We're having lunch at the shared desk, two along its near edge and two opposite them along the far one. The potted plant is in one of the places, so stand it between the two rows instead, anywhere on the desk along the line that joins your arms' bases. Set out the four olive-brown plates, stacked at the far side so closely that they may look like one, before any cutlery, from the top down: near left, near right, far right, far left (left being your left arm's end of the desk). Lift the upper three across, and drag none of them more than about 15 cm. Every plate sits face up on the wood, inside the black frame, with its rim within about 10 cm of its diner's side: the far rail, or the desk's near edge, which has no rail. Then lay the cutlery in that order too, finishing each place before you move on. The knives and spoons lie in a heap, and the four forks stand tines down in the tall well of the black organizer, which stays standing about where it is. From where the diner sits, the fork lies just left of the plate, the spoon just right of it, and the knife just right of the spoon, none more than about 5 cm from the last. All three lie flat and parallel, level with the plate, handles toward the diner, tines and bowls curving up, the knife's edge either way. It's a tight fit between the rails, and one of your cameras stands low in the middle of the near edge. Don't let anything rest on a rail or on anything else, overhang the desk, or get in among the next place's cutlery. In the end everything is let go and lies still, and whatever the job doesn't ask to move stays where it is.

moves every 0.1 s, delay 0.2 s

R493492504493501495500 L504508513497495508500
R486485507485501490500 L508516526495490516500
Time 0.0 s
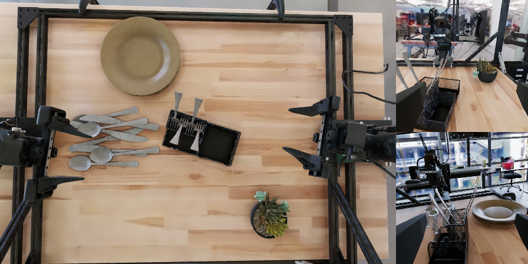C588 R551626255402497522521509597080 L445624237599500489489497401080

R473481513477503487483 L508522538489486521488
R464485515474505485483 L507526543485484523488
R457493521472507485471 L503526546481482522479
R453499524471509486480 L499525545479482521485
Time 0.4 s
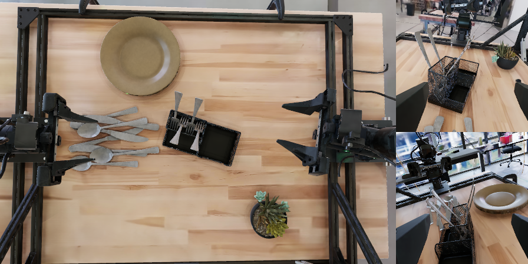C588 R544621258404517523527527592069 L448630249598521503506487401072

R452509531471510488468 L494524544477481518478
R452516533472511489477 L491523543476481515485
R457524538473512490469 L488522541474480512478
R459528539473513490480 L486520539474480510485
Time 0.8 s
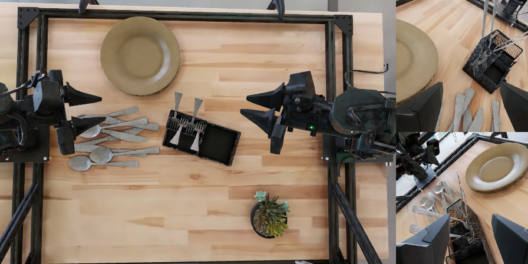C588 R525624268414546522547553571031 L447640267585550516537465414046

R465535542474513491485 L483520537473479507489
R468537541475513493500 L482517536473479505500
R475541541476514494500 L479516534473479502500
R478543541477514493500 L477515534473478500500
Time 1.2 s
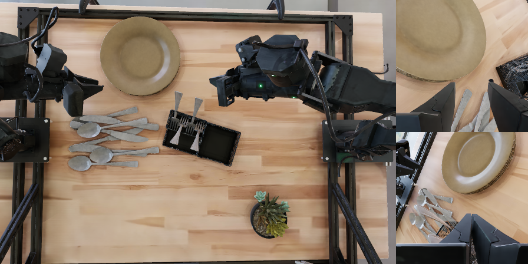C588 R510636283426565517565565538000 L441650283572567516564445446026

R484542537480513494500 L476514531474478498500
R488538532483511496500 L476513529476479497500
R494529523487508497500 L481510521481484497500
R496520517491506498500 L485507514486488497500
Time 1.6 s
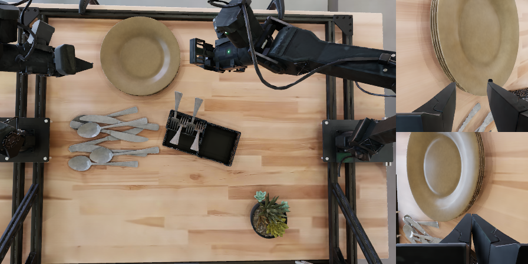C588 R502653298435575509576565505000 L432656297568572512573433490026

R498509508496503499500 L493504507493494499500
R500503503 L498501503498498500500
R500499500
hold
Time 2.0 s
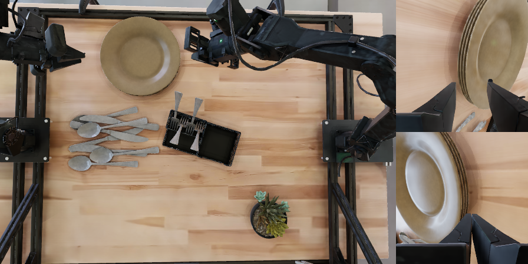C588 R501660303437578506577563492000 L427658302569572510571431512026

hold
R489506502500500501500
R478512504
R478514504500501501500
R484514503
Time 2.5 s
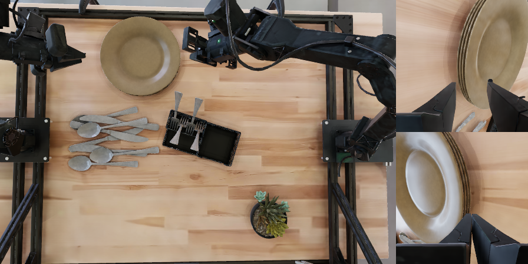C588 R498662304437577505577563493000 L427658302569572510571431511026

R486509502
R487503503
R492500501
R497499501
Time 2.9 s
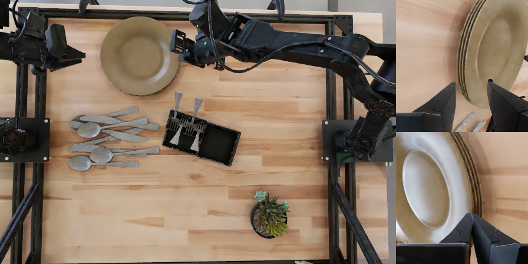C588 R491667304436577506577564492000 L427658302569572510571431511026

hold
hold
hold
hold
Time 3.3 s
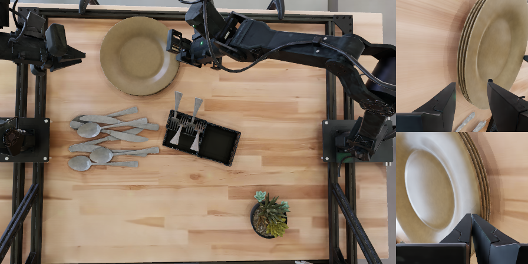C588 R490666305436577506577564492000 L427658302569572510571431511026

R509489499 L508508502
R517477497 L517515504
R523461492 L520518505500499499500
R524450487 L519517505
R522447474498498498514 L514511503
R520450463497497497510 L509505501
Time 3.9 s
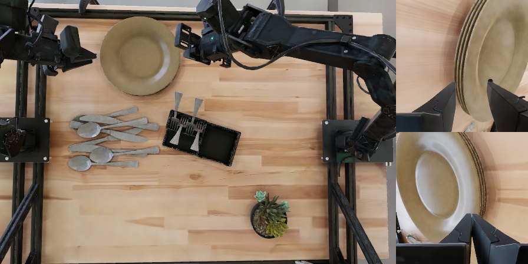C588 R495658304437577506577564491000 L432663304569572510571430512026

R517459453496496495520 L506502501
R515465446496496494513 L507501501
R513474441496495492521 L506498501
R512480438496494492515 L504495501
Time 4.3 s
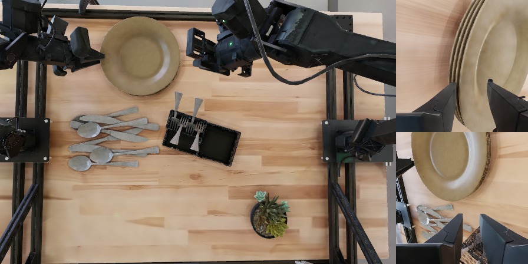C588 R504636288440580500580560493018 L437666305569572511571430512026

R512488436497494491522 L502489501502500493500
R513491435497494490515 L502484500503501486500
R515495436498494490521 L503481500503501481500
R516498436499494489514 L504479500504500479500
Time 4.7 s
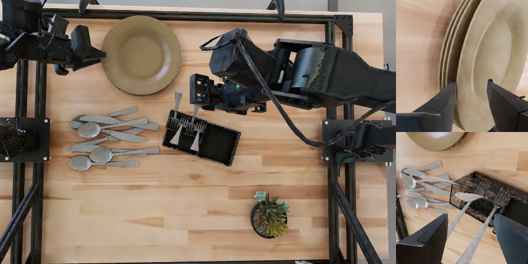C588 R508628263451587492587549497045 L438663305573568512567426511026

R519501437501494489521 L508488500503500485500
R521502437502493489515 L513497501501500493500
R524506439503493489512 L515502503500500497500
R526506440504493490505 L514503503
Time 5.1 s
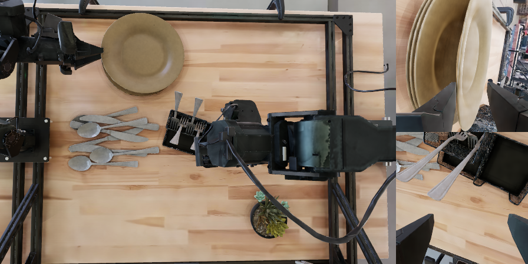C588 R515627237465593488593536505070 L441657306586548514548412508026

R530508442506493490500 L508502501500500499475
R533509443508493491500 L503501500500500499475
R537510447509493492500 L500500500500500500487
R539510449510492493500
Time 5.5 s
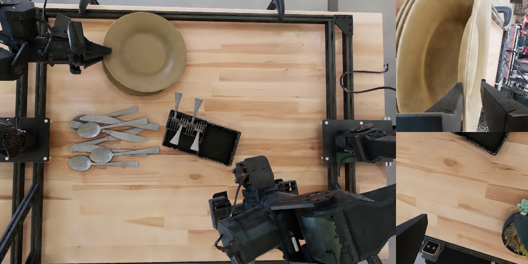C588 R527629214480598493596521517078 L445658306587547514546411507009

R543511453512492494500
R547512456513492496500
R546511465513492497500
R544510472513493498500
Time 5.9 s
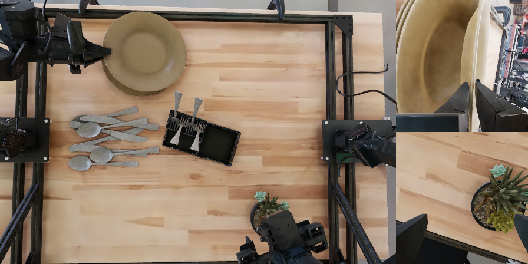C588 R543633194488599507595509530078 L445657306587546514546411508004

R534507484510495499500
R525505491508496499500
R512503498504498499500
R504501500
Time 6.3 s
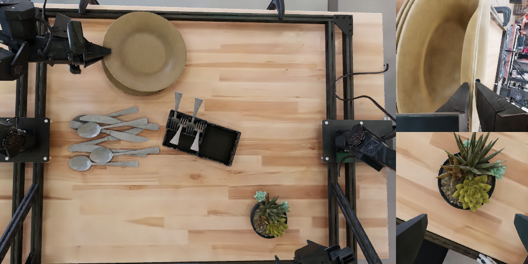C588 R559637184489597521592502539078 L445657306587546514546411508004

hold
hold
hold
hold
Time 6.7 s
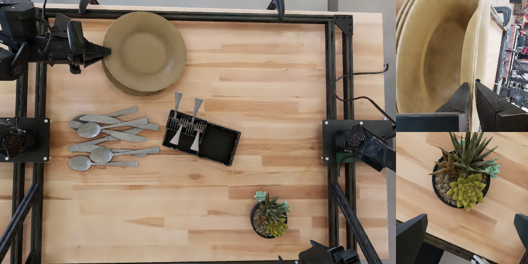C588 R561637183489597523591500541078 L445657306587546514546411508004

R498513502
R496527504
R495533506501499500500
R495532506
R496526505
R497521503
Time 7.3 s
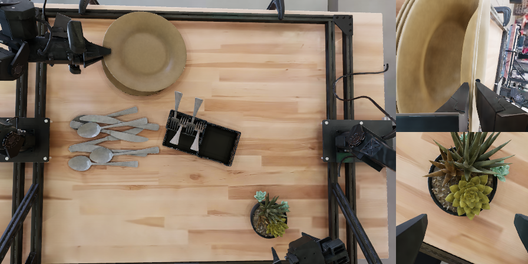C588 R560647185489597523591500541078 L445657306587546514546411508004

R497518503
R497519504
R497518505
R498517504
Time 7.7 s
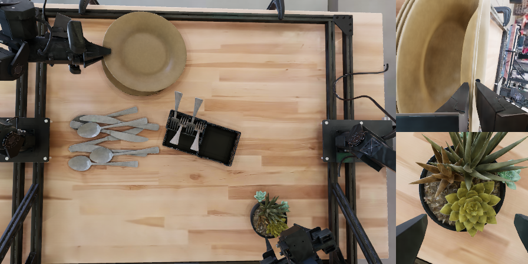C588 R559655187489597524591500541078 L445657306587546514546411508004

R499510502500500500460
R500504501500500501460
R500500500500500501460
R500500501501500500460
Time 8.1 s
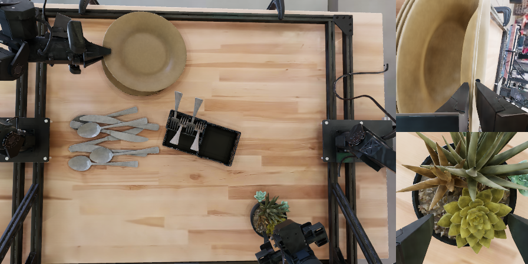C588 R558660188489597523591501541064 L445657306587546514546411508004

R500500500500500500460
R500501500500500500460
R500491501
R500480501
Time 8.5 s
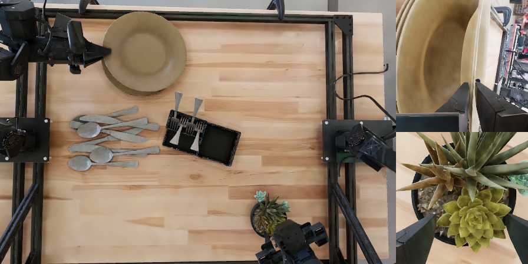C588 R558661188488597523591501542062 L445657306587546514546411508004

R500476499
R500478500
R500488500
R500495499
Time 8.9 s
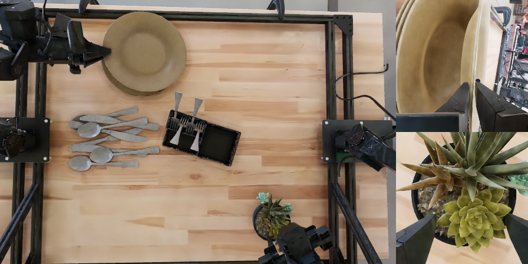C588 R558655188489596524591500542062 L445657306587546514546411508004

hold
hold
hold
hold
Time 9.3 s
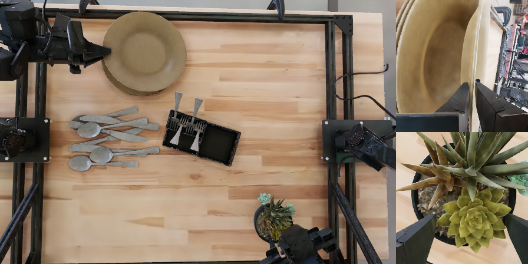C588 R558652188489596524591501542062 L445657306587546514546411508004

hold
R497499515500506500490 L495490511501499500497
R494497530500513499490 L490479522502499501498
R495494546500520499490 L486460528503499502498
R498493553499524500490 L484448526503499503498
R503494557500526500490 L489439513503501503498
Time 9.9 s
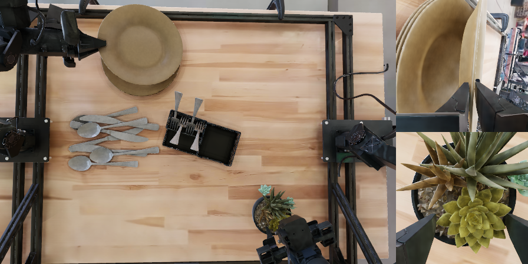C588 R556651196492597525595501531062 L442652312586548516547412508003

R507494558500527499490 L495437500502502503498
R513496556500528499490 L504439482501505503498
R518497555499529499490 L508443472501506504498
R523502551500529500490 L511452460501508505498
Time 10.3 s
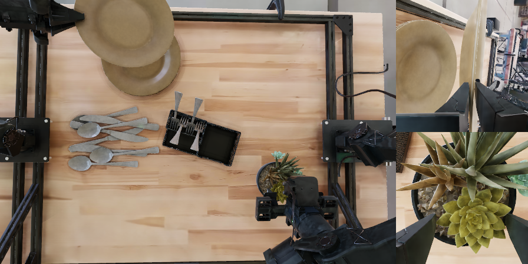C588 R557648218501597526600500495062 L439629315584551516551414504003

R527506547500529500490 L512456454501508505498
R521514531500520499490 L512464448500509504498
R514520517500512499490 L510468445501509504498
R507520507500505500490 L506475441501510504498
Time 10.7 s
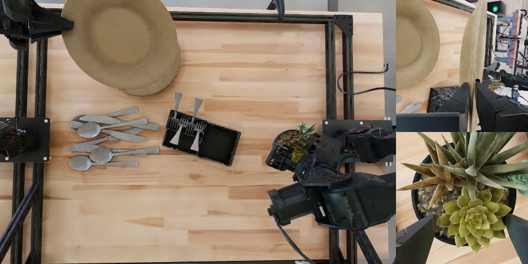C588 R566649237511597523590500456062 L443610299582557507557418498003

R503518504500503500490 L504478439501510505498
R501516502 L500483437501510504498
R501516500 L496487437501511503498
R501510500500500500518 L490493437501512502498
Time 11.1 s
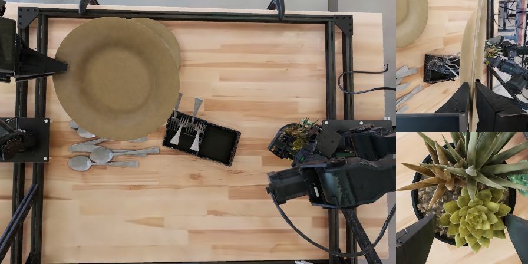C588 R568655240513597522586500450062 L446602278579562498561422490003

R500503500500500500518 L487496437501513502498
R500500500500500500516 L485505437500513501498
L484511438500513499498
L487521442498512497498
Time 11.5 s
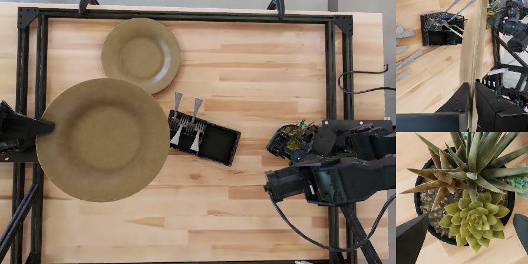C588 R568659240513597522586500449077 L442599249574565485562425476003

L490527444496512496498
L493537449494510497498
L494540452494509497498
L494547459495506497498
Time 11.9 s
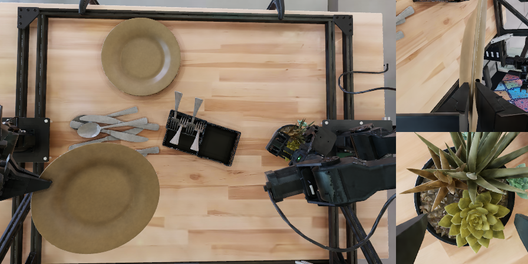C588 R568659240513597522586500449079 L437609225572562470554422469003

L492550463495505497498
L490555471496503499498
L488556476497503499498
L487556486498502499498
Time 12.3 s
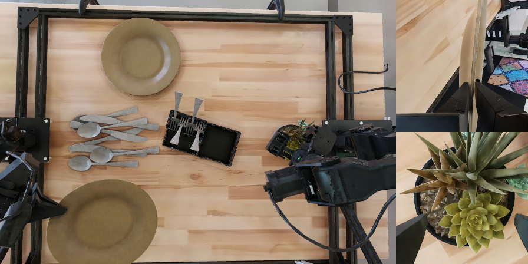C588 R568659240513597522586500449079 L434626211571558460549419468003

L487554493
L491542498
L495532500
L498524500
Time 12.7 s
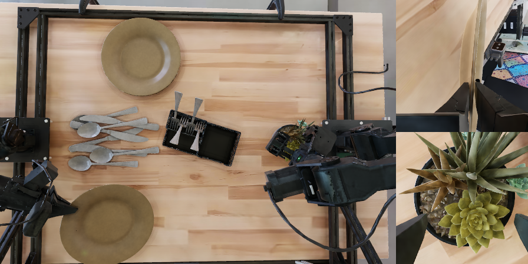C588 R568659240513597522586500449079 L429651204570557457547418469003

L499522500
L498516500503500506526
L497513502508500512526
L496513502508501513528
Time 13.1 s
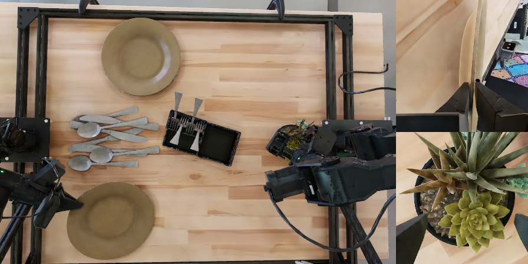C588 R568659240513597522586500449079 L428659204571555456547417470006

L497515501506500511511
L497517501505500510514
L497516501505500510510
L495508502504500506506
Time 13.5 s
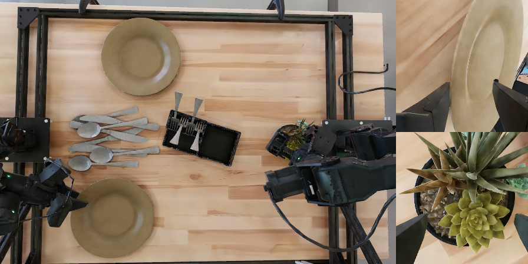C588 R568659240513597522586500449079 L426667206559572464560431461037

L493499503502500503500
L496497502
hold
L501499498
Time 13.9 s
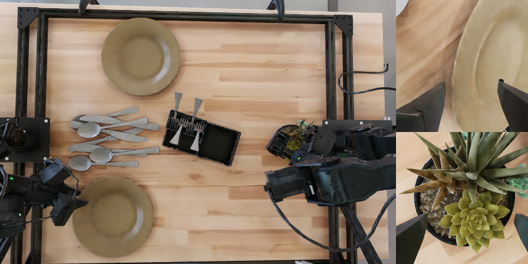C588 R568659240513597522586500449079 L424670207553578468566437458045

L500499498
hold
hold
hold
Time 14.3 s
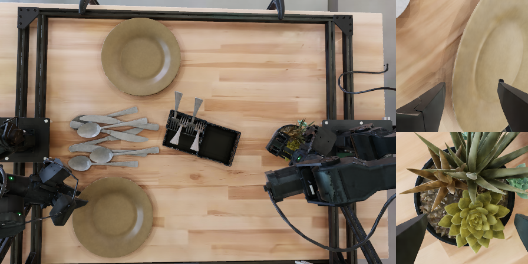C588 R568659240513597522586500449079 L424669207553578467566437458045

hold
R499484497 L496488508501499501500
R497469493 L492476516502498502500
R483459492496499503500 L513477533506491505500
R471458493491498506500 L536481543508486508500
R453468508485494515491 L543479549505485508486
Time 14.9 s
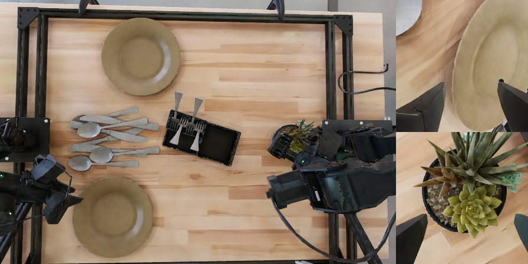C588 R567652239512597522586500449079 L424664211553580471569440459045

R442481521481491521491 L539477552502487507486
R441487536485489525479 L532476557500487505480
R445487544491488527484 L528474559499488504488
R452489552499489526477 L520477562498488502483
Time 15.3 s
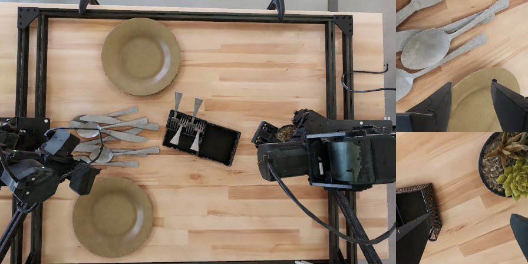C588 R551642242495600504589506454071 L437657229548586485581450469032

R456490556503490525484 L515479564497489500488
R461493558507490523476 L506484567497489498484
R465496561511491521484 L501487569497489496490
R466502561513493518490 L493495569498489495500
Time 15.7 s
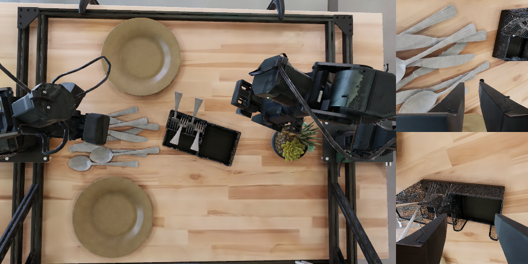C588 R529638264457590494586539468039 L446647257548587492586451487007

R466507561513494516500 L487501568499488494500
R465517556511495512500 L479513563501489493500
R464526552510496510500 L474521560502489492500
R465534539507497506500 L471531546502491493500
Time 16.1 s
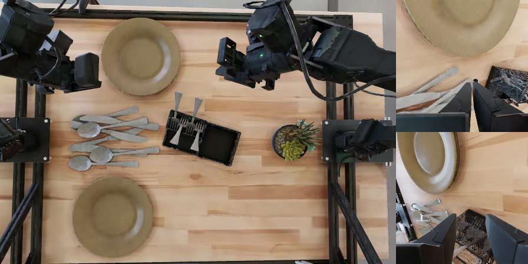C588 R517640286438579501577561482026 L444645281553584496584447501000

R467537529505499504500 L470536534503492494500
R475530516503499502500 L480533518502495497500
R483523509 L490527510501496498500
R491511503 L502520504
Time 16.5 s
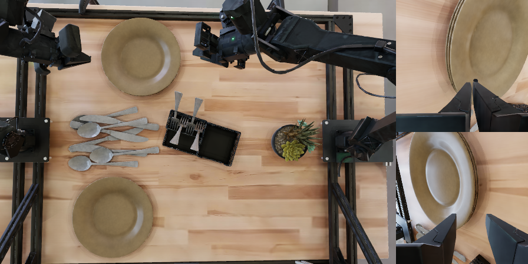C588 R502655303430571506571570492026 L431658302562578507578438510000

R497504501 L506517503
L510513502
L511514501
L512509502
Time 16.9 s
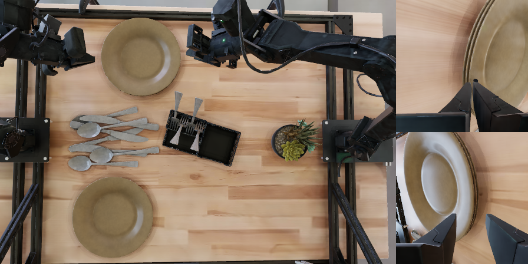C588 R499659304430571507571570493026 L431665304563577509576437512000

L512504502
L507501501
L502500501
hold
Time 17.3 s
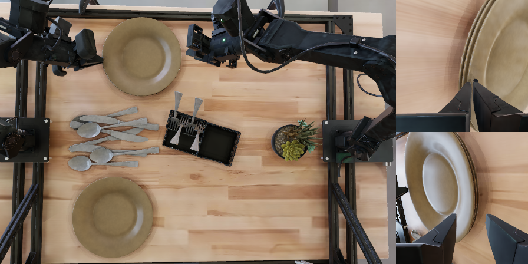C588 R499659304430571507571570493026 L436668304563577509576437512000

hold
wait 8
R492508501
R485515502
R482518502500501501500
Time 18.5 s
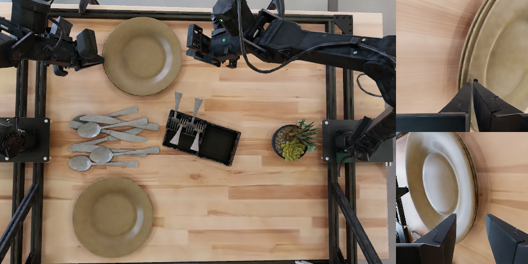C588 R499659305430571507571570493026 L436669305563577509576437513000

R484517502
R488510501
R491505500
R493500501
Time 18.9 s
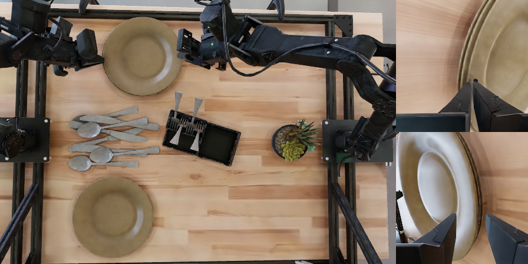C588 R493666305430571507570571492026 L436669305563577509576437513000

R493500501
R495498501
R497496500
R498489500500500507500
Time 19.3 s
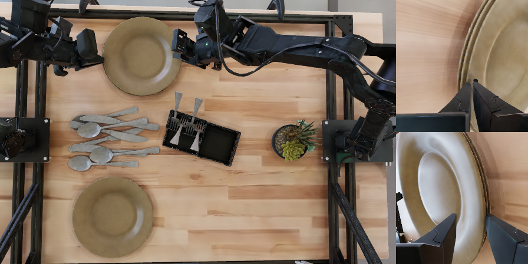C588 R490667305430571507570571493026 L436669305563577509576437513000

R498484499501500514500
R497480500502499520500
R496478500503499522500
R492487500502499515500
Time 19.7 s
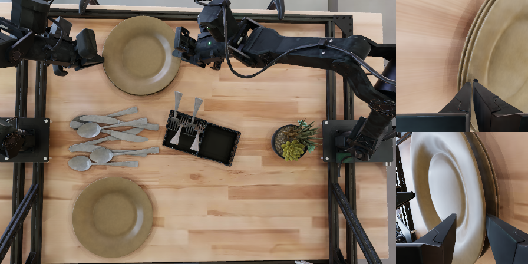C588 R489663306422562508562578493026 L436669305562577510576437513000

R487496500500500507500
R485500501
R486502501500500502500
R491499502501500502474 L494494498
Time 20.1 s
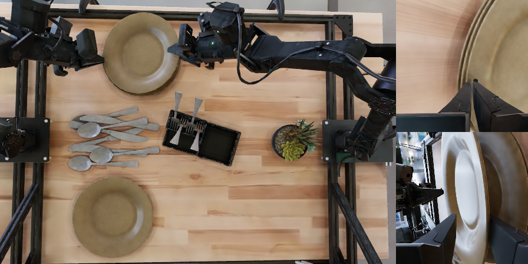C588 R485660306412547509547588494026 L436669305562577509576437513000

R497499501501500501474 L487488496
R499499500500500501486 L481484495
R500499500500500500495 L480483496
L484486496
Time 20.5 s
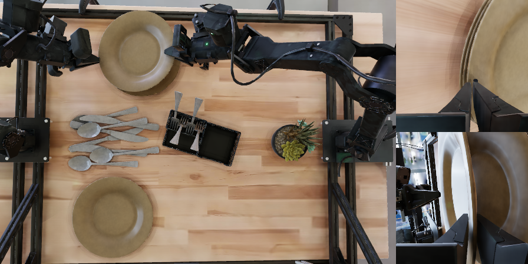C588 R482660306412546509546589494005 L433666304563578509576437513000

L487488497
L493494498
L497498500
hold
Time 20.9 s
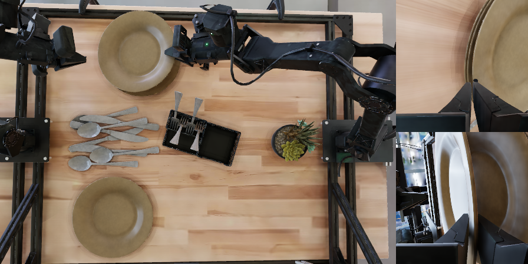C588 R482661306412546509546589494005 L427660302563577509576437513000

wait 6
R504487504
R507473509
R512455506499500499496
R515445500499499498496
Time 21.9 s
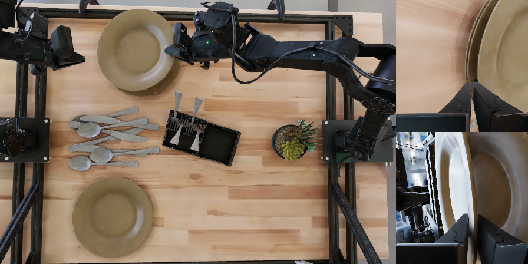C588 R483657307412546509546589494005 L427660302563577509576437512000

R516444486498498497496
R515446477498497497496
R515453466497497496496
R515458459497497496496
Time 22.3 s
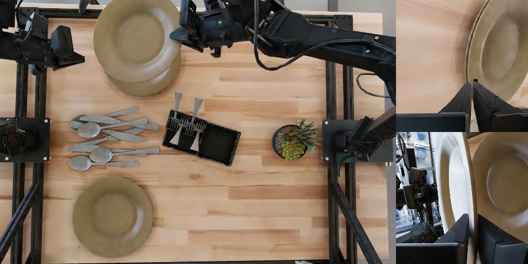C588 R488636306413549507548587493005 L427660302563577509576437512000

R515465452497497496496
R515469450497496495496
R517475446497496495496
R519479445497496495496
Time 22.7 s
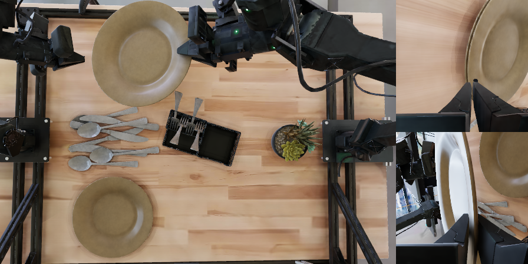C588 R494619289416554501553584493005 L427660302563577509576437512000

R521485444497496495496
R522488444497496494496
R525492445498496494496
R527495444499496494496
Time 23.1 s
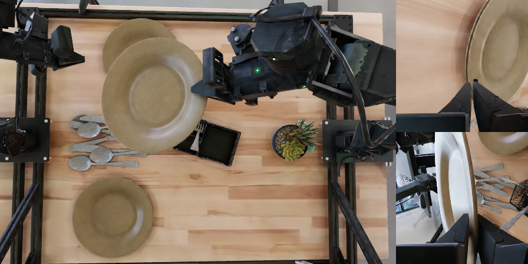C588 R502610267420559494560580493005 L427660302563577509576437512000

R530499446499496494496
R532501447499495495496
R534504450500495495496
R536507451501495495496
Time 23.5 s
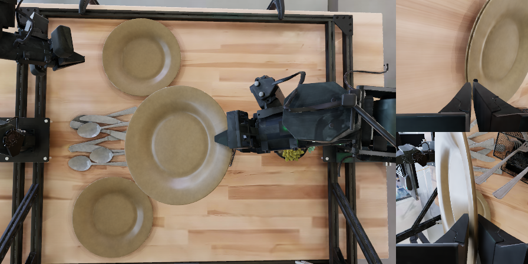C588 R513607245425565488566575496005 L427660302563577509576437512000

R539511453502495496496
R540514455502495497496
R540519457503494498496
R540523459503493499496
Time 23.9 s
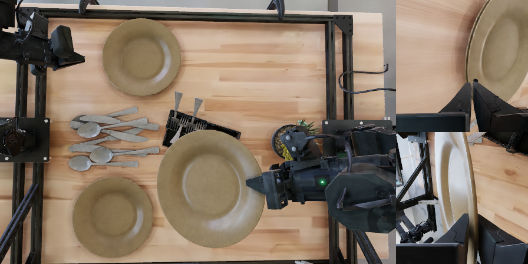C588 R528610225430570484570571503004 L427660302563577509576437512000

R539530461503493501496
R536533463503493502496
R531541467502493503496
R527546470501493504496
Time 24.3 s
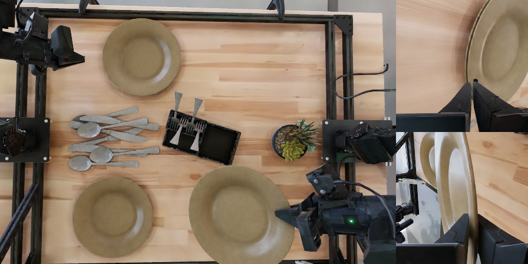C588 R545620209432570480569571513004 L427660302563577509576437512000

R521553478501494505496
R516556484500495505496
R509556496500497503496
R505554502500498502496
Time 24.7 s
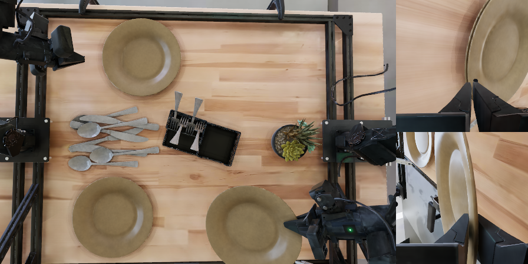C588 R555639199430567475563575521004 L427660302563577509576437512000

R501542506
R500531506
R499524503
R500523501
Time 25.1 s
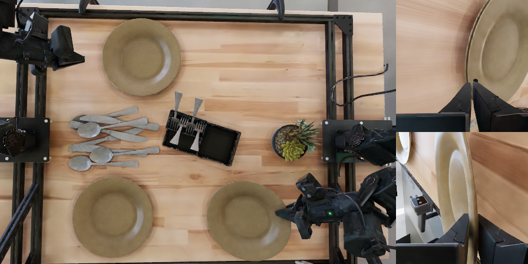C588 R557657200428564473561577522004 L427660302563577509576437512000

R502517501501499499524
R504514503502499498524
R508514504504499493527
R509514504504500491512
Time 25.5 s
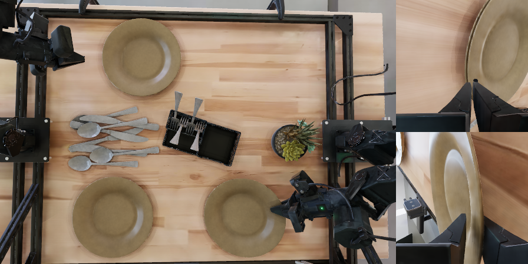C588 R557664200428564472560577522017 L427660302563577509576437512000

R511513504504500489514
R511514505504500489509
R509506504503500493505
R509500504502500496500
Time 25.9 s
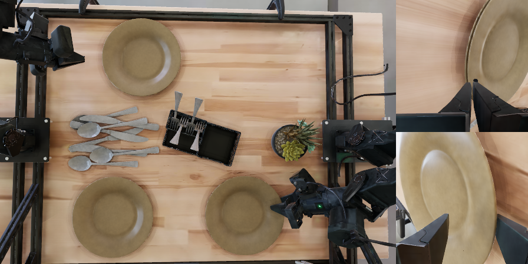C588 R561669202437574476569568526041 L427660302563577509576437512000

R506499502
R502500502
R500500501
hold
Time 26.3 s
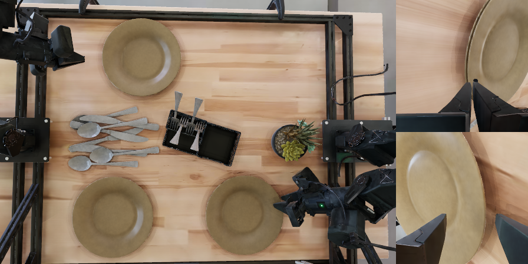C588 R563669203441578477573563527044 L427660302563577509576437512000

hold
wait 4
R507489504 L507508503
R514477508 L513517504
R507462521501501498500 L515519505
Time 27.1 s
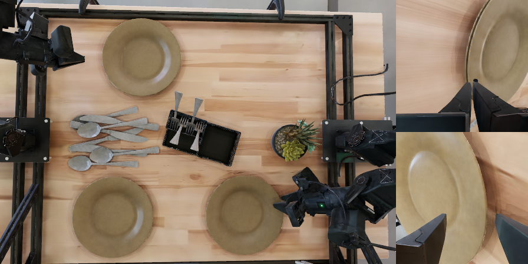C588 R563668203441577477572564527044 L427661302563577509576437512000

R497454532501501496500 L513518504
R490449539500502497500 L511514503
R491452542500503498500 L511511502
R486453544499505500494 L510507502
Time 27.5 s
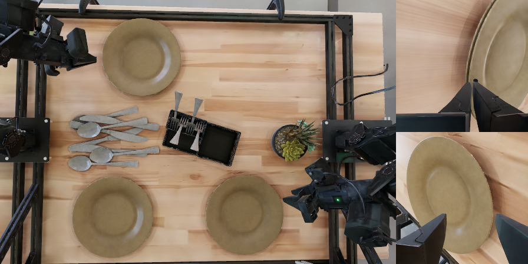C588 R564653212443579479575561526044 L432667304563577510576437512000

R481455544498506501494 L510503502
R471461544498508503492 L506501501
R464467544499509504500 L502500501
R458478545500509505494
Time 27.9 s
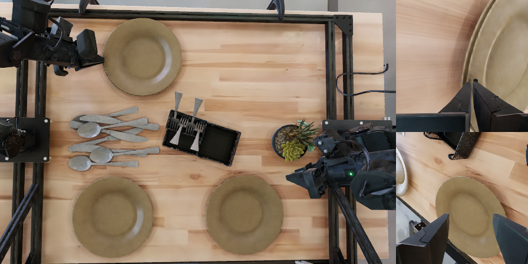C588 R557634229441578481576562518038 L436670305563577509576437512000

R455485545500509504500
R455494548501508504494
R456498549501508504500
R459505551501507503495
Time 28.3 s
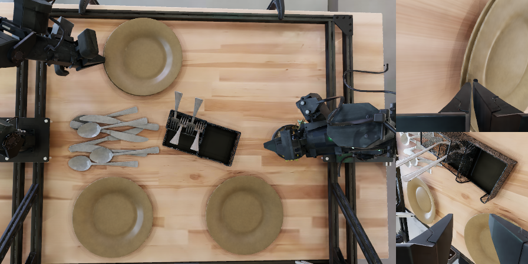C588 R540627247436576489575565508031 L437670305563577510576437513000

R461509552501507502500
R465516553501507502500
R467520553501506502500
R470525552500506502500
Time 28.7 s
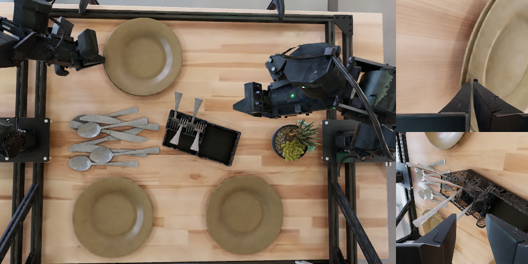C588 R526629265432573496574568502026 L437670305563577509576437512000

R472528552501505502500
R474534549501505502500
R475537548501505501500
R477538540500504501500
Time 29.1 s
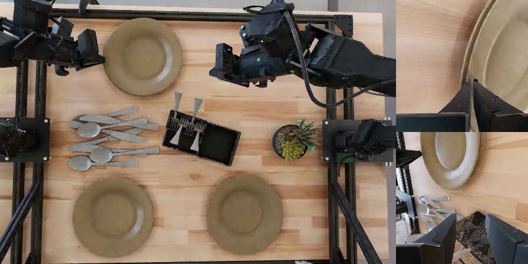C588 R512641288430572504571570495025 L437670305563577509576437512000

R479537532
R483528520
R487520512500501500500
R493510505
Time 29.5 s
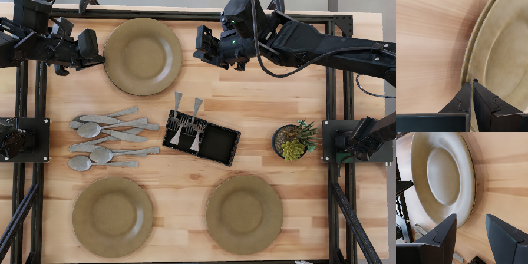C588 R503656302430571507570571492025 L437670305563577509576437512000

R498504501
hold
hold
hold
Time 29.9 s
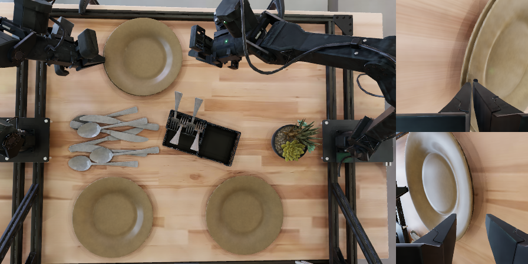C588 R501660304430571507571570492025 L437670305563577509576437512000

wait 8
R491507502
R481514502
R477517503
R479517503501500500500
R483511502
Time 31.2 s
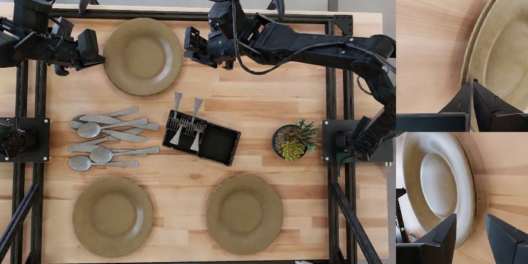C588 R497664305430571507571570492025 L437670305563577509576437512000

R486505502
R490492501501500508500
R494484500501499514500
R497480499502499519500
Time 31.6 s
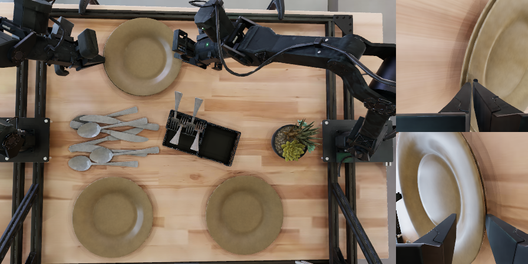C588 R491668306429570508570571493025 L437670305563577510576437513000

R498477500503499522500
R493488500502500516500
R487497501500500509500
R490500501500500503474
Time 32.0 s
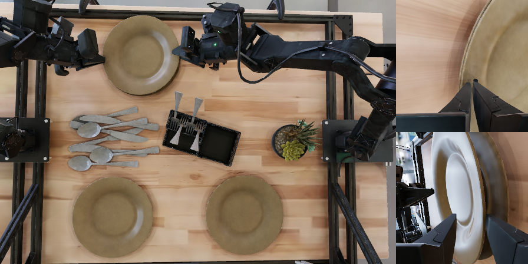C588 R489662306416553509553585495025 L437670305563577510576437512000

R496500500500500501474
R499499501501500501486
hold
hold
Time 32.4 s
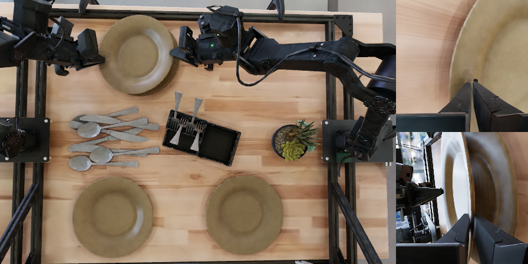C588 R486661306412546509546589495004 L437670305563577510576437512000

hold
L491488498501500497514
L483475496502500494509
L481472495502500494540
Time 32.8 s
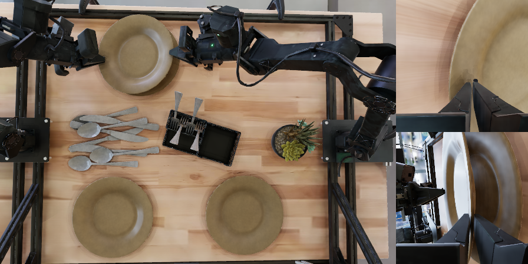C588 R485661306411545510545589495004 L436669305563577510576436512001

L484475495501500495540
L491486498500500497534
L497495500500500499515
L500499500501500500505
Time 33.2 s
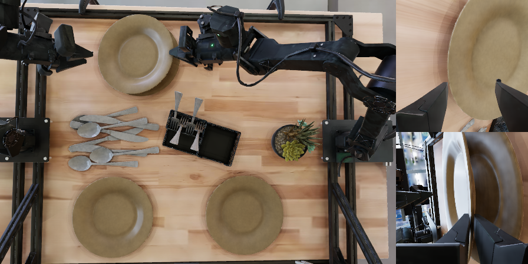C588 R485661306411545510545589495004 L429660303568572511571431512045

hold
hold
hold
hold
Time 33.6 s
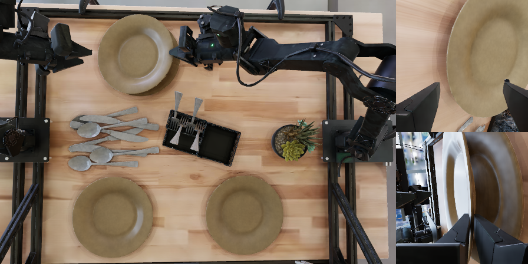C588 R485661306411545510545589495004 L429659303569572511571430511055

R511491501
R523482503500500499497
R539475506500502498497
R548471507500503498497
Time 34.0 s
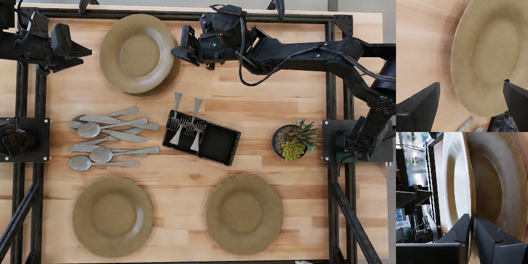C588 R488659306412546510545589495003 L429659303569572511571430511055

R553470505500504499497
R555473504500504499497
R557479501500505499497
R558482499500506499497
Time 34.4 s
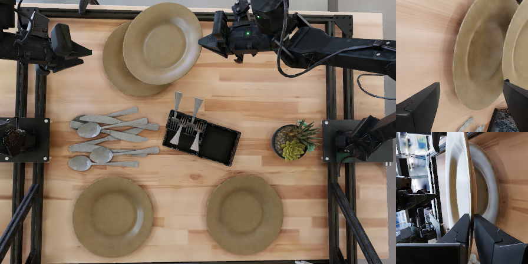C588 R508649309414548514548587492003 L429659303569572511571430511055

R560488495500507498497
R560492492500508497497
R560499488500508497497
R559503487500509498497
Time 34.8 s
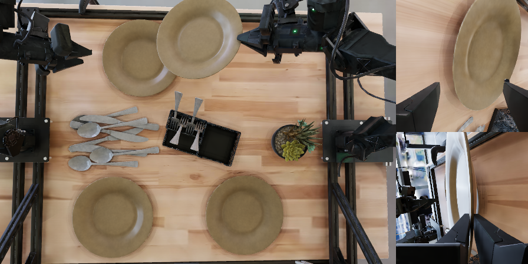C588 R531642308416551521549586487003 L429659303569572511571430511055

R557511483499510498497
R555516480499511498497
R547524480499510498497
R540528481499509498497
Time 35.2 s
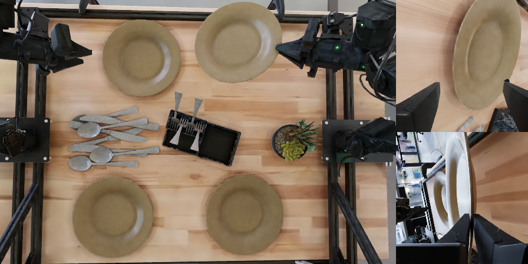C588 R555644302422554532550584479003 L429659303569572511571430511055

R525528487499506499497
R513524494500504500497
R504522498
R501520499
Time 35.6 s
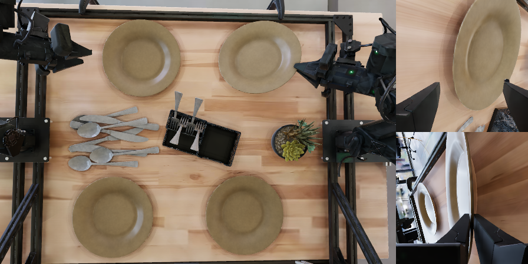C588 R569655295427557539549582472003 L429659303569572511571430511055

R502515499497500493525
R504513498492500486525
R504515498492500485527
R502516500494500489512
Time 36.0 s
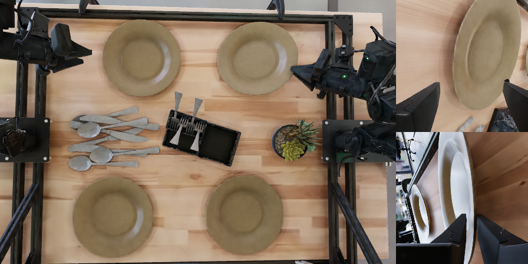C588 R570662295431561538553579470016 L429659303569572511571430511055

R501517501495500491514
R501518500495500491509
R504509498497500494505
R507500497499500496500
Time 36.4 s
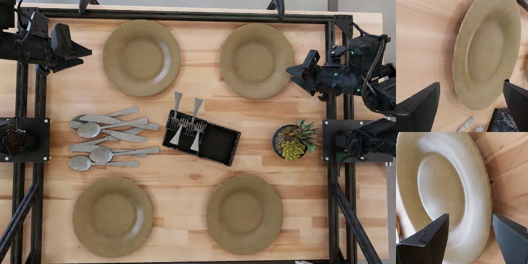C588 R571669294442575531565566463041 L429659303569572511571430511055

R504496499
R501498500
hold
hold
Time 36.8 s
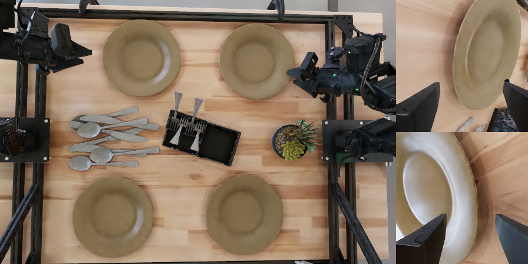C588 R573670293446579529569561462044 L429659303569572511571430511055

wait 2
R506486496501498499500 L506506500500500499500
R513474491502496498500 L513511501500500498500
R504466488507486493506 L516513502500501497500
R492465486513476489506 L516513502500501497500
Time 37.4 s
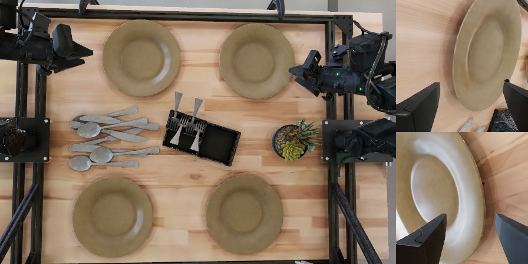C588 R574666293446579530570562464044 L431660303569571512570430511055

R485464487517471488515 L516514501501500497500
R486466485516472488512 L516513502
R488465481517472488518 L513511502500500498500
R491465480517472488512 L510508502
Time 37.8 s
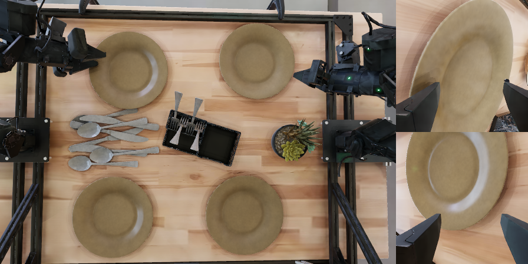C588 R572652288448581526584554499057 L437665304572568512567427510055

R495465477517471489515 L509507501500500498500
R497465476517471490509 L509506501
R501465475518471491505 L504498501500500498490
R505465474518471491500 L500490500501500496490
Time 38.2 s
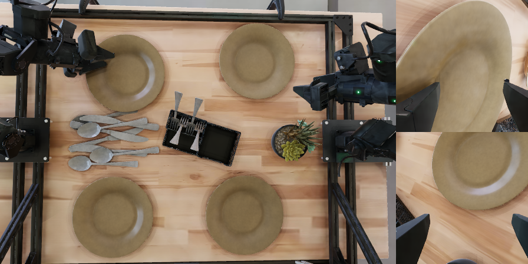C588 R568638280450583525582537544076 L442668305574566512565425510055

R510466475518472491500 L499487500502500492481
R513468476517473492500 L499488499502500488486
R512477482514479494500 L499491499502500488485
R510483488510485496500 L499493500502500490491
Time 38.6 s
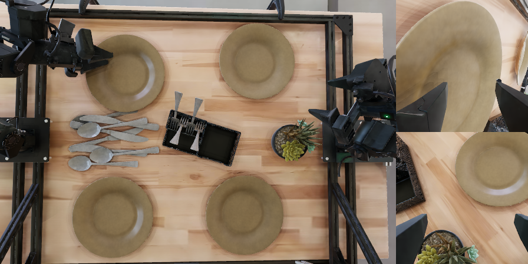C588 R571624271449583524559512580079 L442665305579560513559420509037

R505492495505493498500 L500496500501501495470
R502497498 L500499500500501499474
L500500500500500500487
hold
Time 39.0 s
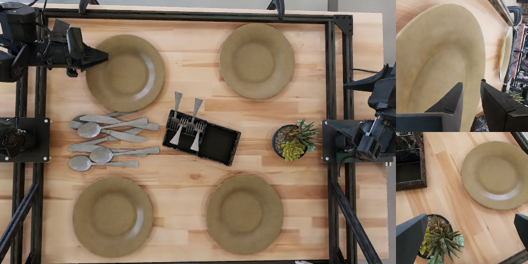C588 R574617266447581525543500590079 L441663305585551514550414508007

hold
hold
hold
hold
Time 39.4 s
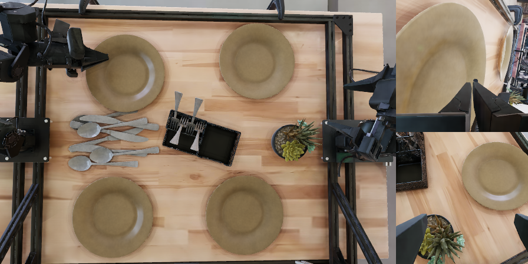C588 R574617266447581525543500590079 L441663305585550514550414507000

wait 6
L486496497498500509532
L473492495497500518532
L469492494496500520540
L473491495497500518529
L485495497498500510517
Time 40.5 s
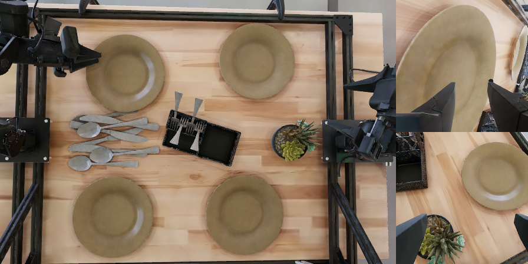C588 R574617266447581525543500590079 L435661304577563512562423510032

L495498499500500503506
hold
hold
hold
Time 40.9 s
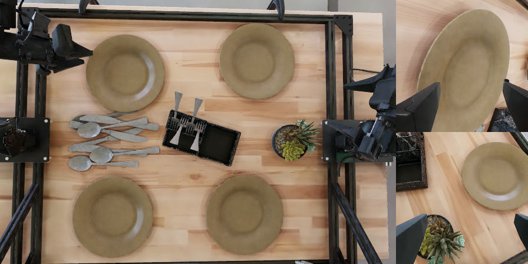C588 R574617266447581525543500590079 L430659303569572511571431511055

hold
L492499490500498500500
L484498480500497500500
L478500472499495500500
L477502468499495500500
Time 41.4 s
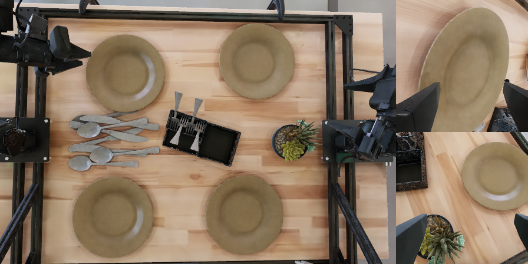C588 R574617266447581525543500590079 L429658302569572512571430511055

L483504473500496500500
L489504480500497500500
L495501491
L498500497
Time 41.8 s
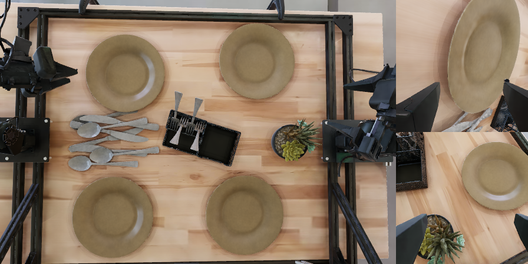C588 R574617266447581525543500590079 L420659290568572516570430516055

hold
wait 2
L506505502
L511510504501500498500
L514513504501500497500
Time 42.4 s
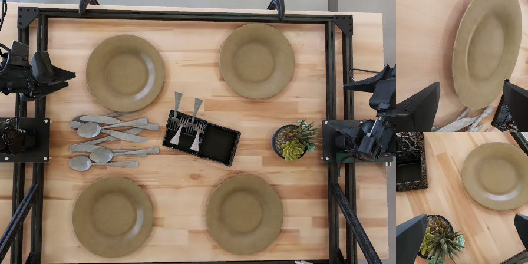C588 R574617266447581525543500590079 L419659288568572517570430517055

L514513505
L514513504500500498500
L513513504501499497500
L512510504
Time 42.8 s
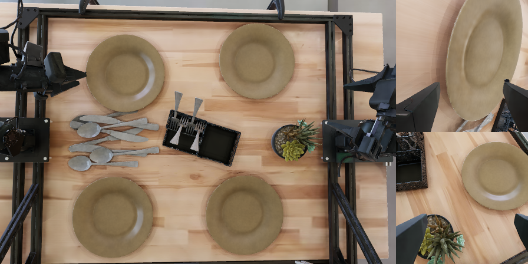C588 R574617266447581525543500590079 L425664290570569518568428516055

L510508503
L509507502500500499500
L508508502
L504499501500500497490
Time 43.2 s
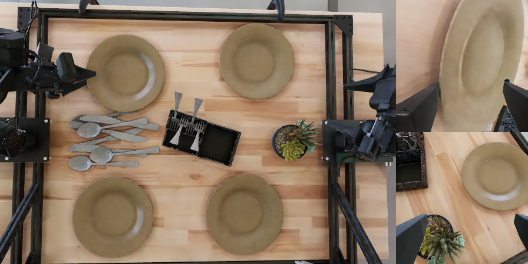C588 R574617266447581525543500590079 L430668291572567519565426515055

L500490499501500496490
L498487499502500492481
L499489498503501488486
L499491499503500489484
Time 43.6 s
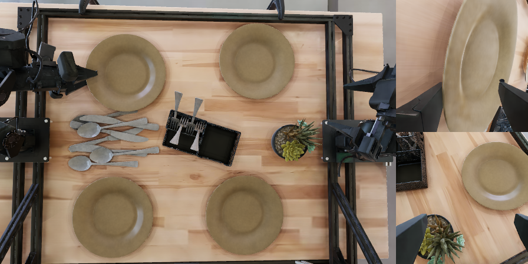C588 R574617266447581525543500590079 L431666292575564520562423515044

L499493499503500491491
L499497499501500495470
L500499500500500498474
L500500499500500500487
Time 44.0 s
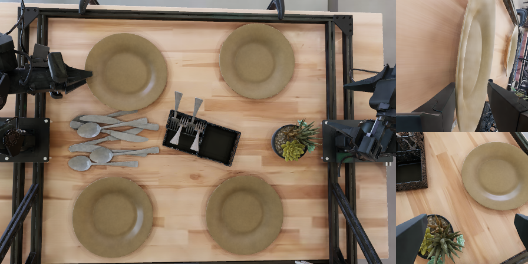C588 R574617266447581525543500590079 L430663292582553522552415512026

L500501499
hold
hold
hold
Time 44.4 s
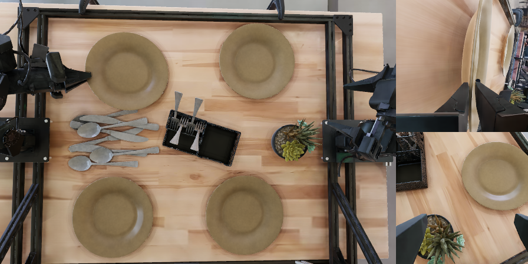C588 R574617266447581525543500590079 L430662292583551522549414511004

hold
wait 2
L497485505499497502497
L495470509498493503497
L499477514498488503498
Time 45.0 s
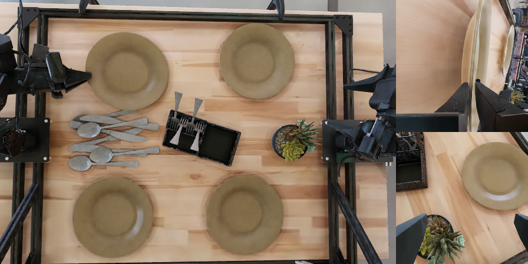C588 R574617266447581525543500590079 L430662292583551522549414511004

L503490516499484502498
L504506511500489501498
L502516505500495500498
L500515501498500507526
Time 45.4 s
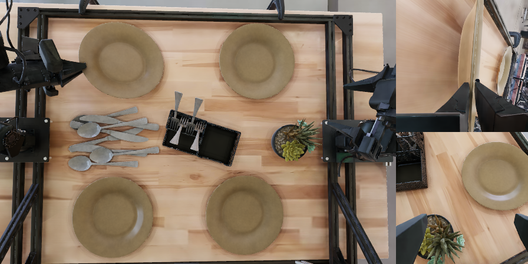C588 R574617266447581525543500590079 L430656297576556534551417523003

L497513498493500515526
L497512499493500514525
L500511501496500508509
L501511501497500506509
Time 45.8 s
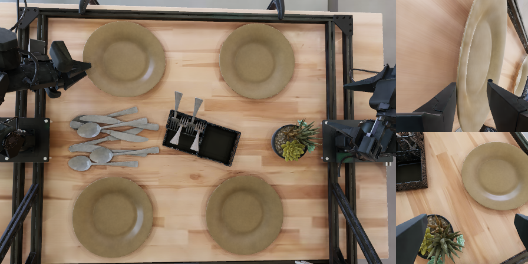C588 R574617266447581525543500590079 L429662297569565532558424528025

L501512501498500507506
L500512502498500506510
L500512501497500506507
L498504500498500504500
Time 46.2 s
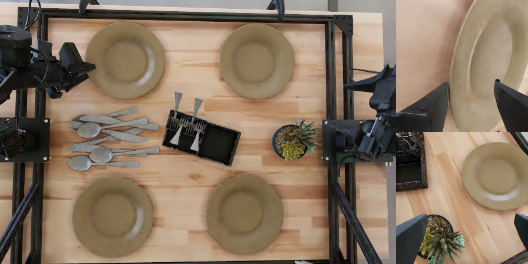C588 R574617266447581525543500590079 L429668297560575528568433532040

L495498498499500503500
L496497499
L499498500
L501498501
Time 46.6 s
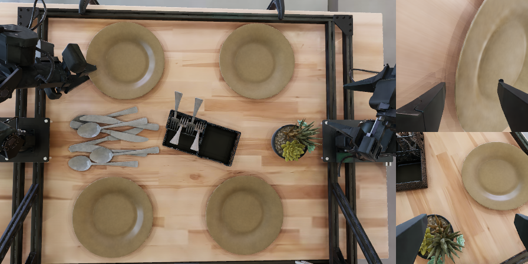C588 R574617266447581525543500590079 L428670296556579526571439534045

L501498501
hold
L501498501
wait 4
L494488494500503502500
L487475489500506503500
L500476485501518509505
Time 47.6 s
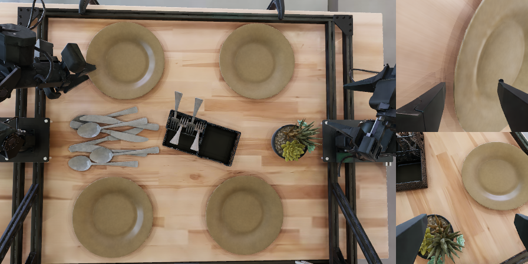C588 R574617266447581525543500590079 L428668296556578527571438533045

L516483484503528514505
L524487484505533516512
L523490482504532516510
L522490480504532515515
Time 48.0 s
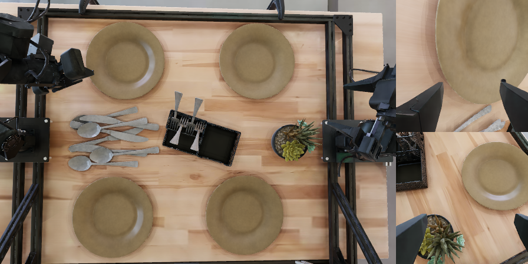C588 R574617266447581525543500590079 L430660290550586513585449509051

L521490480505533514510
L519490479505534514515
L518489477505534514511
L516489476505533513509
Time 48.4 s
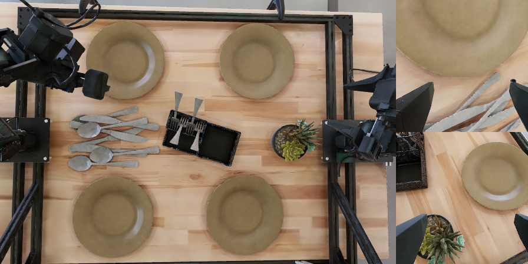C588 R574617266447581525543500590079 L439656282534594499588468466068

L515489475505533513500
L514489474504534512500
L513488474504534512500
L511489475505533512500
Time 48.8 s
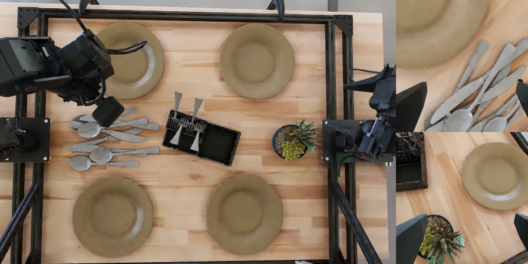C588 R574617266447581525543500590079 L446652271514599494567486427079

L510489475505532511500
L507492480503525509500
L505494485502519506500
L502497493501509503500
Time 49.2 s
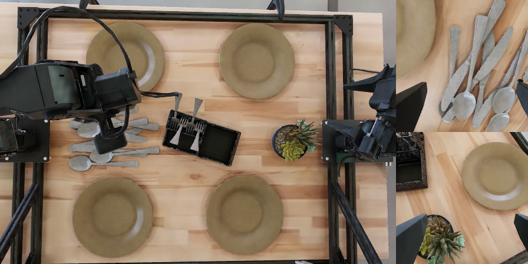C588 R574617266447581525543500590079 L450648261496600497529499404079

L500499498501503501500
hold
hold
hold
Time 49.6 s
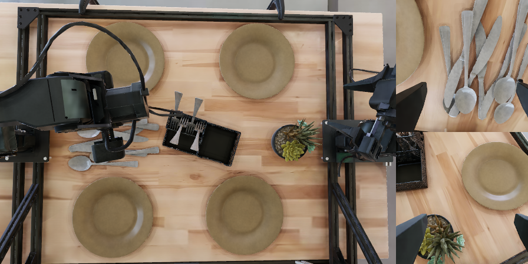C588 R574617266447581525543500590079 L451647258492600499517501401079

hold
L495513499500500500460
L491526498500500500460
L488536497500500500460
L487539497500499499478
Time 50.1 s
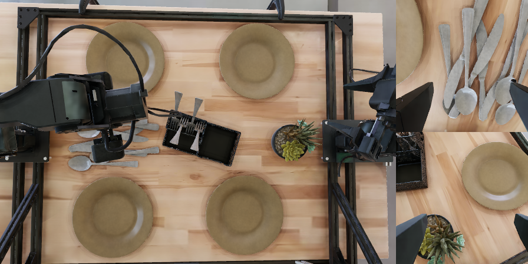C588 R574617266447581525543500590079 L450648258492600499517501401067

L488536498500499499490
L490532498
L495524499
L497519499
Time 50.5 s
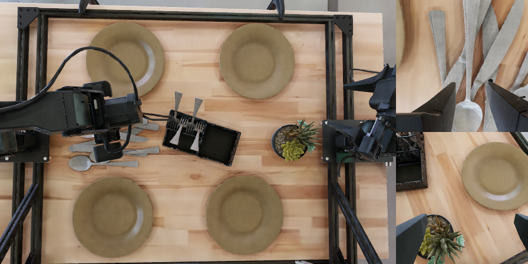C588 R574617266447581525543500590079 L445663257493600500518501402026

L500515500
L500515500
L500510500500500500475
L500504500500500500475
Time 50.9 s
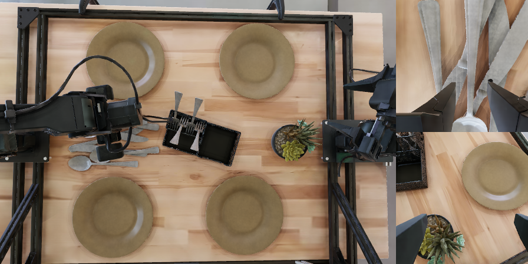C588 R574617266447581525543500590079 L444672257493600500518501402026

L500500500500500500487
L500500500500500500495
L500500500500500500495
L500500500500500500495
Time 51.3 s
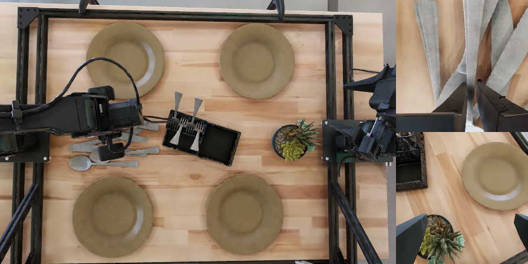C588 R574617266447581525543500590079 L444673257493600500518501402006

L499490500
L500479500
L501468501
L500462500
L500467500
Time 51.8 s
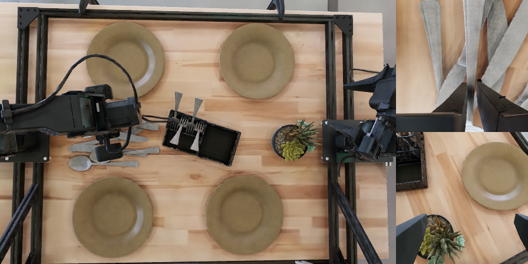C588 R574617266447581525543500590079 L444668257493600500518501402006

L500475500
L501487501
L501495500
hold
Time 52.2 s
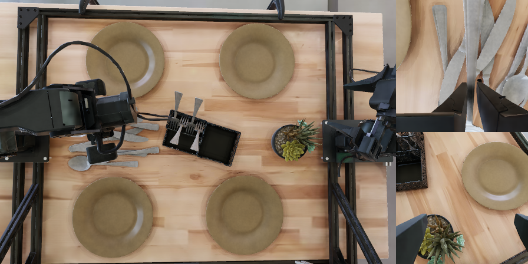C588 R574617266447581525543500590079 L444657257493600500518501402006

hold
L509489496500507500495
L519478491500514499495
L531470481499524499495
L539468474498531498495
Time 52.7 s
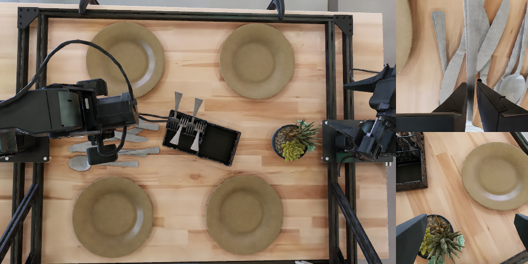C588 R574617266447581525543500590079 L445655256493600500516501401006

L540473467498534498495
L538479464498534498495
L535488460499534498495
L533493458499535498495
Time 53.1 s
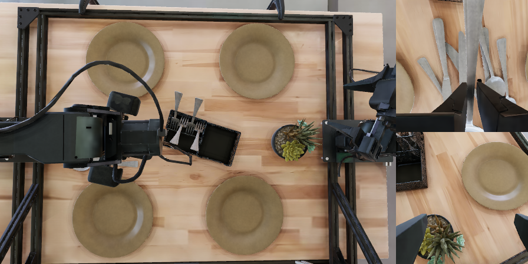C588 R574617266447581525543500590079 L460642245495600500470499404006

L529500455499535499495
L527505452499534499495
L523513449499534500495
L520518447499535500495
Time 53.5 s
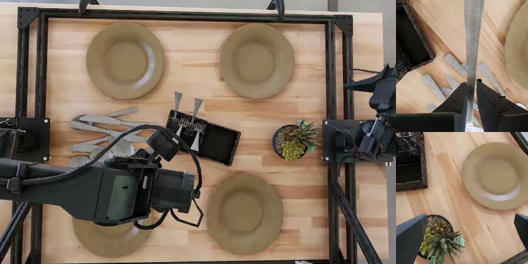C588 R574617266447581525543500590079 L473640227497600500429498429006

L514528447499534502495
L511535447499533502495
L504542454499528503495
L500544460500525504495
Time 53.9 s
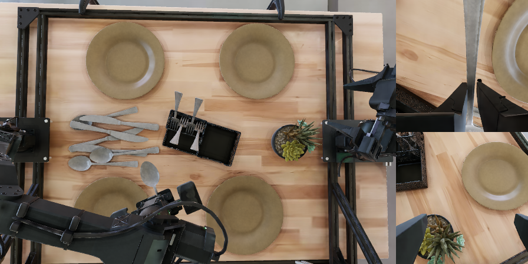C588 R574617266447581525543500590079 L479650207495600501405496469006

L498540476501516504495
L498534486500509502495
L499527494500504501495
L500524497
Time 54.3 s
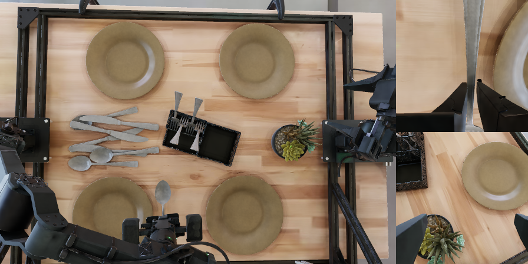C588 R574617266447581525543500590079 L479666193490600503400490499006

L500516499
L500510500
L501504500500500500514
L500502500500500500513
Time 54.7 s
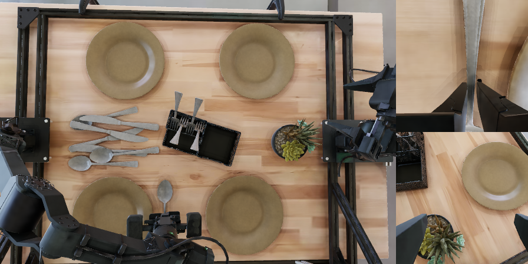C588 R574617266447581525543500590079 L479674192490599503400490501006

L500500500500500500510
hold
hold
hold
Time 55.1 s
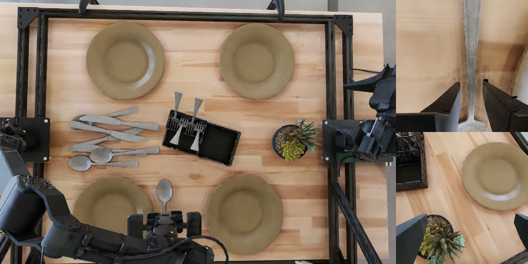C588 R574617266447581525543500590079 L479675192490599503401490501018

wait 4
L499485500
L499470501
L491456510500498500500
L483450517500496500500
L480454534501487500520
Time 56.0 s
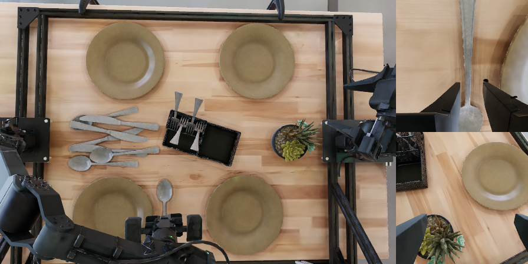C588 R574617266447581525543500590079 L478667193490599503400490501018

L480459546502480499520
L483468556502472499531
L486473559503469499520
L488481558503466499528
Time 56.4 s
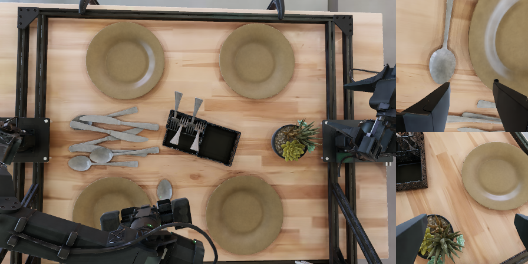C588 R574617266447581525543500590079 L471649207491600502402491481040

L489486555503465498519
L488493552502465498518
L487496551502465499508
L485502549502465499500
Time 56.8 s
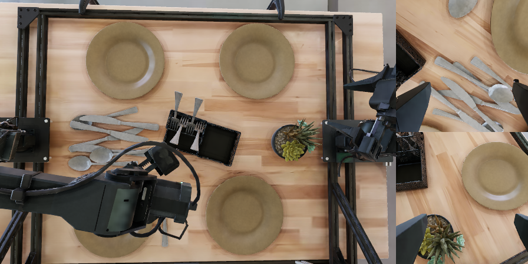C588 R574617266447581525543500590079 L467641229492600502422495438074

L483506547502465499500
L480514542502467498500
L477520539502469499500
L481520526502478499500
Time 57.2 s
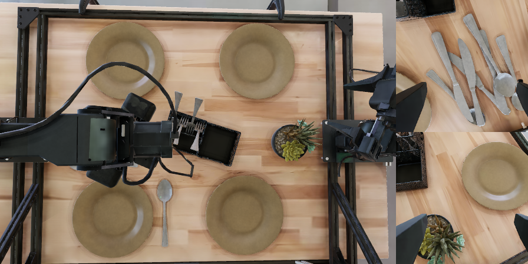C588 R574617266447581525543500590079 L461642249494600501460499409079

L485518516501486500500
L493510506501494500500
L497504502
hold
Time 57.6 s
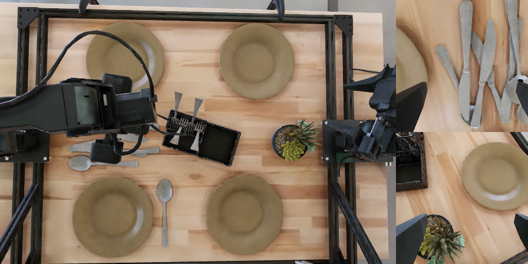C588 R574617266447581525543500590079 L455649258494600502486501401079

hold
hold
hold
L499514500500500500460
L499527500499500500460
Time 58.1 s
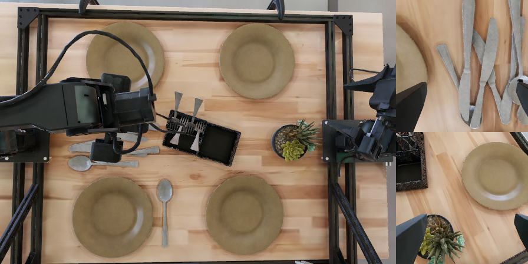C588 R574617266447581525543500590079 L454650258494600502487502401079

L499537500499500501463
L499539500500500501483
L498536500500500501494
L499530500
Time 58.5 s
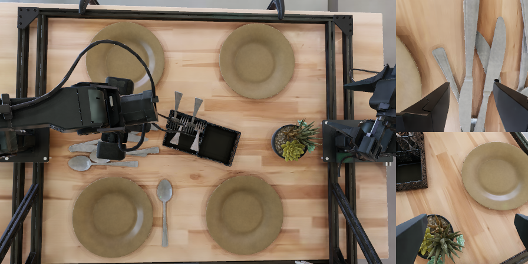C588 R574617266447581525543500590079 L454660259494600502488501401034

L500523500
L500518500
L500515500
L500515500
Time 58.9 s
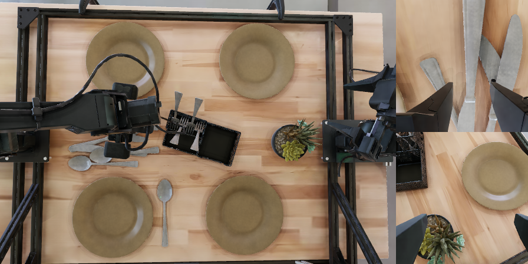C588 R574617266447581525543500590079 L454672258493600502488501401031

L500509500500499500469
L499504500500499500469
L500500500500500500482
L500500500500500500487
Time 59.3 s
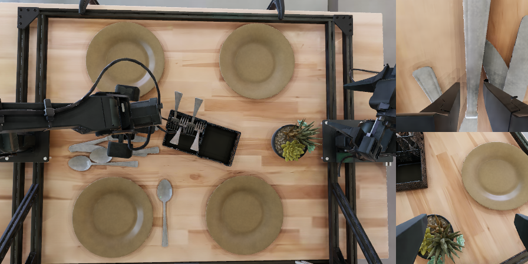C588 R574617266447581525543500590079 L454676258494600502488501401018

L500500500500500500487
L500500500500500500487
L500490500
L500480500
L500468500
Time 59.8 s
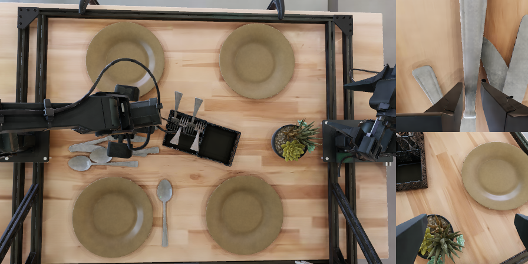C588 R574617266447581525543500590079 L454676258494600502488501401014

L500462500
L500467500
L499475500
L500487500
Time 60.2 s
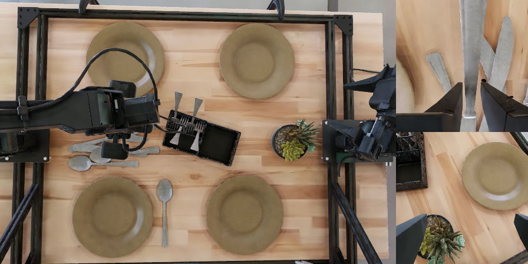C588 R574617266447581525543500590079 L454663258493600502488501401014

L501495500
hold
hold
hold
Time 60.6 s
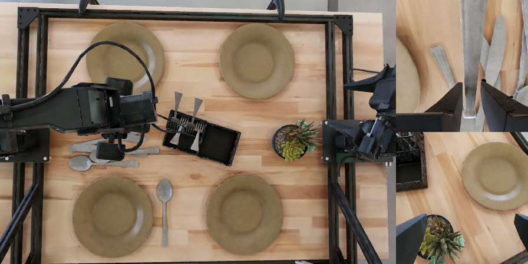C588 R574617266447581525543500590079 L453659258493600502488501401014

hold
L510489494500507499490
L520478488500513499490
L534469474501524498490
L541466464501531497490
L542471454501536496490
L538479450502536497490
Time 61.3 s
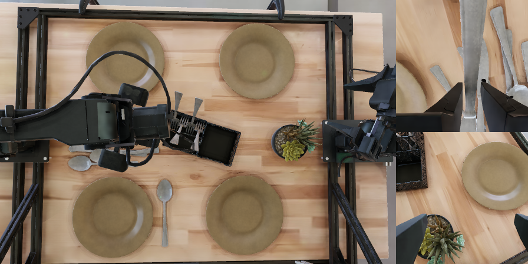C588 R574617266447581525543500590079 L463650251496600504466502406014

L534490443502536497490
L532497440502535497490
L527508437501534497490
L524514436501533497490
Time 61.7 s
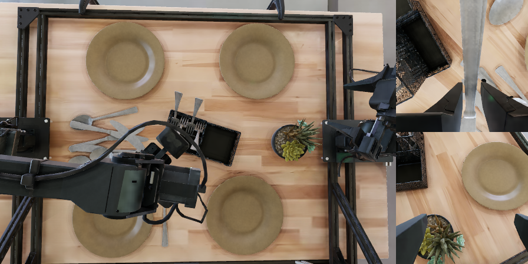C588 R574617266447581525543500590079 L478643230503600506425506434014

L519525438501531497490
L516531440501529496490
L511539447501524496490
L509543453501521497490
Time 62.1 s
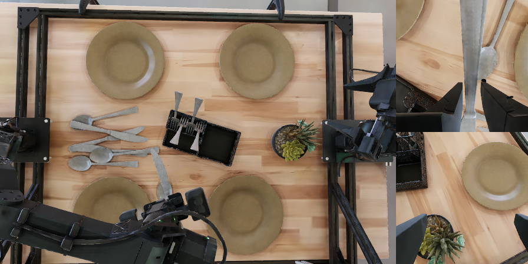C588 R574617266447581525543500590079 L486650205509600504404510474014

L505540468501514498490
L503535480500509499490
L502528492500503499490
L501525496
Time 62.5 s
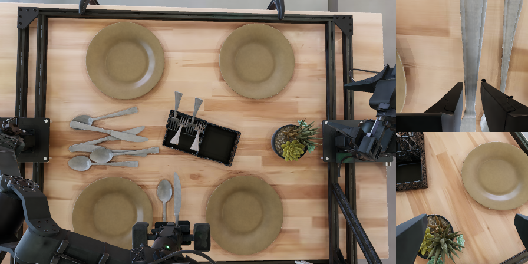C588 R574617266447581525543500590079 L489667189513599502401513499014

L500517499
L500511500
L500504500500501500514
L500501500500501500513
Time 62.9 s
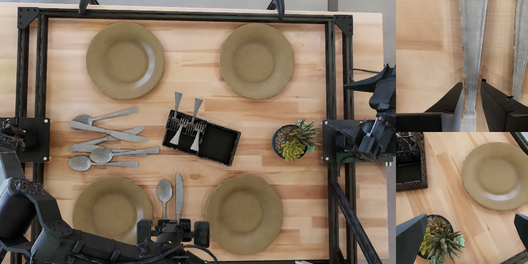C588 R574617266447581525543500590079 L489675187514599502401514501014

L501500500500500500511
hold
hold
hold
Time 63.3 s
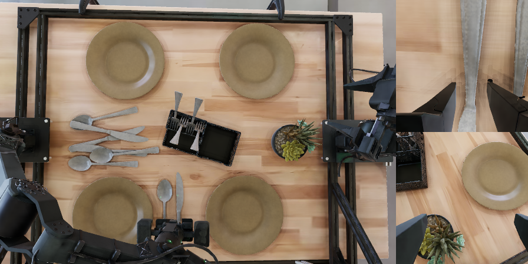C588 R574617266447581525543500590079 L489676187514599502401514501025

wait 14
L499485501
L499471501
L503456507500492498500
L506452514500484497500
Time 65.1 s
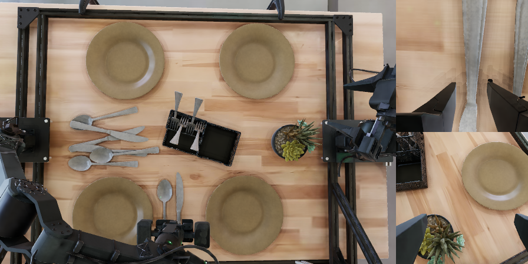C588 R574617266447581525543500590079 L489673187514599502401514501026

L510457523500474494500
L512464528500470493500
L511469531499467492500
L510470530499467492500
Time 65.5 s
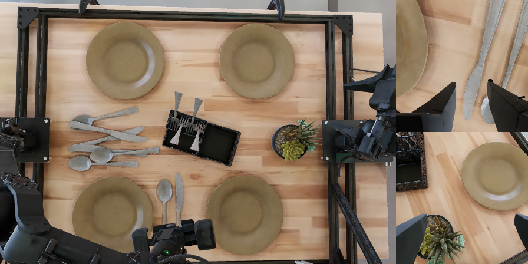C588 R574617266447581525543500590079 L492655193518598506405519477026

L508473531499467492500
L507474531498467492500
L506476531497467491500
L505477532497468490500
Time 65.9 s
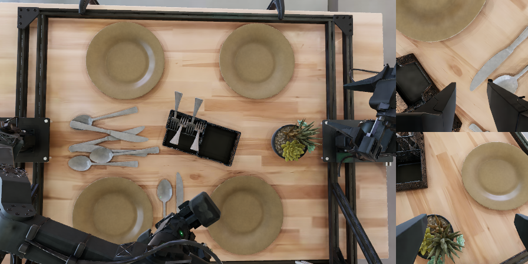C588 R574617266447581525543500590079 L496644205524596516427528437026

L503479532498468490505
L503480531497468490505
L502481531497468490500
L501481531497468489500
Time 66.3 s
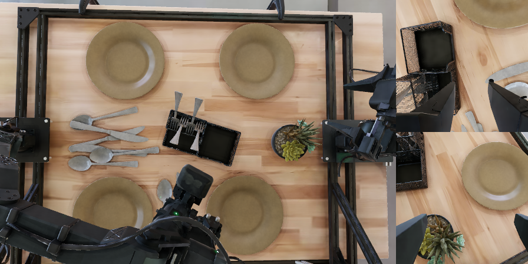C588 R574617266447581525543500590079 L499635218528593525467534412028

L501483531497468488500
L500484531496468488500
L500487530496469488500
L499488530496469488500
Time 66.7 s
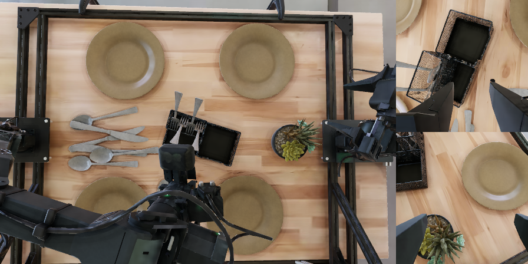C588 R574617266447581525543500590079 L500628230530589534513531406030

L499492531497469488500
L499494530497469487500
L500499529497468487500
L500503529497468488500
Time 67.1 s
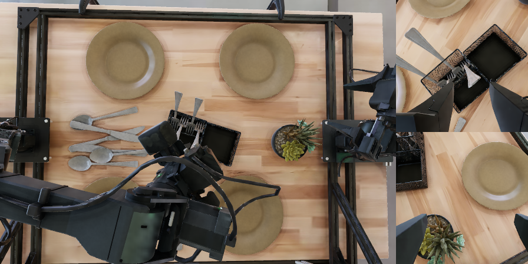C588 R574617266447581525543500590079 L500624243528586543556521420030

L500510528497469489500
L501516526497471490500
L501518520498478493500
L502518514499484495500
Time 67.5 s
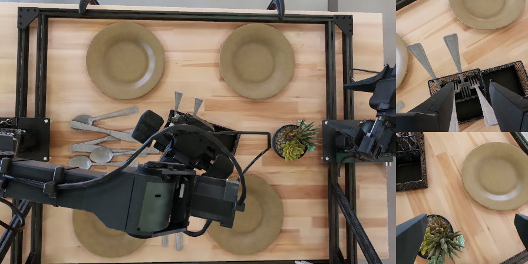C588 R574617266447581525543500590079 L500626255522583551587506452030

L501510506499492498500
L500504502
hold
hold
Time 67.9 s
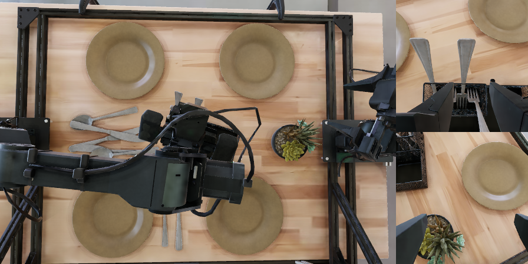C588 R574617266447581525543500590079 L501631260517583553595500470030

hold
L501509507
L502520514
L502524517501500501500
L502520514
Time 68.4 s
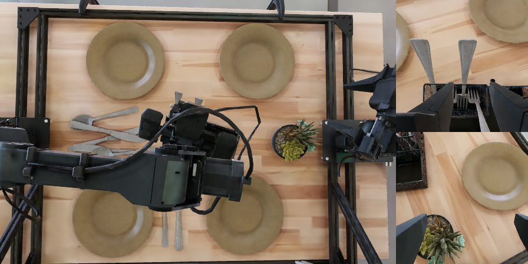C588 R574617266447581525543500590079 L501633261517583553595500470030

L502515511
L503513510
L502507505500500500470
L500503502500500500470
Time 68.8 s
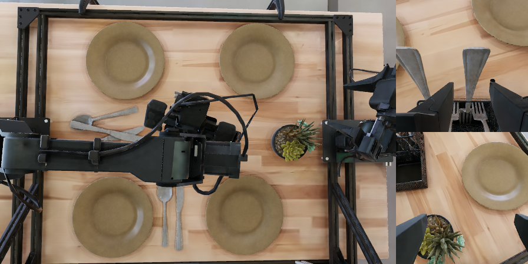C588 R574617266447581525543500590079 L502641267516583554595501470030

L500501500500500500483
L500501500500500500488
L500500500500500500488
L500500500500500500488
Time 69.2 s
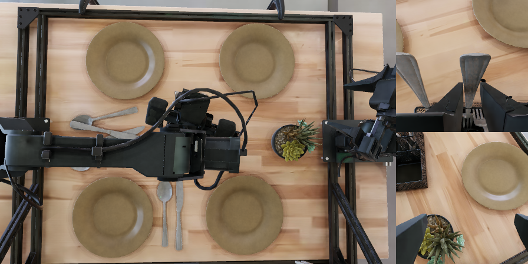C588 R574617266447581525543500590079 L502642268516583554595501470013

L499490502500500499490
L497480503501500497490
L497472504501500496490
L497472504501500496490
L496468504501500495490
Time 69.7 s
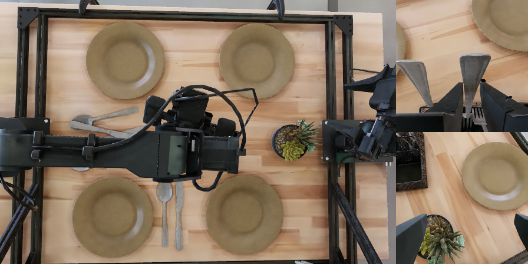C588 R574617266447581525543500590079 L502638268518582554595499470013

L494465503501500494490
L493462503501500493490
L492462503501500493490
L493468502501500494490
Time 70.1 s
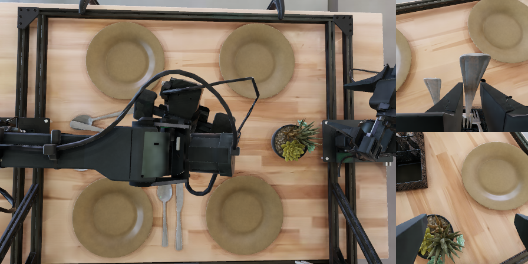C588 R574617266447581525543500590079 L500625269524580555595492469013

L495474501501500495490
L497487501
L499496501
hold
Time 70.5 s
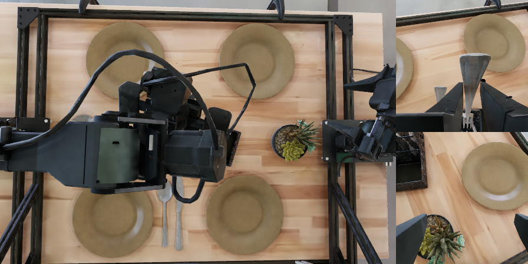C588 R574617266447581525543500590079 L497613270530577556594485469013

hold
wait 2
L496484497502502498490
L491469494503504496490
L482452487505509495490
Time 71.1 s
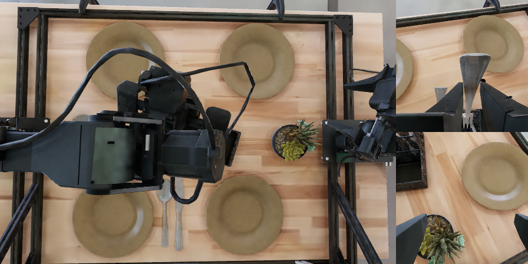C588 R574617266447581525543500590079 L497612270531577556594485469013

L476445480506513495490
L471447469506520498490
L469453462506525500490
L471469455506530505490
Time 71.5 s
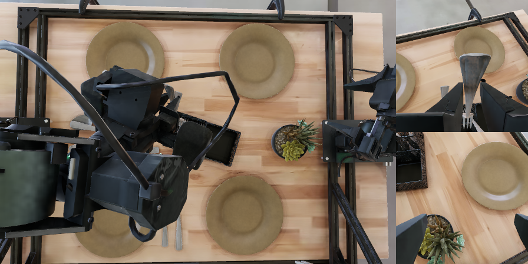C588 R574617266447581525543500590079 L490593263544571555587482454013

L474480451506532507490
L479494450507533510490
L481502451507533511490
L482510452507533512490
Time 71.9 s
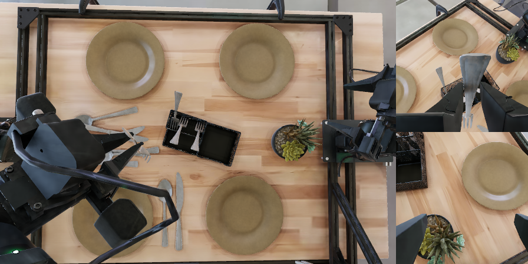C588 R574617266447581525543500590079 L480582247558570542566490426013

L482514453507533513490
L482520453508533513490
L482522454508533513490
L480526454508532513490
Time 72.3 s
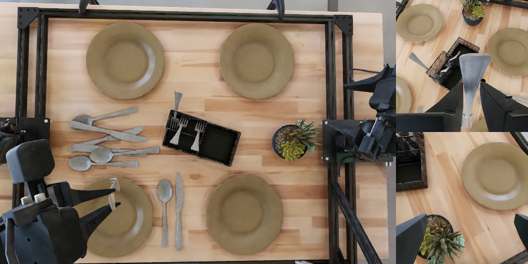C588 R574617266447581525543500590079 L471586225560578519520508402013

L479527455508532513490
L477531457509532514490
L476533458508532514490
L473537460509532515490
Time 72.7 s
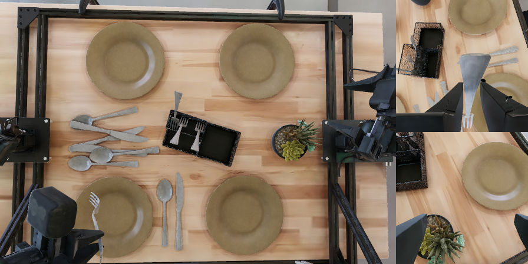C588 R574617266447581525543500590079 L463596206549587503473518405013

L471539461509532515490
L469542465509531515490
L467544468509530516490
L465548472510529517490
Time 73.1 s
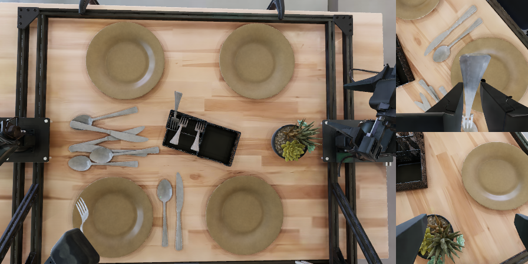C588 R574617266447581525543500590079 L451611190529596497432518429013

L463550475511529518490
L461554481512529519490
L460555486512527520490
L460557494513525520490
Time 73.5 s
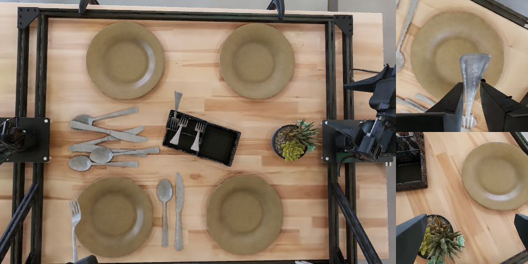C588 R574617266447581525543500590079 L439628181508600502409508460013

L460557500514523520490
L466552507514519518490
L470546511514515515490
L482536509509509509490
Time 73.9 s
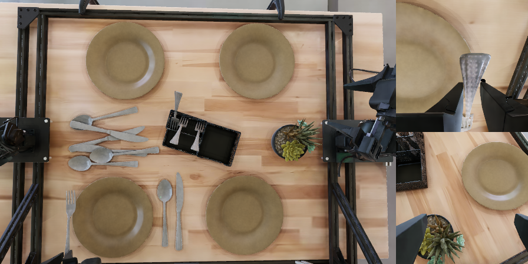C588 R574617266447581525543500590079 L421653178482595524402482497013

L491529505505505505490
L495524500
L494524498
L493522496
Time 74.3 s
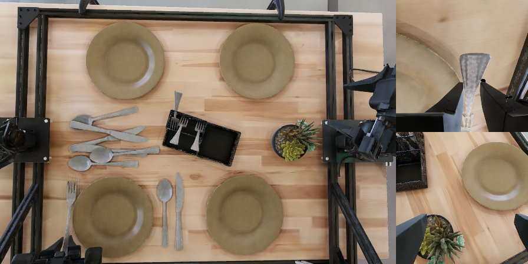C588 R574617266447581525543500590079 L414667181475589537405471506013

L493520497
L495512498500499500514
L498504499499499500512
L500500499499500500510
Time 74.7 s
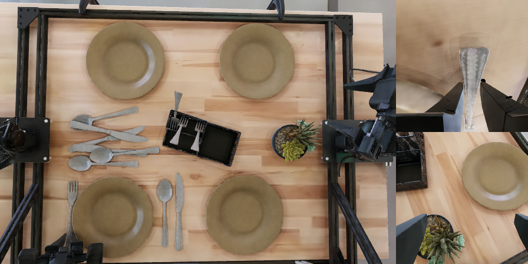C588 R574617266447581525543500590079 L411675180475589538405470507013

hold
hold
hold
hold
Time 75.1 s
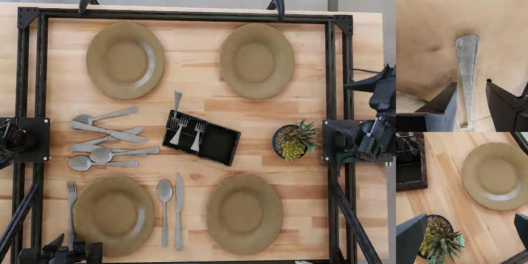C588 R574617266447581525543500590079 L411675179475589537405470506024

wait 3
L500487500
L500473501
L516467509499492498500
L530469518498484496500
L542477530497476493517
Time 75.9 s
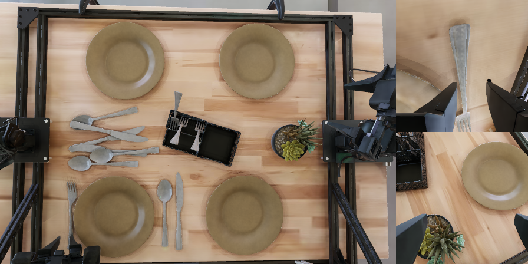C588 R574617266447581525543500590079 L412669180474590536405470505024

L545484537496473492517
L544489544496471492527
L541489548497471492519
L535489552498470491527
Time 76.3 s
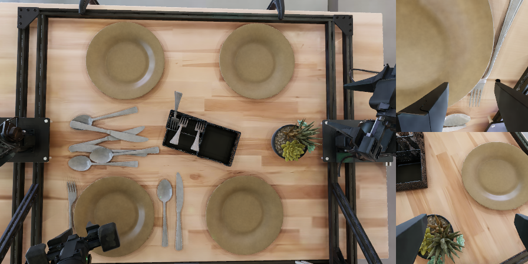C588 R574617266447581525543500590079 L428660192472593523406479475043

L532489554499470490518
L525490557499470490516
L520490559500469491508
L513491561500469491500
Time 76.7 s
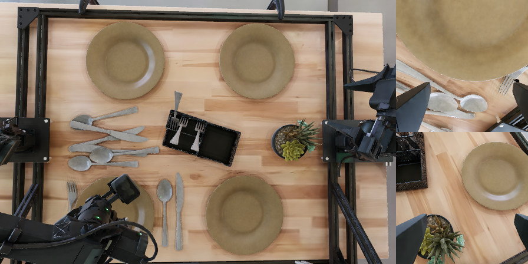C588 R574617266447581525543500590079 L443656213478597510422489438074

L509491562501469491500
L502492557502471492500
L499493550502474492500
L496495536501481494500
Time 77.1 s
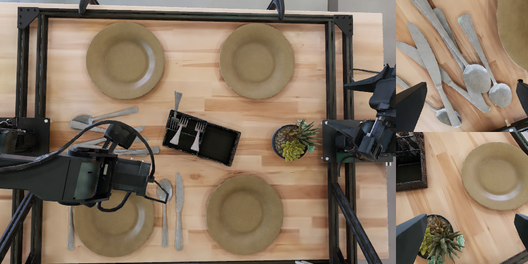C588 R574617266447581525543500590079 L448652237488599503454497411079

L496497526501487496500
L497499512501494498500
L499500504
hold
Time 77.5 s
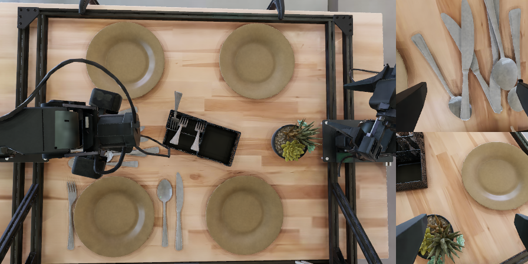C588 R574617266447581525543500590079 L447650251494600503477501403079

hold
hold
hold
L492512501500500500460
L484525503499499500460
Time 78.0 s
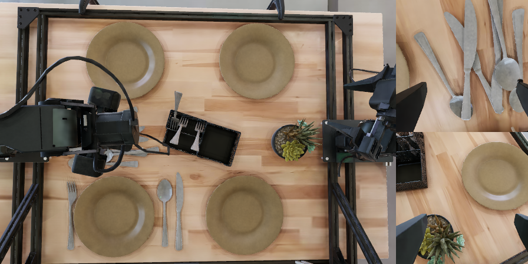C588 R574617266447581525543500590079 L447650251495600503478502403079

L478534504499499501460
L477536504500500500478
L479535504500500500490
L482532504
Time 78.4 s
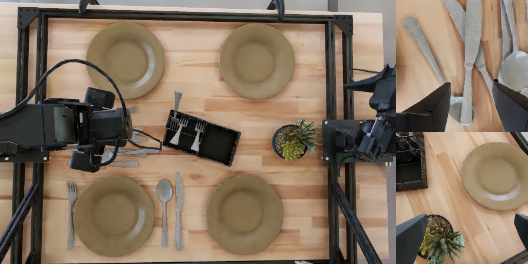C588 R574617266447581525543500590079 L440660252494600502479501402032

L488525502
L494520501
L498516500
L499516500
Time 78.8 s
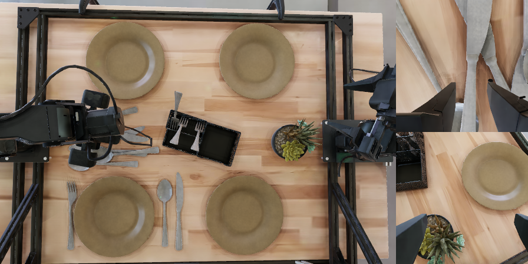C588 R574617266447581525543500590079 L434671253495600502479501402026

L499510500500500501474
L500503500500500501474
L500500500500500500487
L500500500500501500488
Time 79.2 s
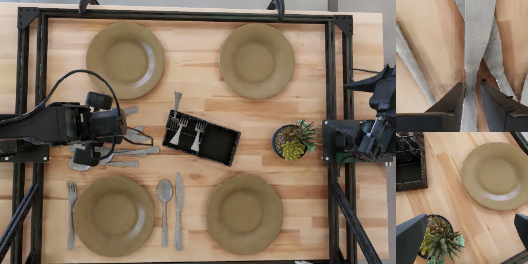C588 R574617266447581525543500590079 L434676253495600502479501402014

L499500500500501500488
hold
L500490500
L499480500
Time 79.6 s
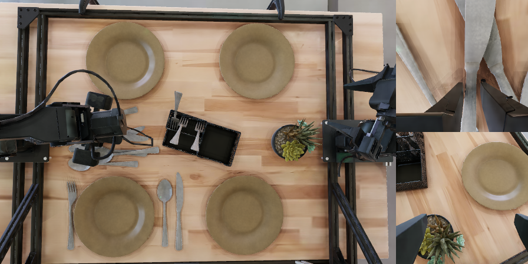C588 R574617266447581525543500590079 L434676253494600502479501402013

L500468500
L500462500
L501467500
L500475500
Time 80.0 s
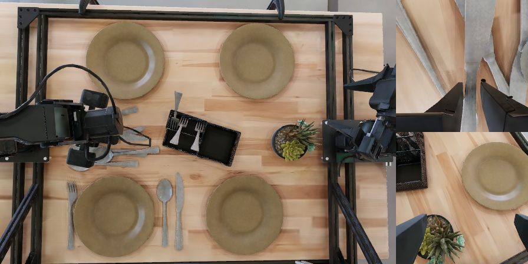C588 R574617266447581525543500590079 L434667253494600502479501402013

L500487500
L500495500
hold
hold
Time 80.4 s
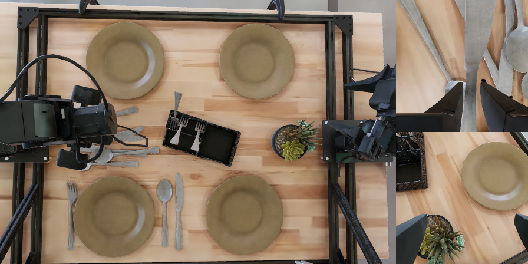C588 R574617266447581525543500590079 L434659253494600502479501402013

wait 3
L510489498500494499490
L520479496501488498490
L533466489502478495490
L539459484502472493490
L541457479500468491490
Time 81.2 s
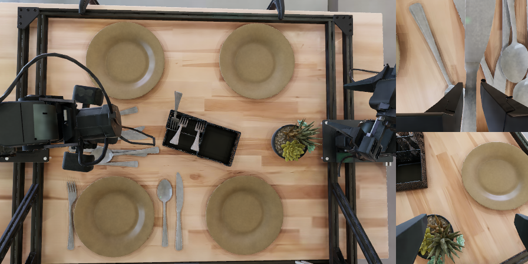C588 R574617266447581525543500590079 L438654253496600502486502401013

L537460476499468490490
L533465472497468490490
L532467471496468490490
L531472468494468491490
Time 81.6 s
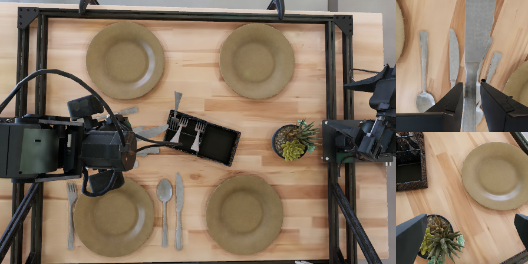C588 R574617266447581525543500590079 L456637244508600504532501405013

L531474465492468491490
L531480462491468492490
L532484460490469492490
L534495456489469494490
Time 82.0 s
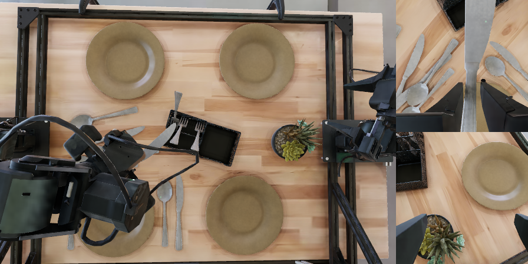C588 R574617266447581525543500590079 L467627233518598502565490425013

L536502453488469494490
L536516452489473496490
L536526454490477498490
L533538461492482500490
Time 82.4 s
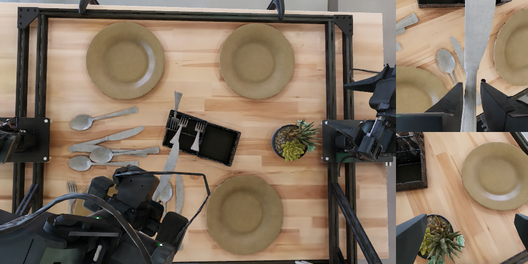C588 R574617266447581525543500590079 L482625213528596498590473467013

L531544466494485501490
L526552473497489502490
L523555478498492502490
L518556485500495503490
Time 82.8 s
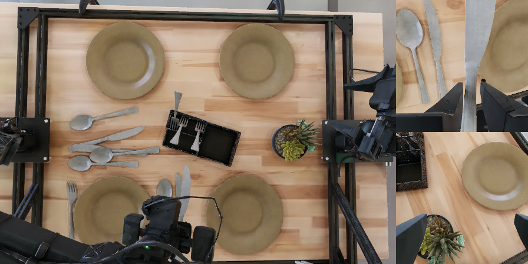C588 R574617266447581525543500590079 L495641198529596496595470493013

L514555489501497503490
L509544494501498503490
L506535497
L503525499
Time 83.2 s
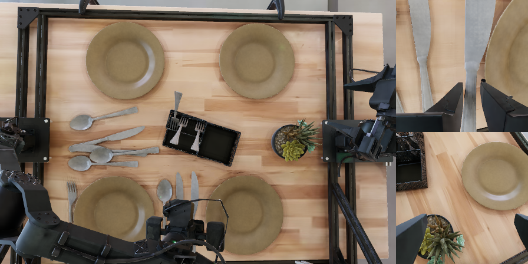C588 R574617266447581525543500590079 L501660193526596498596474499013

L501523500
L500516500
L500510500
L500504500500500500514
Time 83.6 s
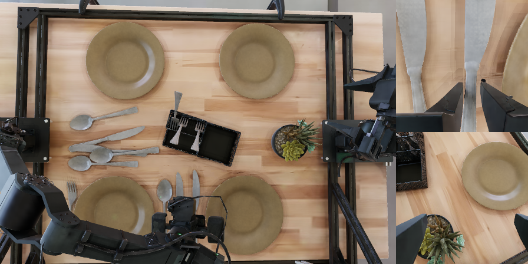C588 R574617266447581525543500590079 L503672192525597498597475499013

L500502500500500500513
L500500500500500500511
hold
hold
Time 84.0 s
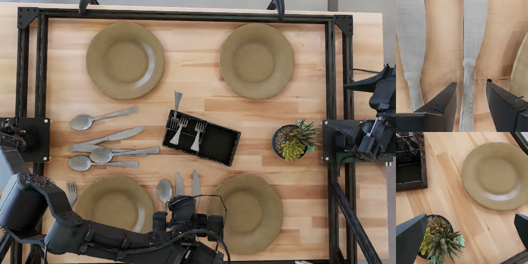C588 R574617266447581525543500590079 L503675192525597498597475499024

hold
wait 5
L500485501
L499470502
L492463517503511502500
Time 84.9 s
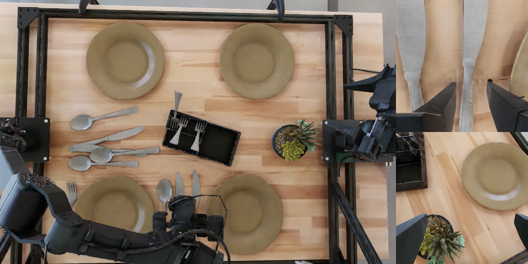C588 R574617266447581525543500590079 L503674192525597498597475499025

L485464531507522504500
R485494498492505500500 L478471541509530506522
R471488494484509500500 L474477545509532507522
R454486486477515498500 L469481544507533507531
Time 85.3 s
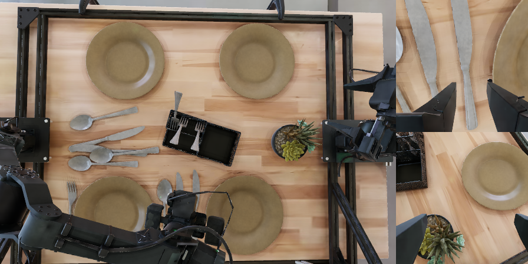C588 R573617266447581525544501590079 L499661200521598499596479479029

R444489480473519495500 L467481543506534507519
R440497471473522492500 L464483541506534507526
R441503468475524489500 L462484540505534507517
R444511461478523488500 L459487537503535507510
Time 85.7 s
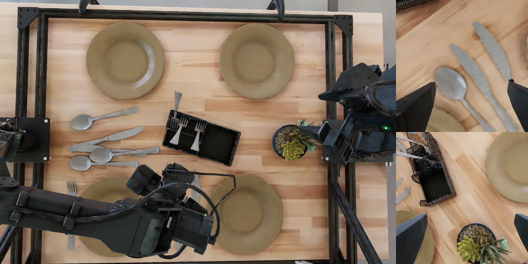C588 R555613260457590508564524573079 L487652217511599501577492437066

R447516459481523487500 L457489535502535507500
R452523455485521486500 L456494531501533507500
R455526454488521485500 L457497528499532507500
R460531452491519486500 L468504518499524505500
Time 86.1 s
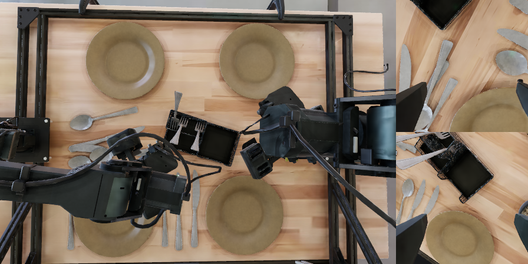C588 R532619244474596493587526541079 L471647231502600501539501408079

R463534452493518487500 L479510511499515503500
R466539454495516488500 L490508504500507501500
R467541455497515489500 L496503502
R470542463498511492500
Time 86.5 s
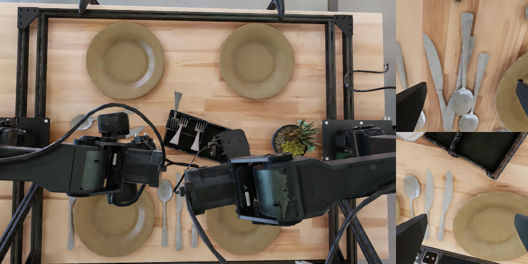C588 R517632225491599487598511514079 L459648238495600501511501401079

R470540469499508494500
R477531481499504497500
R484522489500502499500
R492511495
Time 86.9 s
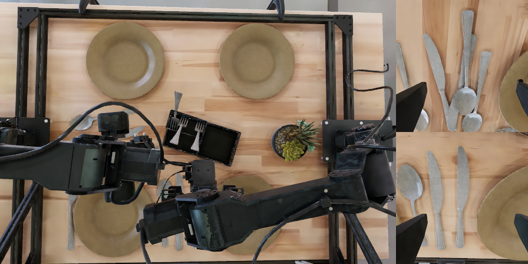C588 R505649211500599486600500500079 L458649238495600501509501400079

R497503498
hold
hold
hold
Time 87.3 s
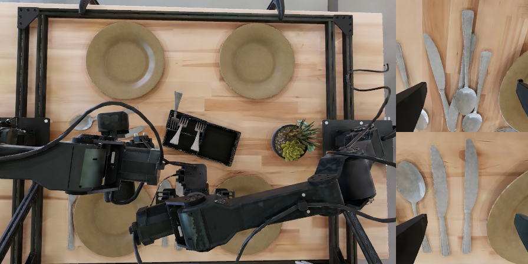C588 R502653209500599486600500500079 L458649238496600501509501400079

R499510488500501500460 L494512499499499500460
R499519477500501500460 L489525499500500500460
R500526468500500500463 L484535498500500501460
R500528466499500500483 L483537498500500500478
R500528469499501500493 L486534498500500500490
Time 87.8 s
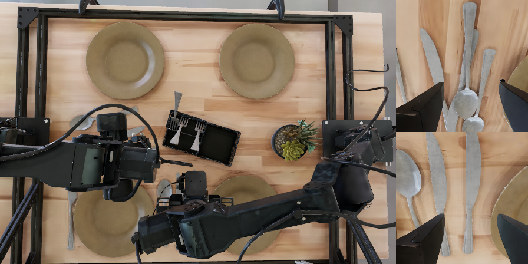C588 R502658203500599486600500499042 L455655238495600501510501400041

R500527473 L488530498
R500522483 L494524499
R500519492 L496519500
R499516498 L499516500
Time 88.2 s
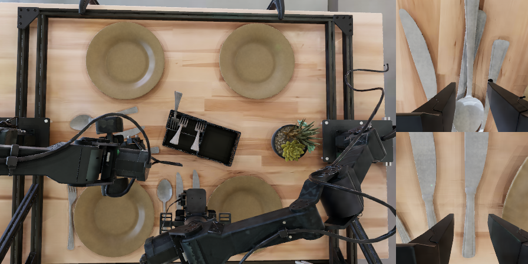C588 R502668192500599486600500498030 L450668237495600501509501400026

R500517499 L499515500
R500511500501500500470 L499509500500500500474
R500504500501500500470 L500503500500500500474
R500499500500500500483 L500500500500500499487
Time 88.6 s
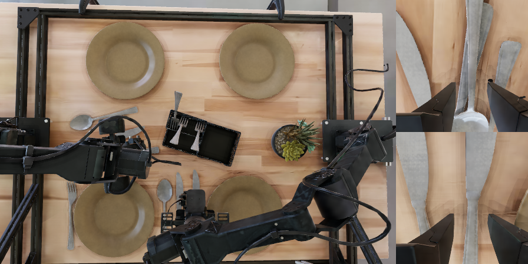C588 R502675191500599486600500498023 L450674237496600501509501400020

R500500500500500500487 L500500500500500500496
R500501499500500500487
R500500500500500500487
hold
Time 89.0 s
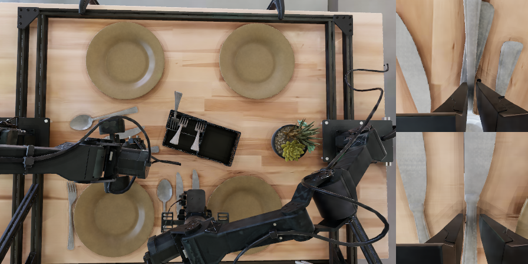C588 R502675191500599487600500498014 L449674237496600500509501400006

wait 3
R500492500 L500490500
R501484500 L500480500
R500476500 L500468500
R500473500 L499462500
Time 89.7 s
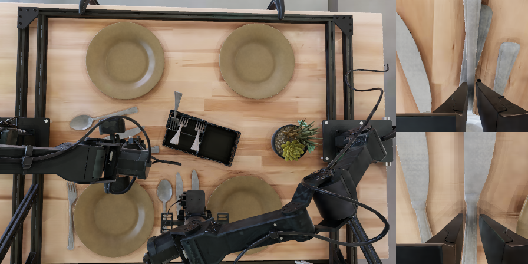C588 R502674190500599487600500498014 L450672237496600500509501400006

R500477500 L500467500
R501482500 L500474501
R500491500 L500487500
R500497500 L501495500
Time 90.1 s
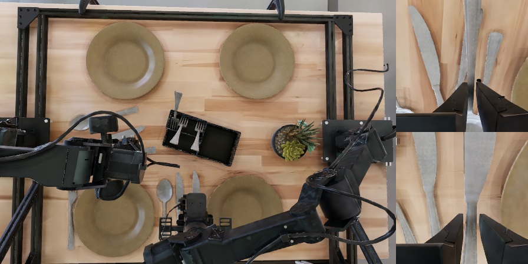C588 R502664191500599487600500498014 L449659237495600501509501400006

hold
hold
hold
hold
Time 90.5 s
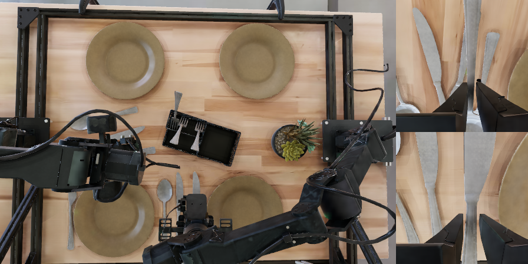C588 R502663191500599487600500498014 L449657237496600501509501400006

R514498492499500498490 L511488496500507499496
R528497483498499496490 L521477492500514498496
R549496477497499493490 L535470486500525497496
R562494475497499492490 L542471482501532497496
R570495479498500491490 L545478478501536496496
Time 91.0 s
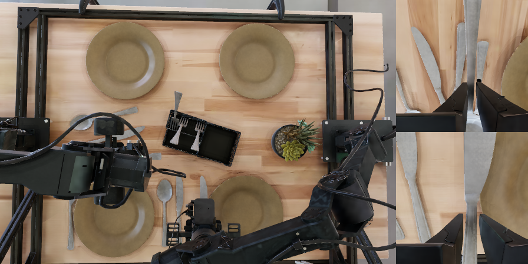C588 R510662187504599486600496499014 L455651234497600501497501400006

R571496484499500491490 L542485477501536496496
R572499492499499491490 L541494475502535496496
R573500497499499491490 L540499474502535495496
R572503503500500491490 L539507472503536496496
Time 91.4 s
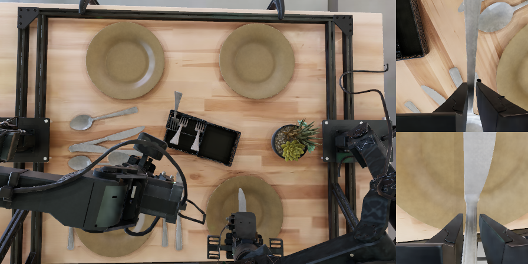C588 R537659180515597484599485499014 L472644226503600502450503413006

R572506508501500491490 L538511471503536496496
R568510514502499491490 L536519469504535496496
R565514517502499491490 L534525467504535496496
R547520515502500494490 L531533468504534497496
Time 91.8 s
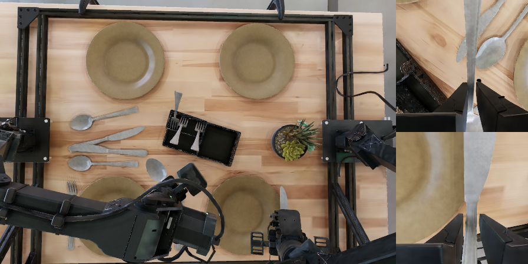C588 R566660182526595484596473499014 L487647214509600502415509448006

R531526511501500496490 L529539468504533498496
R514526505 L519539477503523499496
R507524502 L511535486502515499496
R502516500 L505529493501507499496
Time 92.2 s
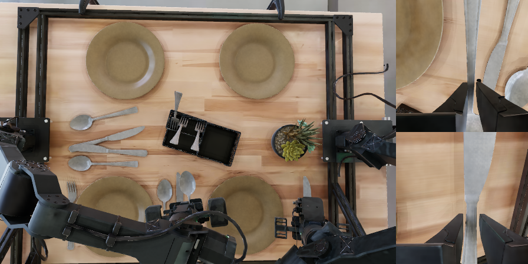C588 R582668187533593486594466499014 L498661202513599502401513491006

R501511500 L503525497501503500496
R500505500500500500514 L501516500
R501502501501500500513 L500511500
R501501501501500500511 L500505500500500500514
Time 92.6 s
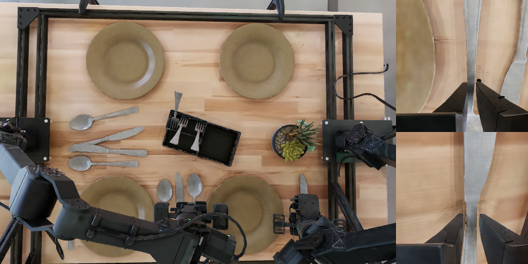C588 R583673187533593486594466500014 L500672200514599502401514501006

L499502500500500500513
L499500501500500500510
L500500500
hold
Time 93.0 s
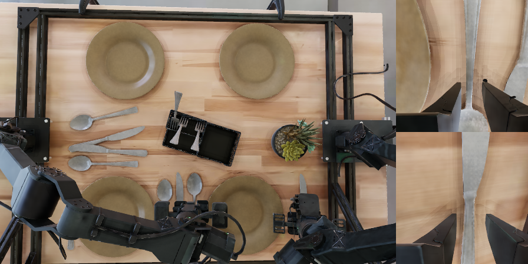C588 R583674187533593486594466499025 L500674200514599502401514501017

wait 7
L500486500
L500470501
L500456508500491498500
L500451515500482496500
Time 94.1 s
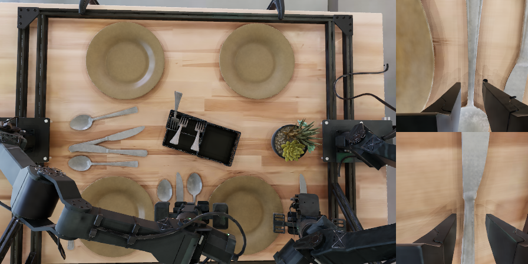C588 R583674187533593486594466499025 L500671200514599502401514501017

L501454524500473494500
L501458528500469493500
R500486500 L500462530500467492500
R499472500 L499463530499467492500
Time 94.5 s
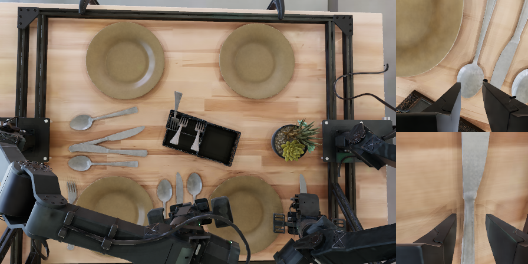C588 R583674187533593486594466499025 L501653206519598507405520474017

R482467496499500503500 L498465530499467491507
R466469492499500506500 L497468529498468490507
R448476490498500509517 L496470530498468490507
R440484492499500511517 L494472529498468490500
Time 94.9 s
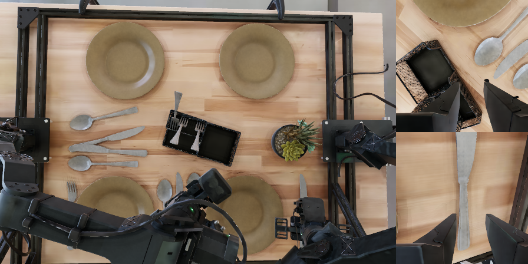C588 R579664186532594486595468499025 L501638218525595517430530435021

R436489497500500511526 L494474529498468489500
R436489500500500511517 L493476528497468489500
R436489505501500511525 L493479528496469488505
R437489509501500511517 L492480528496469488505
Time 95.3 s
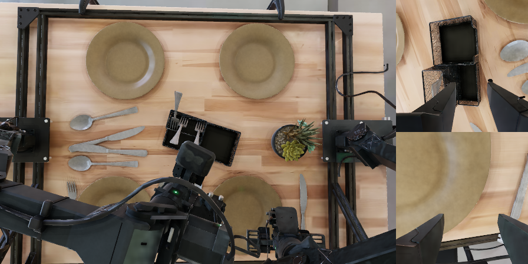C588 R555658183517597484598482499052 L500627229530592527469536412026

R437490514502500511516 L492483527496469488505
R439491518503500510507 L492486526496469488500
R441491523504501510500 L492490526496469487500
R442491527505501510500 L491492526496469487500
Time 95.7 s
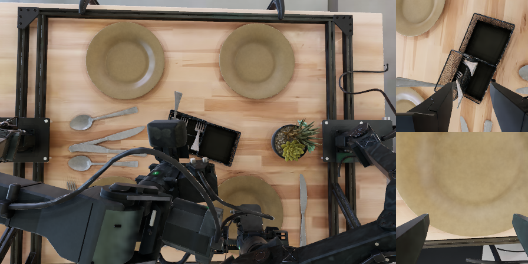C588 R530655187504599486600496499077 L497620240532588536516532407031

R449493529505501508500 L491497525496469487500
R456494527505500507500 L492501524496469487500
R469495521504500505500 L492509523496469488500
R479496515503500504500 L492513522496469488500
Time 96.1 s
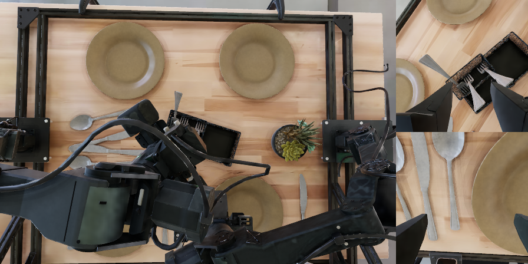C588 R508652197491599492600508498078 L494617251530584545559521422032

R490498508 L492523520496469490500
R497500502 L492530519496470491500
L493528514497478494500
L495524509497485496500
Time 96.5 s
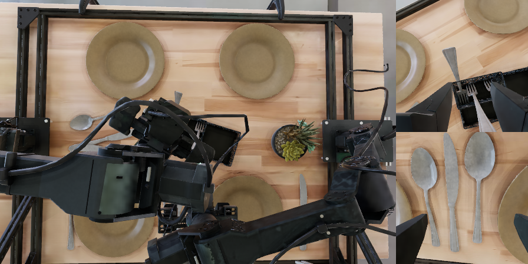C588 R501651203487599495599513498078 L491622259524582552586507449032

L498512503499494498500
L499505501
hold
hold
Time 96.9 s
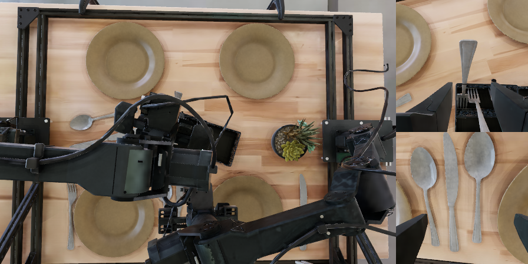C588 R501651202487599495599513498078 L489631264517583554596500471032

hold
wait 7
R501511497501500498460 L501509508
R502523494502500495460 L503519514
R502532492502500493460 L503523517
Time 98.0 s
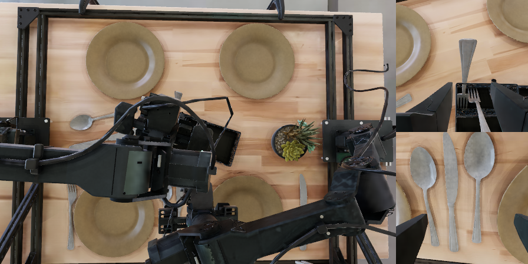C588 R501652202488599496599512498072 L489632264517583554595500470032

R502535491502499492479 L503521514
R501529493502499494490 L502518511
R501524496502500496500 L503515510
R500518498 L502508506500500501468
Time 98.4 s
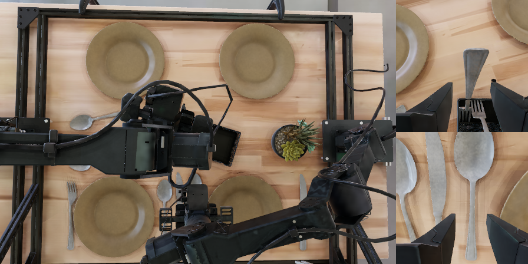C588 R502664200497600499600503500026 L490640270517583554595500470032

R499515499 L501503502500500501468
R500515499 L500500499500500500481
R500514500 L500500500500500500488
R500508500500500499475 L500500500500500500488
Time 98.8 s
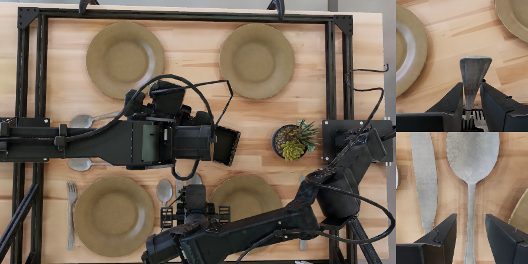C588 R502671198499600500600501500025 L490643272516583554595501470013

R500503500500500499475 L500500500500500500488
R499500500500500500487
R500500499500500500494
R500500500500500500494
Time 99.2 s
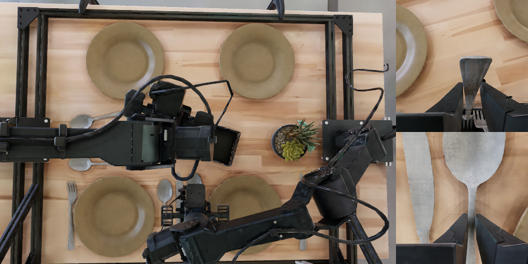C588 R502674198500600500600500500006 L490643272516583554595501470013

R500500500500500500494
L500489501501500500490
L500479501502500499490
L500472501503500498490
L500470500504500499490
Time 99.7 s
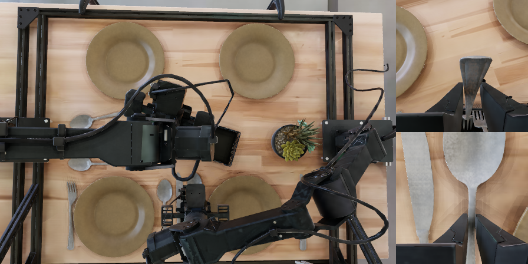C588 R502674198500600500600500500006 L491641272516582554595501470013

R500492500 L500465499505500498490
R500483500 L499463497506500498490
R500476500 L498461496507499498490
R501473500 L498459496507499498490
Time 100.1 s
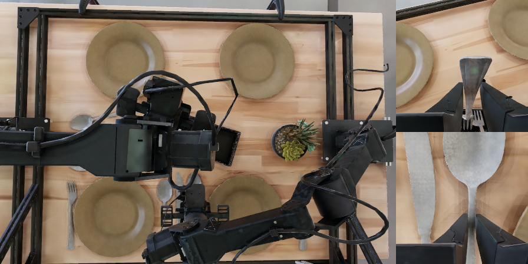C588 R502673198500600500600500500006 L490628272518579559595501470013

R501477500 L498466496506500498490
R500481500 L498473497504500498490
R500490501 L499486498
R500496500 L500495499
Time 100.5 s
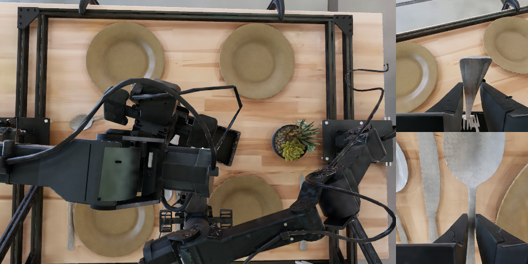C588 R503664198500600500600500500006 L490614270520573566595501470013

hold
hold
hold
R512497491 L492492494500506502490
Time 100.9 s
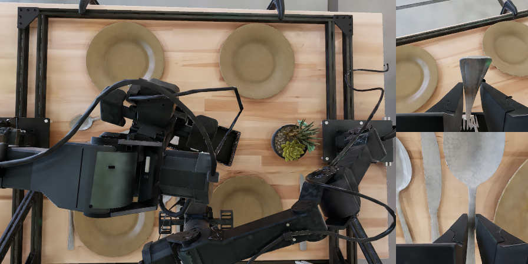C588 R503662198500600500600500500006 L490611269520572566595501470013

R523495482 L484484486500512503490
R542493475 L488489476500521509490
R554491474499501500494 L495498471499527514490
R562493478 L502508468500531517490
R564494483 L505511469500532516490
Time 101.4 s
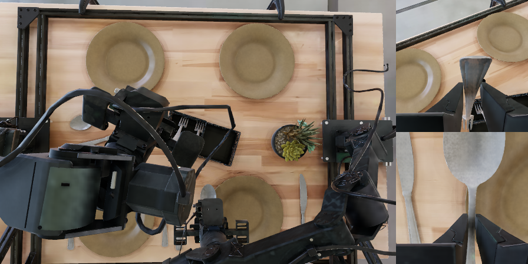C588 R511660193500600501600500500006 L486607264526573563590505457013

R565499491 L508513469501532515490
R566501496499500499494 L509514468501532515490
R566506503 L509515468502532514490
R565510508 L509516468502532513490
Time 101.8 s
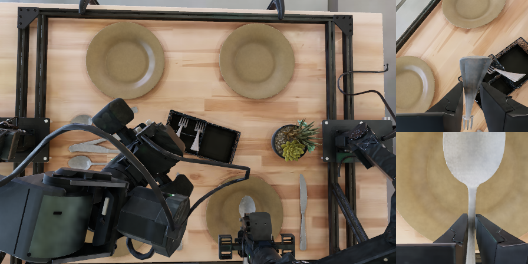C588 R540657186500600500600500500006 L488612250533581548555525420013

R560516513 L509517468503532512490
R555520516500501500494 L509518467503533511490
R536524513 L508517467503533510490
R521527509 L508518466503534509490
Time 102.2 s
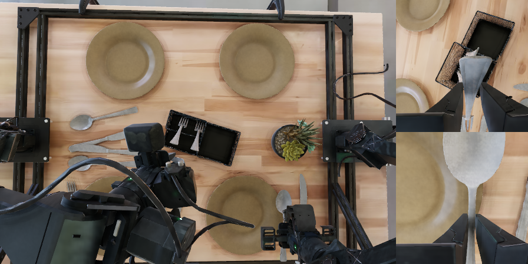C588 R566661190500600500600500500006 L491619236536587534510533406013

R508525504 L507518466503534508490
R504523502 L507519466503534507490
R501516500 L506519466503534506490
R500511500 L505519466503534506490
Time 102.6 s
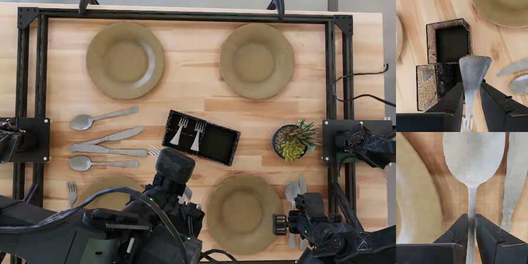C588 R574670193500600500600500499006 L494625224538590521467535412013

R500504500500500500514 L504520465503535504490
R500501500500500500513 L504520465503535503490
R500500500500500500510 L502521465503535502490
L501522465503535502490
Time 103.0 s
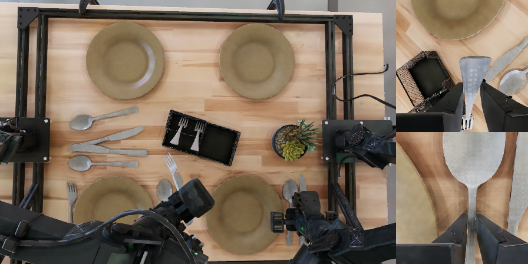C588 R574675193500600500600500499012 L495634209537593505424533443013

L500525468502532500490
L500526470502529500490
L500527482501518500490
L500525492500509500490
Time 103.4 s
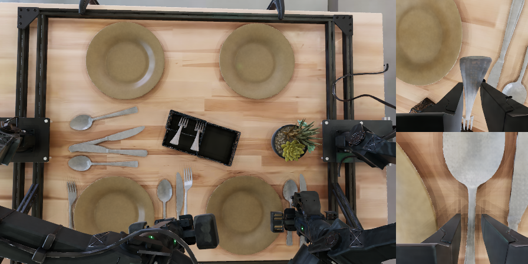C588 R574675193500600500600500499017 L495643196534594491407533485013

L502523494
L504521491
L505520487
L506519486
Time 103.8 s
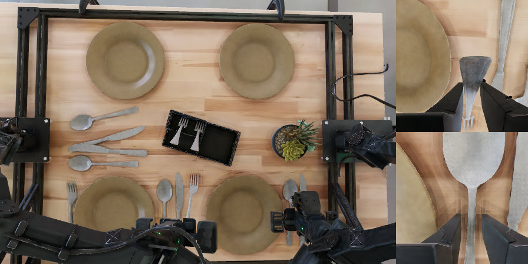C588 R574675193500600500600500499017 L496653192533594487405532496013

L507518486
L507519488
L508520489
L508521490
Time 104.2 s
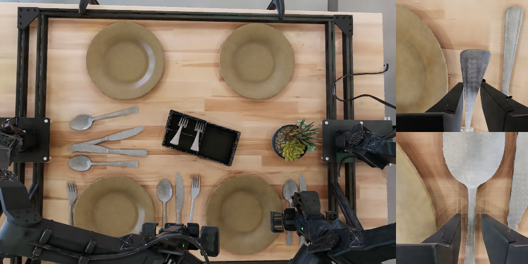C588 R574675193500600500600500499017 L498661186533594487405533497013

L509521491
L509522492
L509519494
L508518496
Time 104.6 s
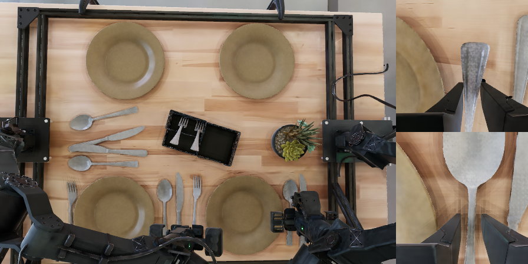C588 R574675193500600500600500499017 L501669182533594487405532497013

L505511499500500500514
L502504500500500499512
L500501500500500500510
hold
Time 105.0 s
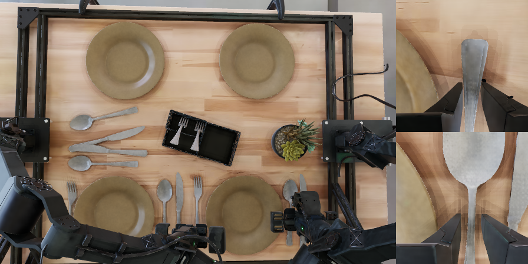C588 R574675193500600500600500499017 L504675181533594487406533497019

hold
hold
hold
hold
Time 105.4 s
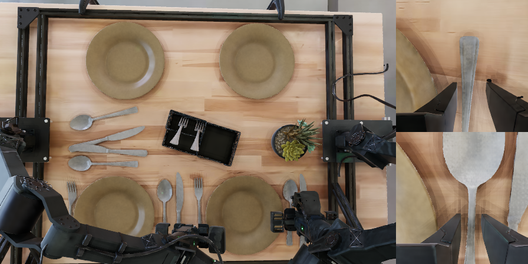C588 R574675193500600500600500499017 L504675181533594487406533497024

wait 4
R500485500 L500485500
R500469501 L499470500
R491456498497491498500 L494459512499494502500
R482451495493482497500 L490455524498487504500
R471455494489473499500 L480465540497478507517
R466462495487469500500 L472475549496472509517
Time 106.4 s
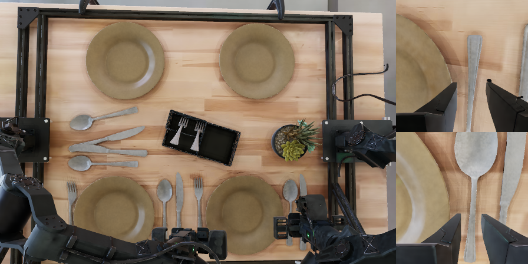C588 R571662193501600498600499505017 L502663184532594488405531492024

R463467499486468503500 L464484554496469510526
R462468502486467505500 L461487553497469510518
R462470507486468508506 L457491549497469509527
R463471509486469510506 L454494548497469509518
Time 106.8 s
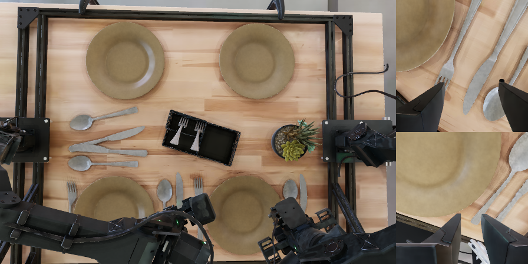C588 R558647192506598480589504546017 L491652203524597494413519455051

R463472513486470514506 L451497545497468509517
R463473515487471516500 L448498542498468509508
R464475519488471518500 L445501539498468508505
R464476522489472520500 L444504537499468508500
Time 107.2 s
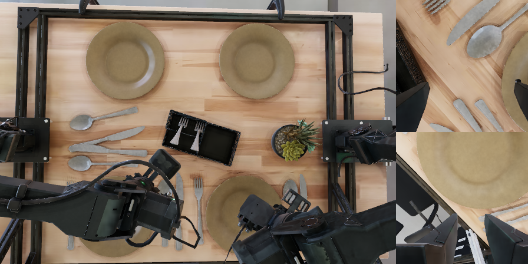C588 R542636196504593462560528575024 L473649221514599499439508421077

R466478525491473522500 L448506531499471507500
R466479526492474523500 L452506525499474507500
R468481529493475524506 L464505517499481505500
R469482532494476525506 L474504511500486504500
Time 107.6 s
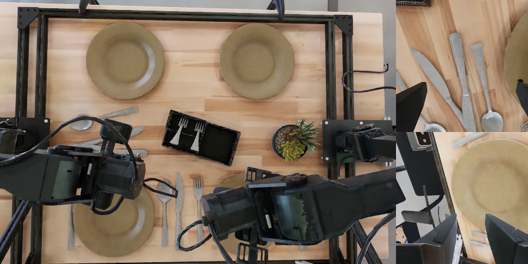C588 R529628205498586450523549584025 L454650234505600501473503404079

R470486535496477527500 L487502505500493501500
R471488536497477528500 L495501502
R473491538499478528500
R474493540500479529500
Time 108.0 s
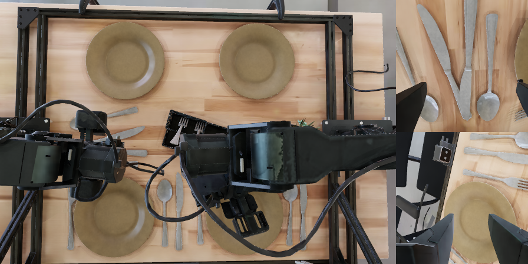C588 R514621219487577438470557577030 L443651239500600501493501400079

R475498543502480529500
R476501544503480530500
R478508546505480530500
R479514548506480530500
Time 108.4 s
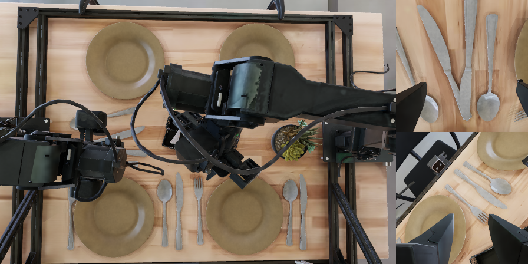C588 R503620236476569432430537562030 L443651239500600501493501400079

R482524546507482526500
R484529542507483523500
R489527530506488515500
R494522519504492509500
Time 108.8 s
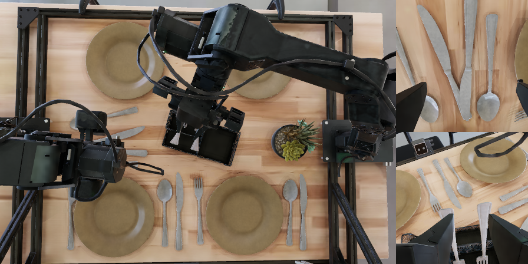C588 R495627254469563429409501541030 L443651239500600501493501400079

R497511508502496504500
R499504503
hold
hold
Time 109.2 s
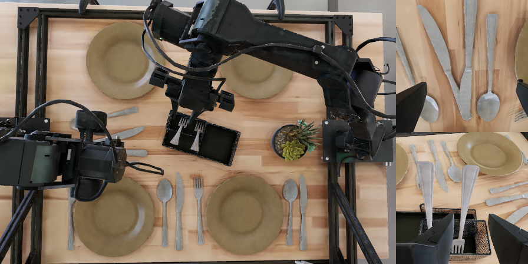C588 R492634261469563429406488531030 L443651239500600501493501400079

hold
hold
R496507491499501495500 L502513500500500501460
R492513483499501491500 L503526498500501501460
R492515480500500491500 L504536498500501501463
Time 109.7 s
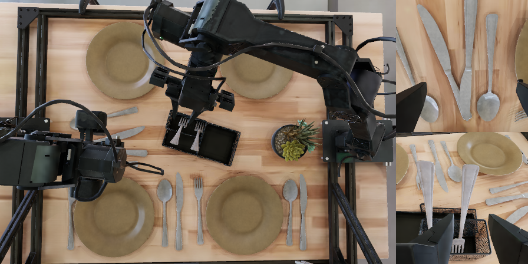C588 R492634260469563428406489531030 L443652239500600501493501400073

R494514482500500493500 L504539498500500500483
R495511487500500497500 L503534499500500500494
R495511488 L503529499
R497507493500500500469 L502521500
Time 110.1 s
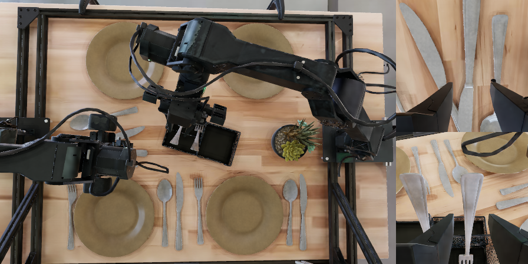C588 R490640253476565428405499531030 L445666238500600502492501400031

R499502498500500500469 L501518500
R501500501500500500482 L501515500
R501499501500500500488 L500515499
R500500500500500499488 L500508500500500500469
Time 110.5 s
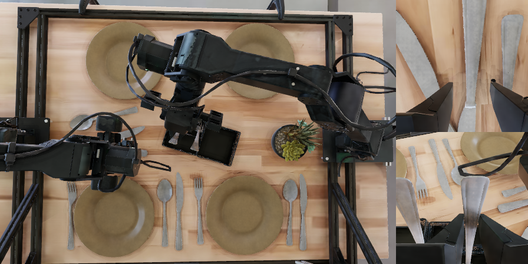C588 R488642251476565428405500531012 L445674238499600502492501400031

R499500499500500500488 L500503500500500500469
L501500500500500500482
L500500500500500500487
L501500500500500500487
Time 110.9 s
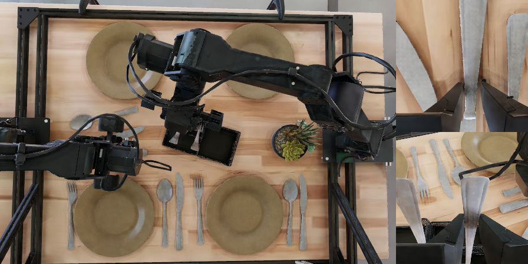C588 R489642251476565428405500531012 L445677238499600502492501400014

L500500500500500500487
R502489498500500501490
R503479497500500503490
R504474495500500504490
R503473494500500504490
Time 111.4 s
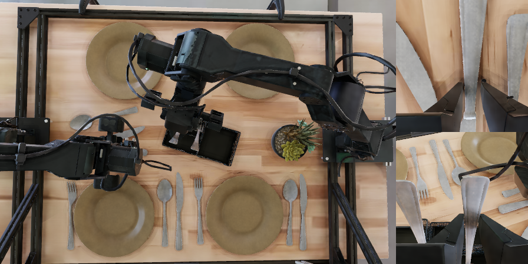C588 R489640250476565428405499531012 L445677238499600502492501400014

R505470495500500504490 L500489500
R507466495500500505490 L500479500
R508464495500500507490 L501467500
R508463496500500507490 L500462500
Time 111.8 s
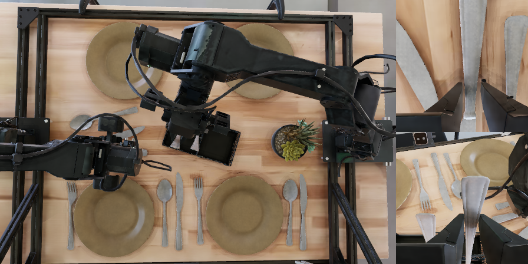C588 R490628248472564428405493531012 L445675238499600501492501400014

R507469497500500506490 L501467500
R506476498500500505490 L500475500
R504488498 L501487500
R500496499 L501495500
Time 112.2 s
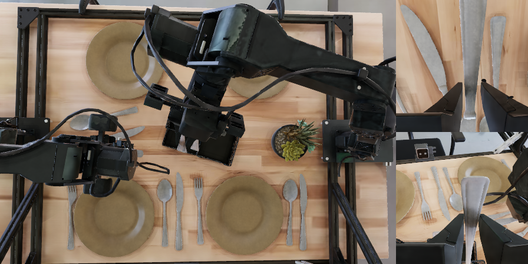C588 R493615247466561429406485531012 L445662238499600502492501400014

hold
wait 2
R505498514499508494490
R511496528497516489490
R516500542496524483490 L509489504499494499490
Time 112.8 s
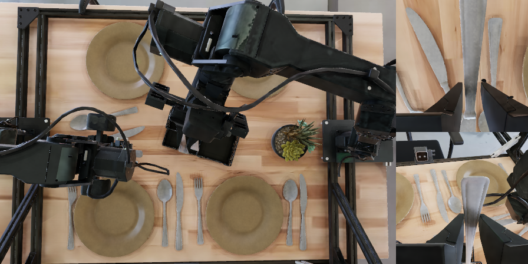C588 R494612248465561429407484532012 L445660238499600502492501400014

R518505547496527481490 L518477507498487498490
R520511547495528479490 L534468517497477496490
R522514546495528479490 L542465524495470496490
R524518545495528479490 L545467532494466495490
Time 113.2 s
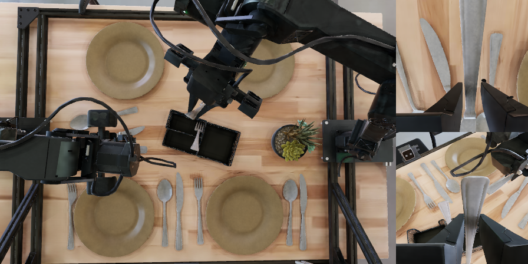C588 R500613264458567439421506561012 L451654240501600500504500400014

R525519544495528479490 L543470535494466495490
R527521543494529479490 L541476541494467494490
R529523541494529480490 L540479545494466494490
R532524539494529480490 L538485550494466495490
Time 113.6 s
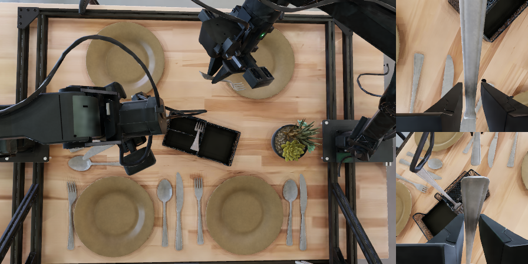C588 R510620282458576451456530585013 L469642254510599495548491413014

R533525538494529480490 L537489553494467495490
R535525536495528480490 L534497557494468494490
R537526534494529480490 L531502559494469494490
R539527531494529481490 L528512559494471494490
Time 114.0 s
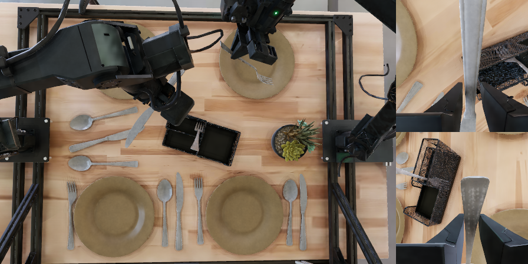C588 R524629298463584461503543590013 L484636275520598494581480444014

R541528529494529481490 L527520558495474494490
R543529526495529481490 L525532552496478495490
R544529524495530481490 L524539547497482495490
R546530521494530481490 L520547535497487497490
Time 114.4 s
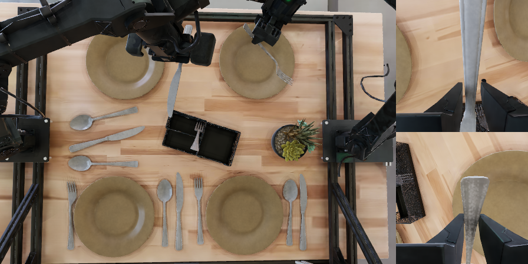C588 R538638308471590467543543579013 L494641296529596496593471477014

R548530519494529481490 L517550526498491498490
R550533514495529481490 L512543514499496499490
R550534512495530481490 L507536507
R550536507495530481490 L504528502
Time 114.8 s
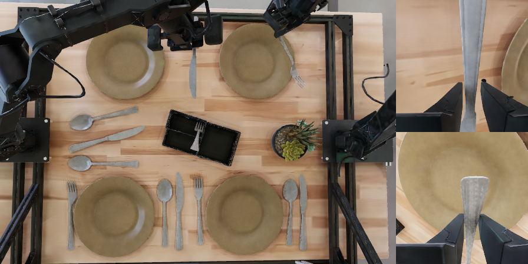C588 R559651317486594470584528547013 L502662312533594499594467498014

R549536504496528482490 L502524501
R538533500497521486490 L501516500
R527529499498516491490 L500509500
R513525499499508496490 L500504500500500499514
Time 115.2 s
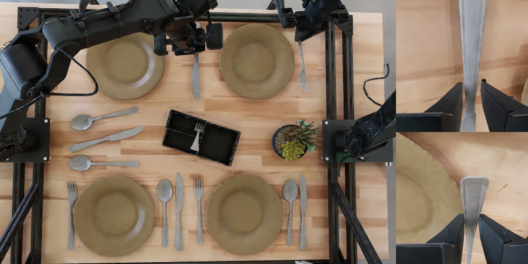C588 R578665319498595468599505509013 L503673313534594499594466499014

R505523499499503498490 L500501500500500499513
R501513500500500499514 L500499500500500500511
R501504499500500500512 L500498500
R500500499500500500510
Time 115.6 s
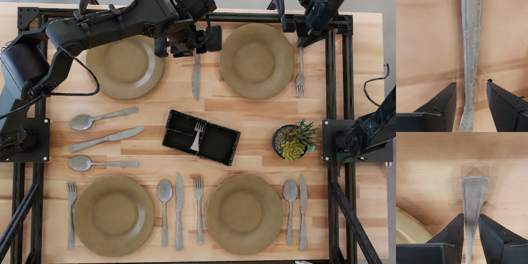C588 R583674319500594467600499498013 L504675313534594499594466499025

hold
hold
hold
hold
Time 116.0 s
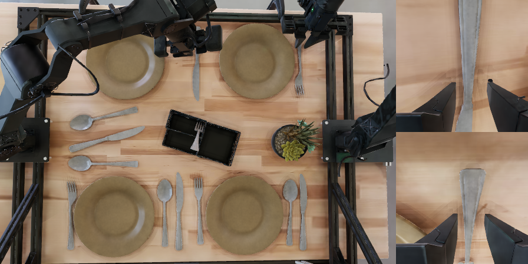C588 R583674319500595467600499499023 L504674313534594499594466499026

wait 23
R500484500 L500484499
R500469499 L499469499
R490454492505493502500 L490455489501502500500
R481449485510487503500 L480452478501504501500
R475447475516480506522 L475462459502511503513
R473449467518477507522 L475471444502516504513
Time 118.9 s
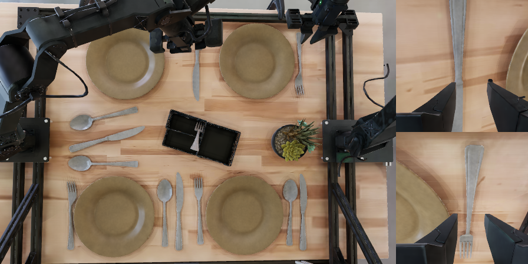C588 R581661317501596471600500504023 L501661310534594499594466497026

R476452460519475508532 L476481436504522505522
R479453455519475509521 L476487434504524506516
R487457451519475511527 L475492434505527506523
R491460449520473512517 L473494434505528506515
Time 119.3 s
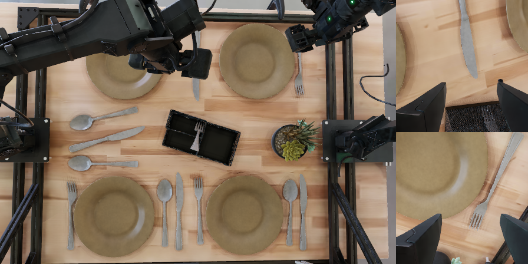C588 R571640303495600495593506536057 L492649288528596495592472473048

R499467448520473513509 L469498436505530506522
R503471449519474514500 L466499438505532506515
R510478453518475514500 L460501442506533506509
R513482456517476515500 L456502445506534506500
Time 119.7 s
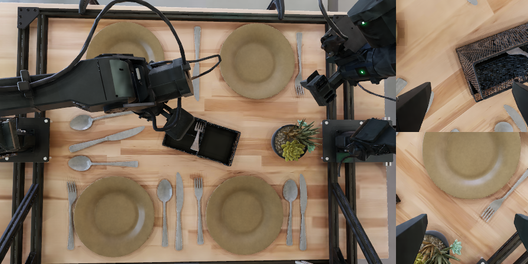C588 R568625283475595517572506569079 L481647261517598493575482437075

R512489467513481512500 L451503450506535506500
R509493477509486509500 L448504455506535506500
R505497490505494504500 L447505465506533505500
R502500497 L448505473506531505500
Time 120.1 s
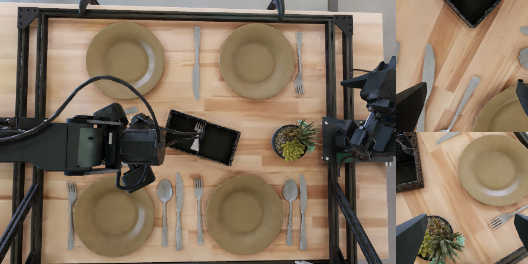C588 R573618268450583525547501588079 L463647239506600495538493408079

L459505484504523504500
L470504491503516503500
L486502497501507501500
L495501499
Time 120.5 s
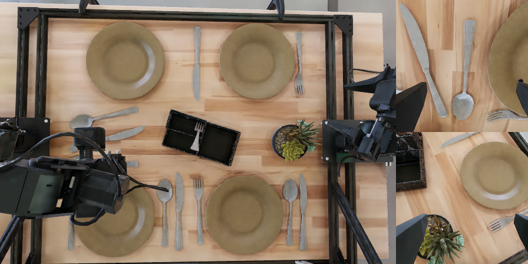C588 R574617266447581527544499590079 L444649229499600500501500400079

hold
hold
hold
hold
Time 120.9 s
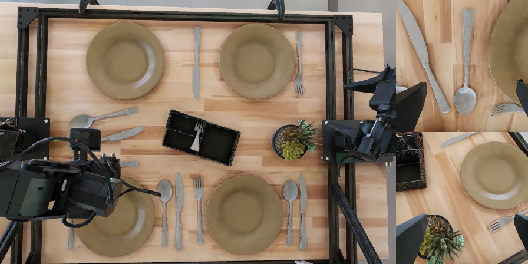C588 R574618266447581527544499590079 L442649229499600501498501400079

L497513500500501500460
L493527500500501500460
L490537500500501500460
L489539500500501500478
L491535500500501500490
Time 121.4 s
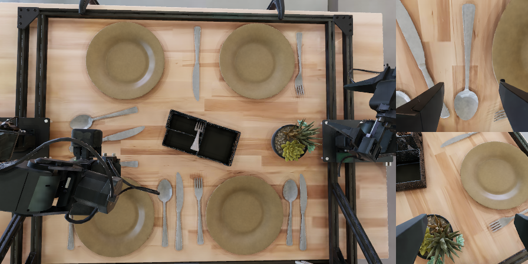C588 R574618266447581527544499590079 L440656229499600501496501400041

L493531501
L496524500
L498519500
L499516500
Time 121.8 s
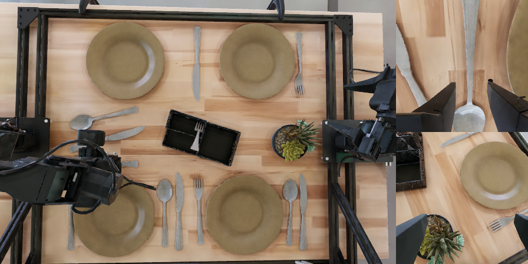C588 R574618266447581527544499590079 L437669229499600501495501400026

L499516500
L499509500500500500474
L500503500500500500474
L500500500500500500487
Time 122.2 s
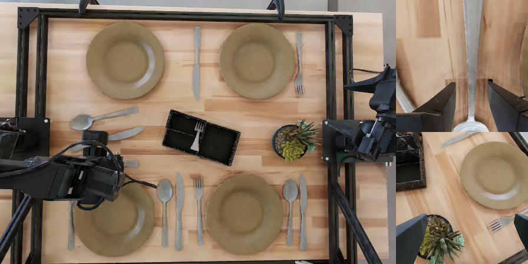C588 R574618266447581527544499590079 L436676229499600501495501400020

L500500500500500500495
L500500501500500500495
L500500500500500500495
L500490500
L500480500
L500468500
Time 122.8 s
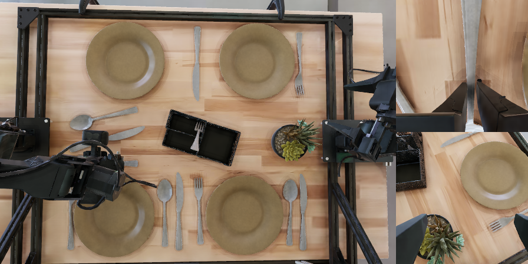C588 R574618266447581527544499590079 L436676229499600501495501400006

L500462500
L500467500
L500475500
L501487500
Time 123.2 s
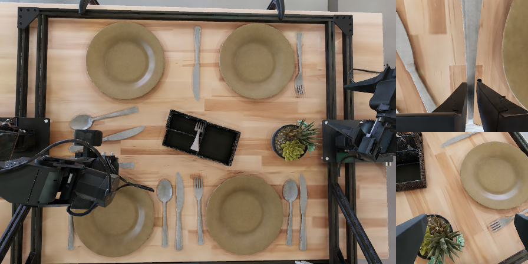C588 R574618266447581527544499590079 L436663229499600501495501400006

L501495501
hold
hold
hold
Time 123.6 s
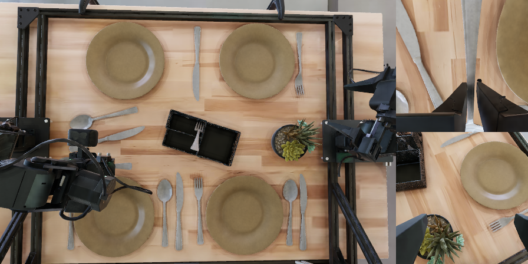C588 R574618266447581527544499590079 L436659229499600501495501400006

hold
L510488500499496499495
L520477501498492499495
L536465505496483497495
L545460510495477496495
L552462519494472494495
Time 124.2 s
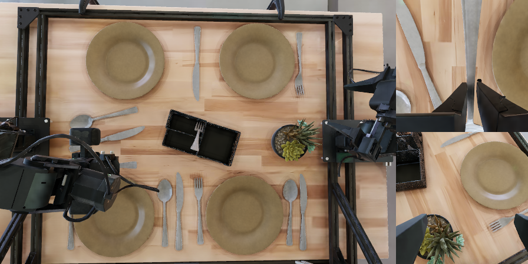C588 R574618266447581527544499590079 L442652230501600499503499400006

L553468525493470494495
L553477533493468494495
L552482538493468493495
L549490544493469493495
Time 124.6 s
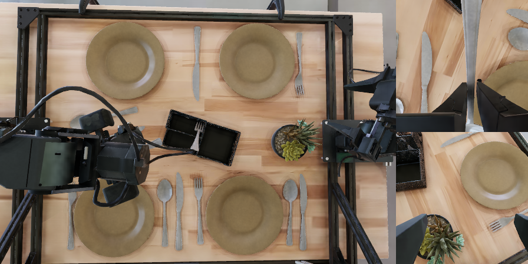C588 R574618266447581527544499590079 L463639238510599493541490409006

L547494548493470493495
L543501552493471494495
L541504553493472493495
L537510555494474493495
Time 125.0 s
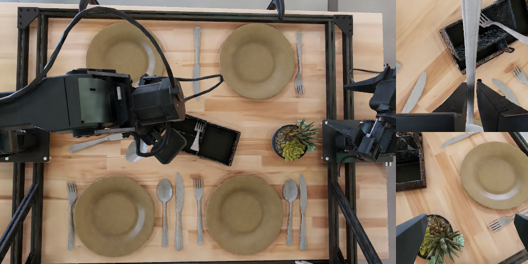C588 R574618266447581527544499590079 L482635257523597491573477436006

L534514556494476494495
L531520556495478494495
L529523556495479494495
L527530552496482495495
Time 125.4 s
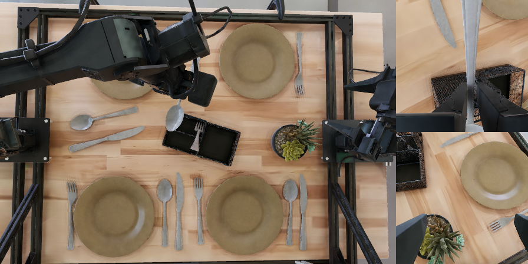C588 R574618266447581527544499590079 L497640280534594494588466468006

L525535550496484495495
L524542541497488496495
L523545533497491497495
L516540518498496499495
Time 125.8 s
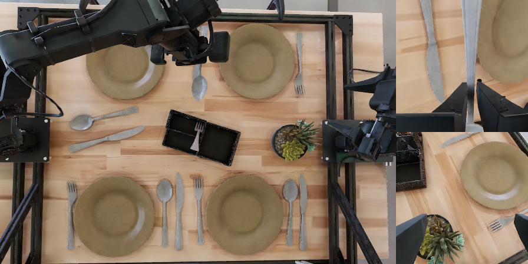C588 R574618266447581527544499590079 L507653301542591498590458492006

L510534510
L505526504
L503523501
L501517500
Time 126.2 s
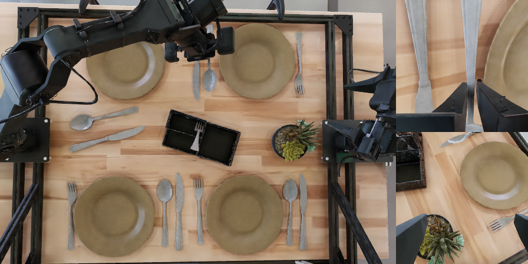C588 R574618266447581527544499590079 L513668308543590499590457499006

L500511499
L500505499500499500514
L500502499500499500513
L500501500500500500510
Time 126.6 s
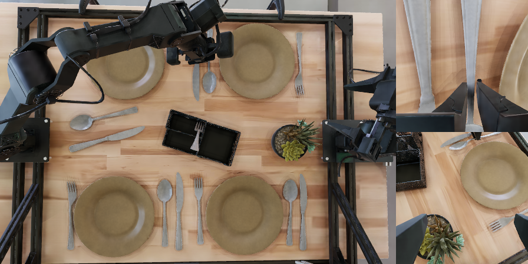C588 R574618266447581527544499590079 L513674308543590499590457499006

hold
hold
hold
hold
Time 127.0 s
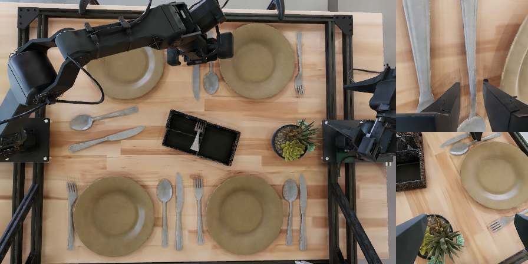C588 R574618266447581527544499590079 L513674308544590499590456499018

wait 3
R491498496499491497500 L499484500
R481496494499481494500 L499469499
R471496491498472493490 L489455492501501500500
R467496489497468492490 L478451485501503501500
R464497489496466494482 L466461469503509504519
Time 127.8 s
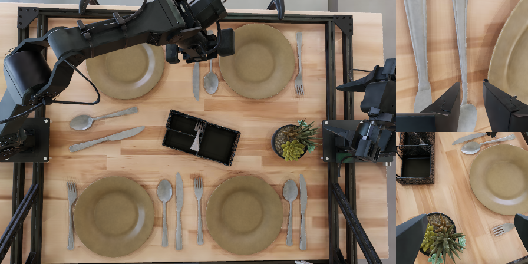C588 R569616265448584517529498596077 L512666307543590499590457499018

R462498490495466496487 L460469457505514506519
R460501492495466499480 L457481449506520508529
R459502492494466501486 L457488448506524509520
R457504493493466504480 L456494447507527509529
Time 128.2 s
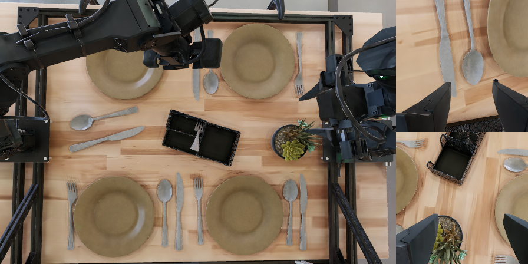C588 R554617261455588488482505598055 L499651294538593497591462484039

R456506494492467506487 L454498447508529510520
R456510496491468510492 L450501451508531510519
R455513497490469512500 L447503454508532511509
R454517498489471516500 L445505459507532511505
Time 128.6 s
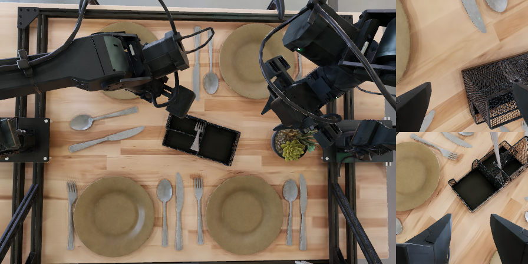C588 R538618259461584462444511582034 L484648275526597494584475452071

R453519499488472518500 L442506462507533511500
R456522501488476520500 L444506471506530509500
R457524503488480522500 L446506477505528509500
R469522502491486517500 L460504486503520506500
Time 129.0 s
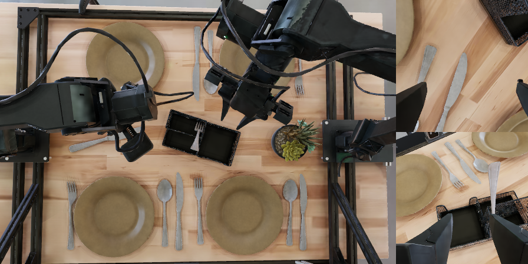C588 R517627258467565432412505547033 L459650255507600496551494414079

R478517503493491513500 L471503491502513504500
R490508501497496507500 L487502496501506502500
R497502500 L496501499
hold
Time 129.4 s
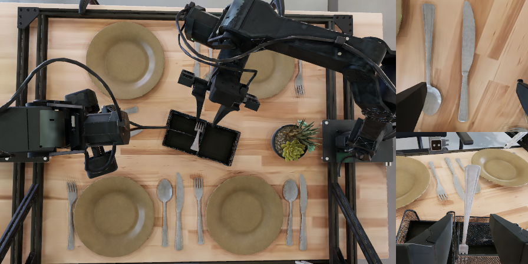C588 R505635259468549419406489531033 L444651249498600500529500404079

hold
hold
hold
R496507491500500495500 L493512498500500499460
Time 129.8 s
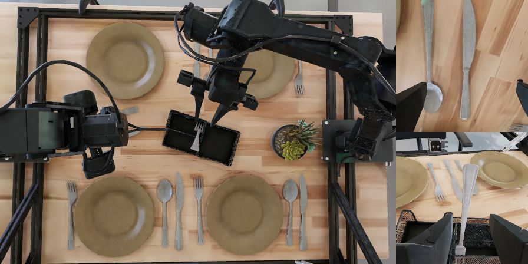C588 R505635259467548419406488531033 L443652249498600500528501404079

R492512480499500491500 L486525496500499500460
R491514477499500490500 L481533494500499500463
R492512480500500493500 L480535494500499500483
R494510485500500497500 L481534495501500500494
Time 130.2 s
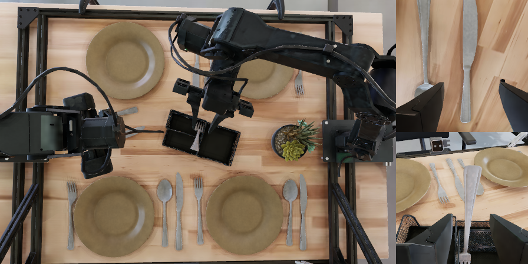C588 R503638254471550418405496531033 L440658248498600500528501404042

R495509487 L485531496
R497505493500500500467 L491523497
R499501497500500499467 L495518499
R500499500500500500480 L499516500
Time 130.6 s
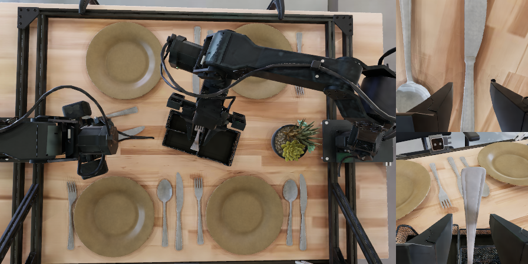C588 R501642248474552419405500531026 L433671246498600501528501404031

R500499500500500500489 L500516500
R500500500500500500489 L500509500500500500469
R500500500500500500489 L499503500500500500469
L500500500500500500482
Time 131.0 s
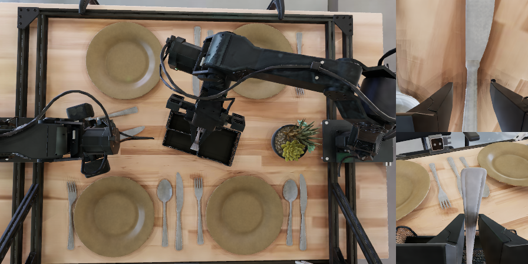C588 R501642248474552419405500531012 L433677246499600501528501404025

L499500500500499500488
L500500500500499500488
L500500500500500500488
R501490498500500501490
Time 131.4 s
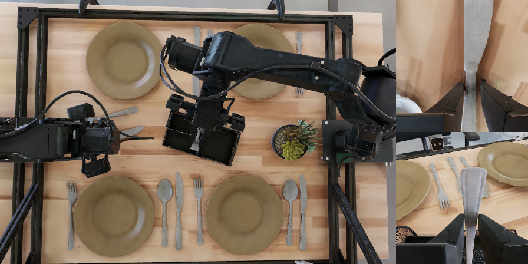C588 R501642248474552419405500531012 L433677246499600501528501404013

R503480496500500502490
R503473495500500504490
R503472495500500504490
R504469495500500505490 L500490500
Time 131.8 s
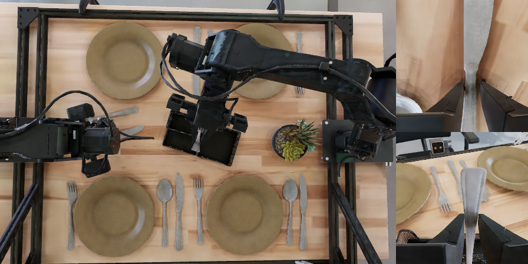C588 R501638247473552419405498531012 L433677246499600501528501404013

R506466495500500506490 L500480500
R508463496500500507490 L499468500
R508462497500500507490 L499462500
R507468497500500506490 L500467500
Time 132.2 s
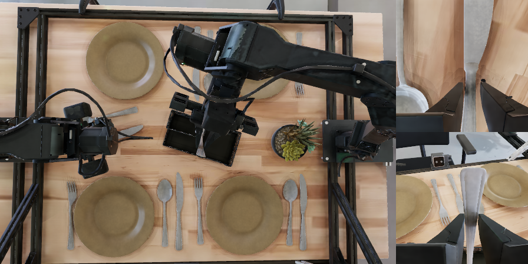C588 R503625245469549419405491531012 L433672246499600501528501404013

R505475497500500505490 L500475500
R502487498500500503490 L500488500
R501495499 L500496500
hold
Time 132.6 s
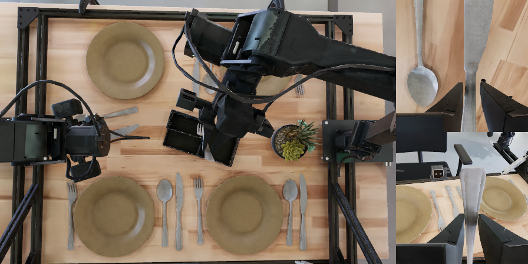C588 R505613244466547419406485531012 L432660246498600501528501404013

hold
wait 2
R496487507497507495490 L503500511500509500490
R493474514494514489490 L505501522500518500490
R491471521492521483490 L506499533500528500490
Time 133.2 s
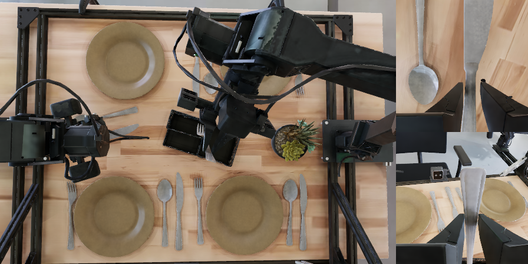C588 R505612244465547419406485532012 L432660247498600501527501404013

R490477525491524479490 L505498539501532500490
R488490529491526477490 L502497543501534500490
R487498530492526477490 L499497543501534501490
R486507530492526477490 L495496544501534501490
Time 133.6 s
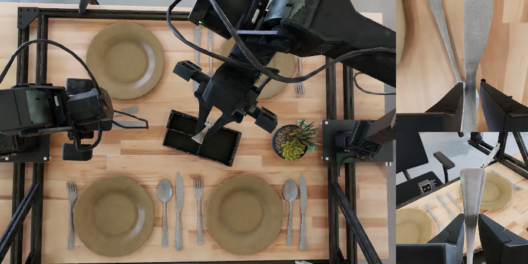C588 R502603253454549426419512558012 L434659260498600502489501401013

R486511532492526477490 L492496545501535500490
R486518533492526478490 L487497545500534500490
R486521535492527479490 L484497544500534501490
R486526536492528480490 L479499543501534501490
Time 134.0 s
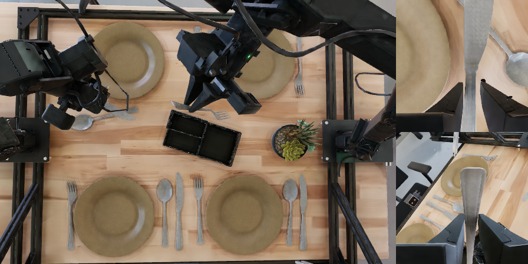C588 R498605264447557437448537577012 L432658275498600503450501413013

R487528537492529480490 L476502542501534501490
R488532537492529481490 L472506541500534500490
R489534537492529482490 L469509540500534500490
R490537538492530483490 L466517536501532501490
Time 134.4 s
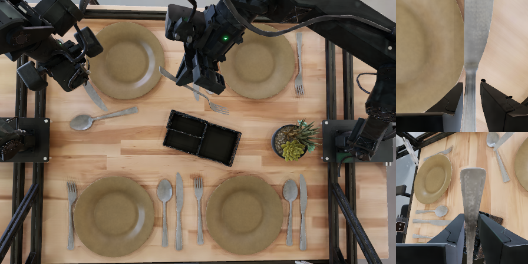C588 R493617279444569454500555583012 L421658295499600503413500450013

R491539539493531484490 L465523532501531501490
R493541540493531485490 L473527521500523501490
R495544540493532486490 L482527512500514500490
R497546539493533487490 L492525504500506500490
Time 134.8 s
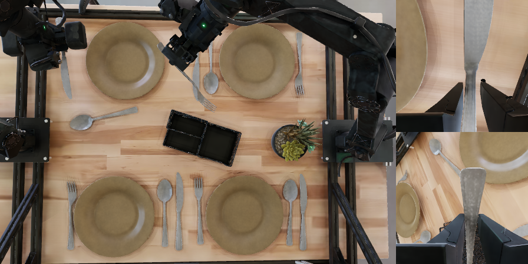C588 R490630291446578468541557571012 L409664307500600503401500487013

R498548539494533488490 L496522503
R500548538494532490490 L499516501
R502549536494532491490 L500510500
R502541526496525494490 L500505499500501500514
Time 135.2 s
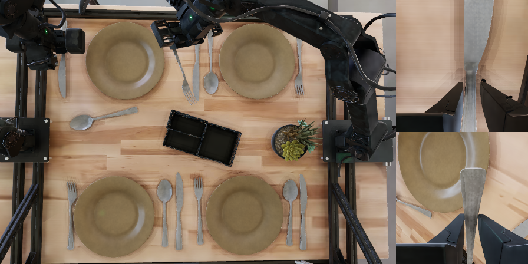C588 R489650308452587487580549534012 L404675311500600503400500501013

R501533519498517497490 L501502500500501500513
R499528509499507499490 L500501500500500500511
R496525504
R493522502
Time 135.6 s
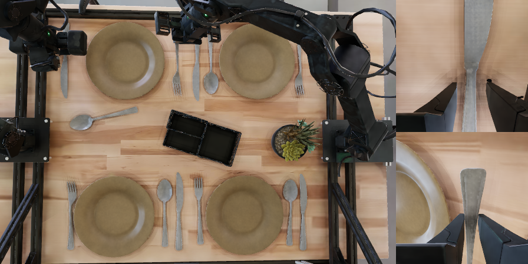C588 R489666317456590498590544506012 L404677310500600503400500501024

R490518503
R494510502500501500514
R498504501500501500512
R500502500500500500510
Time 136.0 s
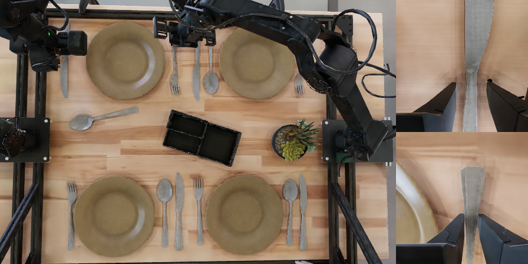C588 R487673317456590498590544505012 L404677310500600503400500501025

hold
hold
hold
hold
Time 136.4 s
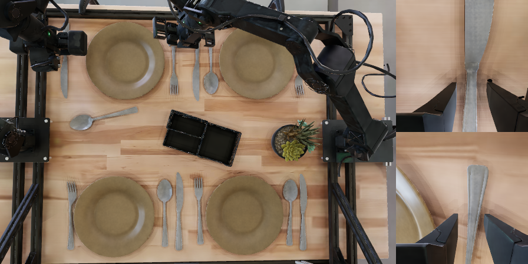C588 R487674318456590498590544505023 L404677310500600503400500501025

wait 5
R501485500 L501484500
R502470499 L501468499
R511454495 L513465493499487500500
R520446491 L526470486499474499500
R530446484502498500510 L533479480500466499518
R536448479503497500510 L534485477500464499518
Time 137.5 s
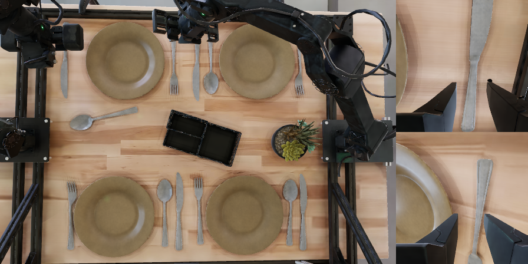C588 R489661316456590498590544505023 L408666308499600502400499491025

R540452474504495500519 L532489474500464499526
R541455472505493500514 L531489472500464499517
R544458469508491500521 L528488470499464499525
R545460468510490500514 L526488469499464499516
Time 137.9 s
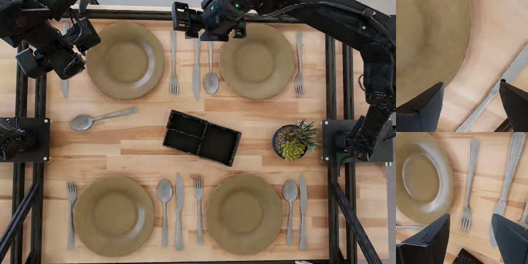C588 R501642309456590499589544510037 L420661300499600503414500449048

R546464466512487500521 L523488467499463500516
R547468465512485499514 L522488466500464500508
R550472464515484499516 L519488465500464499505
R552476463516482499510 L517489464500464499500
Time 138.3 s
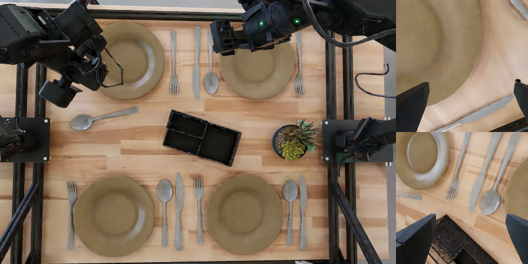C588 R521624296455589505585541532066 L432656286498600501454500411077

R554482464518480499506 L513489464499464500500
R556487465519479499500 L511489464499465500500
R558495466520479499500 L508491472499473499500
R560501468521479498500 L505494480500481499500
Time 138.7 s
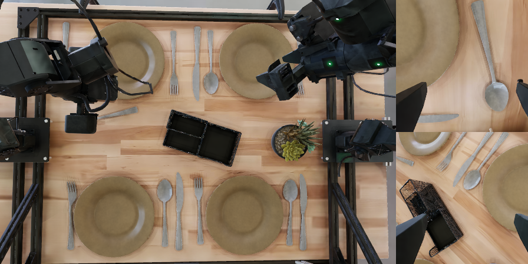C588 R542614281453587513573530562079 L439652271497600501502501400079

R555510473519481498500 L502496491500491500500
R550515478516484498500 L500498497
R536516485511489498500
R524513490508492499500
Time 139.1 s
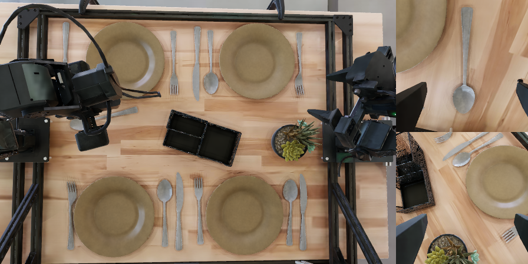C588 R565615270449583522552509585079 L441649264498600500525501403079

R511507496504497500500
R503502499
hold
hold
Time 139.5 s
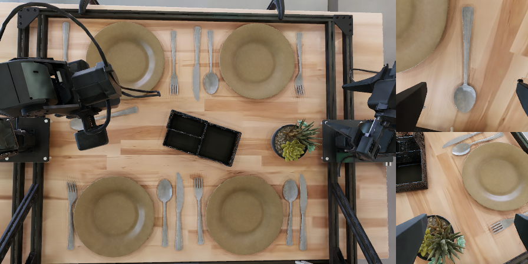C588 R574618266446580525543500590079 L441649265498600500525501403079

hold
hold
L497514499500500500460
L495527498500501499460
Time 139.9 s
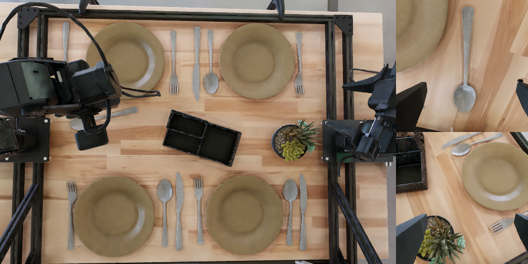C588 R574618266446580526544500590079 L441649265498600500525501403079

L492538498500501500460
L492539498501501500478
L492536499501500500490
L493532499
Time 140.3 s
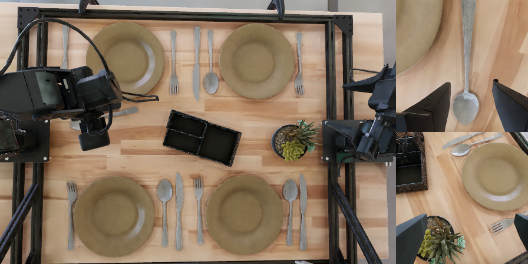C588 R574618266446580526544500590079 L439660264498600500524501403031

L496524499
L498519499
L500516500
L499515500
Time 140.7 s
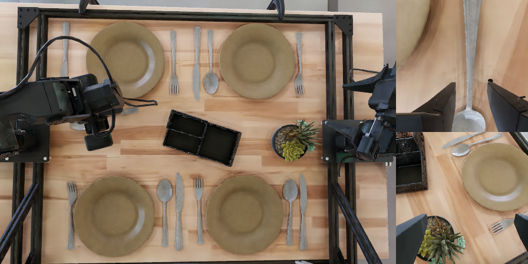C588 R574618266446580526544500590079 L437672264499600501524501403026

L499509500500500500474
L499504500500500500474
L500501500500500500487
L499500500500500501495
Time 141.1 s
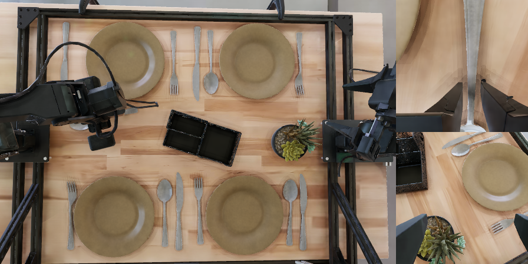C588 R574618266446580526544500590079 L437676264499600501524501403010

L499500500500500501495
L499501499499500500495
L499490500
L499480500
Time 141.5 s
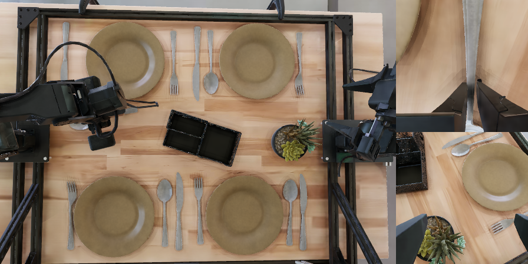C588 R574618266446580526544500590079 L437676264499600501524501403006

L500468500
L500462500
L500466500
L500475499
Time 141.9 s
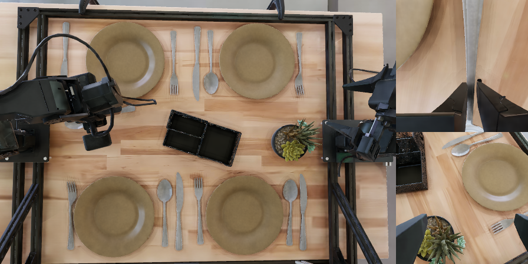C588 R574618266446580526544500590079 L436667264499600501524501403006

L501487500
L501495500
hold
hold
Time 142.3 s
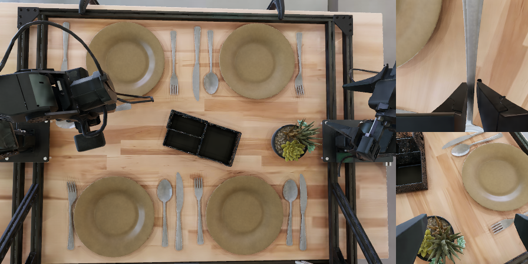C588 R574618266446580526544500590079 L436659264498600501524501403006

L500501511500490500495
L499502523499480499495
L496503535498470498495
L493503539498466497495
L489502541498464497495
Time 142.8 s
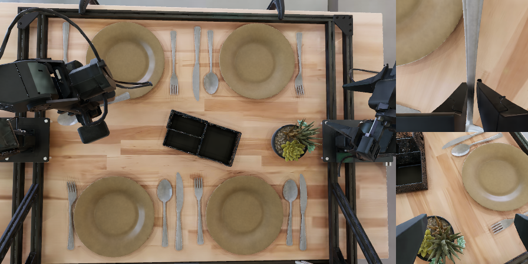C588 R574618266446580526544500590079 L436659268499600500537501407006

L486502541498464497495
L482503541498464497495
L479503540498464496495
L475505539498464496495
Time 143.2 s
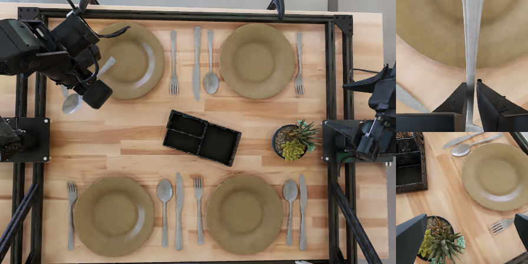C588 R574618266446580526544500590079 L431661287504600498580496440006

L472507539498464497495
L477516529498473497495
L483524520499481498495
L491527508499491499495
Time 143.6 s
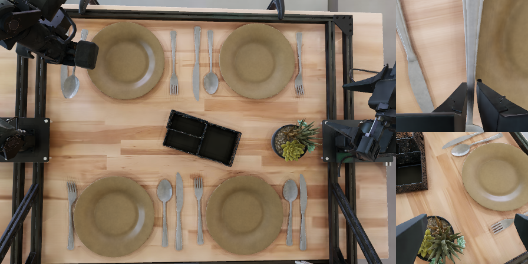C588 R574618266446580526544500590079 L420664302509600499598491485006

L496524504500495500495
L499517501
L500511500
L500504500500500500514
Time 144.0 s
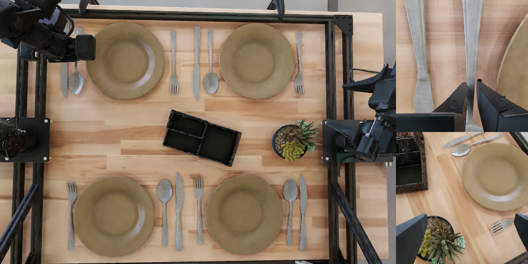C588 R574618266446580526544500590079 L417673306511599499599489498006

L500501500499500500513
L500500500500500500510
hold
hold
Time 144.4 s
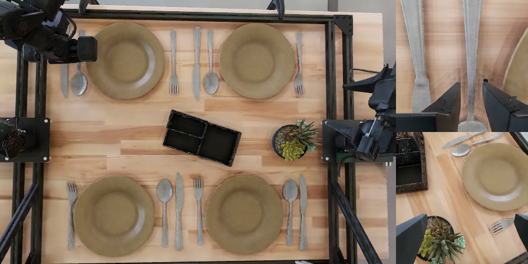C588 R574618266446580526544500590079 L417675306511599499599489498018

hold
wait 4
L500484500
L501469500
L509455492504509499506
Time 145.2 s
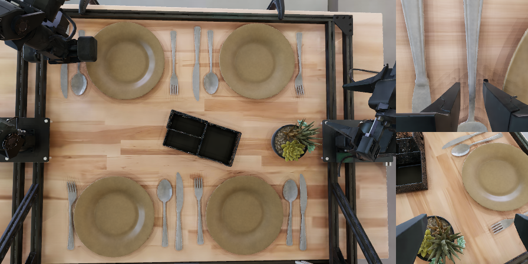C588 R574618266446580526544500590079 L417674306511599500599489498018

L517449485509518498506
L523446476514526496530
L523447469516529495527
L518449462516531495540
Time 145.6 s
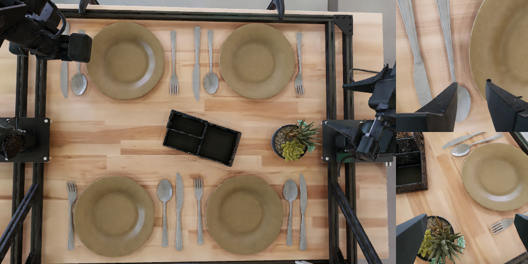C588 R574618266446580526544500590079 L422656302513599505598488482028

L514451459516530494527
L506455456516530494521
L500457455517530493508
L492462456517529492500
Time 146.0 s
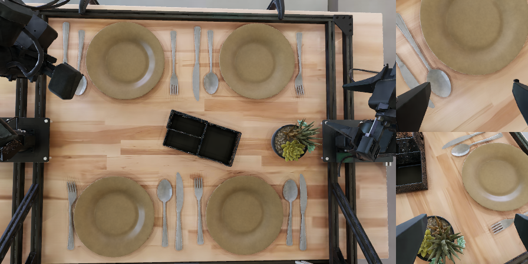C588 R574618266446580526544500590079 L429636286526595519580489441074

L487467458516528492500
L487477469511521494500
L489484478508515496500
L494492490504507497500
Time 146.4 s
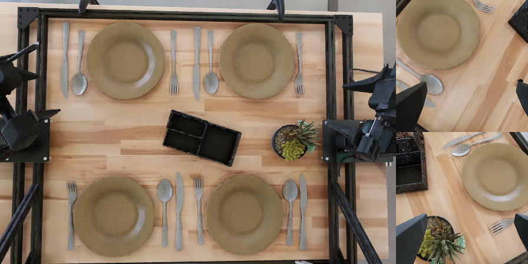C588 R574618266446580526544500590079 L425621269545586525550499413079

L498498496502502499500
hold
hold
hold
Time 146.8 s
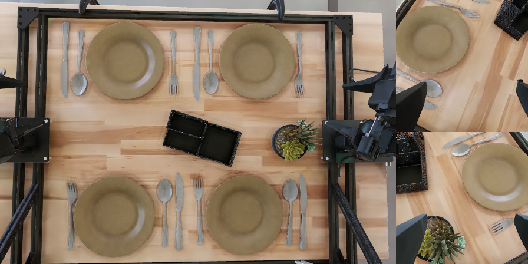C588 R574618266446580526544500590079 L423617264551582525541502409079

hold
hold
hold
hold
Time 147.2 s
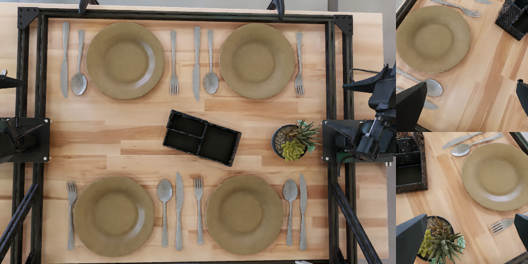C588 R574618266446580526544500590079 L423618264551582526542503409079

hold
hold
hold
hold
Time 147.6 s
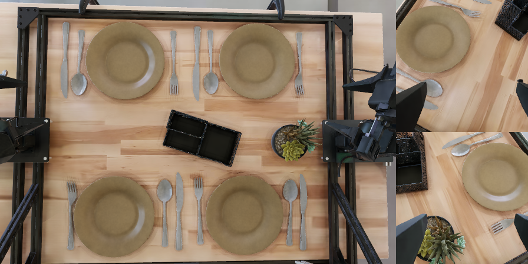C588 R574618266446580526544500590079 L423618264551582526542503409079

hold
hold
hold
hold
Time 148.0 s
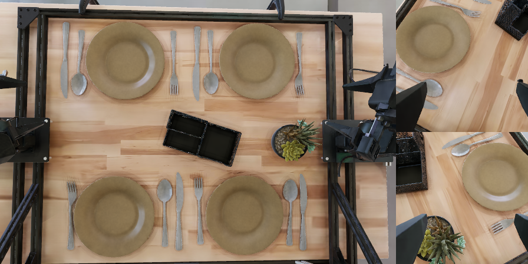C588 R574618266446580526544500590079 L423618264551582526542503409079

done
